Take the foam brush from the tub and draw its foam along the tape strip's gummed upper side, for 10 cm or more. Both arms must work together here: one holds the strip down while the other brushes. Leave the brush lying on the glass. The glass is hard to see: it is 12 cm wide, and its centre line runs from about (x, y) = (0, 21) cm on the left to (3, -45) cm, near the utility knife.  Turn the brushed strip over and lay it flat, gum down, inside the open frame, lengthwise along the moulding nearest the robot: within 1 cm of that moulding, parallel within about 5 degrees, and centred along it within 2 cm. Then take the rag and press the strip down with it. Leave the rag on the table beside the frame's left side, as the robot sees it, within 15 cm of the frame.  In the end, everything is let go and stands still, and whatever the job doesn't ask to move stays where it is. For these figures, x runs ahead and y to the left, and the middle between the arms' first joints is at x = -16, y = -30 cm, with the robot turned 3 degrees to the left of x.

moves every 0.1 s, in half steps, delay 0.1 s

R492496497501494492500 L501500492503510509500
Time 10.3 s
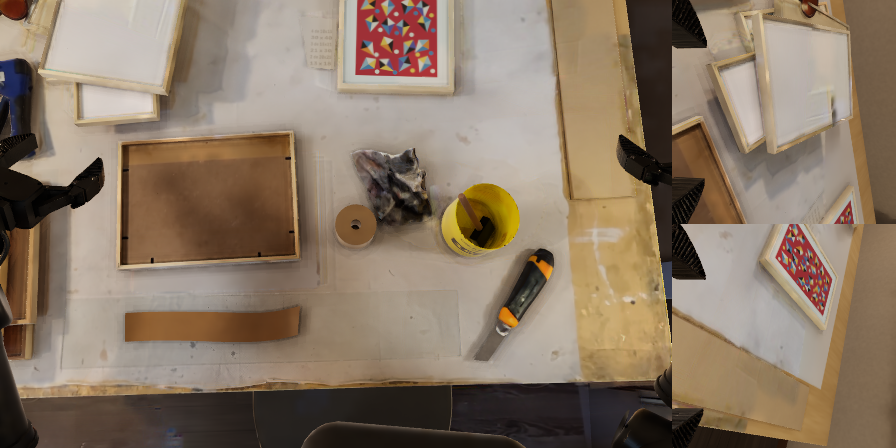C579 R615691327464556574590501543106e604678209 L399696319528561574594499465105e405670195

R485492495505486485500 L503500484506518515500
R475488492506478479500 L504502476505524521500
R473490489504476474500 L505502472504528523500
R471488489505476472494 L505502472506530525500
R469488489505476472494 L503504472506530525500
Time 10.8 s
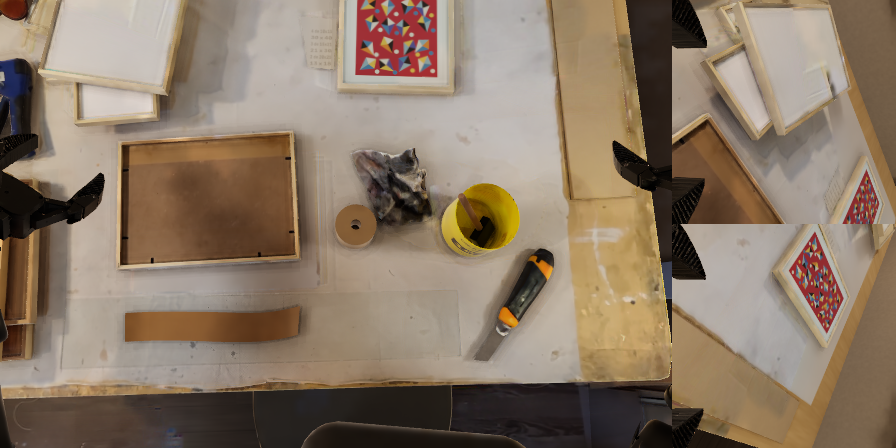C579 R611688326463559571582485556105e608676206 L400695315533562571584516448105e402666189

R471488491507476473492 L503504470506530525494
R471488491506476475495 L501504472506530525494
R471490489504476474495 L501504472506530523494
R471488489505476472500 L501504472506528523500
R469488489505476472500 L501504472506528525500
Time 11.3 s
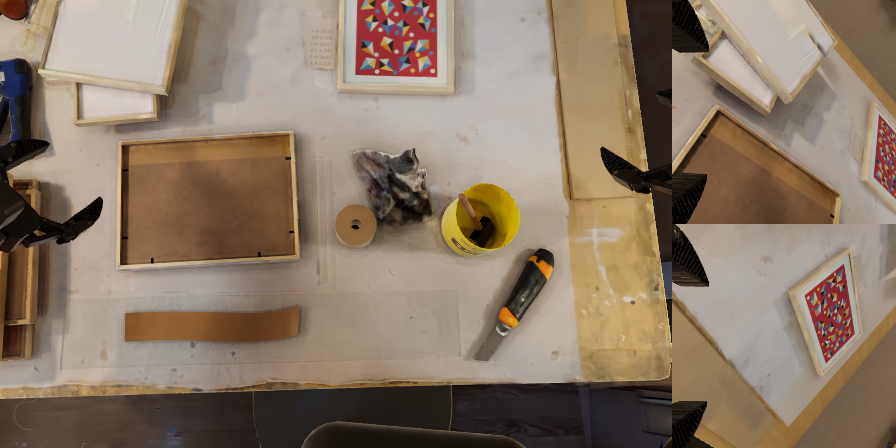C579 R603684324463565567560462570096e614672203 L402695307538565565558539428099e397659182

R469488489504476474500 L503502472506530525500
R469488489506474475495 L503502472506530525500
R471490489506474475495 L500502474506528523500
R471492489504474474493 L502502474507530521495
R471492489504474474500 L500502474508530522495
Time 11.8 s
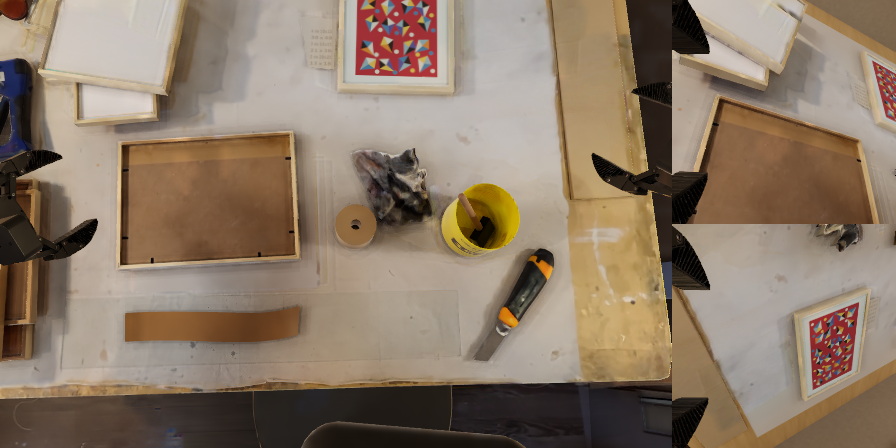C579 R596680321465570562533447578091e620666202 L404695301541570559526553419098e395654179

R471492489506472477495 L500504474511530520494
R471494489506472479500 L502506474511532518500
R473496489504472478500 L500506474511532518500
R473496489504472478500 L500504476511532518500
R475496492504472476495 L500504476511532518500
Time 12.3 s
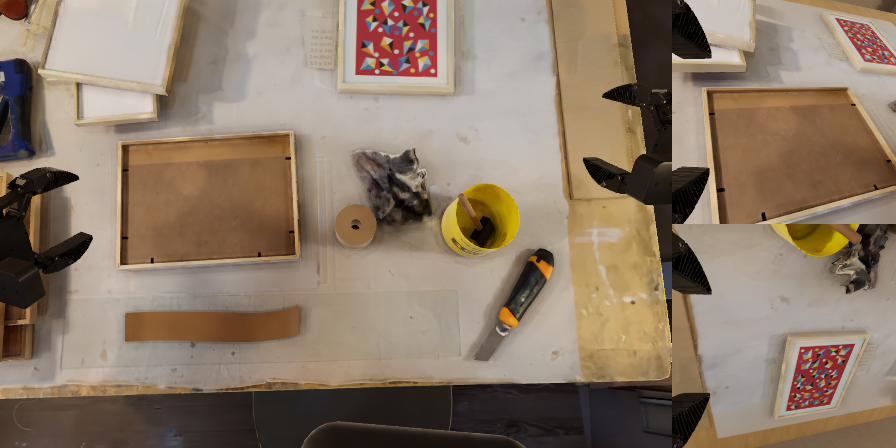C579 R589678319464574557502439579086e626660203 L405696294545571554491563423092e392651180

R475496492504474476495 L500502476511532518500
R475494492506472479494 L502502476511532518495
R473492489506472479500 L502502478511532518495
R475492492504472478495 L502500478511532518495
R473492491504472478500 L502500478511532518500
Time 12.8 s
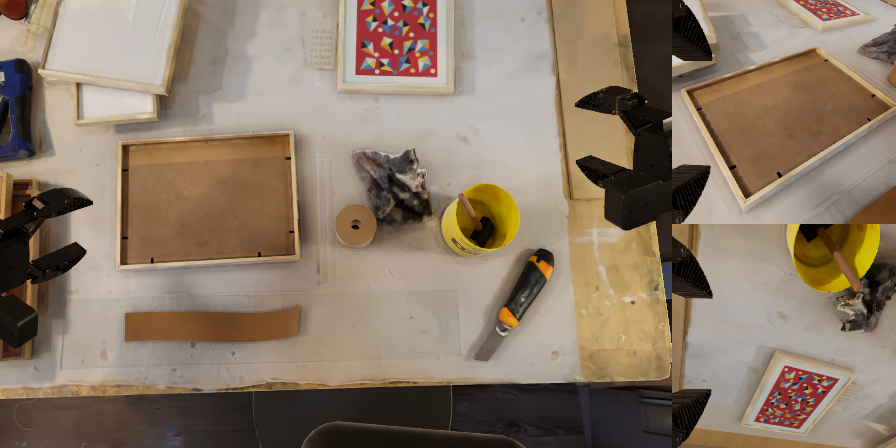C579 R583676317465578553473438574080e631654206 L406697288548574547462566436089e389647183

R475494492506472479495 L502500478511532518500
R475494492506472477500 L502500478513532516500
R475496492506472479500 L503500480514532515500
R473496491505470481500 L503500480514532515500
R475498494505470483495 L503502480516534513495
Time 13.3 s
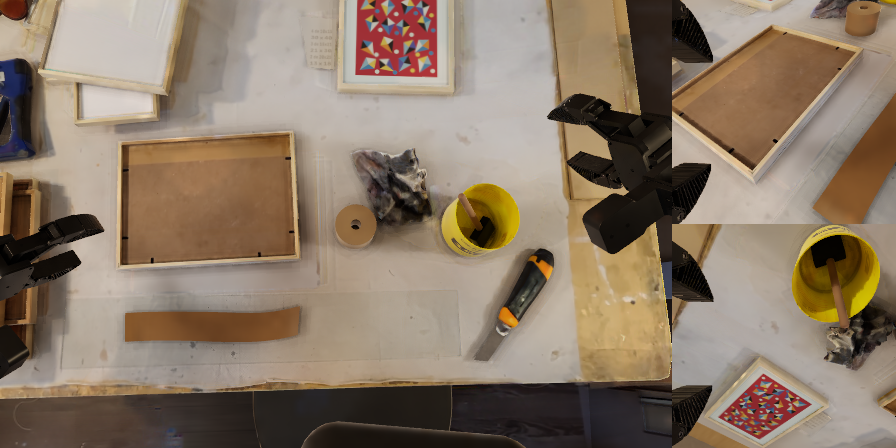C579 R576674315468582548444443560075e635645211 L408698281550577540435564459087e388647187

R475500494505470483495 L505502481516534511495
R475502494503468482494 L505500485517532509494e491482505
R475500494503468482500 L505500483517534509500
R477498494505470485495 L503504472516538513500
R477500494505470485500 L505508468516542515500e491470472
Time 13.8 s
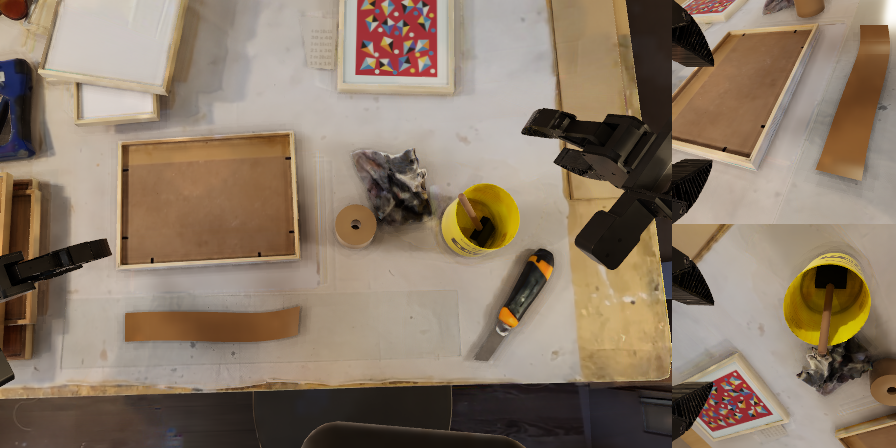C579 R569674312467585541420452536068e636639220 L409700275554576535421561491081e387645188

R477500494505470483495 L507506469516542515500e488458465
R472500495505468485500 L510506467516542513500
R472498495505468485500 L510512463514540513495
R474498496505470485500 L510514465512536512495
R472498495505468485495 L510512467512536512494e495458471
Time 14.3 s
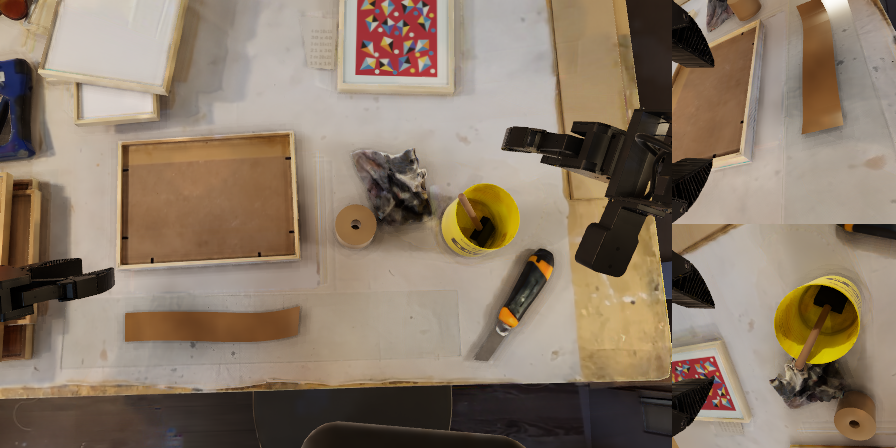C579 R562675310470589535407464510063e632640230 L410702269557578527418550528078e385636180

R472500495505468485495 L507510469514536511500e496462473
R470500495504468487494 L506512466513536508500
R471502493504468487500 L508514467513534508500
R473504493504468487495 L507514471515534507500
R471504493504466489500e483484540 L509514469516536503500
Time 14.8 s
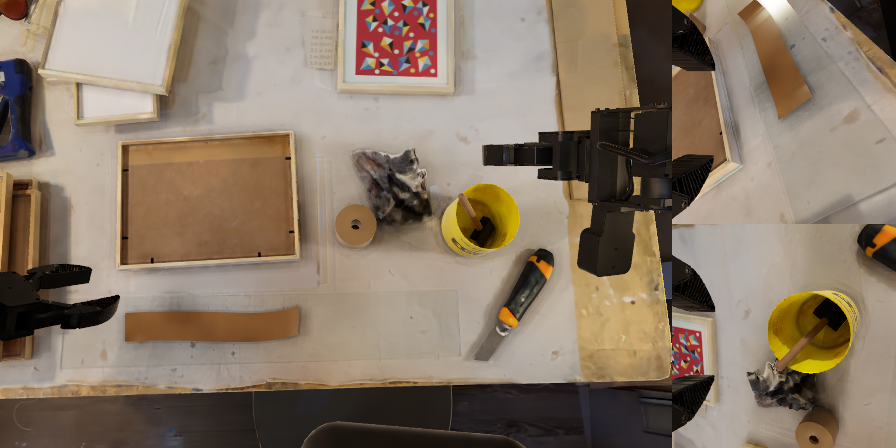C579 R556675308472591531404476484057e627641240 L412704263557579521427538557075e385630174

R472506495504466490495e483478540 L507516469516536501495
R476506496502466488500 L507516469514534500495
R473506493502466488500 L505518470514534502495
R473506493504468490500 L507516471516534503500
R473508493504468490495 L505516468516534503500
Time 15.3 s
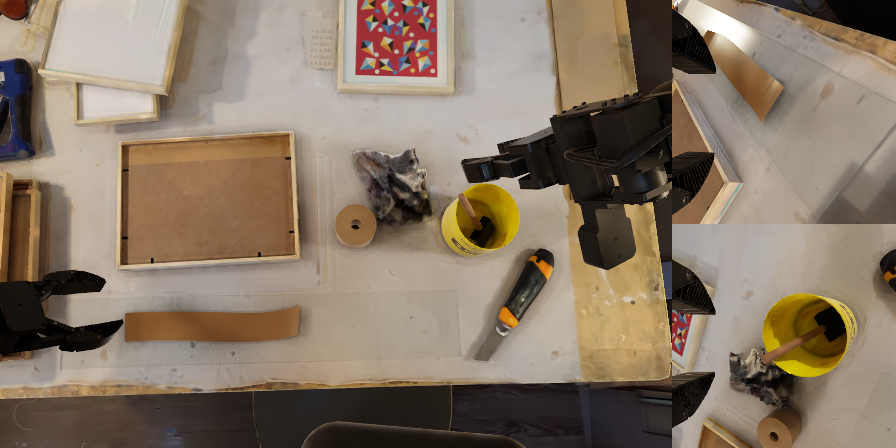C579 R549677306472593525412486455052e621638250 L414707256561578513450525583070e387628169

R473508493502466488495e478468537 L505516470514534502500
R473506493502466488494e477462539 L505516472514534502500e496486501
R480504497504468489500 L505516472516532501500e493484505
R486504498503480494500 L501512480508520501500
R487504496501484494500 L501510482506516501494
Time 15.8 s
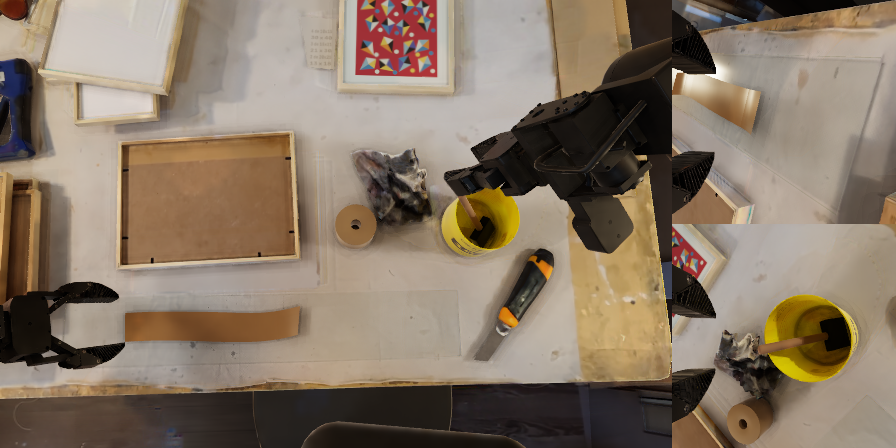C579 R543679304474595519427494431045e615633258 L415710250562578506476511597069e387627168

R487504496501482494500e484480520 L502508486510520502494
R485504495501482494500 L501510484508518501500
R492500499501486494500 L502506488506514501500e492484511
R490504498501486496500 L502506490506514501500e489480514
R492500501503486494500 L500508486506516501500
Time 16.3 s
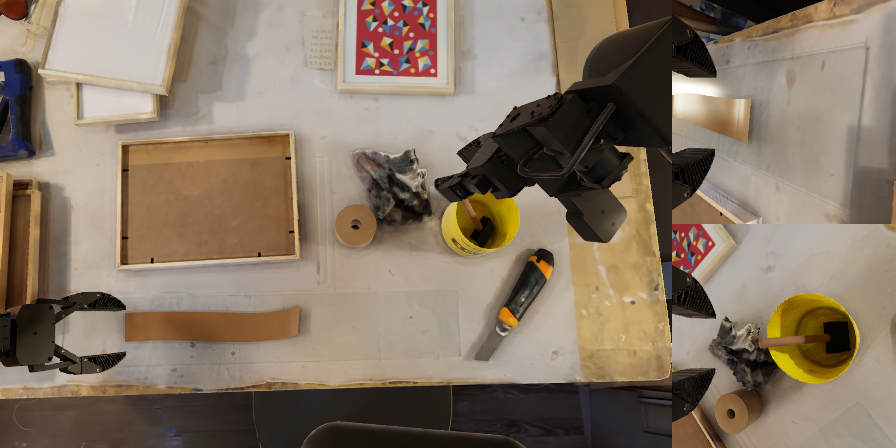C579 R539680303475596516439497421045e612628262 L416712246562578502493503600064e386625170

R492498497503484492500 L500508486506516501500
R494500497503488496500 L501506492504510501500
hold
hold
hold
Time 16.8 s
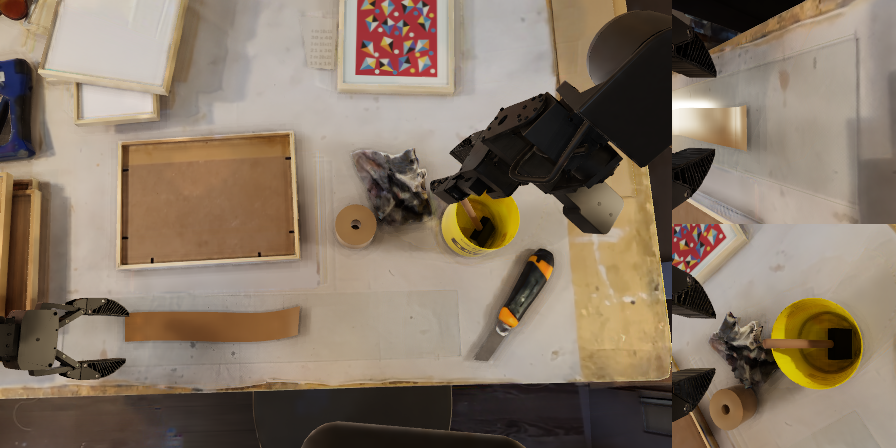C579 R538680303476596515444500417045e612622263 L416713244562578500500500600064e385624171

hold
R516524491500502498491 L507512507500502500476
R530550481500502498491 L516524515500502500476
R521540481498502500494 L512518510500502500482
R518540477498502502494e529512474 L509522508500502500478
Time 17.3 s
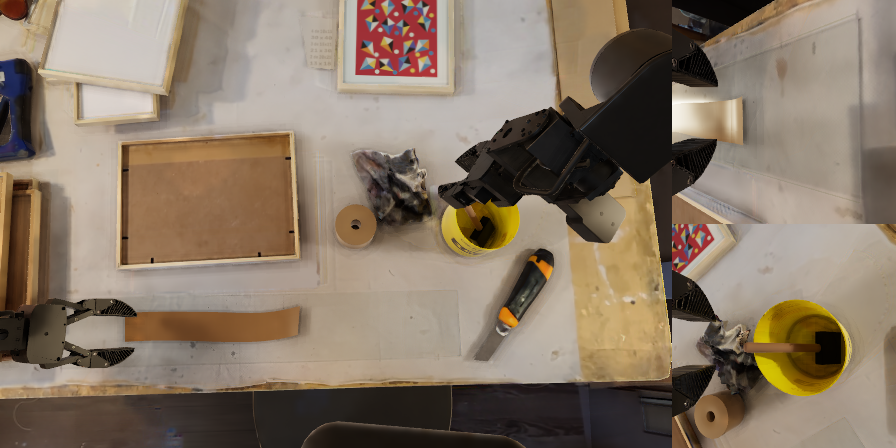C579 R542686300478596516444501417037e615626260 L418716247562578499501500600042e384624175

R526550478500502502495e536514466 L510532512500502500483
R524540480 L509524506498502500487e488490533
R511526486 L502520500498500500495e492490525
R507524493 L498524498
R505518493500500500468e514486490 L499516496
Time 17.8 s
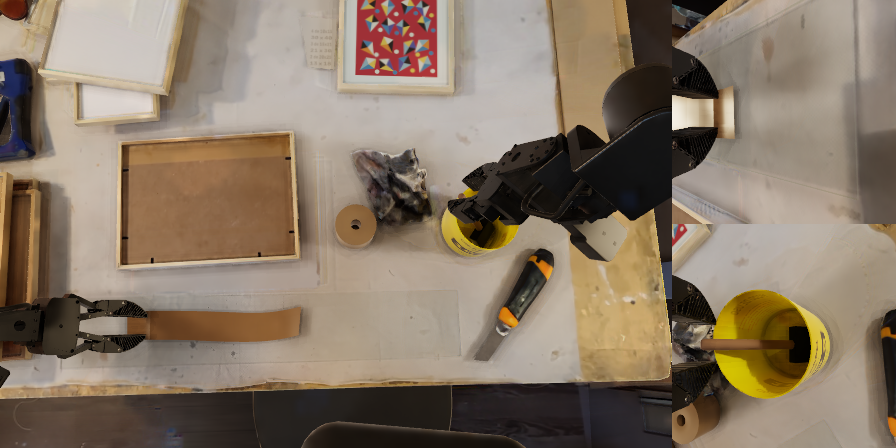C579 R546694297478596516443501418033e620628255 L419722249562578499502499600026e382624180

R501506494500500500468e513470496 L501506494
R502498500500500500478 L501504496
R502500500500500500493 L501504496
R500500502500500500494 L501504496
R500500502500500500494e506472501 L501502496
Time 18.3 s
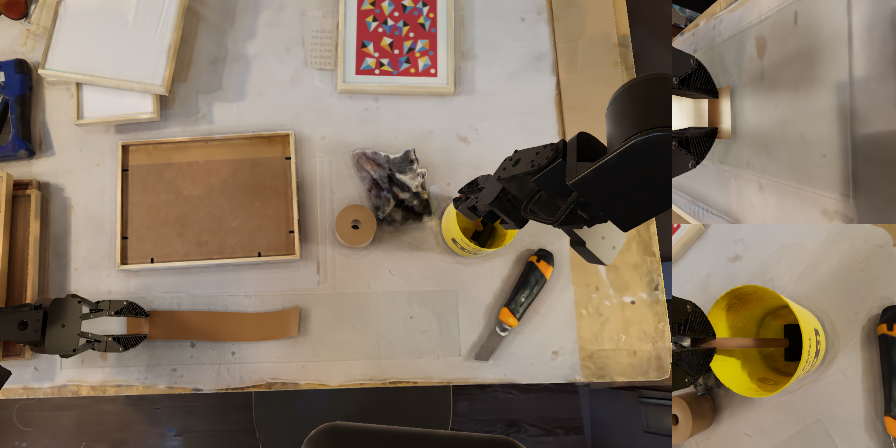C579 R547696296477596516443500418007e622625254 L419723249562578499502499600026e382623182

R504472503500510500494e508452501 L501502496
R509442506500520498494 L499502496e497490508
R509428516502524500494 L499502496e497488508
R511428516502526500494 L499504494
R510436514500524500494 L499504496
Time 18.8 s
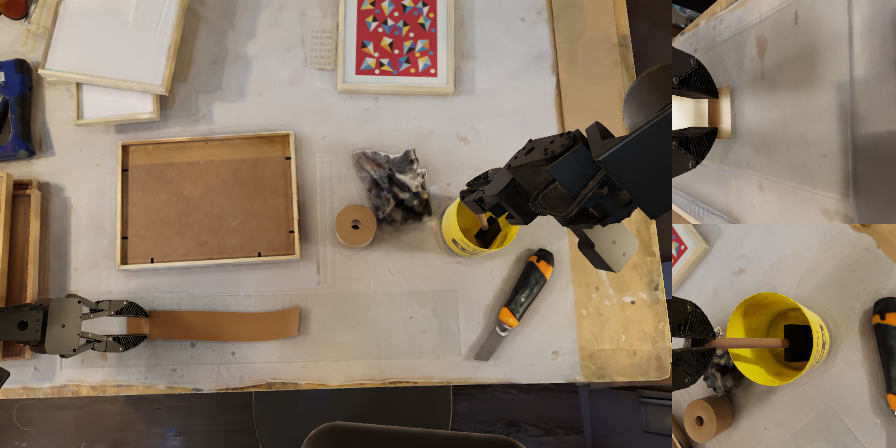C579 R548683297480596519431500428007e623615254 L420723249562578499502499600026e381622183

R508440512500522500494 L501502496
R508442512502522500494 L499502496
R508450512502518500494 L499504496
R505460509500514500494 L501502496
R505468509500514500494 L499502496
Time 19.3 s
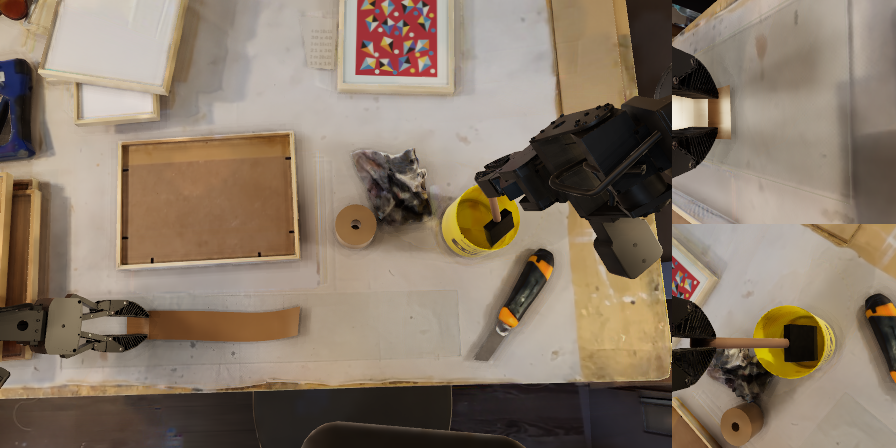C579 R549669299483596522421500439007e624607253 L420723249562578499502499600026e381622183

R503474507500512500494 L499502496
R501480504500508500494 L501502496
R503484505500508500494 L499502496
R501486504500508502494 L499502496
R501488504500506502494 L501502496e497490508
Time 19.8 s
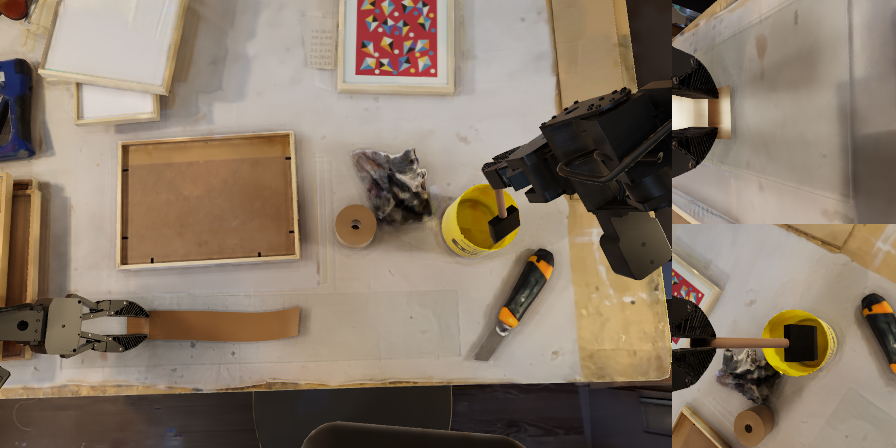C579 R550664299485596523417500444007e624604252 L420723249562578499502499600026e381622183

R503488505500506500494 L499502496e496488510
R503488505500508500494 L499504496
R501492504502506502494 L499504496
L501502496
L501502496
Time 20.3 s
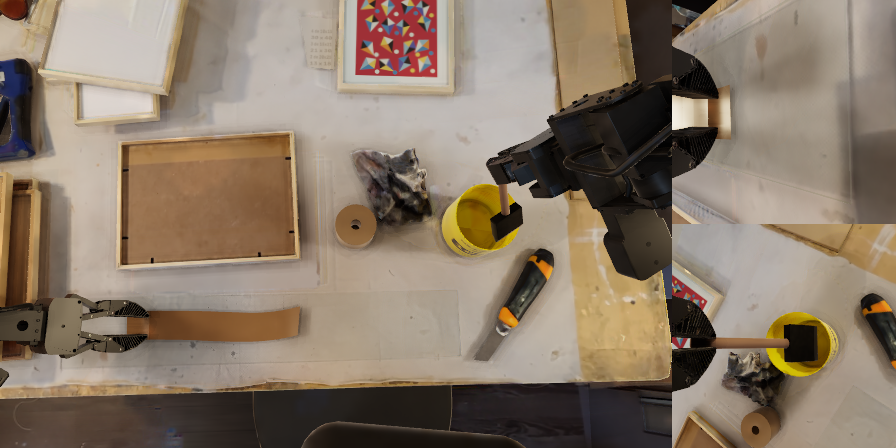C579 R551661300486596524415500447007e625602251 L420723249562578499502499600026e381621184

L499502496
L499502496
L501502496
L501502496
L499502496
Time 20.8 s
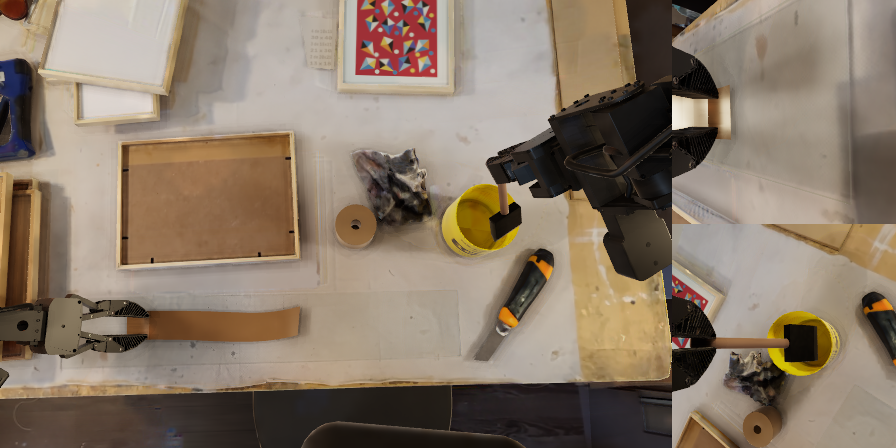C579 R550661300485596524415500448007e625602251 L420723249562578499502499600026e381621184

L499504496
R481502493494510501494 L501502496
R462504483489520504494 L501502496
R447508477486526508494 L499504496
R442508474486532508494 L499504496
R438510469485532508494 L501502496
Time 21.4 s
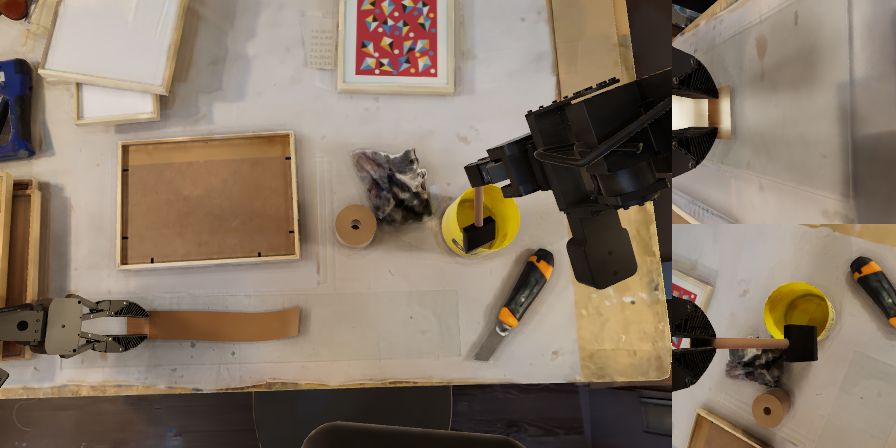C579 R541662297484597519406491467007e623602253 L420723249562578499502499600026e381621184

R439512467484530509494 L501502496
R440510470484532509494 L499502496
R438510469483532507494 L499502496
R438510469483530507494e475518526 L501502496
R438510469484530509494e475522526 L501502496
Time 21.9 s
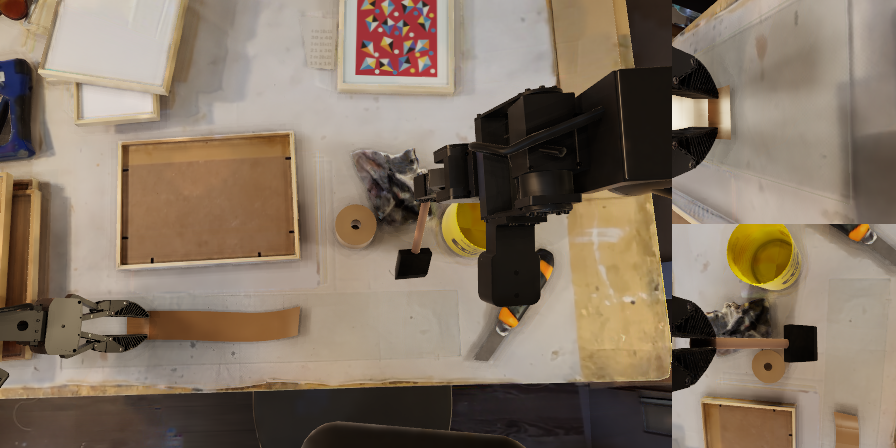C579 R526664291481598511402481496007e619602257 L420723249562578499502499600026e381621184

R434508469484532509494 L499502496
R434508469484530509494 L499502496
R436506469484530509494 L501502496
R438506469484530509494 L501502496
R434514469484530509494 L499502496
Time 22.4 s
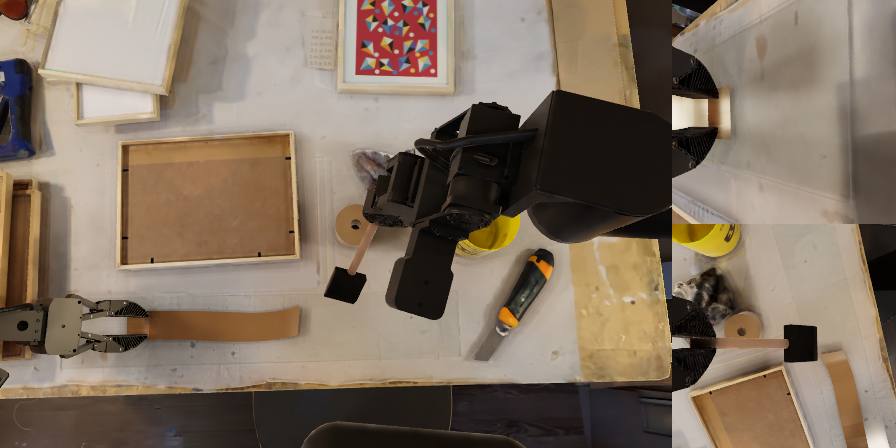C579 R511666284474597503408475528007e611606264 L420723249562578499502499600026e381621184

R434522469485530508494 L499502496
R459514477491518505494e466526523 L501502496
R463522480491514503494e464532520 L501502496
R451536478485520504494 L499502496
R450536473485518504494 L499502496
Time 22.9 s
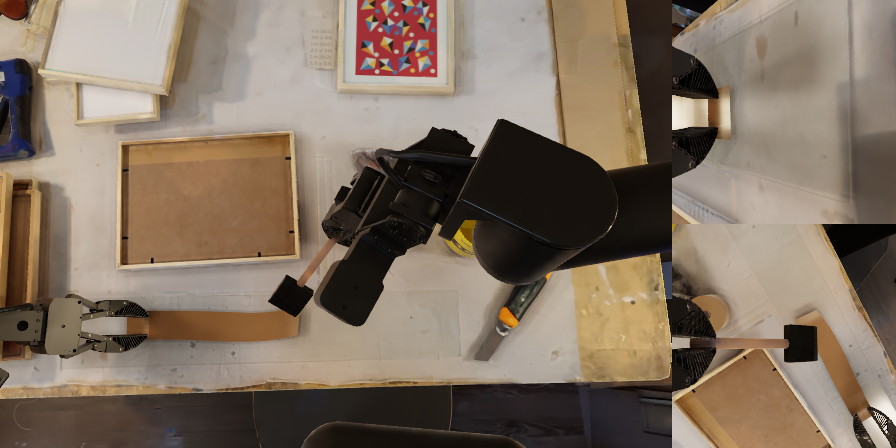C579 R498671278470595499418474551007e601611270 L420723249562578499502499600026e381621184

R455540478487518504494 L501502496
R453546480488520502494 L501502496
R451554476486520502494 L499502496
R468534482490510500494 L499502496
R470534483490510500494 L501502496
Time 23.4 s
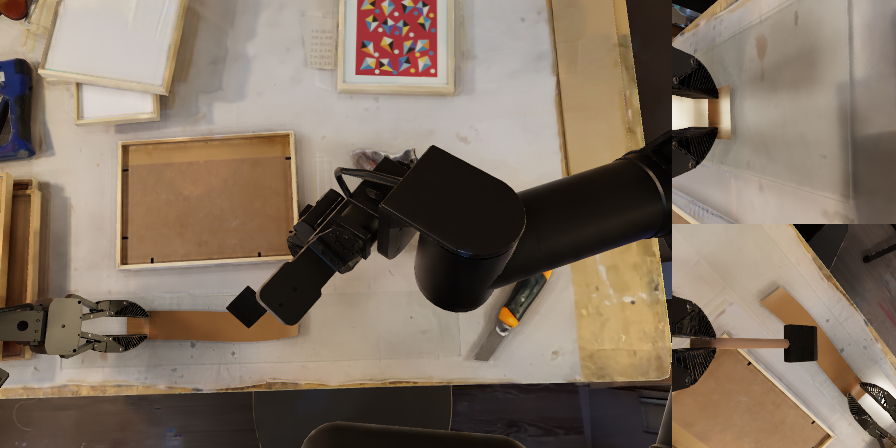C579 R486682273467594494429479567007e588621275 L420723249562578499502499600026e381621184

R460544483488518502494 L501502496
R450554473486520502494 L499502496
R468534482490512500494 L499502496
R467534482489510502494 L501502496
R458544485488516502494 L501502496
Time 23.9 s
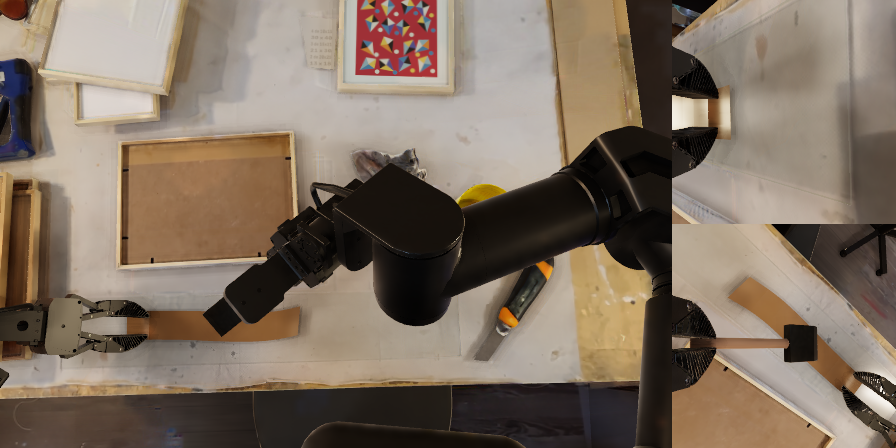C579 R477692270465593491439484578007e578631275 L420723249562578499502499600026e381621184

R452554474486520502494 L499502496
R468532482489512502494 L499502496
R469532481489512502494 L501502496
R458542485488518502494 L501502496
R450554473484518501494 L499502496
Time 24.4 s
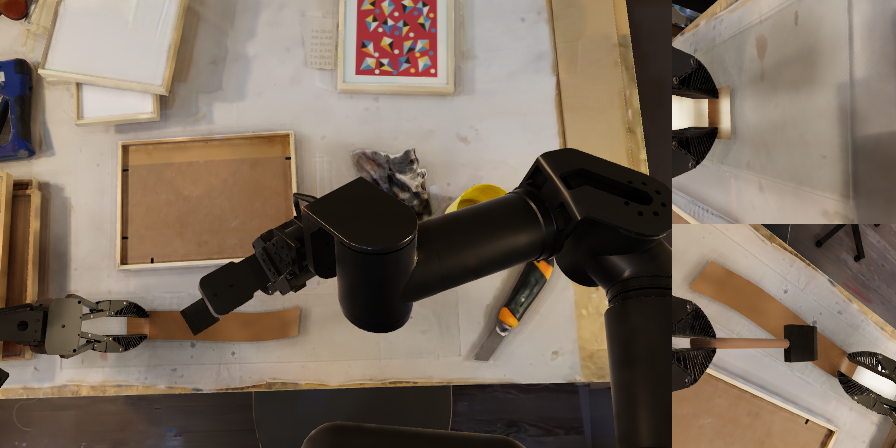C579 R469702266462592488449491586007e570641272 L420723249562578499502499600026e381621184

R468534482490512500494 L499504496
R468534482490512500494 L501502496
R458542485488518502494 L501502496
R467538482489514502494 L499502496
R500532490494506501494 L499504496
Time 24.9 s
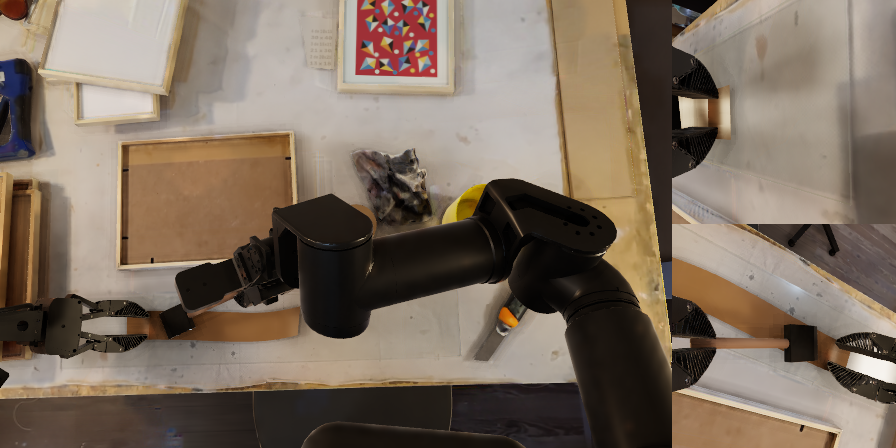C579 R460713262460590484461499592007e562652267 L420723249562578499502499600026e381621184

R523534498 L501502496
R546526502 L501502496
R558514496 L499502496
R565508497 L499504496
R568508495 L501502496
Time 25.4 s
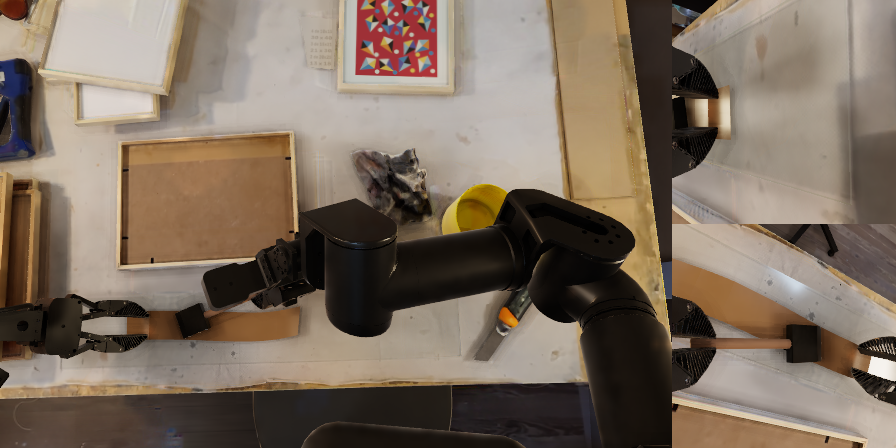C579 R468718262459590484463500593007e570656264 L420723249562578499502499600026e381621184

R569508498 L501502496
R569508498 L499502496
R569508498 L499502496
R572508496 L501502496
R572508496 L501502496
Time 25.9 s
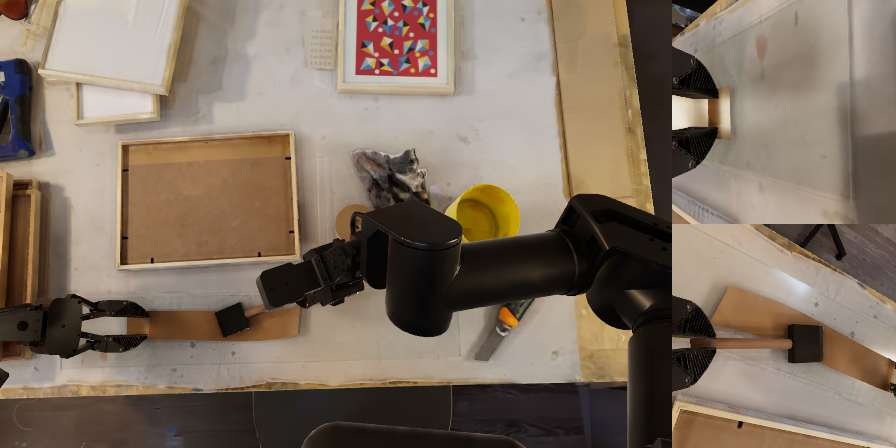C579 R487719262459590484463499593007e589654261 L420723249562578499502499600026e381621184

R570508496 L499502496
R568508495 L499504496
R561508496 L501502496
R539506496 L501502496
R525486498 L499504496
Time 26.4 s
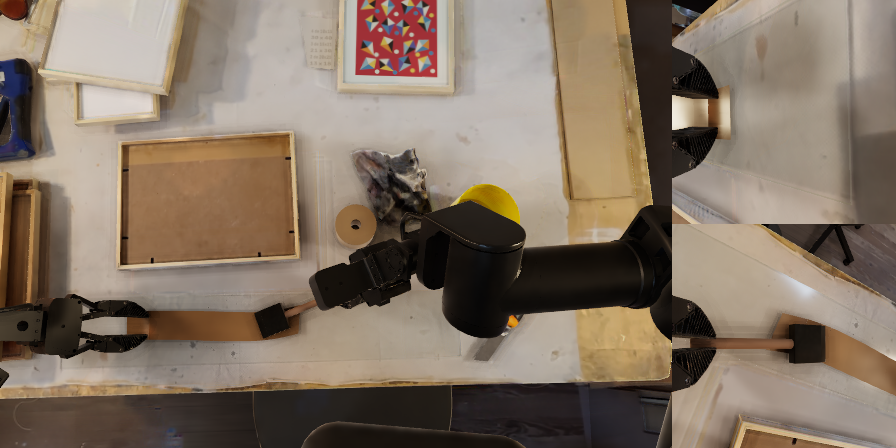C579 R500720262459590484463500593007e604650257 L420723249562578499502499600026e381621184

R520466499 L499504496
R521454506 L501502496
R521452508 L499502496
R511470506 L499502496
R501488504 L501502496
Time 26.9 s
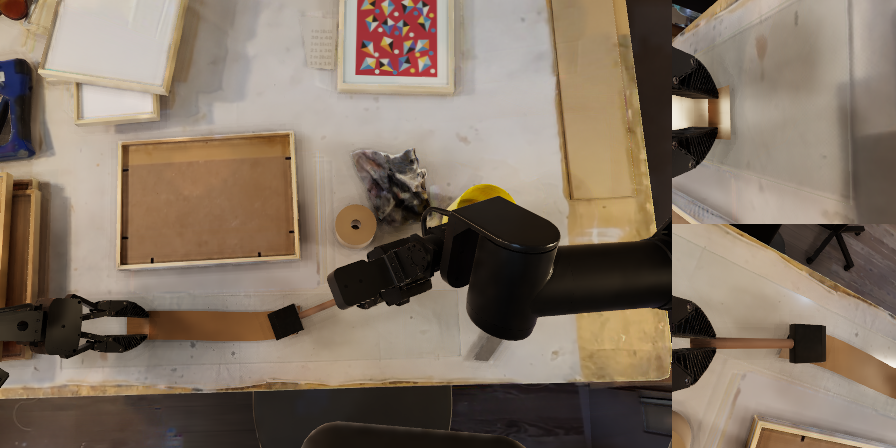C579 R506711262459590484463500593007e609646256 L420723249562578499502499600026e381621183

L501502496
L499504496
L499502496
L499502496
L501502496
L501502496
L499502496
R524504490500508500494 L498494498
R548506478500516502494 L501484496
R564510470500520502494 L498488500500500500538
R566510469500522502494 L497494504502500500538
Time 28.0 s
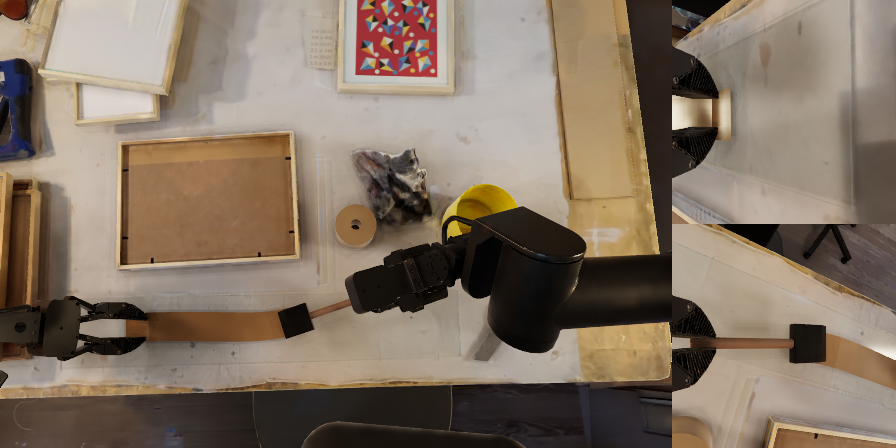C579 R513712260457590487470500595007e615646250 L419722248562578499502500600029e381621182

R556508471498518502494 L498498502502500500530
R557508473498518502494 L498498502500500500512
R562508472500520502494 L497498504
R557510473500518502494 L497498504
R555514473500518502494 L498502502
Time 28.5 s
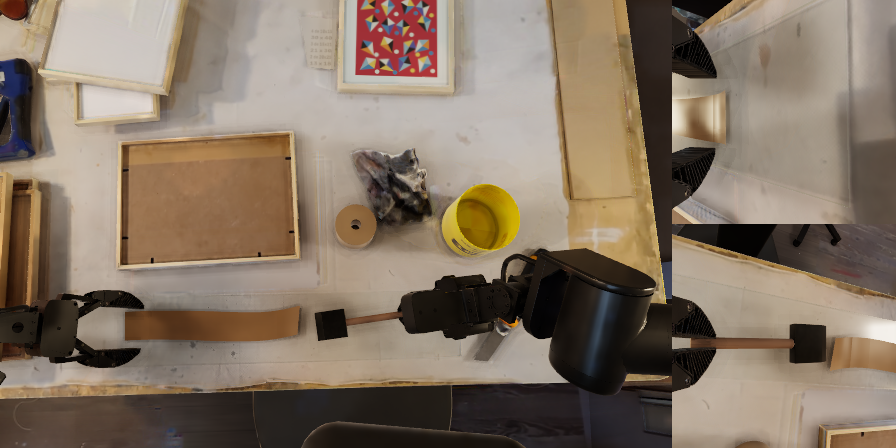C579 R529714252454588495488499599007e631641232 L418721248562579499502500600063e381621182

R564522472498520500494 L500506502
R549518476498514500494 L502506502
R524526488498506500494 L502506502
R511534494 L502508502
R509528493 L500506502
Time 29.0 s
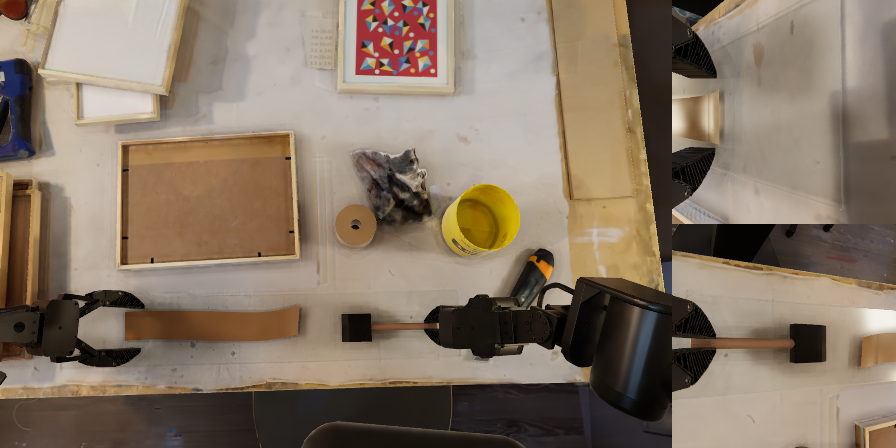C579 R537718249452588500497499600007e638633221 L418723248562579499502500600063e381621183

R505512493 Le496490511
R502502498500502500521 L501500504502500500474
R502502500500502500521 L502498502502502500474
R510474500500500500517 L502498502500502500479
R518444501500500500507 L500500502500500500491
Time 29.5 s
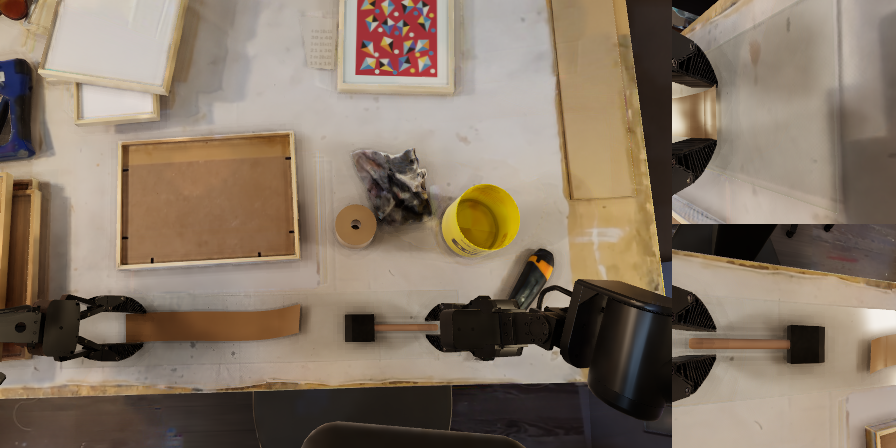C579 R539720248453588499498501600023e639631219 L418723248562579499502500600046e381620184

R525416508 L499466506501500494491
R529404511 L498430510500500488491
R530400513 L506404523502498486490
R532400514 L517390533505498485490
R532400514 L536392541505500483490
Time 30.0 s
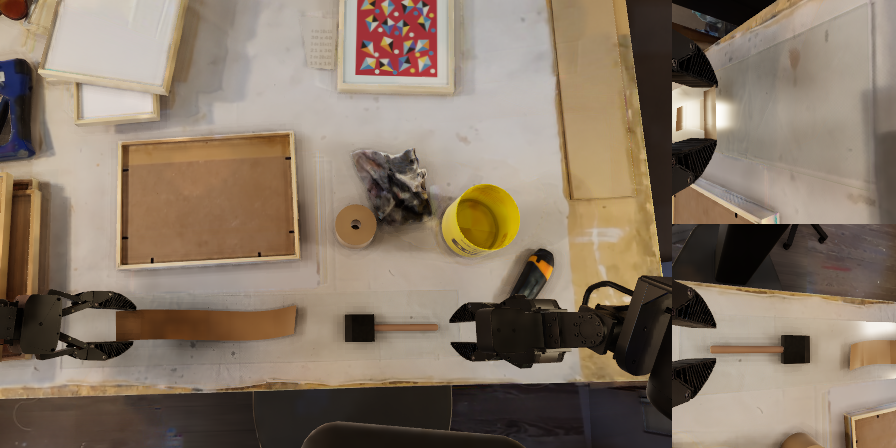C579 R545699247452588497498502600027e642613212 L419709250568573498501501600046e382619180

R532400514506502499500 L549400547505498485490
R530412515506502499500e485410435 L563414549505498485490
R526424515507500497500e482420440 L573422551504498487490
R519460509 L567438546504500489490
R507488509 L558446540506500491490
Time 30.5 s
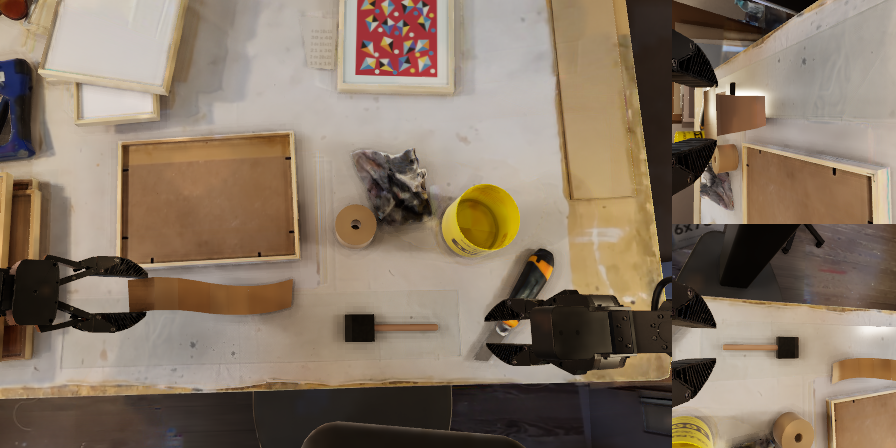C579 R552677248453588499498500600027e640593197 L435686262578562502498499600046e382619180

R501498504 L551454535503500492490
L535466522503502494490
L534468524503500494490
L541460531503498492490
L553452533504500490490
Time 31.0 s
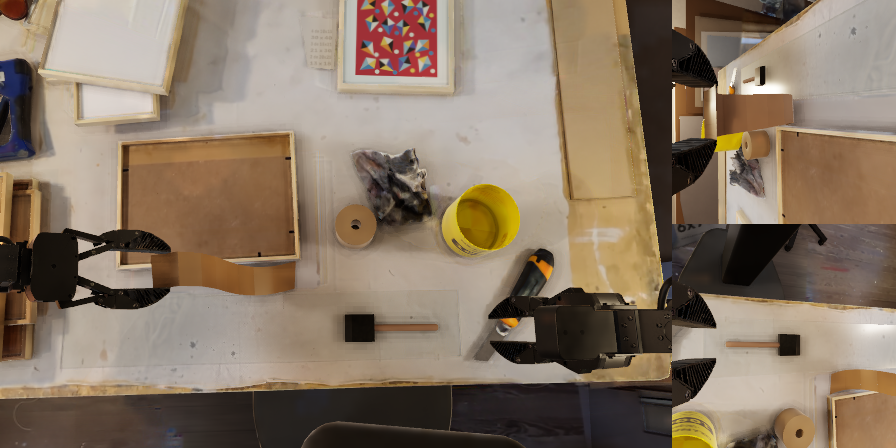C579 R552677248453588499498500600027e640592196 L445677269582557505496497600046e381618185

L533468522503500494490
L535468522503500494490
Re496486499 L544460530503498492490
Re496484499 L553452533503500492490
L533468522
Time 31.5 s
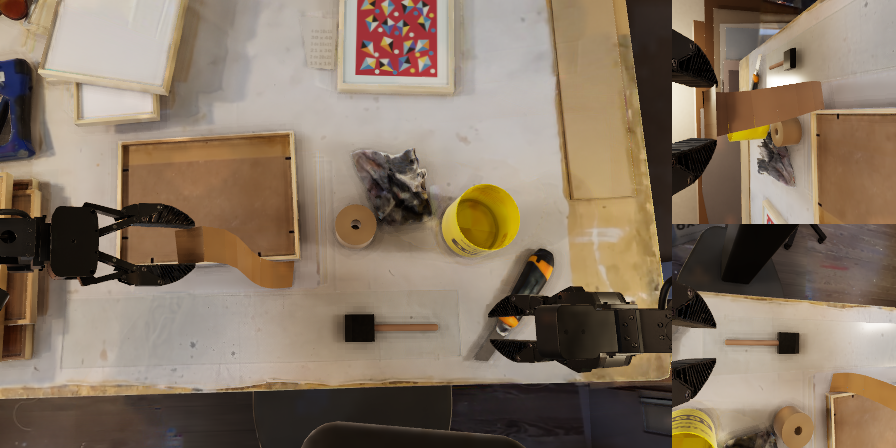C579 R552677249453588500498499600027e640591196 L454669276585552507494496600046e380618190

L535468522503500494490
L542462527503498492490
L544458526503500492490
L535466522503500494490
L530474517503500494490
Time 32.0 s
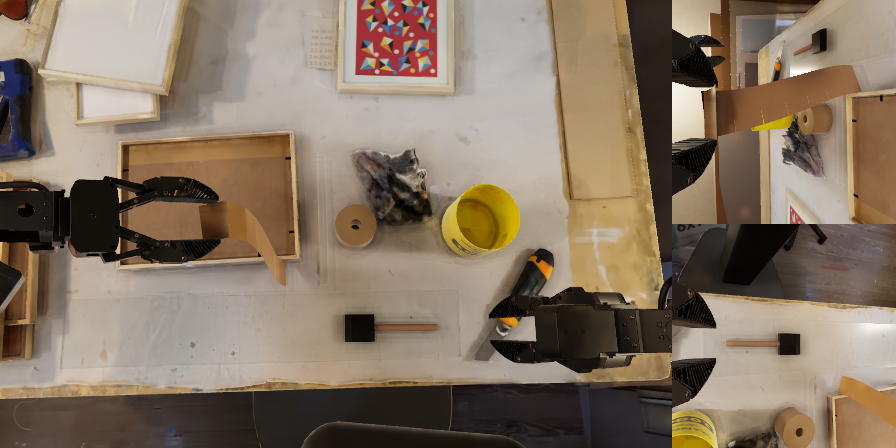C579 R552677248453588499498500600027e640590196 L463661282587548509492495600046e379617197

L524478514
Re496486501 L520482512
Re496484501 L518482511503500496490
L515484509
L511488506
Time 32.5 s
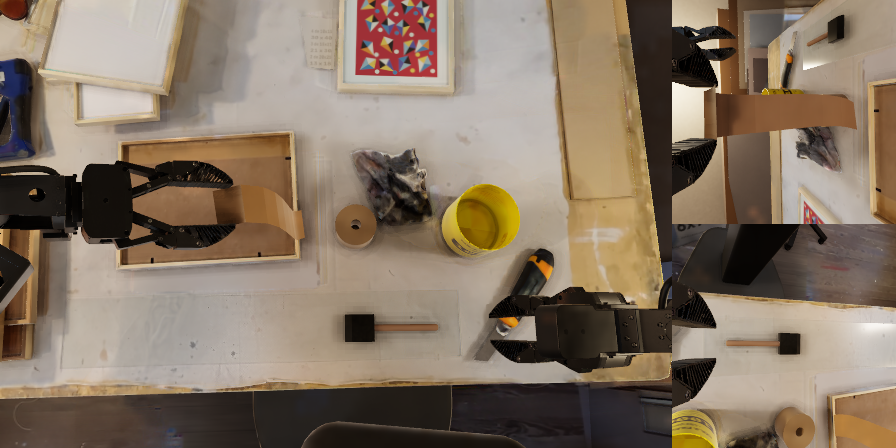C579 R552677248453588499498500600027e639588196 L468657285589545510492494599046e379616201

L511488506
L513488506
L513488506501500496490
L510490504
L504494501
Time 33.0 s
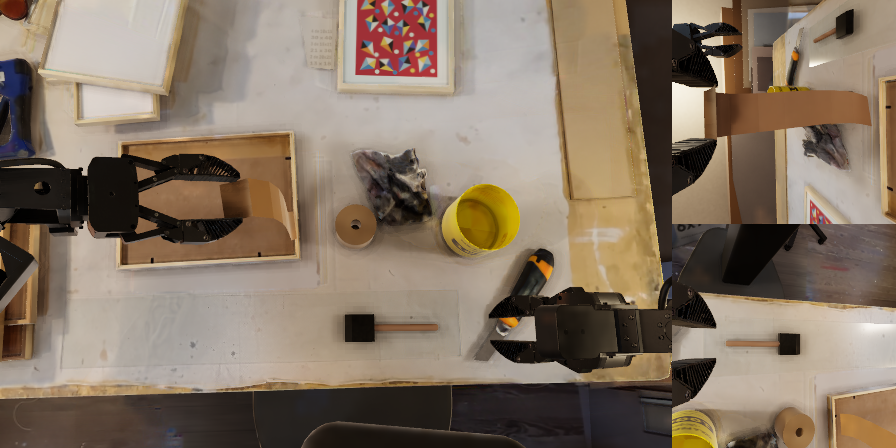C579 R552677248453588499498500600027e639588196 L471654287589544510491494599046e379615203

Re496488499 L502498500
Re496488499
hold
hold
hold
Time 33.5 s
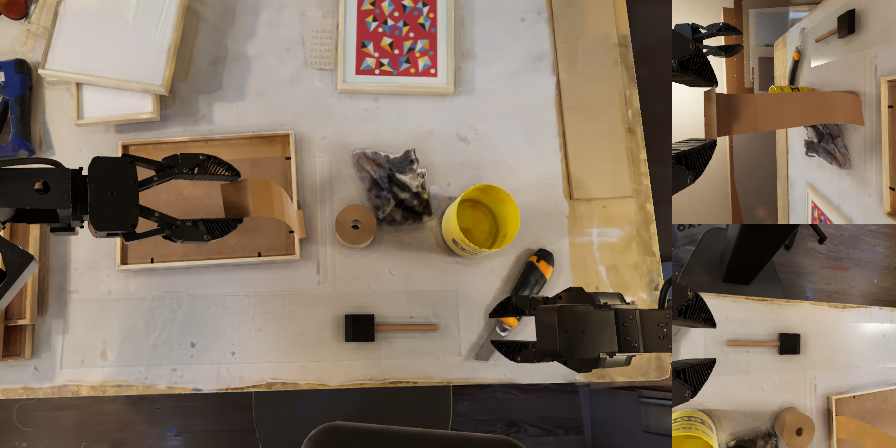C579 R552677248453588499498500600027e638587196 L471654287590543510492494599046e379615203

hold
hold
hold
hold
hold
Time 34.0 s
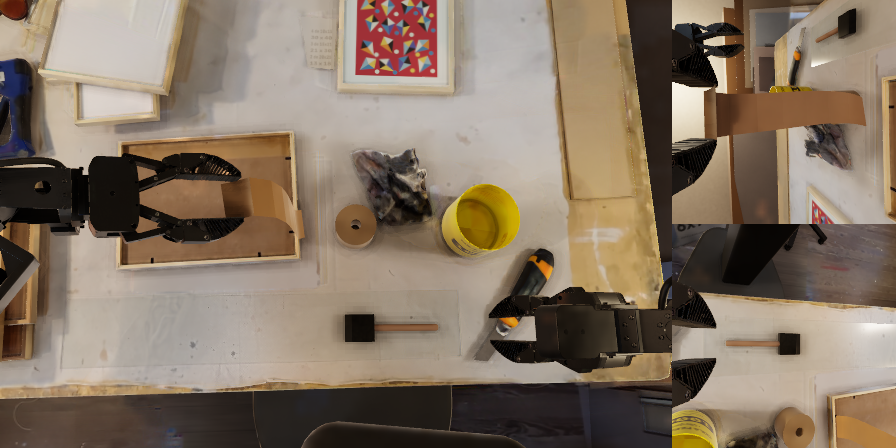C579 R552677248453588499498500600027e638586196 L471654287590543510492494599046e379615203

hold
hold
L500500500478490498490
L500500500458480497490
L502496500430466494490
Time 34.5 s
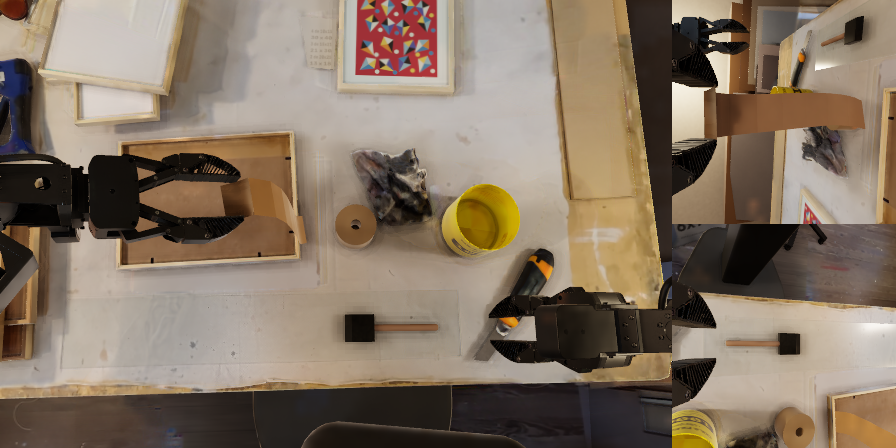C579 R552677248453588499498500600027e638586196 L471654287590543510486506599046e379615204

L502496500408456491490
L498498502404454492490
L495498503404454492490
L495498503410456491490
L495500503442472494490
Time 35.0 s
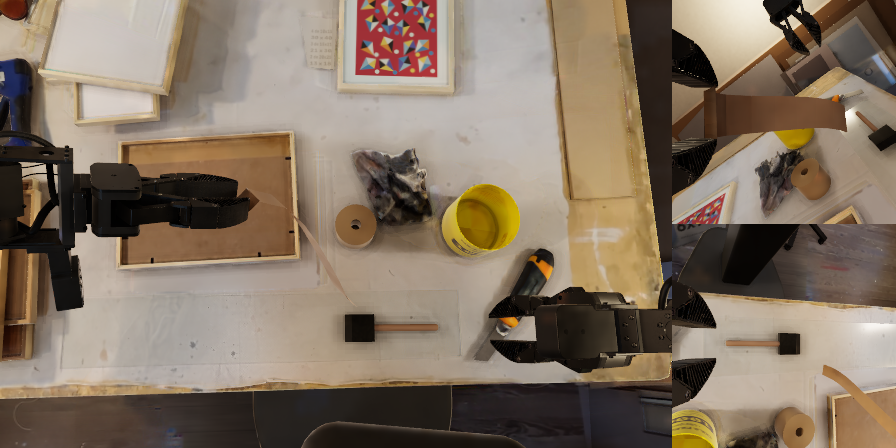C579 R552677248453588499498500600027e638586196 L472654287589544510458576550046e380612213

L496506501446474495490
L498504500454478494490
L496506499446474495490
L498504498456480497490
L496508497446474493490
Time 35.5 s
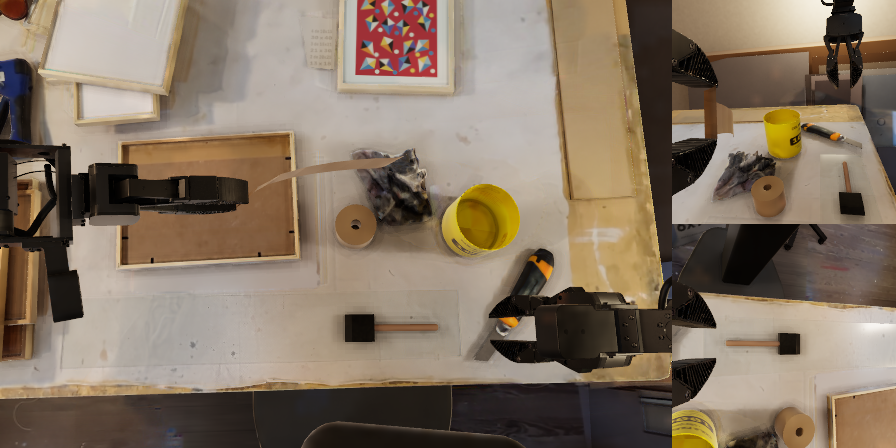C579 R552677248453588499498500600027e638586196 L471653287589544510456590499046e381612216

L498504500456480495490
L497510493448476495490
L500502498430466492490
L501504492424466491490
L503502492430468492490
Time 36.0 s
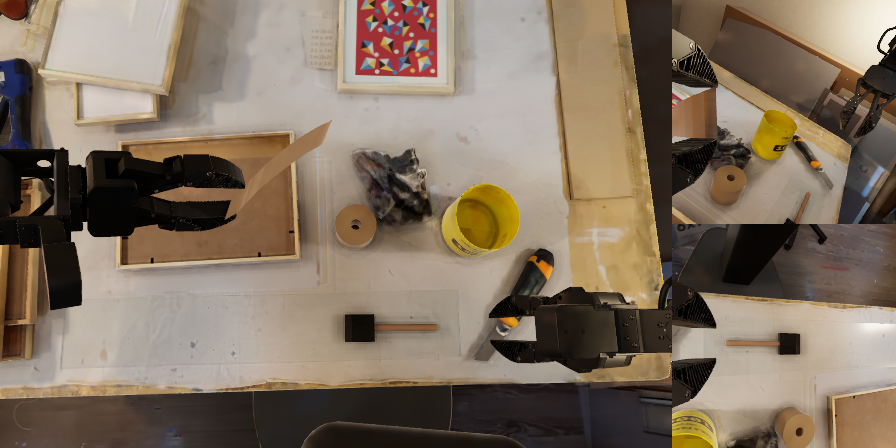C579 R552677248453588499498500600027e638586196 L471654288589544510471572436046e380615210

L503500494441470492490
L503500494446474493490
L503498496452478494490
L503496496458480495490
L500498498462482496490
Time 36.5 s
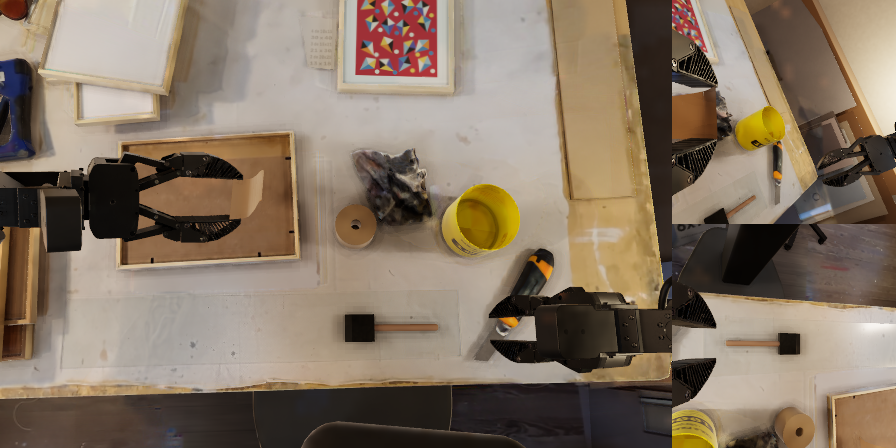C579 R552677248453588499498500600027e638586196 L471655287589544509494532405046e379616204

L498500498466484496490
L490504498468484497490
L484508497470484497490
L462518498482492499490
L444526497
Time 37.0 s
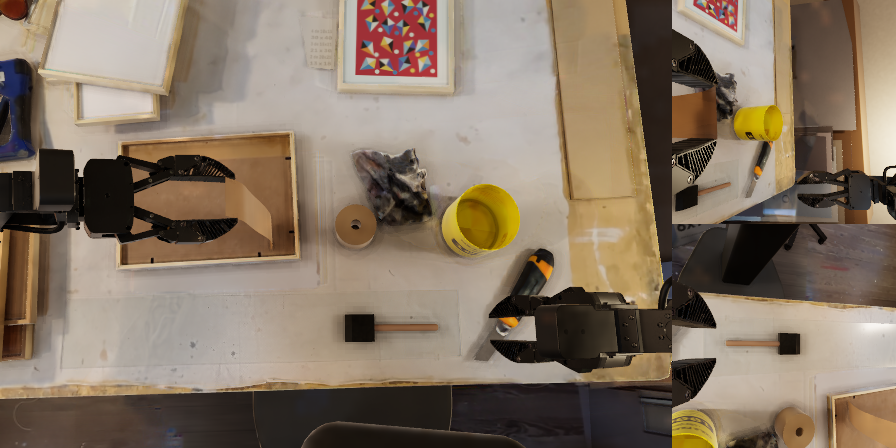C579 R552677248453588499498500600027e638586196 L467656286590544508506506400046e379617201

L457522501
L458522497
L444526495500502500490
L434536497498500502490
L440542496495500503490
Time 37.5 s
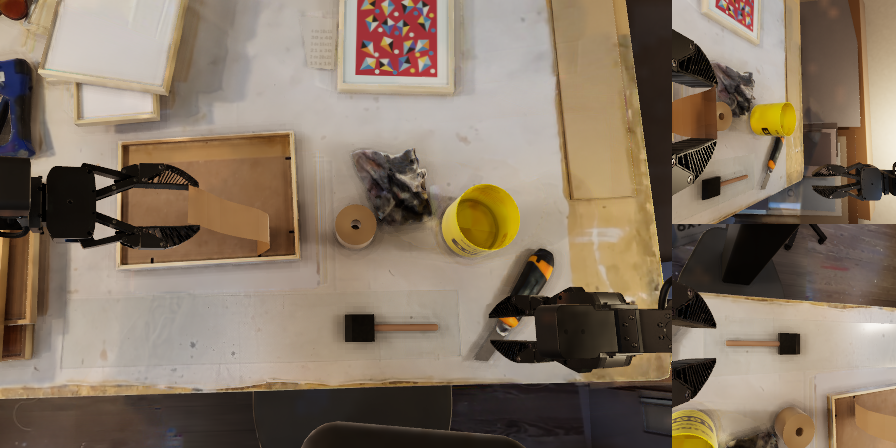C579 R552677248453588499498500600027e638586196 L453663285589544507506505400046e379618198

L442548496495500505490
L446550497497500508490e502512502
L450554496497502508490e501510504
L454552496497502508490
L456556497497500508490
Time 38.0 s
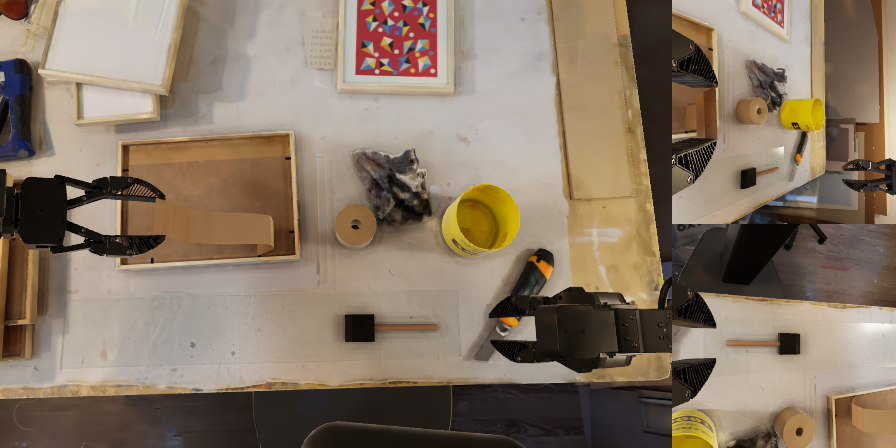C579 R552677248453588499498500600027e638586196 L441674284587549505504502400046e379620199

L458558495499502508490
L457564491497502508490
L459562491497502508490
L459564491497502508490
L459566493497504508490
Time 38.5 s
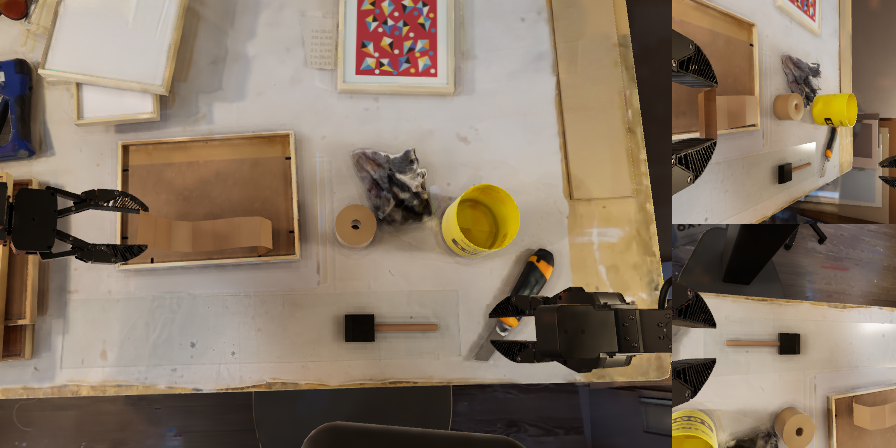C579 R552677248453588499498500600027e638586196 L431688283584554502502501400046e379619205

L459564491497504508490
L459564491497504508490
L459566491497504508490
L461564491499504508490
L473542491497502506490
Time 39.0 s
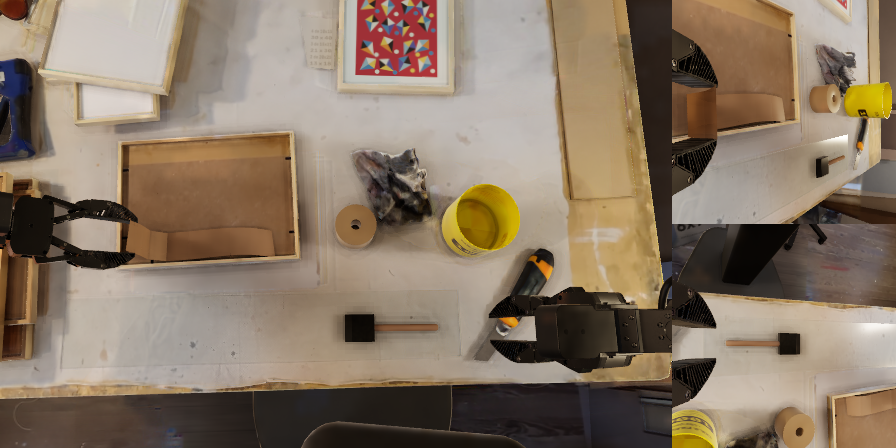C579 R552677248453588499498500600027e638586196 L421703282581559498497501400046e381619217

L499534494498500500490
L519530497499498494490
L517528493497498493490
L517516495499498496490
L519508497501498496490
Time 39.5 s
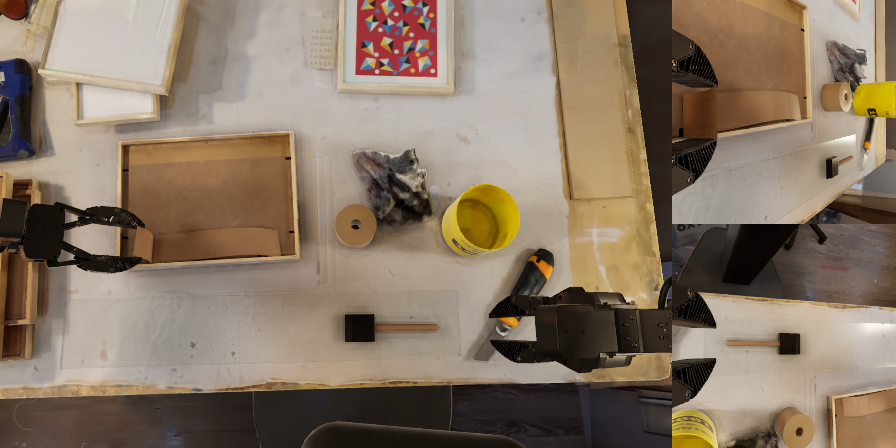C579 R552677248453588499498500600027e638586196 L422710281582557499499500400046e383622223

L521502497499498496490
L516502499499498496490
L516500501501498496490
L516502499501498496490
L516502499499498496490
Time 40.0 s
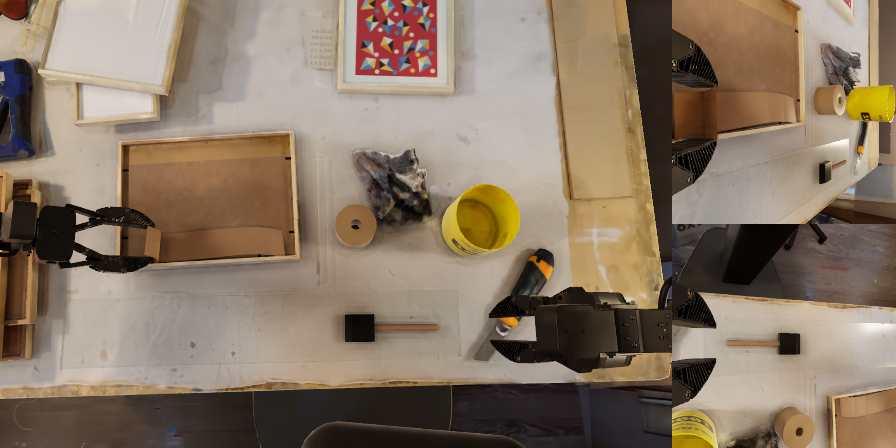C579 R552677248453588499498500600027e638586196 L426711282584555500500500400046e384623224

L511502498
L506500499
hold
hold
hold
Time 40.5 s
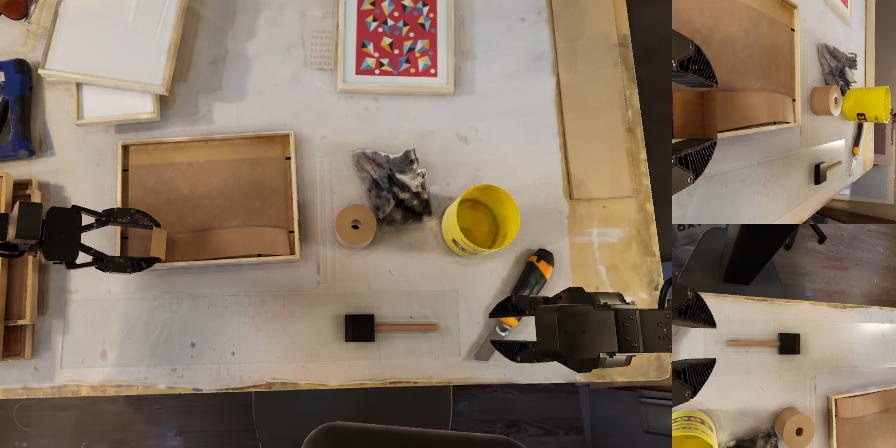C579 R552677248453588499498500600027e638586196 L428711281585553500501499400046e384623224

hold
L504514499
L508526499
L519524497
L527514498
L520506499500502498523
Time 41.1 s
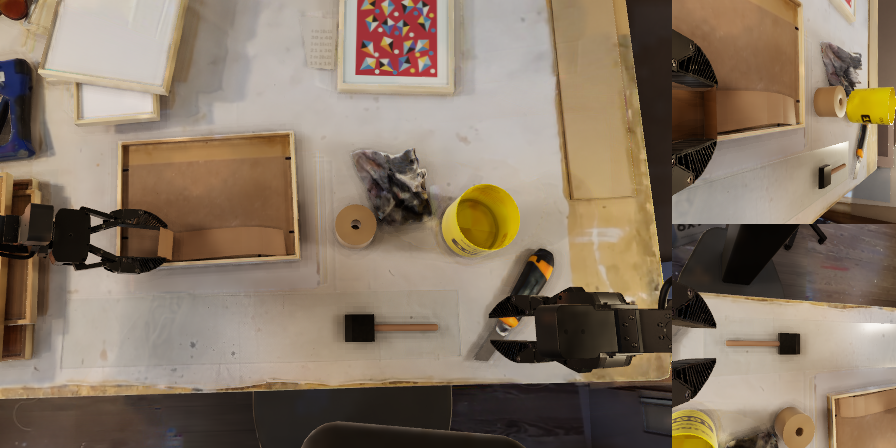C579 R552677248453588499498500600027e638586196 L431715281584554501501499400046e385625226

L508500501500502498523
L500502500500500500519
L500500500500500500508
hold
hold
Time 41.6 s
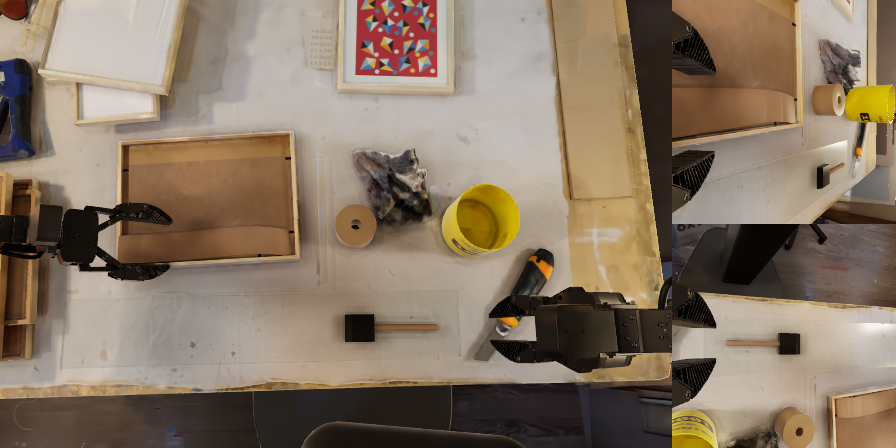C579 R552677248453588499498500600027e638586196 L432715282585553500500500400068e385625226

hold
hold
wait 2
L504468501
L508436501500498500500
L528416513495488503500
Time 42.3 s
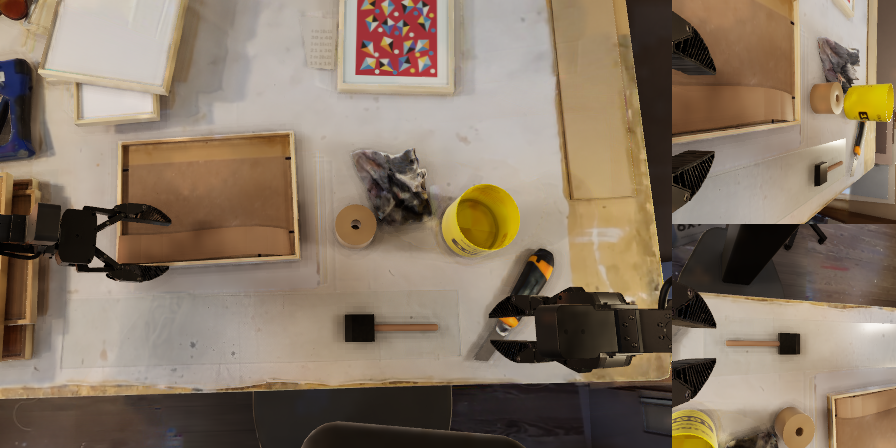C579 R552677248453588499498500600027e638586196 L432710281584554500501498400068e383623221

L550416519489480506500
L567436524487476506509
L570460528485472508509
L567478522481472507512
L566480519481474507508
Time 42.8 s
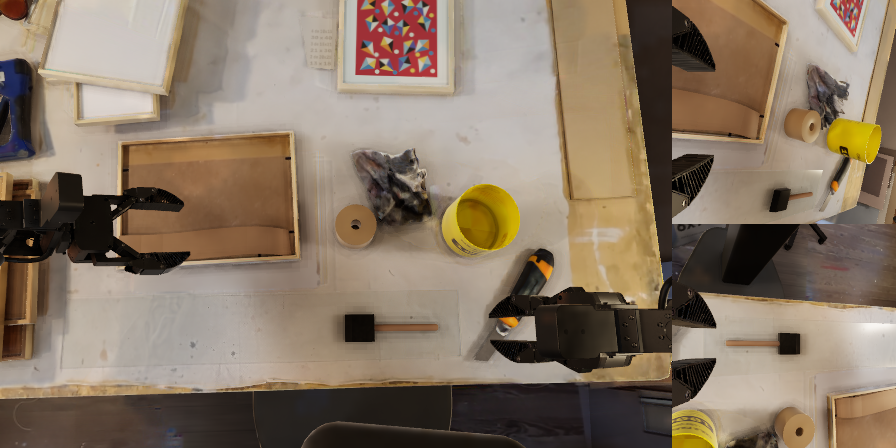C579 R552677248453588499498500600027e638586196 L445699285579560509523484404075e379618207

L564484517482474509510
L566484517482474511507
L566484517480474511510
L564484517480474511507
L562486517480474511510
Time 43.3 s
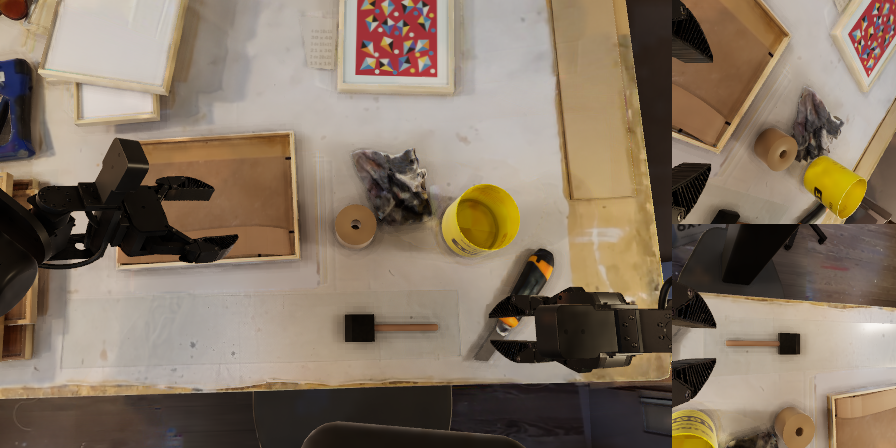C579 R552677248453588499498500600027e638586196 L461696290570569517550470419088e380614213

L562488517480474511507
L560490518482474509509
L560494518482472509506
L560498516482470509507
L562500519482470509500
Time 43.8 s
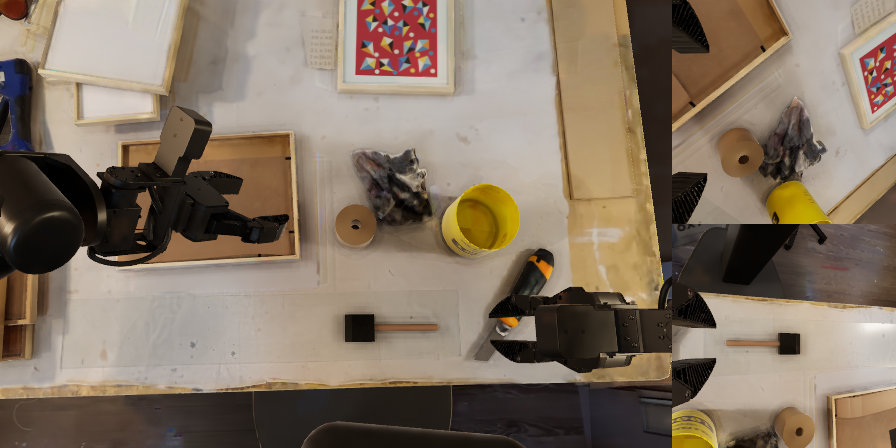C579 R552677248453588499498500600027e638586196 L476694295559578521572462442100e386606231

L562504519485468508500
L560506518487468506500
L563510513487466506500
L562512515489466506500
L565514513491468505500
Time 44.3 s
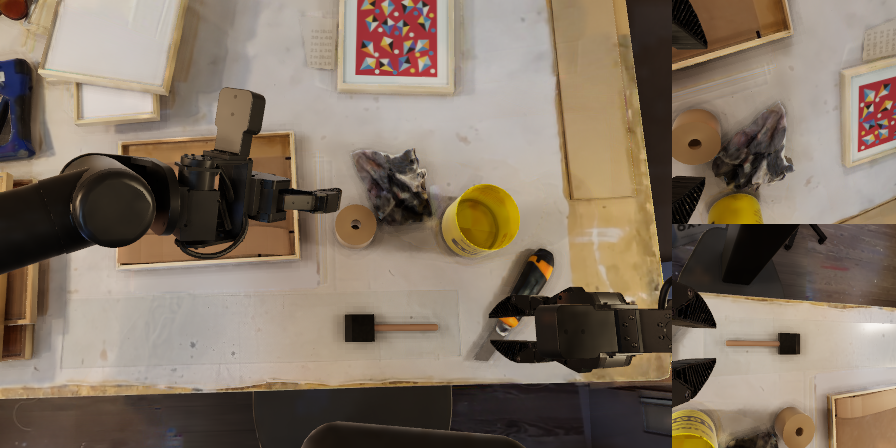C579 R552677248453588499498500600027e638586196 L492695301546584528588461474104e397604247

L565514513491466505500
L565514509489466504500
L563512509489468504500
L539508507494482501500
L533506508496484501500
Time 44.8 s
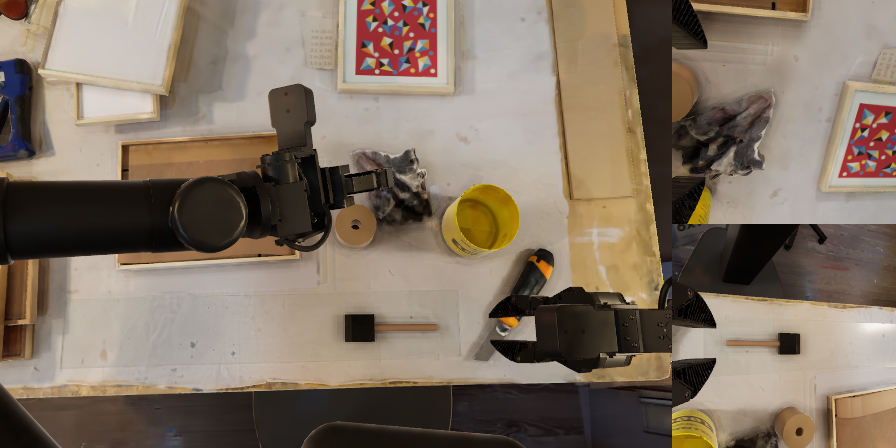C579 R552677248453588499498500600027e638586196 L508698304534589532593463505104e412607261

L531508511495478503500
L537504506495482503500
L525506506496486501500
L521504508496490501500
L515504505496490501500e515532509
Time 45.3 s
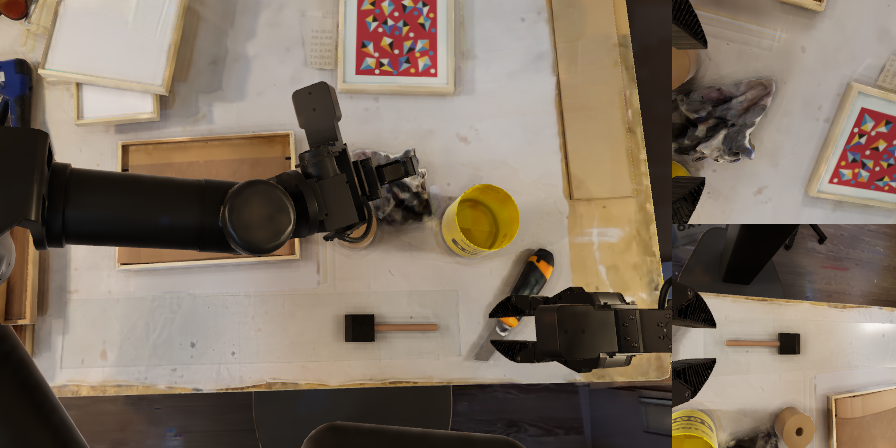C579 R552677248453588499498500600027e638586196 L515700306527591532592466521104e420611267

L515500505498492502500e511538506
L516504503498492500500
L515502505498492500500
L513504504498492502500
L510502504498494502500
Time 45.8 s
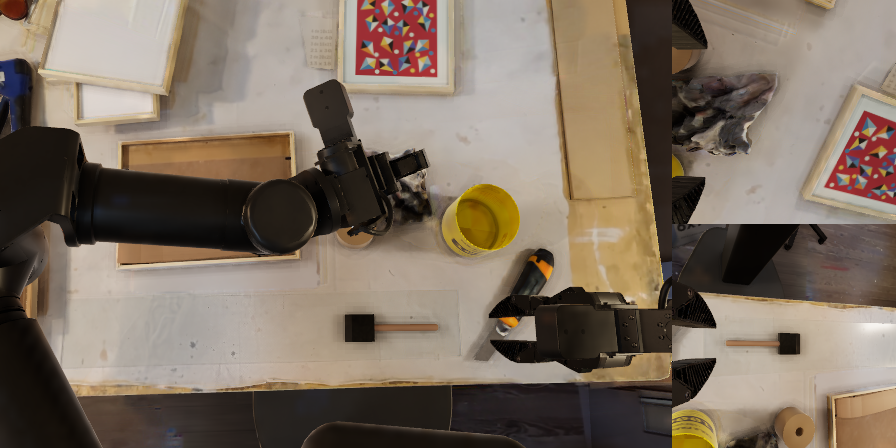C579 R552677248453588499498500600027e638586196 L518700308524591533590467528104e424616268

L504502501e502522500
Le496520497
hold
hold
hold
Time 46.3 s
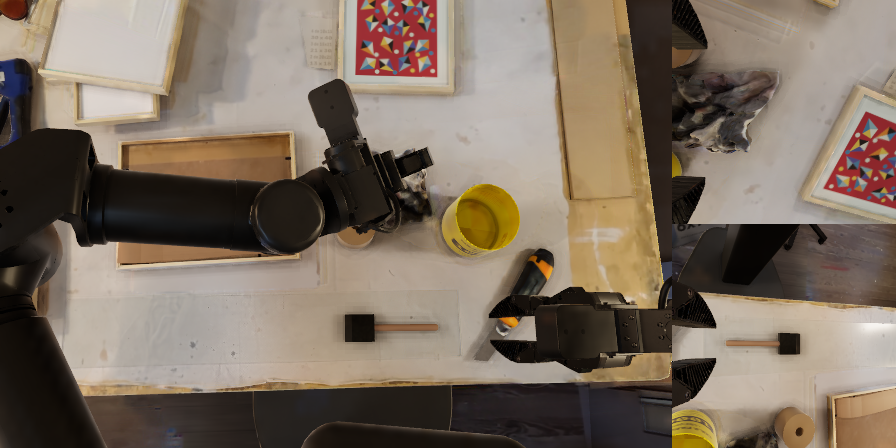C579 R552677248453588499498500600027e638586196 L519700307523592532590467530104e424618268

hold
L479500494504510503493
L458500487505522507493
L438500481505530509483
L432498480505534509485
L455498490503520505490
L457498491503520505484
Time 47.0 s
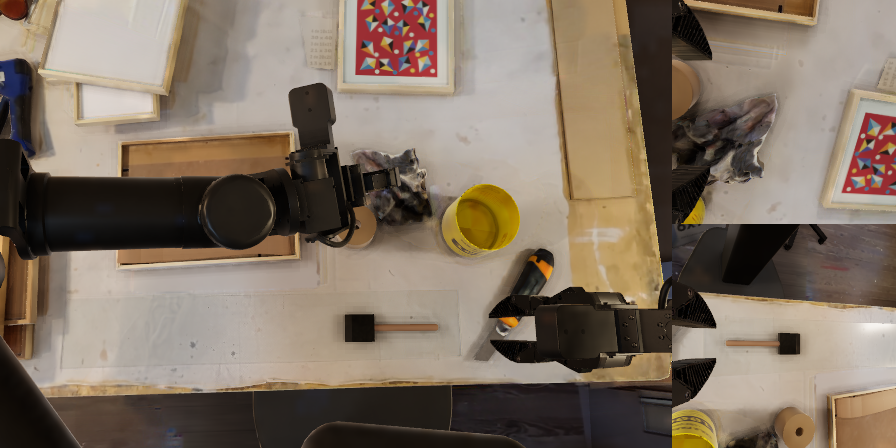C579 R552677248453588499498500600027e638586196 L506700304525592531596472508086e413612262

L444498480505532509488
L455500490503518507491
L457498489503518505485
L444500480505532507488
L455500488503520507490
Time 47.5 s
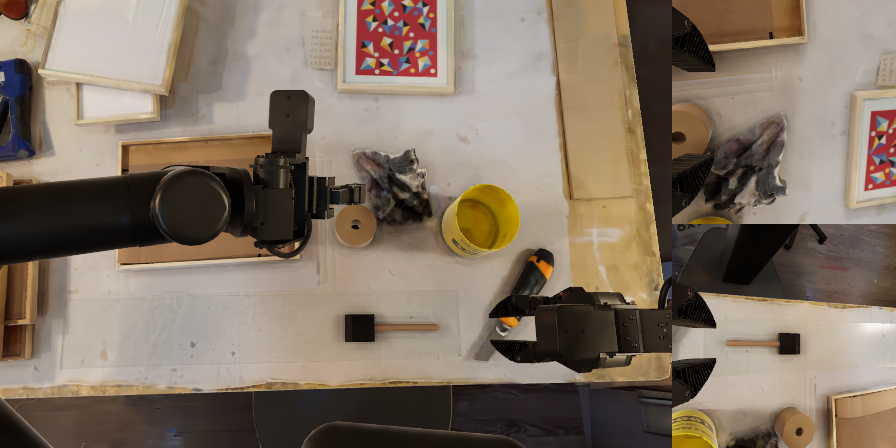C579 R552677248453588499498500600027e638586196 L494700299526592527596478482068e405608256

L457500491503518507485
L442500482505530507488
L455500488503520505491
L457504491503518505486
L444508482505528507488
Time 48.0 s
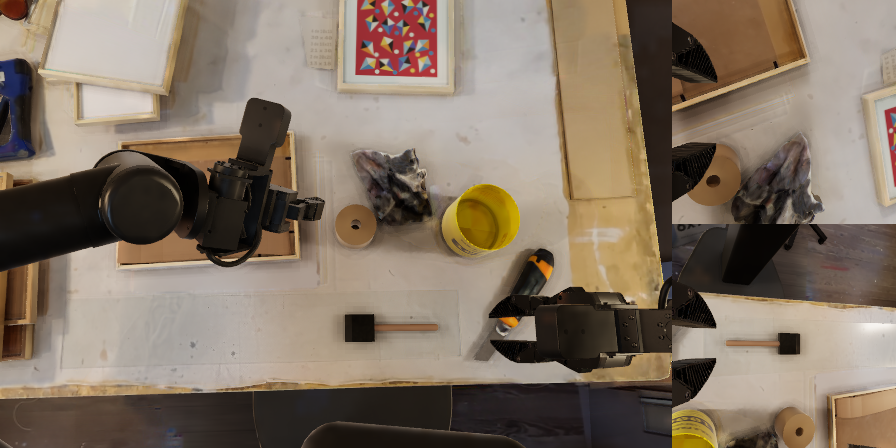C579 R552677248453588499498500600027e638586196 L484700297527593525592483466053e398606249

L452508486503520507491
L454510486503520505487
L442516482505528505490
L448516483503520505492
L452516484503520505488
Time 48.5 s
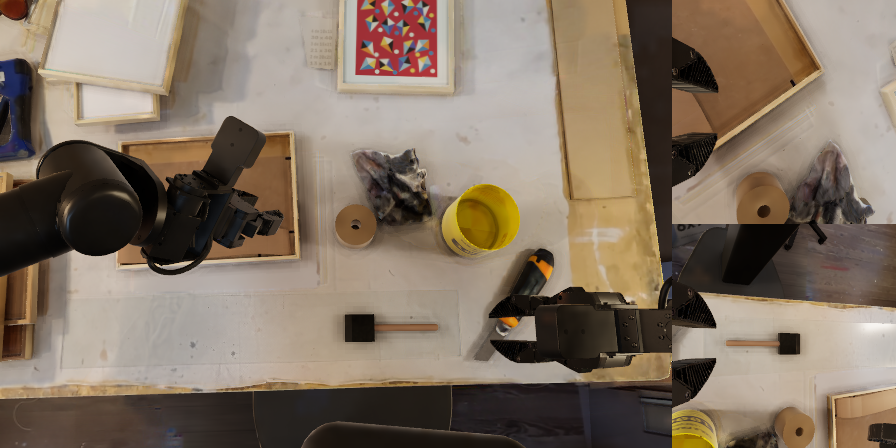C579 R552677248453588499498500600027e638586196 L470703293527593523583489445035e392605241

L444520480503526505490
L444520480503522505493
L446522481503522505489
L443526478503524505491
L446524481503522505493
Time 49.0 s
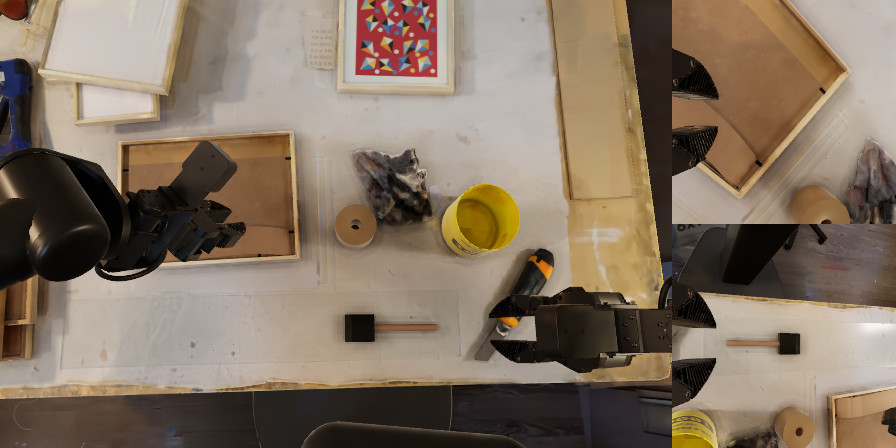C579 R552677248453588499498500600027e638586196 L455709289528594521568496427019e386608230

L449526479504522503491
L445532478504524503492
L459528481501516504494
L482528489500506502500
L495532495500504500500
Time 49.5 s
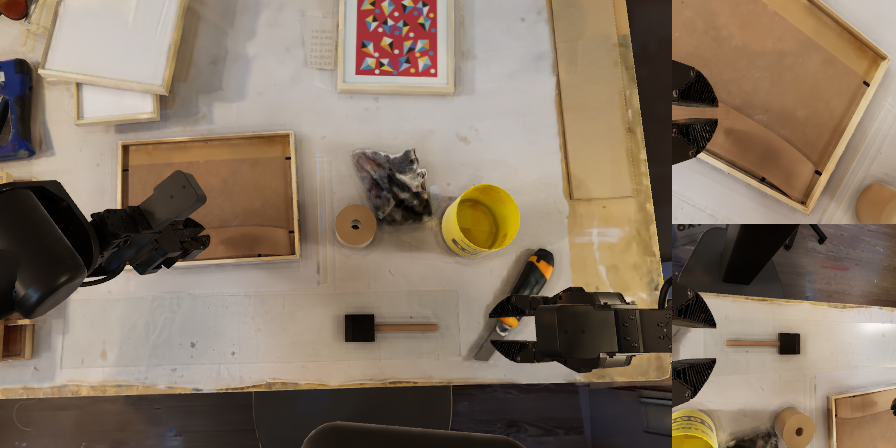C579 R552677248453588499498500600027e638586196 L444715286528594519555500417009e382612221

L495536491
L499532492
L501520496
L500508498
L506504499
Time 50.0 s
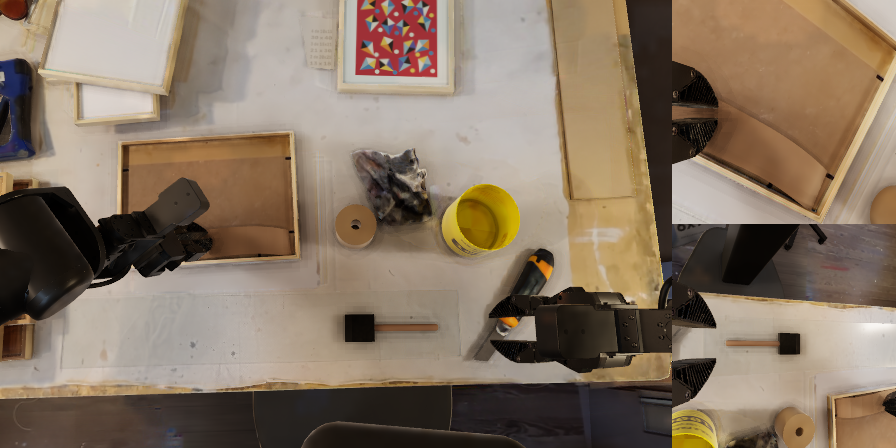C579 R552677248453588499498500600027e638586196 L443721285529594518555500416009e382613223

L511504498
L515504496
L517504497
L513504494
L507504493
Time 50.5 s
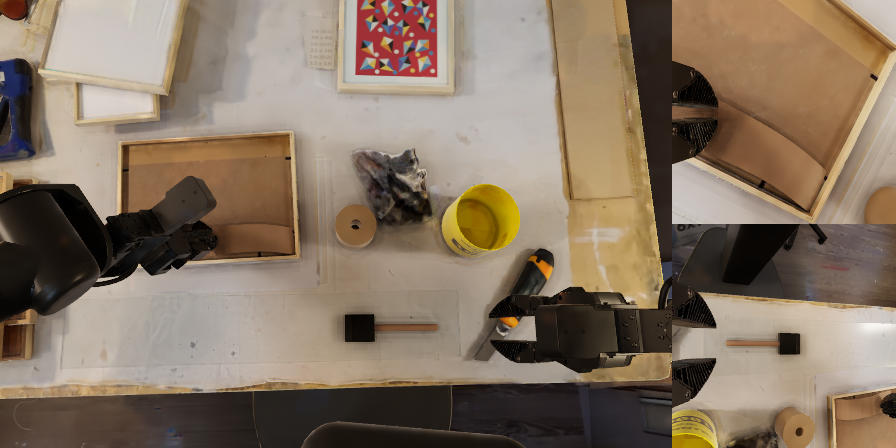C579 R552677248453588499498500600027e638586196 L446721286528594519555500417009e383613225

L503484492
L503464492
L504452501
L503450505
L502470502
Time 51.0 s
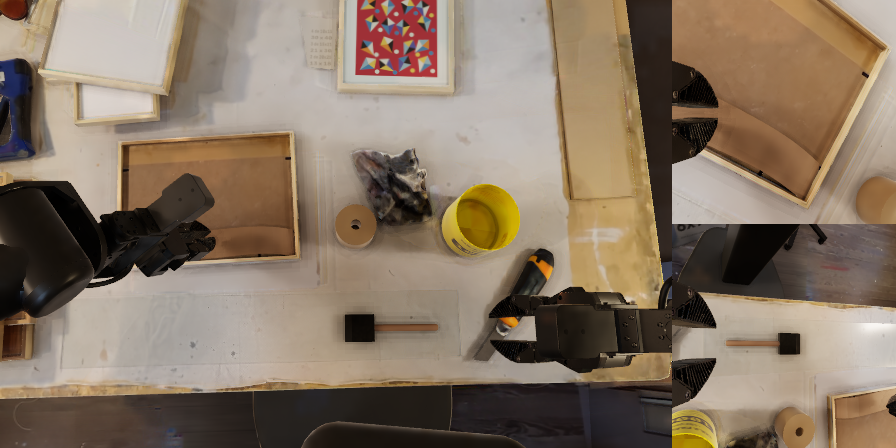C579 R552677248453588499498500600027e638586196 L446715284528594518555499416009e383611223

L503488505
hold
hold
hold
hold
L521490508498490498510
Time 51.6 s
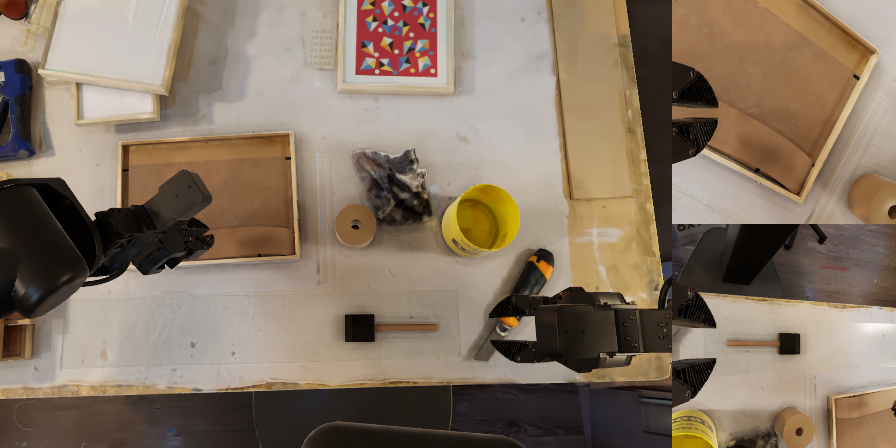C579 R552677248453588499498500600027e638586196 L446712285528594518555500416009e383611223

L540482513495478495510
L553478523495472495522
L558476526493470495517
L540484517496482497512
L539484519496480497518
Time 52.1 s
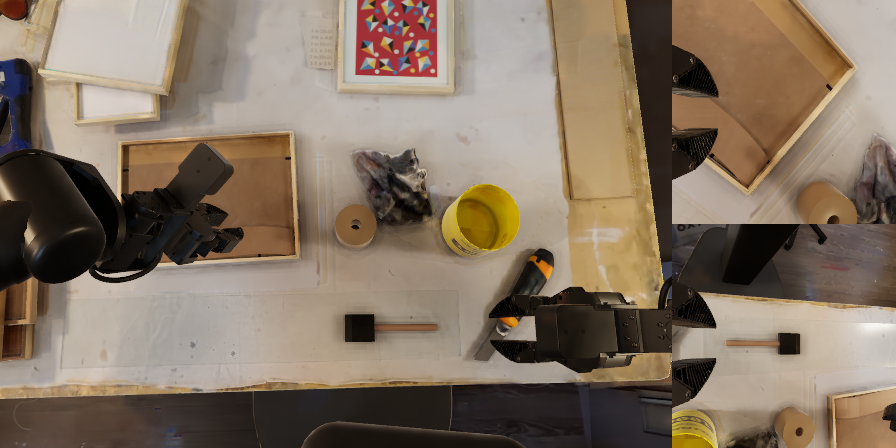C579 R552677248453588499498500600027e638586196 L459707289528594520571493430030e387607233

L552482519493470495515
L539484519497480495511
L540486517494480497517
L554484519493470495515
L542486517497482495511
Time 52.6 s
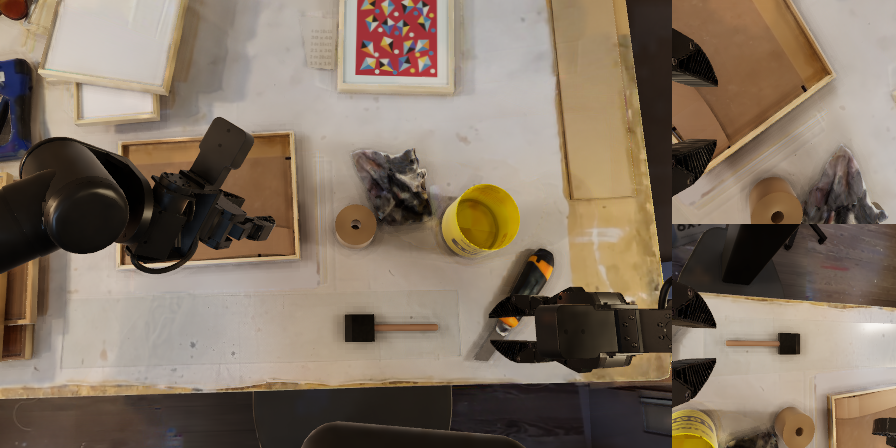C579 R552677248453588499498500600027e638586196 L469703293528594521584487448051e391605241

L538492515494480497516
L553488521493470495513
L542490513497480495509
L540494513494480497513
L556494518493470495510
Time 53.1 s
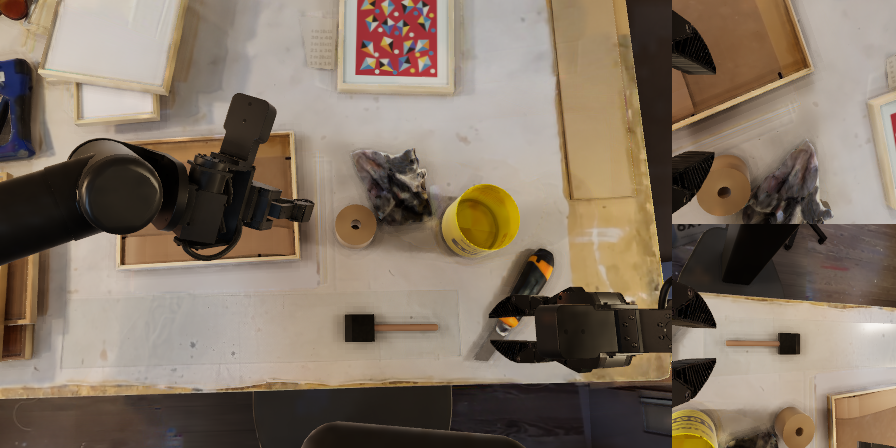C579 R552677248453588499498500600027e638586196 L481699297527594522592481467070e397605248

L542496515497482495508
L541500511495480495511
L556498520493470495509
L569500522493466493512
L567504522491466492508
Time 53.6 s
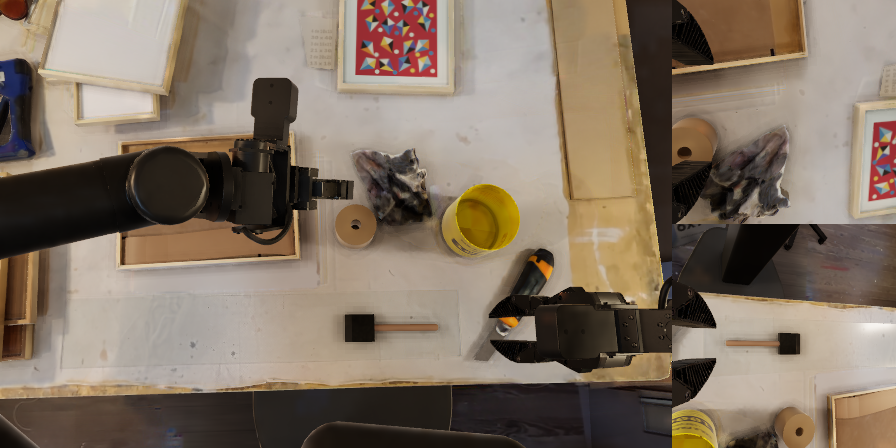C579 R552677248453588499498500600027e638586196 L494698302526594524597475492085e405606256

L568508520491466492510e552520539
L567506524493468493507
L541506511495480495505
L533504510497484495507
L534506514496480497505e524540514
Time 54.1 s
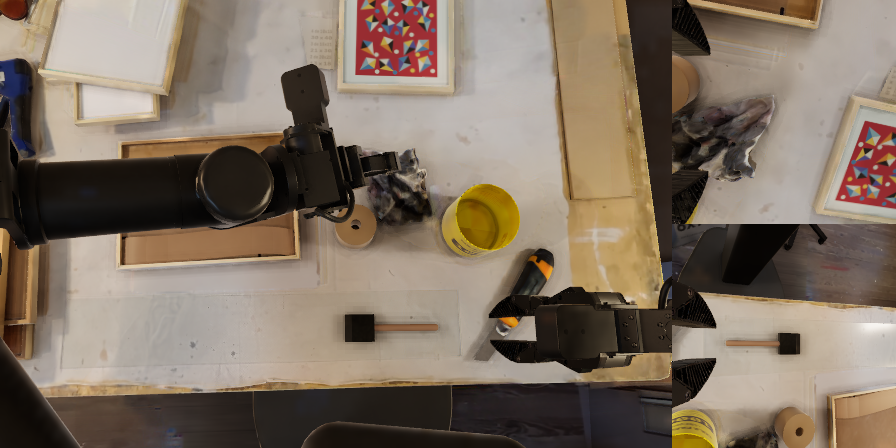C579 R552677248453588499498500600027e638586196 L509699308525593525593470520098e417612265

L539504511494482497500e526548515
L532506505495486495500
L523502506497488495500
L519504505498490498500
L515504505498492498500e510536502
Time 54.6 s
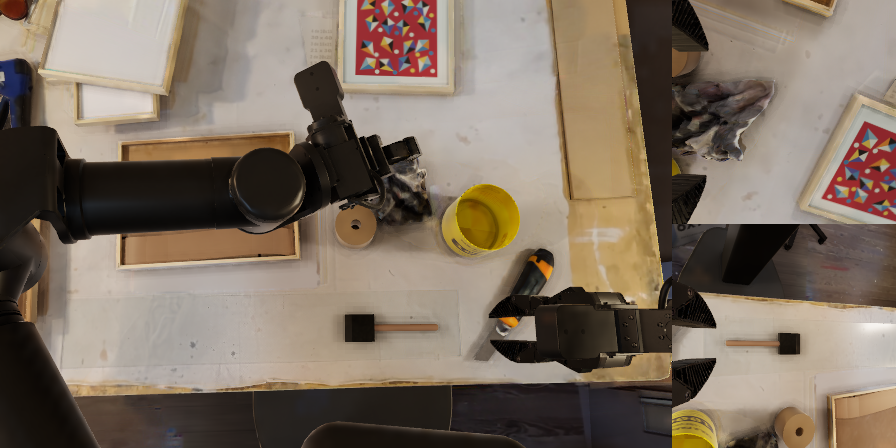C579 R552677248453588499498500600027e638586196 L516699310524593526589468532101e422618267

L514504502498492498500e508542499
L514504502496492497500
L515502505496494499500
L511502506498494500500
L506502503e503524496
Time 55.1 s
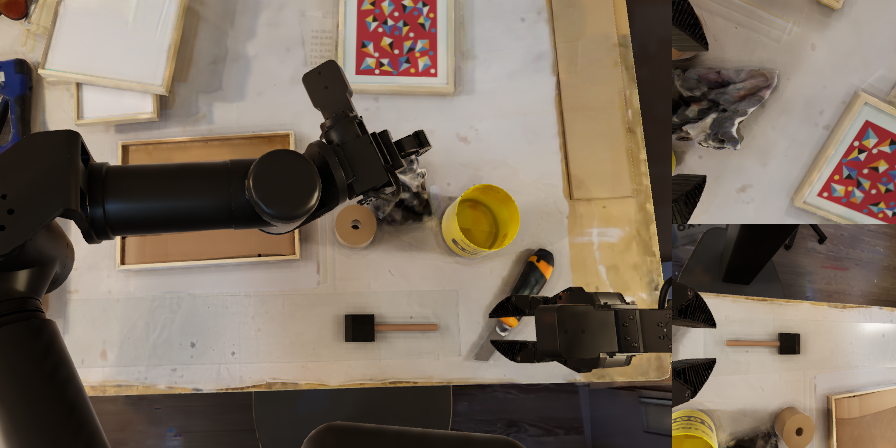C579 R552677248453588499498500600027e638586196 L520700311524594526587467538101e425624268

Le499522496
L501504496
hold
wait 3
L501526496500506500500
L503550492500514500500
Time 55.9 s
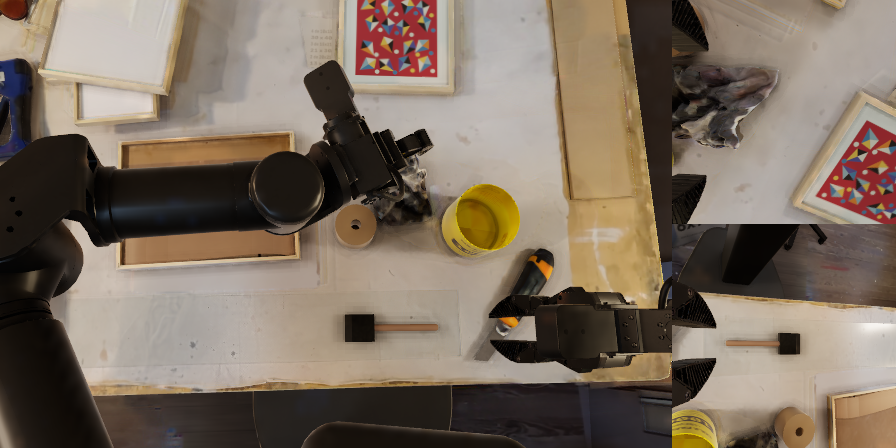C579 R552677248453588499498500600027e638586196 L520701311524593526586467538101e425627268

L505572497498512500500
L511574506500508500500
L509556506
L509548506
L512546510
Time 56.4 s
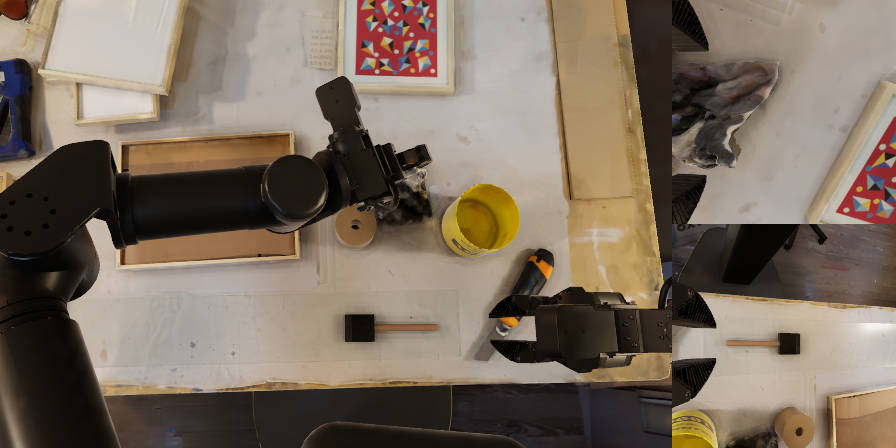C579 R552677248453588499498500600027e638586196 L523716312527593525589466531101e429632268

L509544508
L507536505
L505530505
L504526503
L500518500
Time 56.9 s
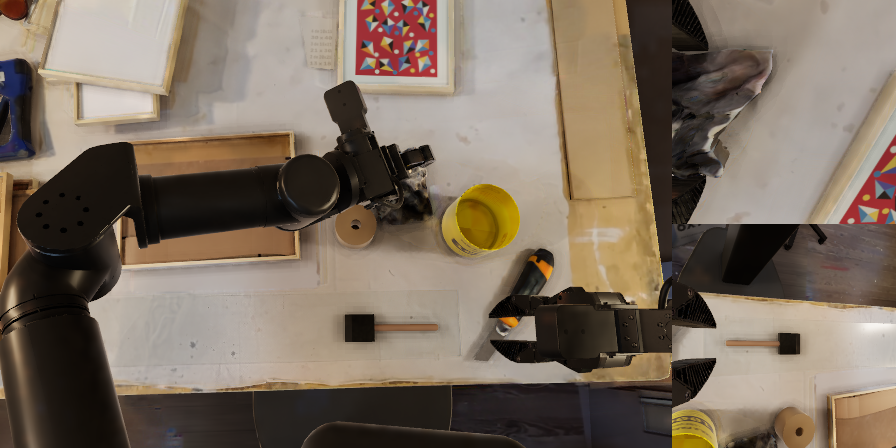C579 R552677248453588499498500600027e638586196 L525723314527593525589466531102e433635268

L497512495e503512496
L495506493498500502460
L493500491498500502460
L493496491498500502462
L493496491498500502467
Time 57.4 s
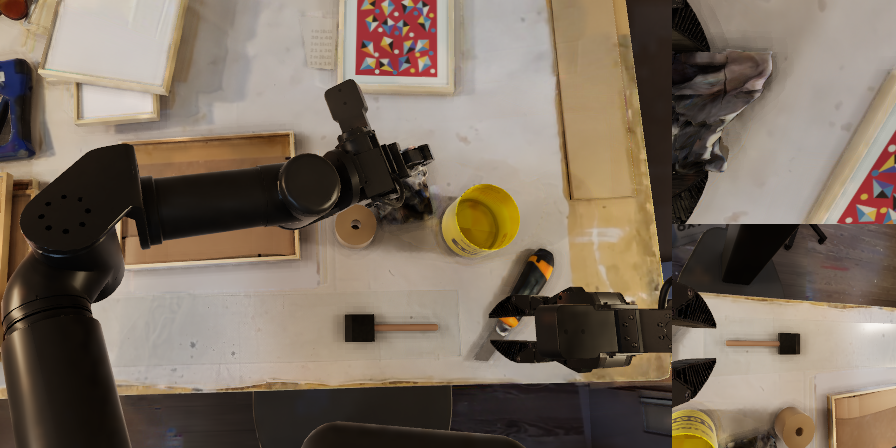C579 R552677248453588499498500600027e638586196 L525722315527593525589466531092e433636268

L493494493498500502460
L491500492498500502460
L489504492498500502460
L487506492497500504460
L487510492497500504460
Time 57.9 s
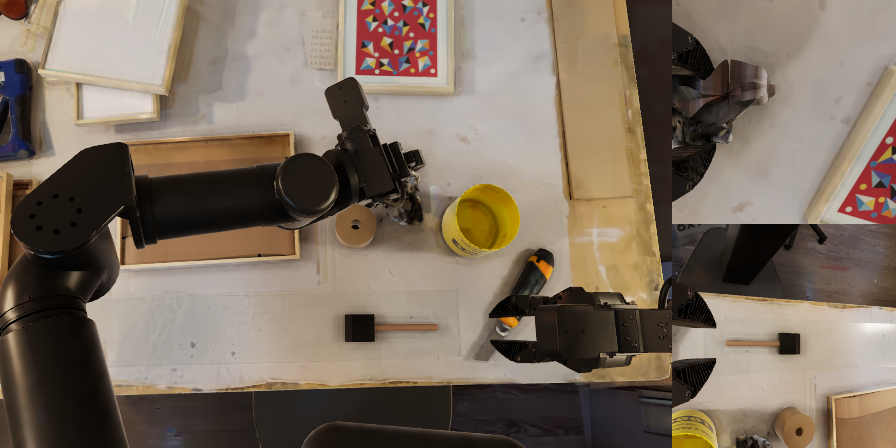C579 R552677248453588499498500600027e638586196 L526719314528593525589465530054e432635268

L489510494497498504460
L489512494497498504460
L491512494
L491512492
L491512492
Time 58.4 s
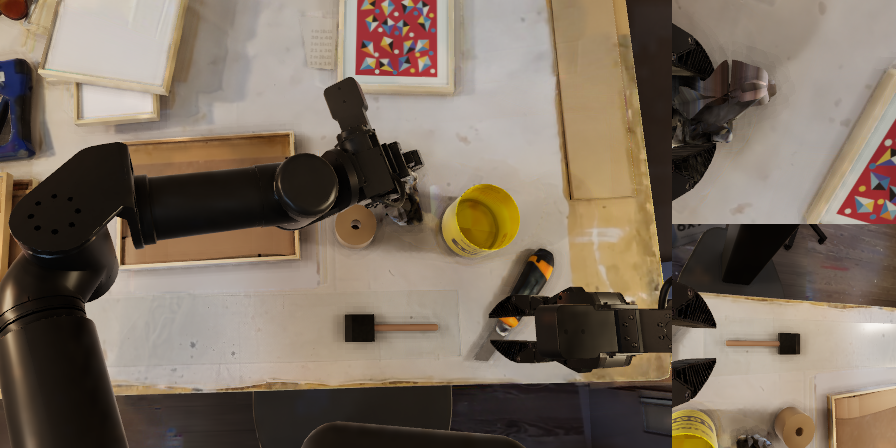C579 R552677248453588499498500600027e638586196 L525719314527593525589466531053e432635268

L491512494
L491512494
L491512494
L491512494
L491512494
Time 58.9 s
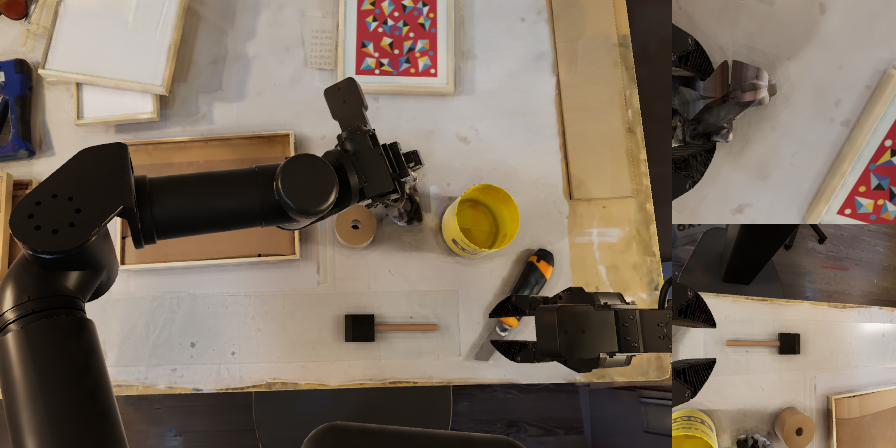C579 R552677248453588499498500600027e638586196 L525719314527593525589466531053e431635268

L491512494
L491512494
L491512494
L491512494
L491512494
L491512494
L491512494
L491512494
L491512494
L491512494
L491512494
L491512494
L491512494
L491512494
L491512494
L491512494
L491512494
L491512494
L491512494
L491510494
L491510494
L491512494
L493512495
L493510495
L491510494
L491512494
L493512495
L493510495
L493510495
L491512494
L493510495
L493510495
L493510495
L493510495
L493510495
L493510495
L493510495
L493510495
L493510495
L493510495
L493510495
L493510495
L493510495
L493512495
L493512495
L493510495
L493510495
L493510495
L493510495
L493510495
L493512495
L493512495
L493510495
L493510495
L493510495
L493510495
L493510495
L493512495
L488478490
L482446485
L486408489
L489388492
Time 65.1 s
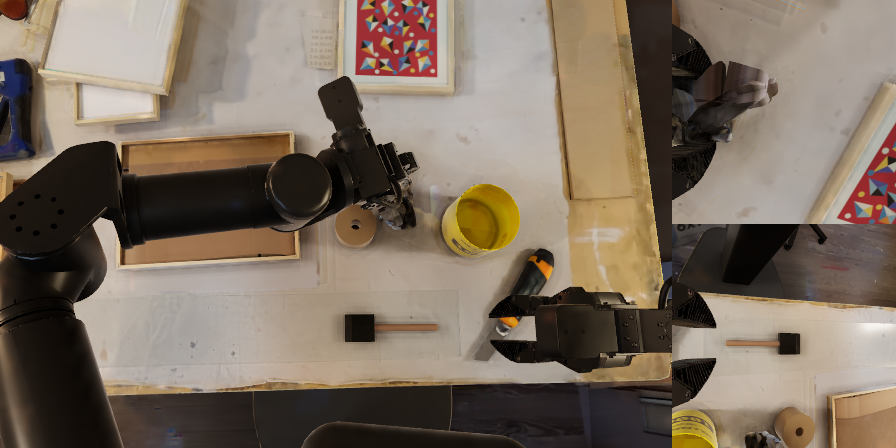C579 R552677248453588499498500600027e638586196 L522713311525594523589468532052e428632268

L484386489502510498490
L476390486504516503490
L467424488505526507490
L469456489505534507490e470480487
L463486490505534509490e476492488
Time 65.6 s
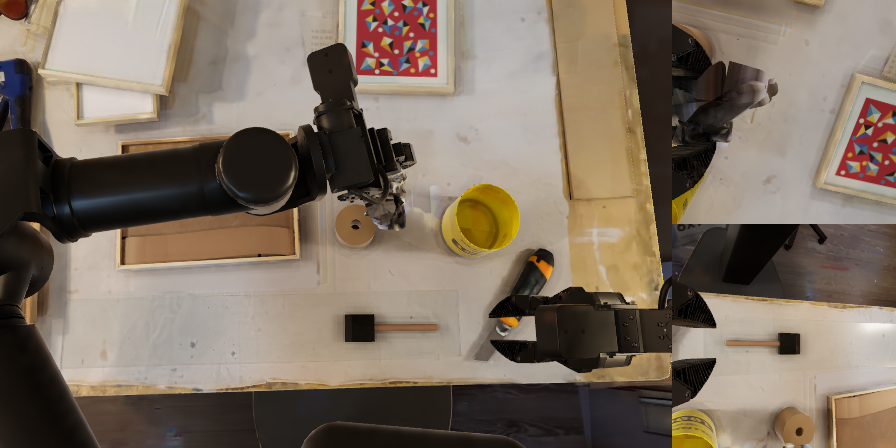C579 R552677248453588499498500600027e638586196 L516690307526594521594471517052e420620266

L467494492505534509490
L465498490502536511490
L465498494503536509490
L465500494505534509490
L465500492504534511490
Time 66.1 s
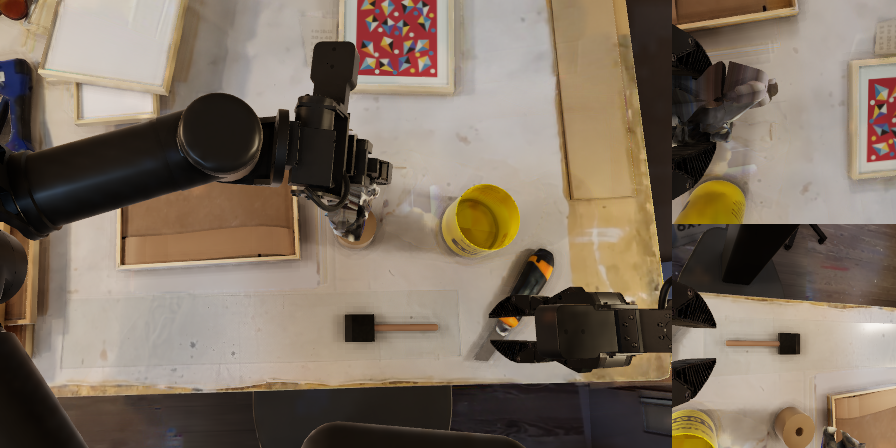C579 R552677248453588499498500600027e638586196 L506689303523596515596480481052e416616264

L467498490502536511490
L465498492505536509490
L467498492505536509490
L465500490502534511490
L467498490502534511490
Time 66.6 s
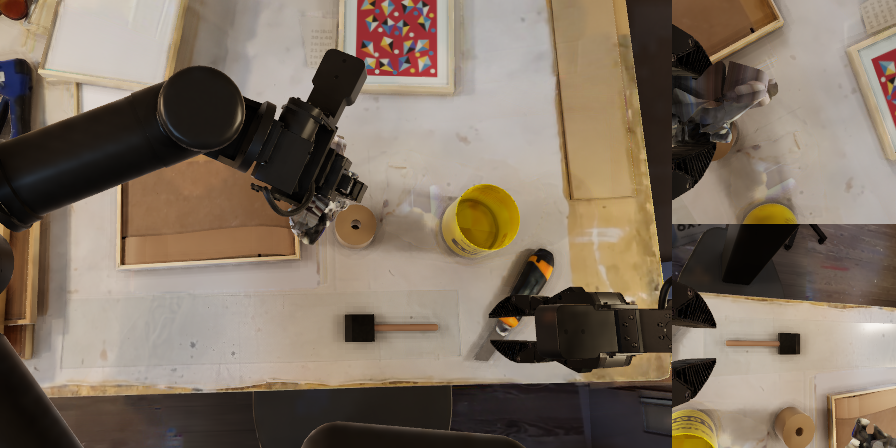C579 R552677248453588499498500600027e638586196 L497689300519598511586489450052e415612264

L467500488502536511490
L467502488503536509490
L467502488503536509490
L464506486503536507490
L462512483501536506490
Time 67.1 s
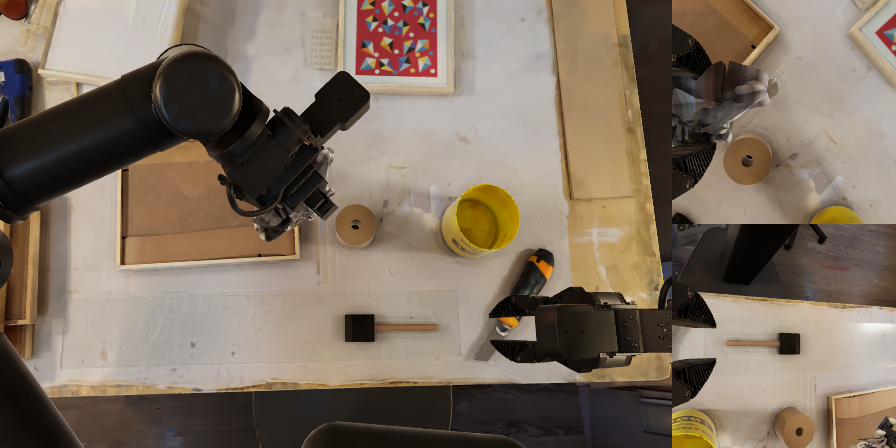C579 R552677248453588499498500600027e638586196 L488690297513599508565498424052e415611264

L459520479499536506490e489498492
L459524477499538506490e484500489
L453524478499538508490
L457526477497538506490
L458528473497538504490e464510474
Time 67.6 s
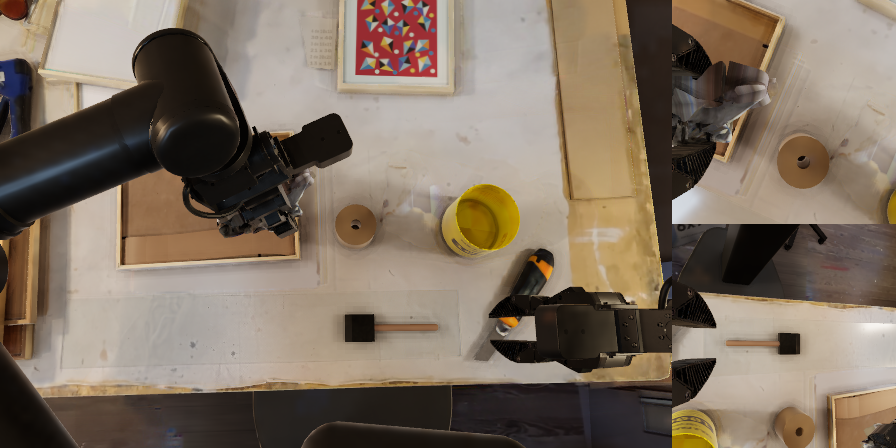C579 R552677248453588499498500600027e638586196 L476697292509600503536500407052e411613261

L458526471499538504490e459476469
L456534472499536506490
L459538477499530508490
L465536480499522506490
L480530484497512504490e495480493
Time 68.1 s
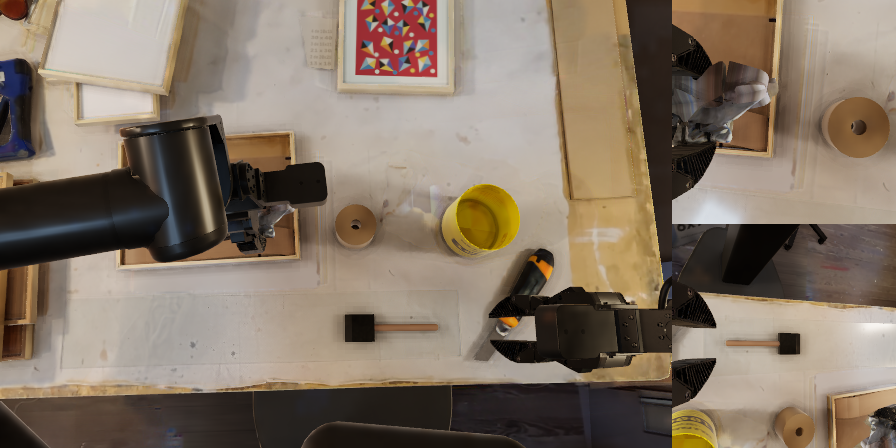C579 R552677248453588499498500600027e638586196 L467704288506600501508501400052e404611256

L489528492e504486503
L494522501
L496520499
L498518498
L498516498
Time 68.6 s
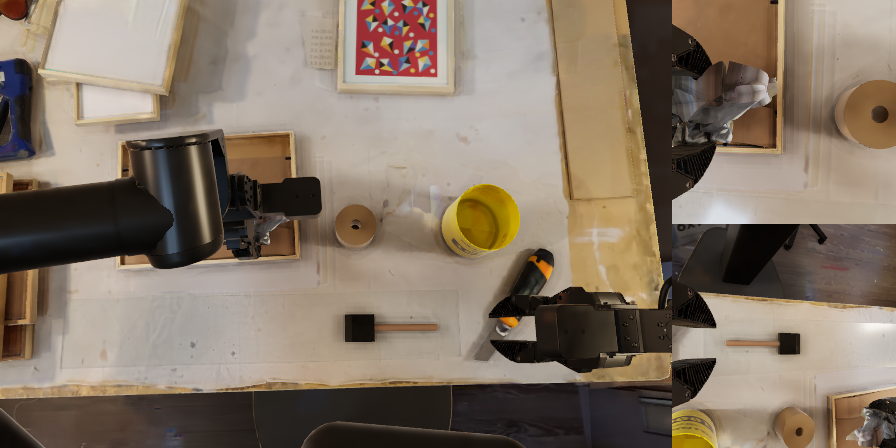C579 R552677248453588499498500600027e638586196 L466710287505600500507500400052e403610255

L498516500500502500490
L498516500e504494503
L497512495e505492505
L496504499
hold
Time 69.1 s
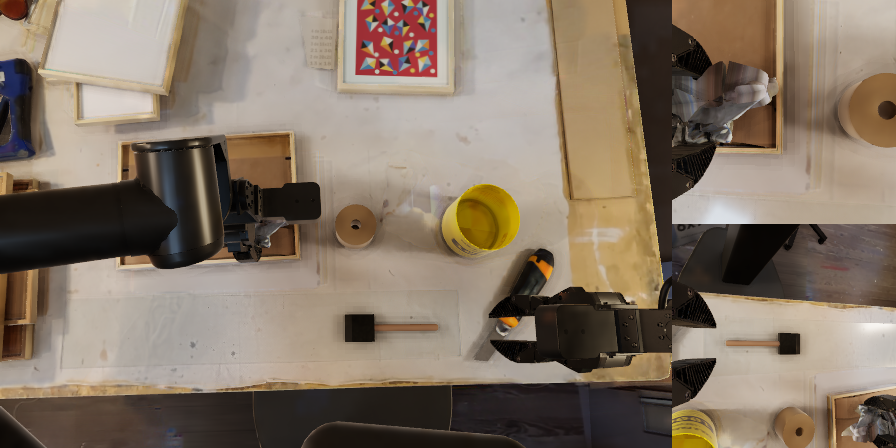C579 R552677248453588499498500600027e638586196 L466713286506600500506500400052e404610256

hold
hold
L500506502
L500512502
L498512500
L498514498
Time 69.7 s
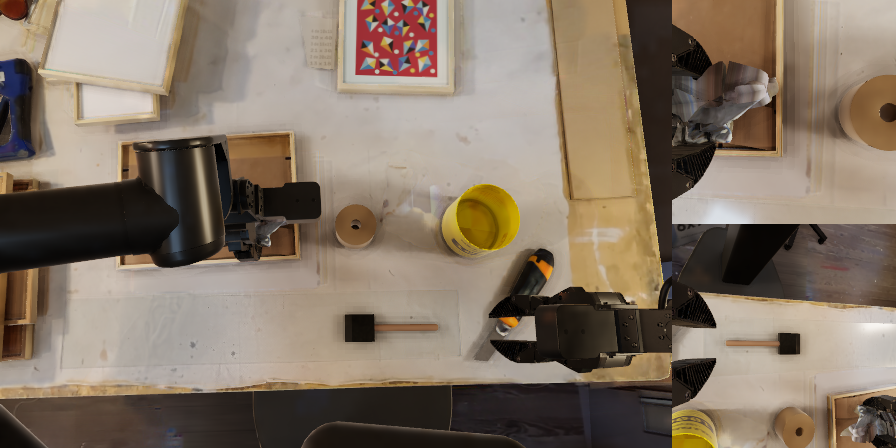C579 R552677248453588499498500600027e638586196 L466714287506600500506500400052e404610256

L500500500
L500500500
L500498500
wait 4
L496504497
L496506497
L496506497
L496506497
L489480496
L480454497
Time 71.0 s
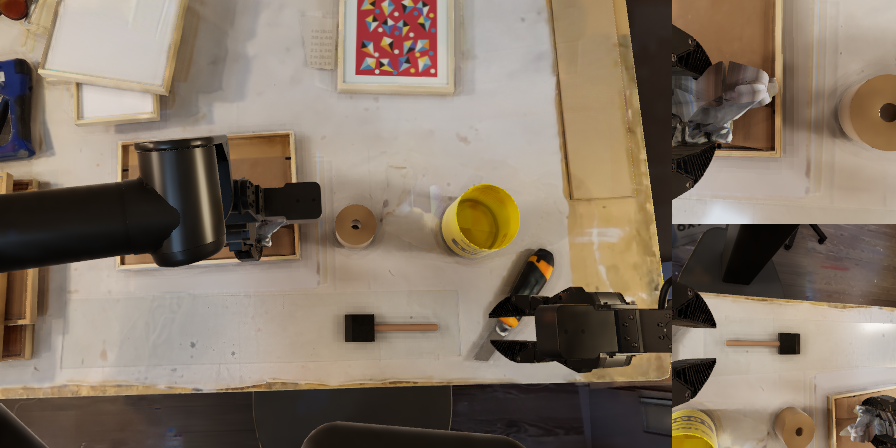C579 R552677248453588499498500600027e638586196 L465713286505600500506499400052e403610254

L458458499
L437476501
L436490493
L440504494
L436518495
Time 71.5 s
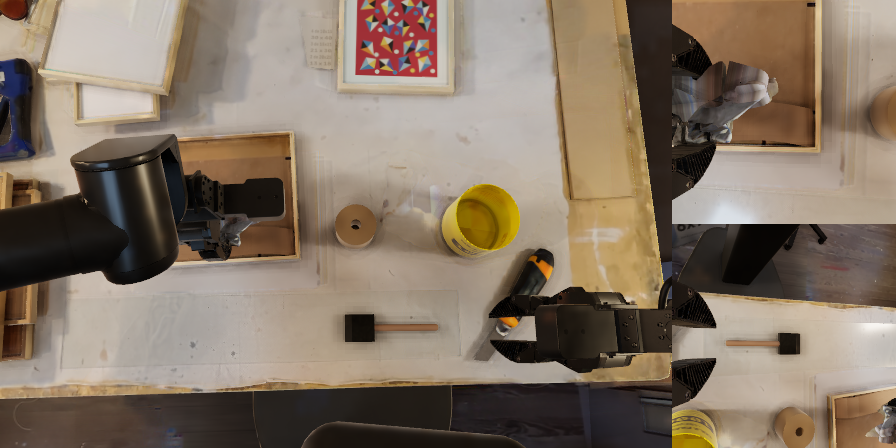C579 R552677248453588499498500600027e638586196 L453707286505600500506500400052e395605246

L451518492
L475530494
L488544498
L491534494
L497512495
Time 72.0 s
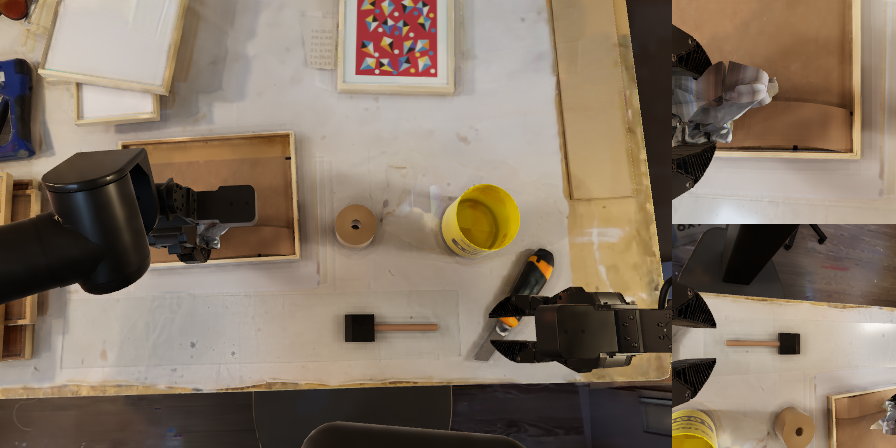C579 R552677248453588499498500600027e638586196 L445714286506600501506500400052e391607240

L490480496
L483454495
L458458499
L437476500
L438492494
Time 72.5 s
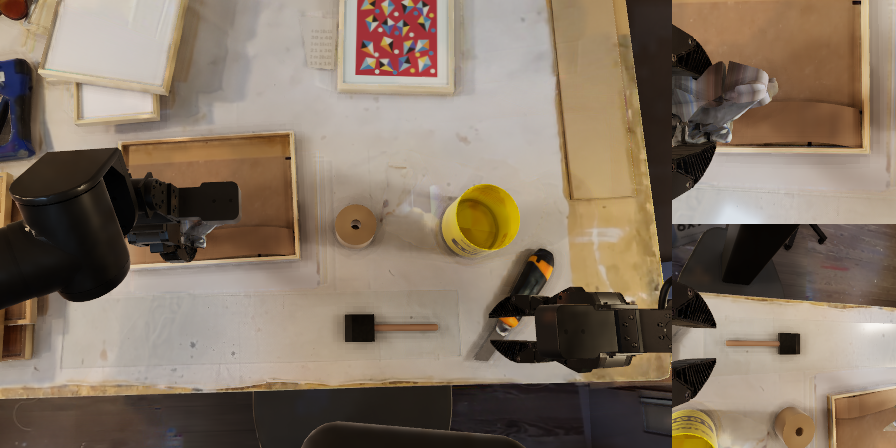C579 R552677248453588499498500600027e638586196 L437707285505600500505500400052e387606232

L442506494
L436518497
L452518494
L476530496
L488542498
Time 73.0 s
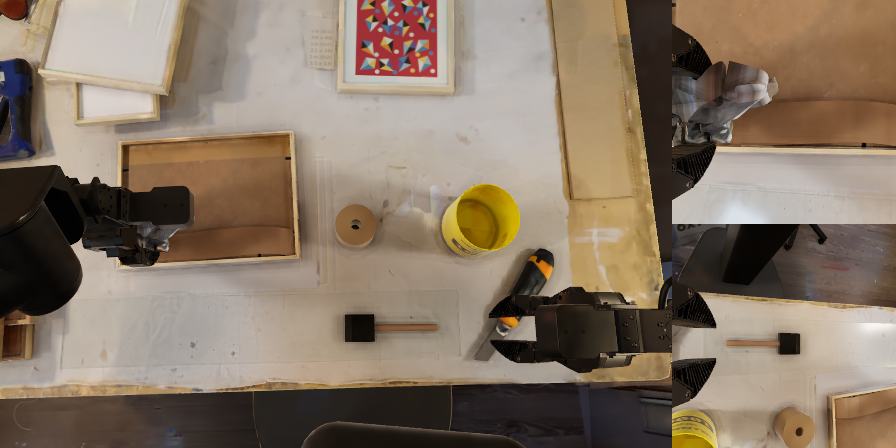C579 R552677248453588499498500600027e638586196 L425711285506600501506501400052e382609222

L491534494
L497514495
L499506496
L498484498
L498462500
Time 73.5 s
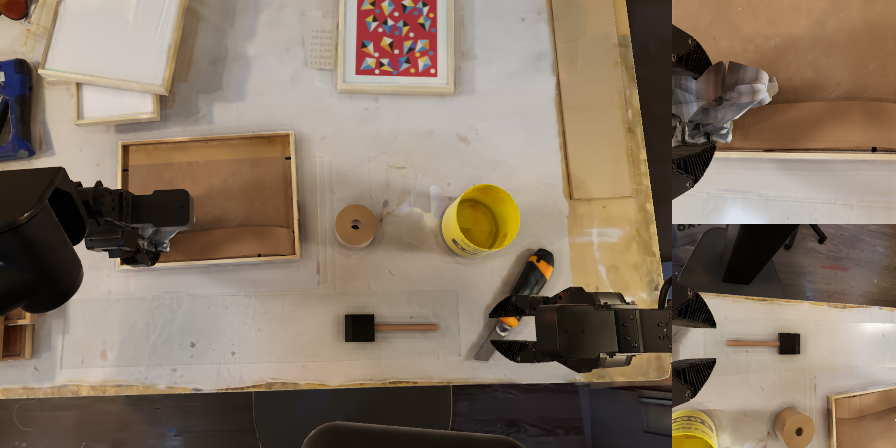C579 R552677248453588499498500600027e638586196 L424714284505600500506499400052e382609222

L501448506
L503446509
L503468507
L501488506
hold
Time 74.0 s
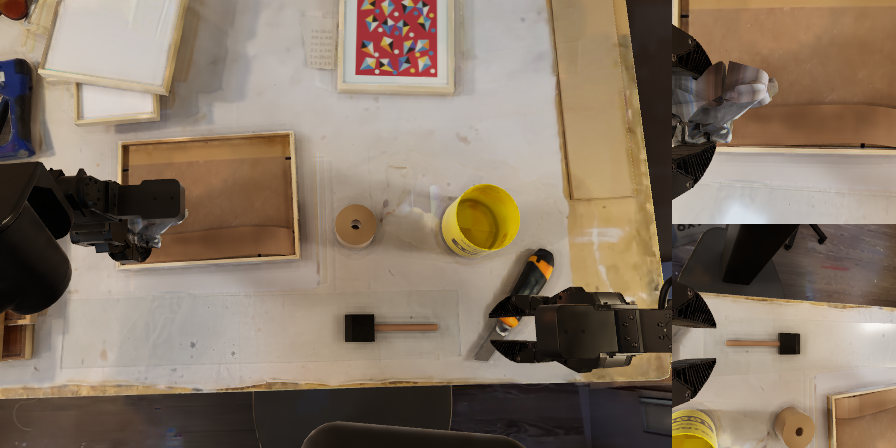C579 R552677248453588499498500600027e638586196 L424705285505600500506500400052e382608220

hold
L493500507498488498490
L484500513497476495490
L474498524497468493490
L471498528497464493490
L469498529497462495490
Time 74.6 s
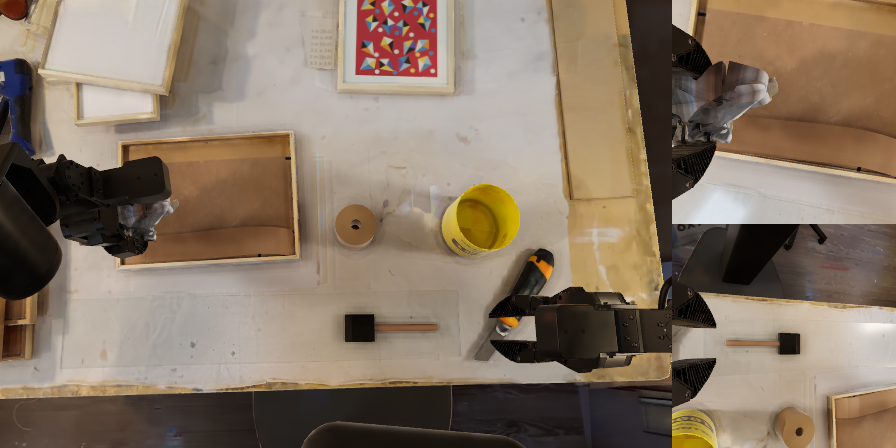C579 R552677248453588499498500600027e638586196 L421704288510600499524496403052e382608221

L471500528495464495490
L471500528495464493490
L469500529495462493490
L469500529495462495490
L469498527495462495490
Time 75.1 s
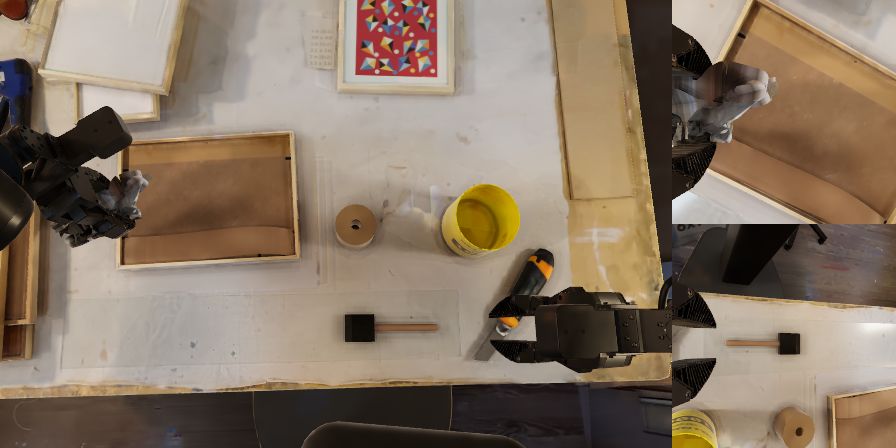C579 R552677248453588499498500600027e638586196 L414704294516599498554489417052e384607226

L469498527495462493490
L469500527497462493490
L469500527495462495490
L469500525495462495490
L469500529495462493490
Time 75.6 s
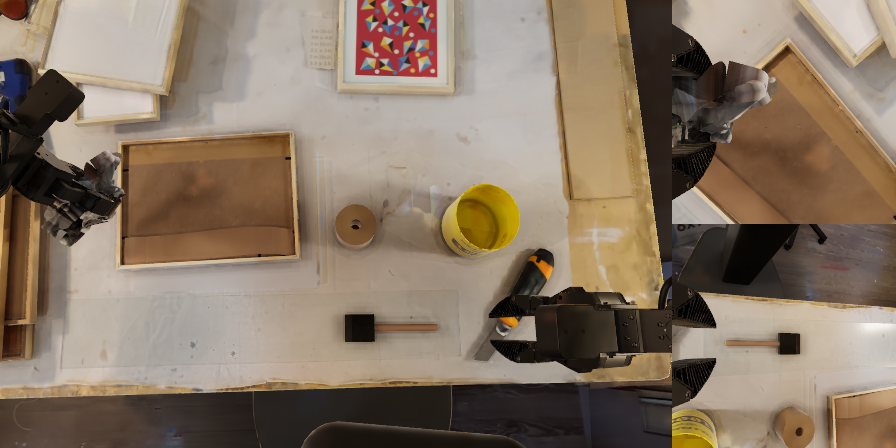C579 R552677248453588499498500600027e638586196 L406704302523597501580481443052e386607232

L467502527495462493490
L467500527495462495490
L469500525495460495490
L469500527495462493490
L469502525495462493490
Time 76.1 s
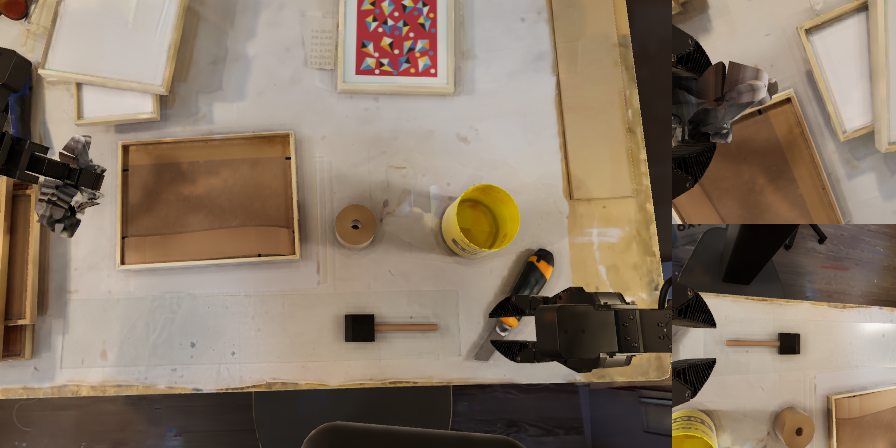C579 R552677248453588499498500600027e638586196 L399704307528596504592474472052e389608237

L467502525495462495490
L467500525495462493490
L469500527495462493490
L467502525493460495490
L472518524495464495490
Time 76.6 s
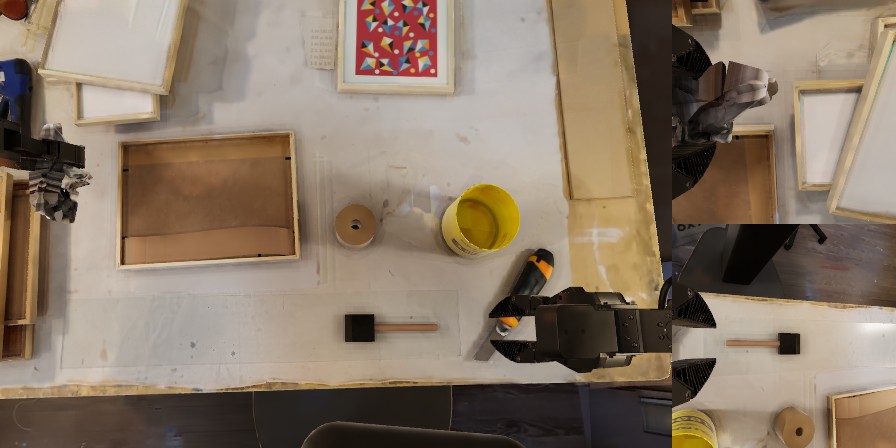C579 R552677248453588499498500600027e638586196 L391703315532594511594467510052e395612246

L472534520497470495490
L483552507496484497490
L494558501498494500490
L497562495
L497560495
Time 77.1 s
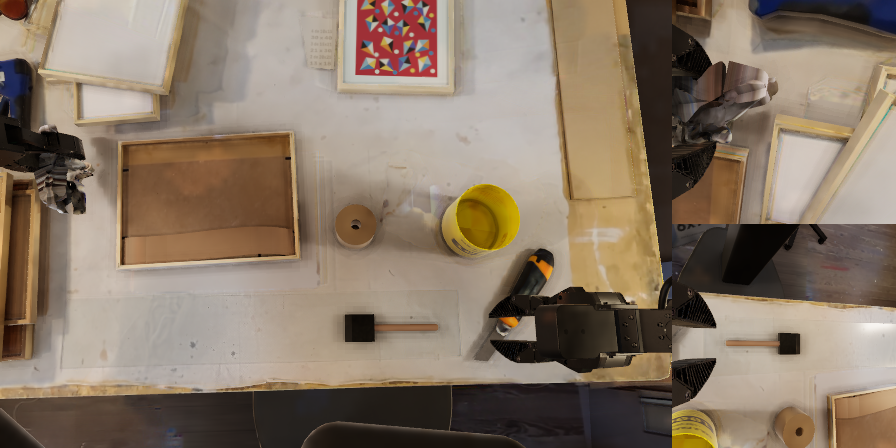C579 R552677248453588499498500600027e638586196 L388713318533593514591465523052e401618253

L499538496
L499516494
L499504496498500502533
L497504495498500502533
L499504496500500500529
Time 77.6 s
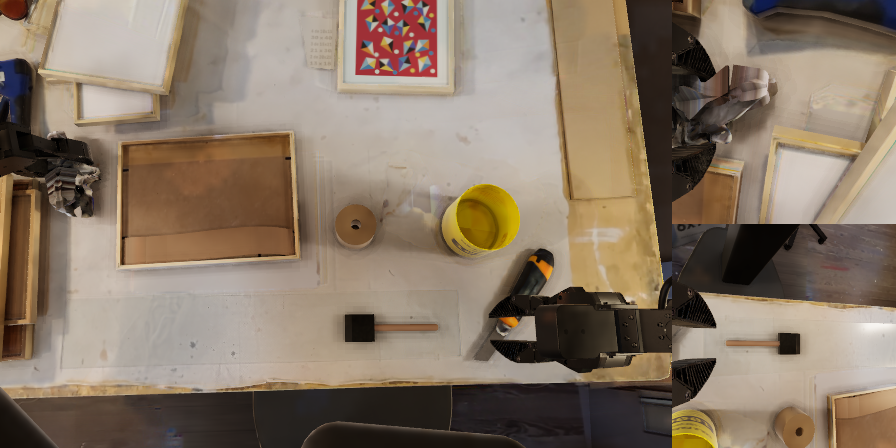C579 R552677248453588499498500600027e638586196 L388719318533594514591465523063e403622255

L498502498500500500513
Le503496505
hold
L494500497
hold
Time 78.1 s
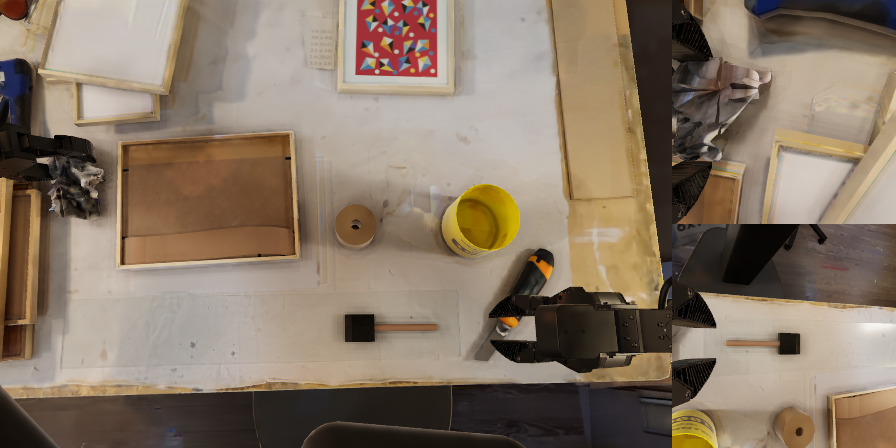C579 R552677248453588499498500600027e638586196 L388719317532594513591466523084e404622255

hold
hold
L500474502
L498450502
L495428503
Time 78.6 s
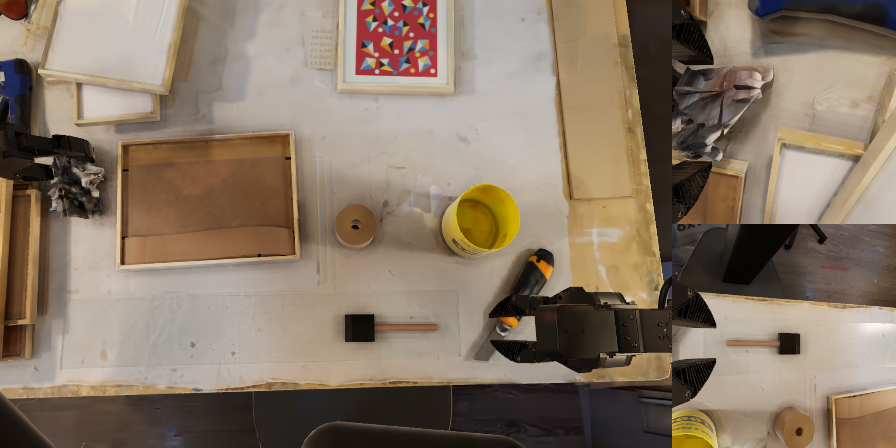C579 R552677248453588499498500600027e638586196 L388716317532594513591466523084e403620254

L496424499
L496412501
L494404501
L493412503
L494424501
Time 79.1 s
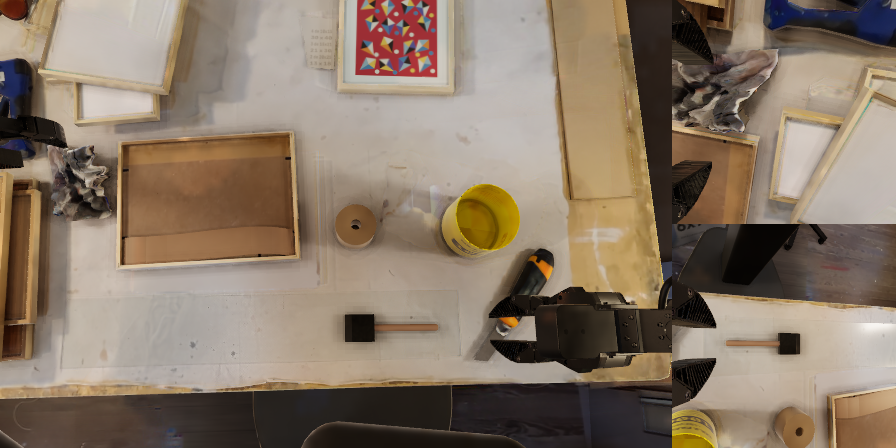C579 R552677248453588499498500600027e638586196 L386696316532594513591466523084e399609251

L498458500
L502486502
hold
hold
hold
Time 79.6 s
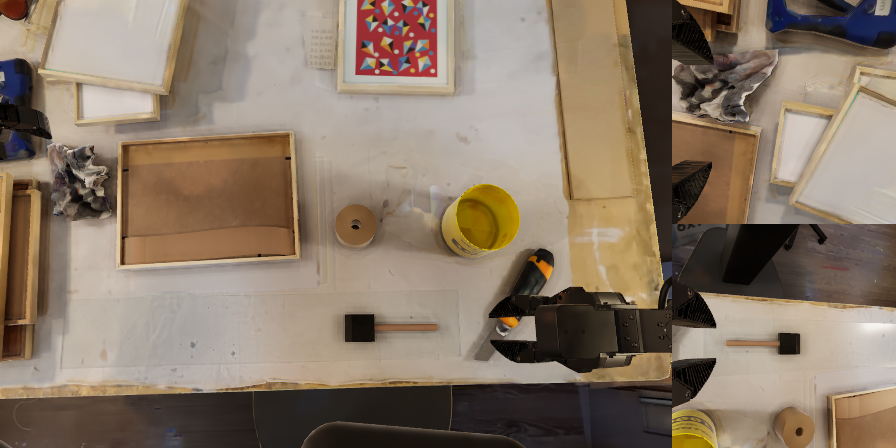C579 R552677248453588499498500600027e638586196 L386688317532594514591465523084e399605250

hold
hold
hold
hold
hold
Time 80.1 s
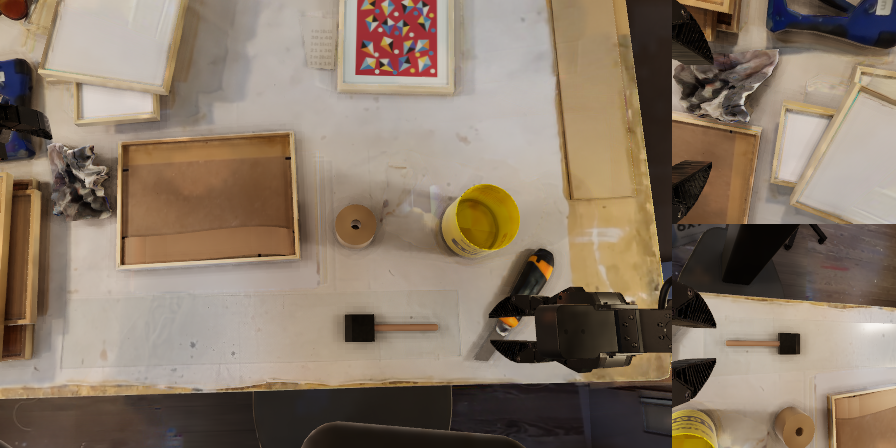C579 R552677248453588499498500600027e638586196 L386688316532594513591465523084e399605250

hold
hold
hold
hold
hold
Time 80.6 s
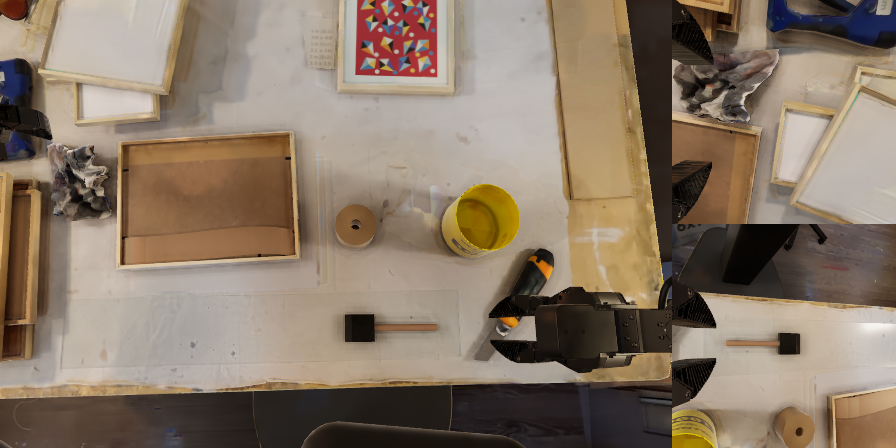C579 R552677248453588499498500600027e638586196 L386688316532594513591465523084e399605250

done
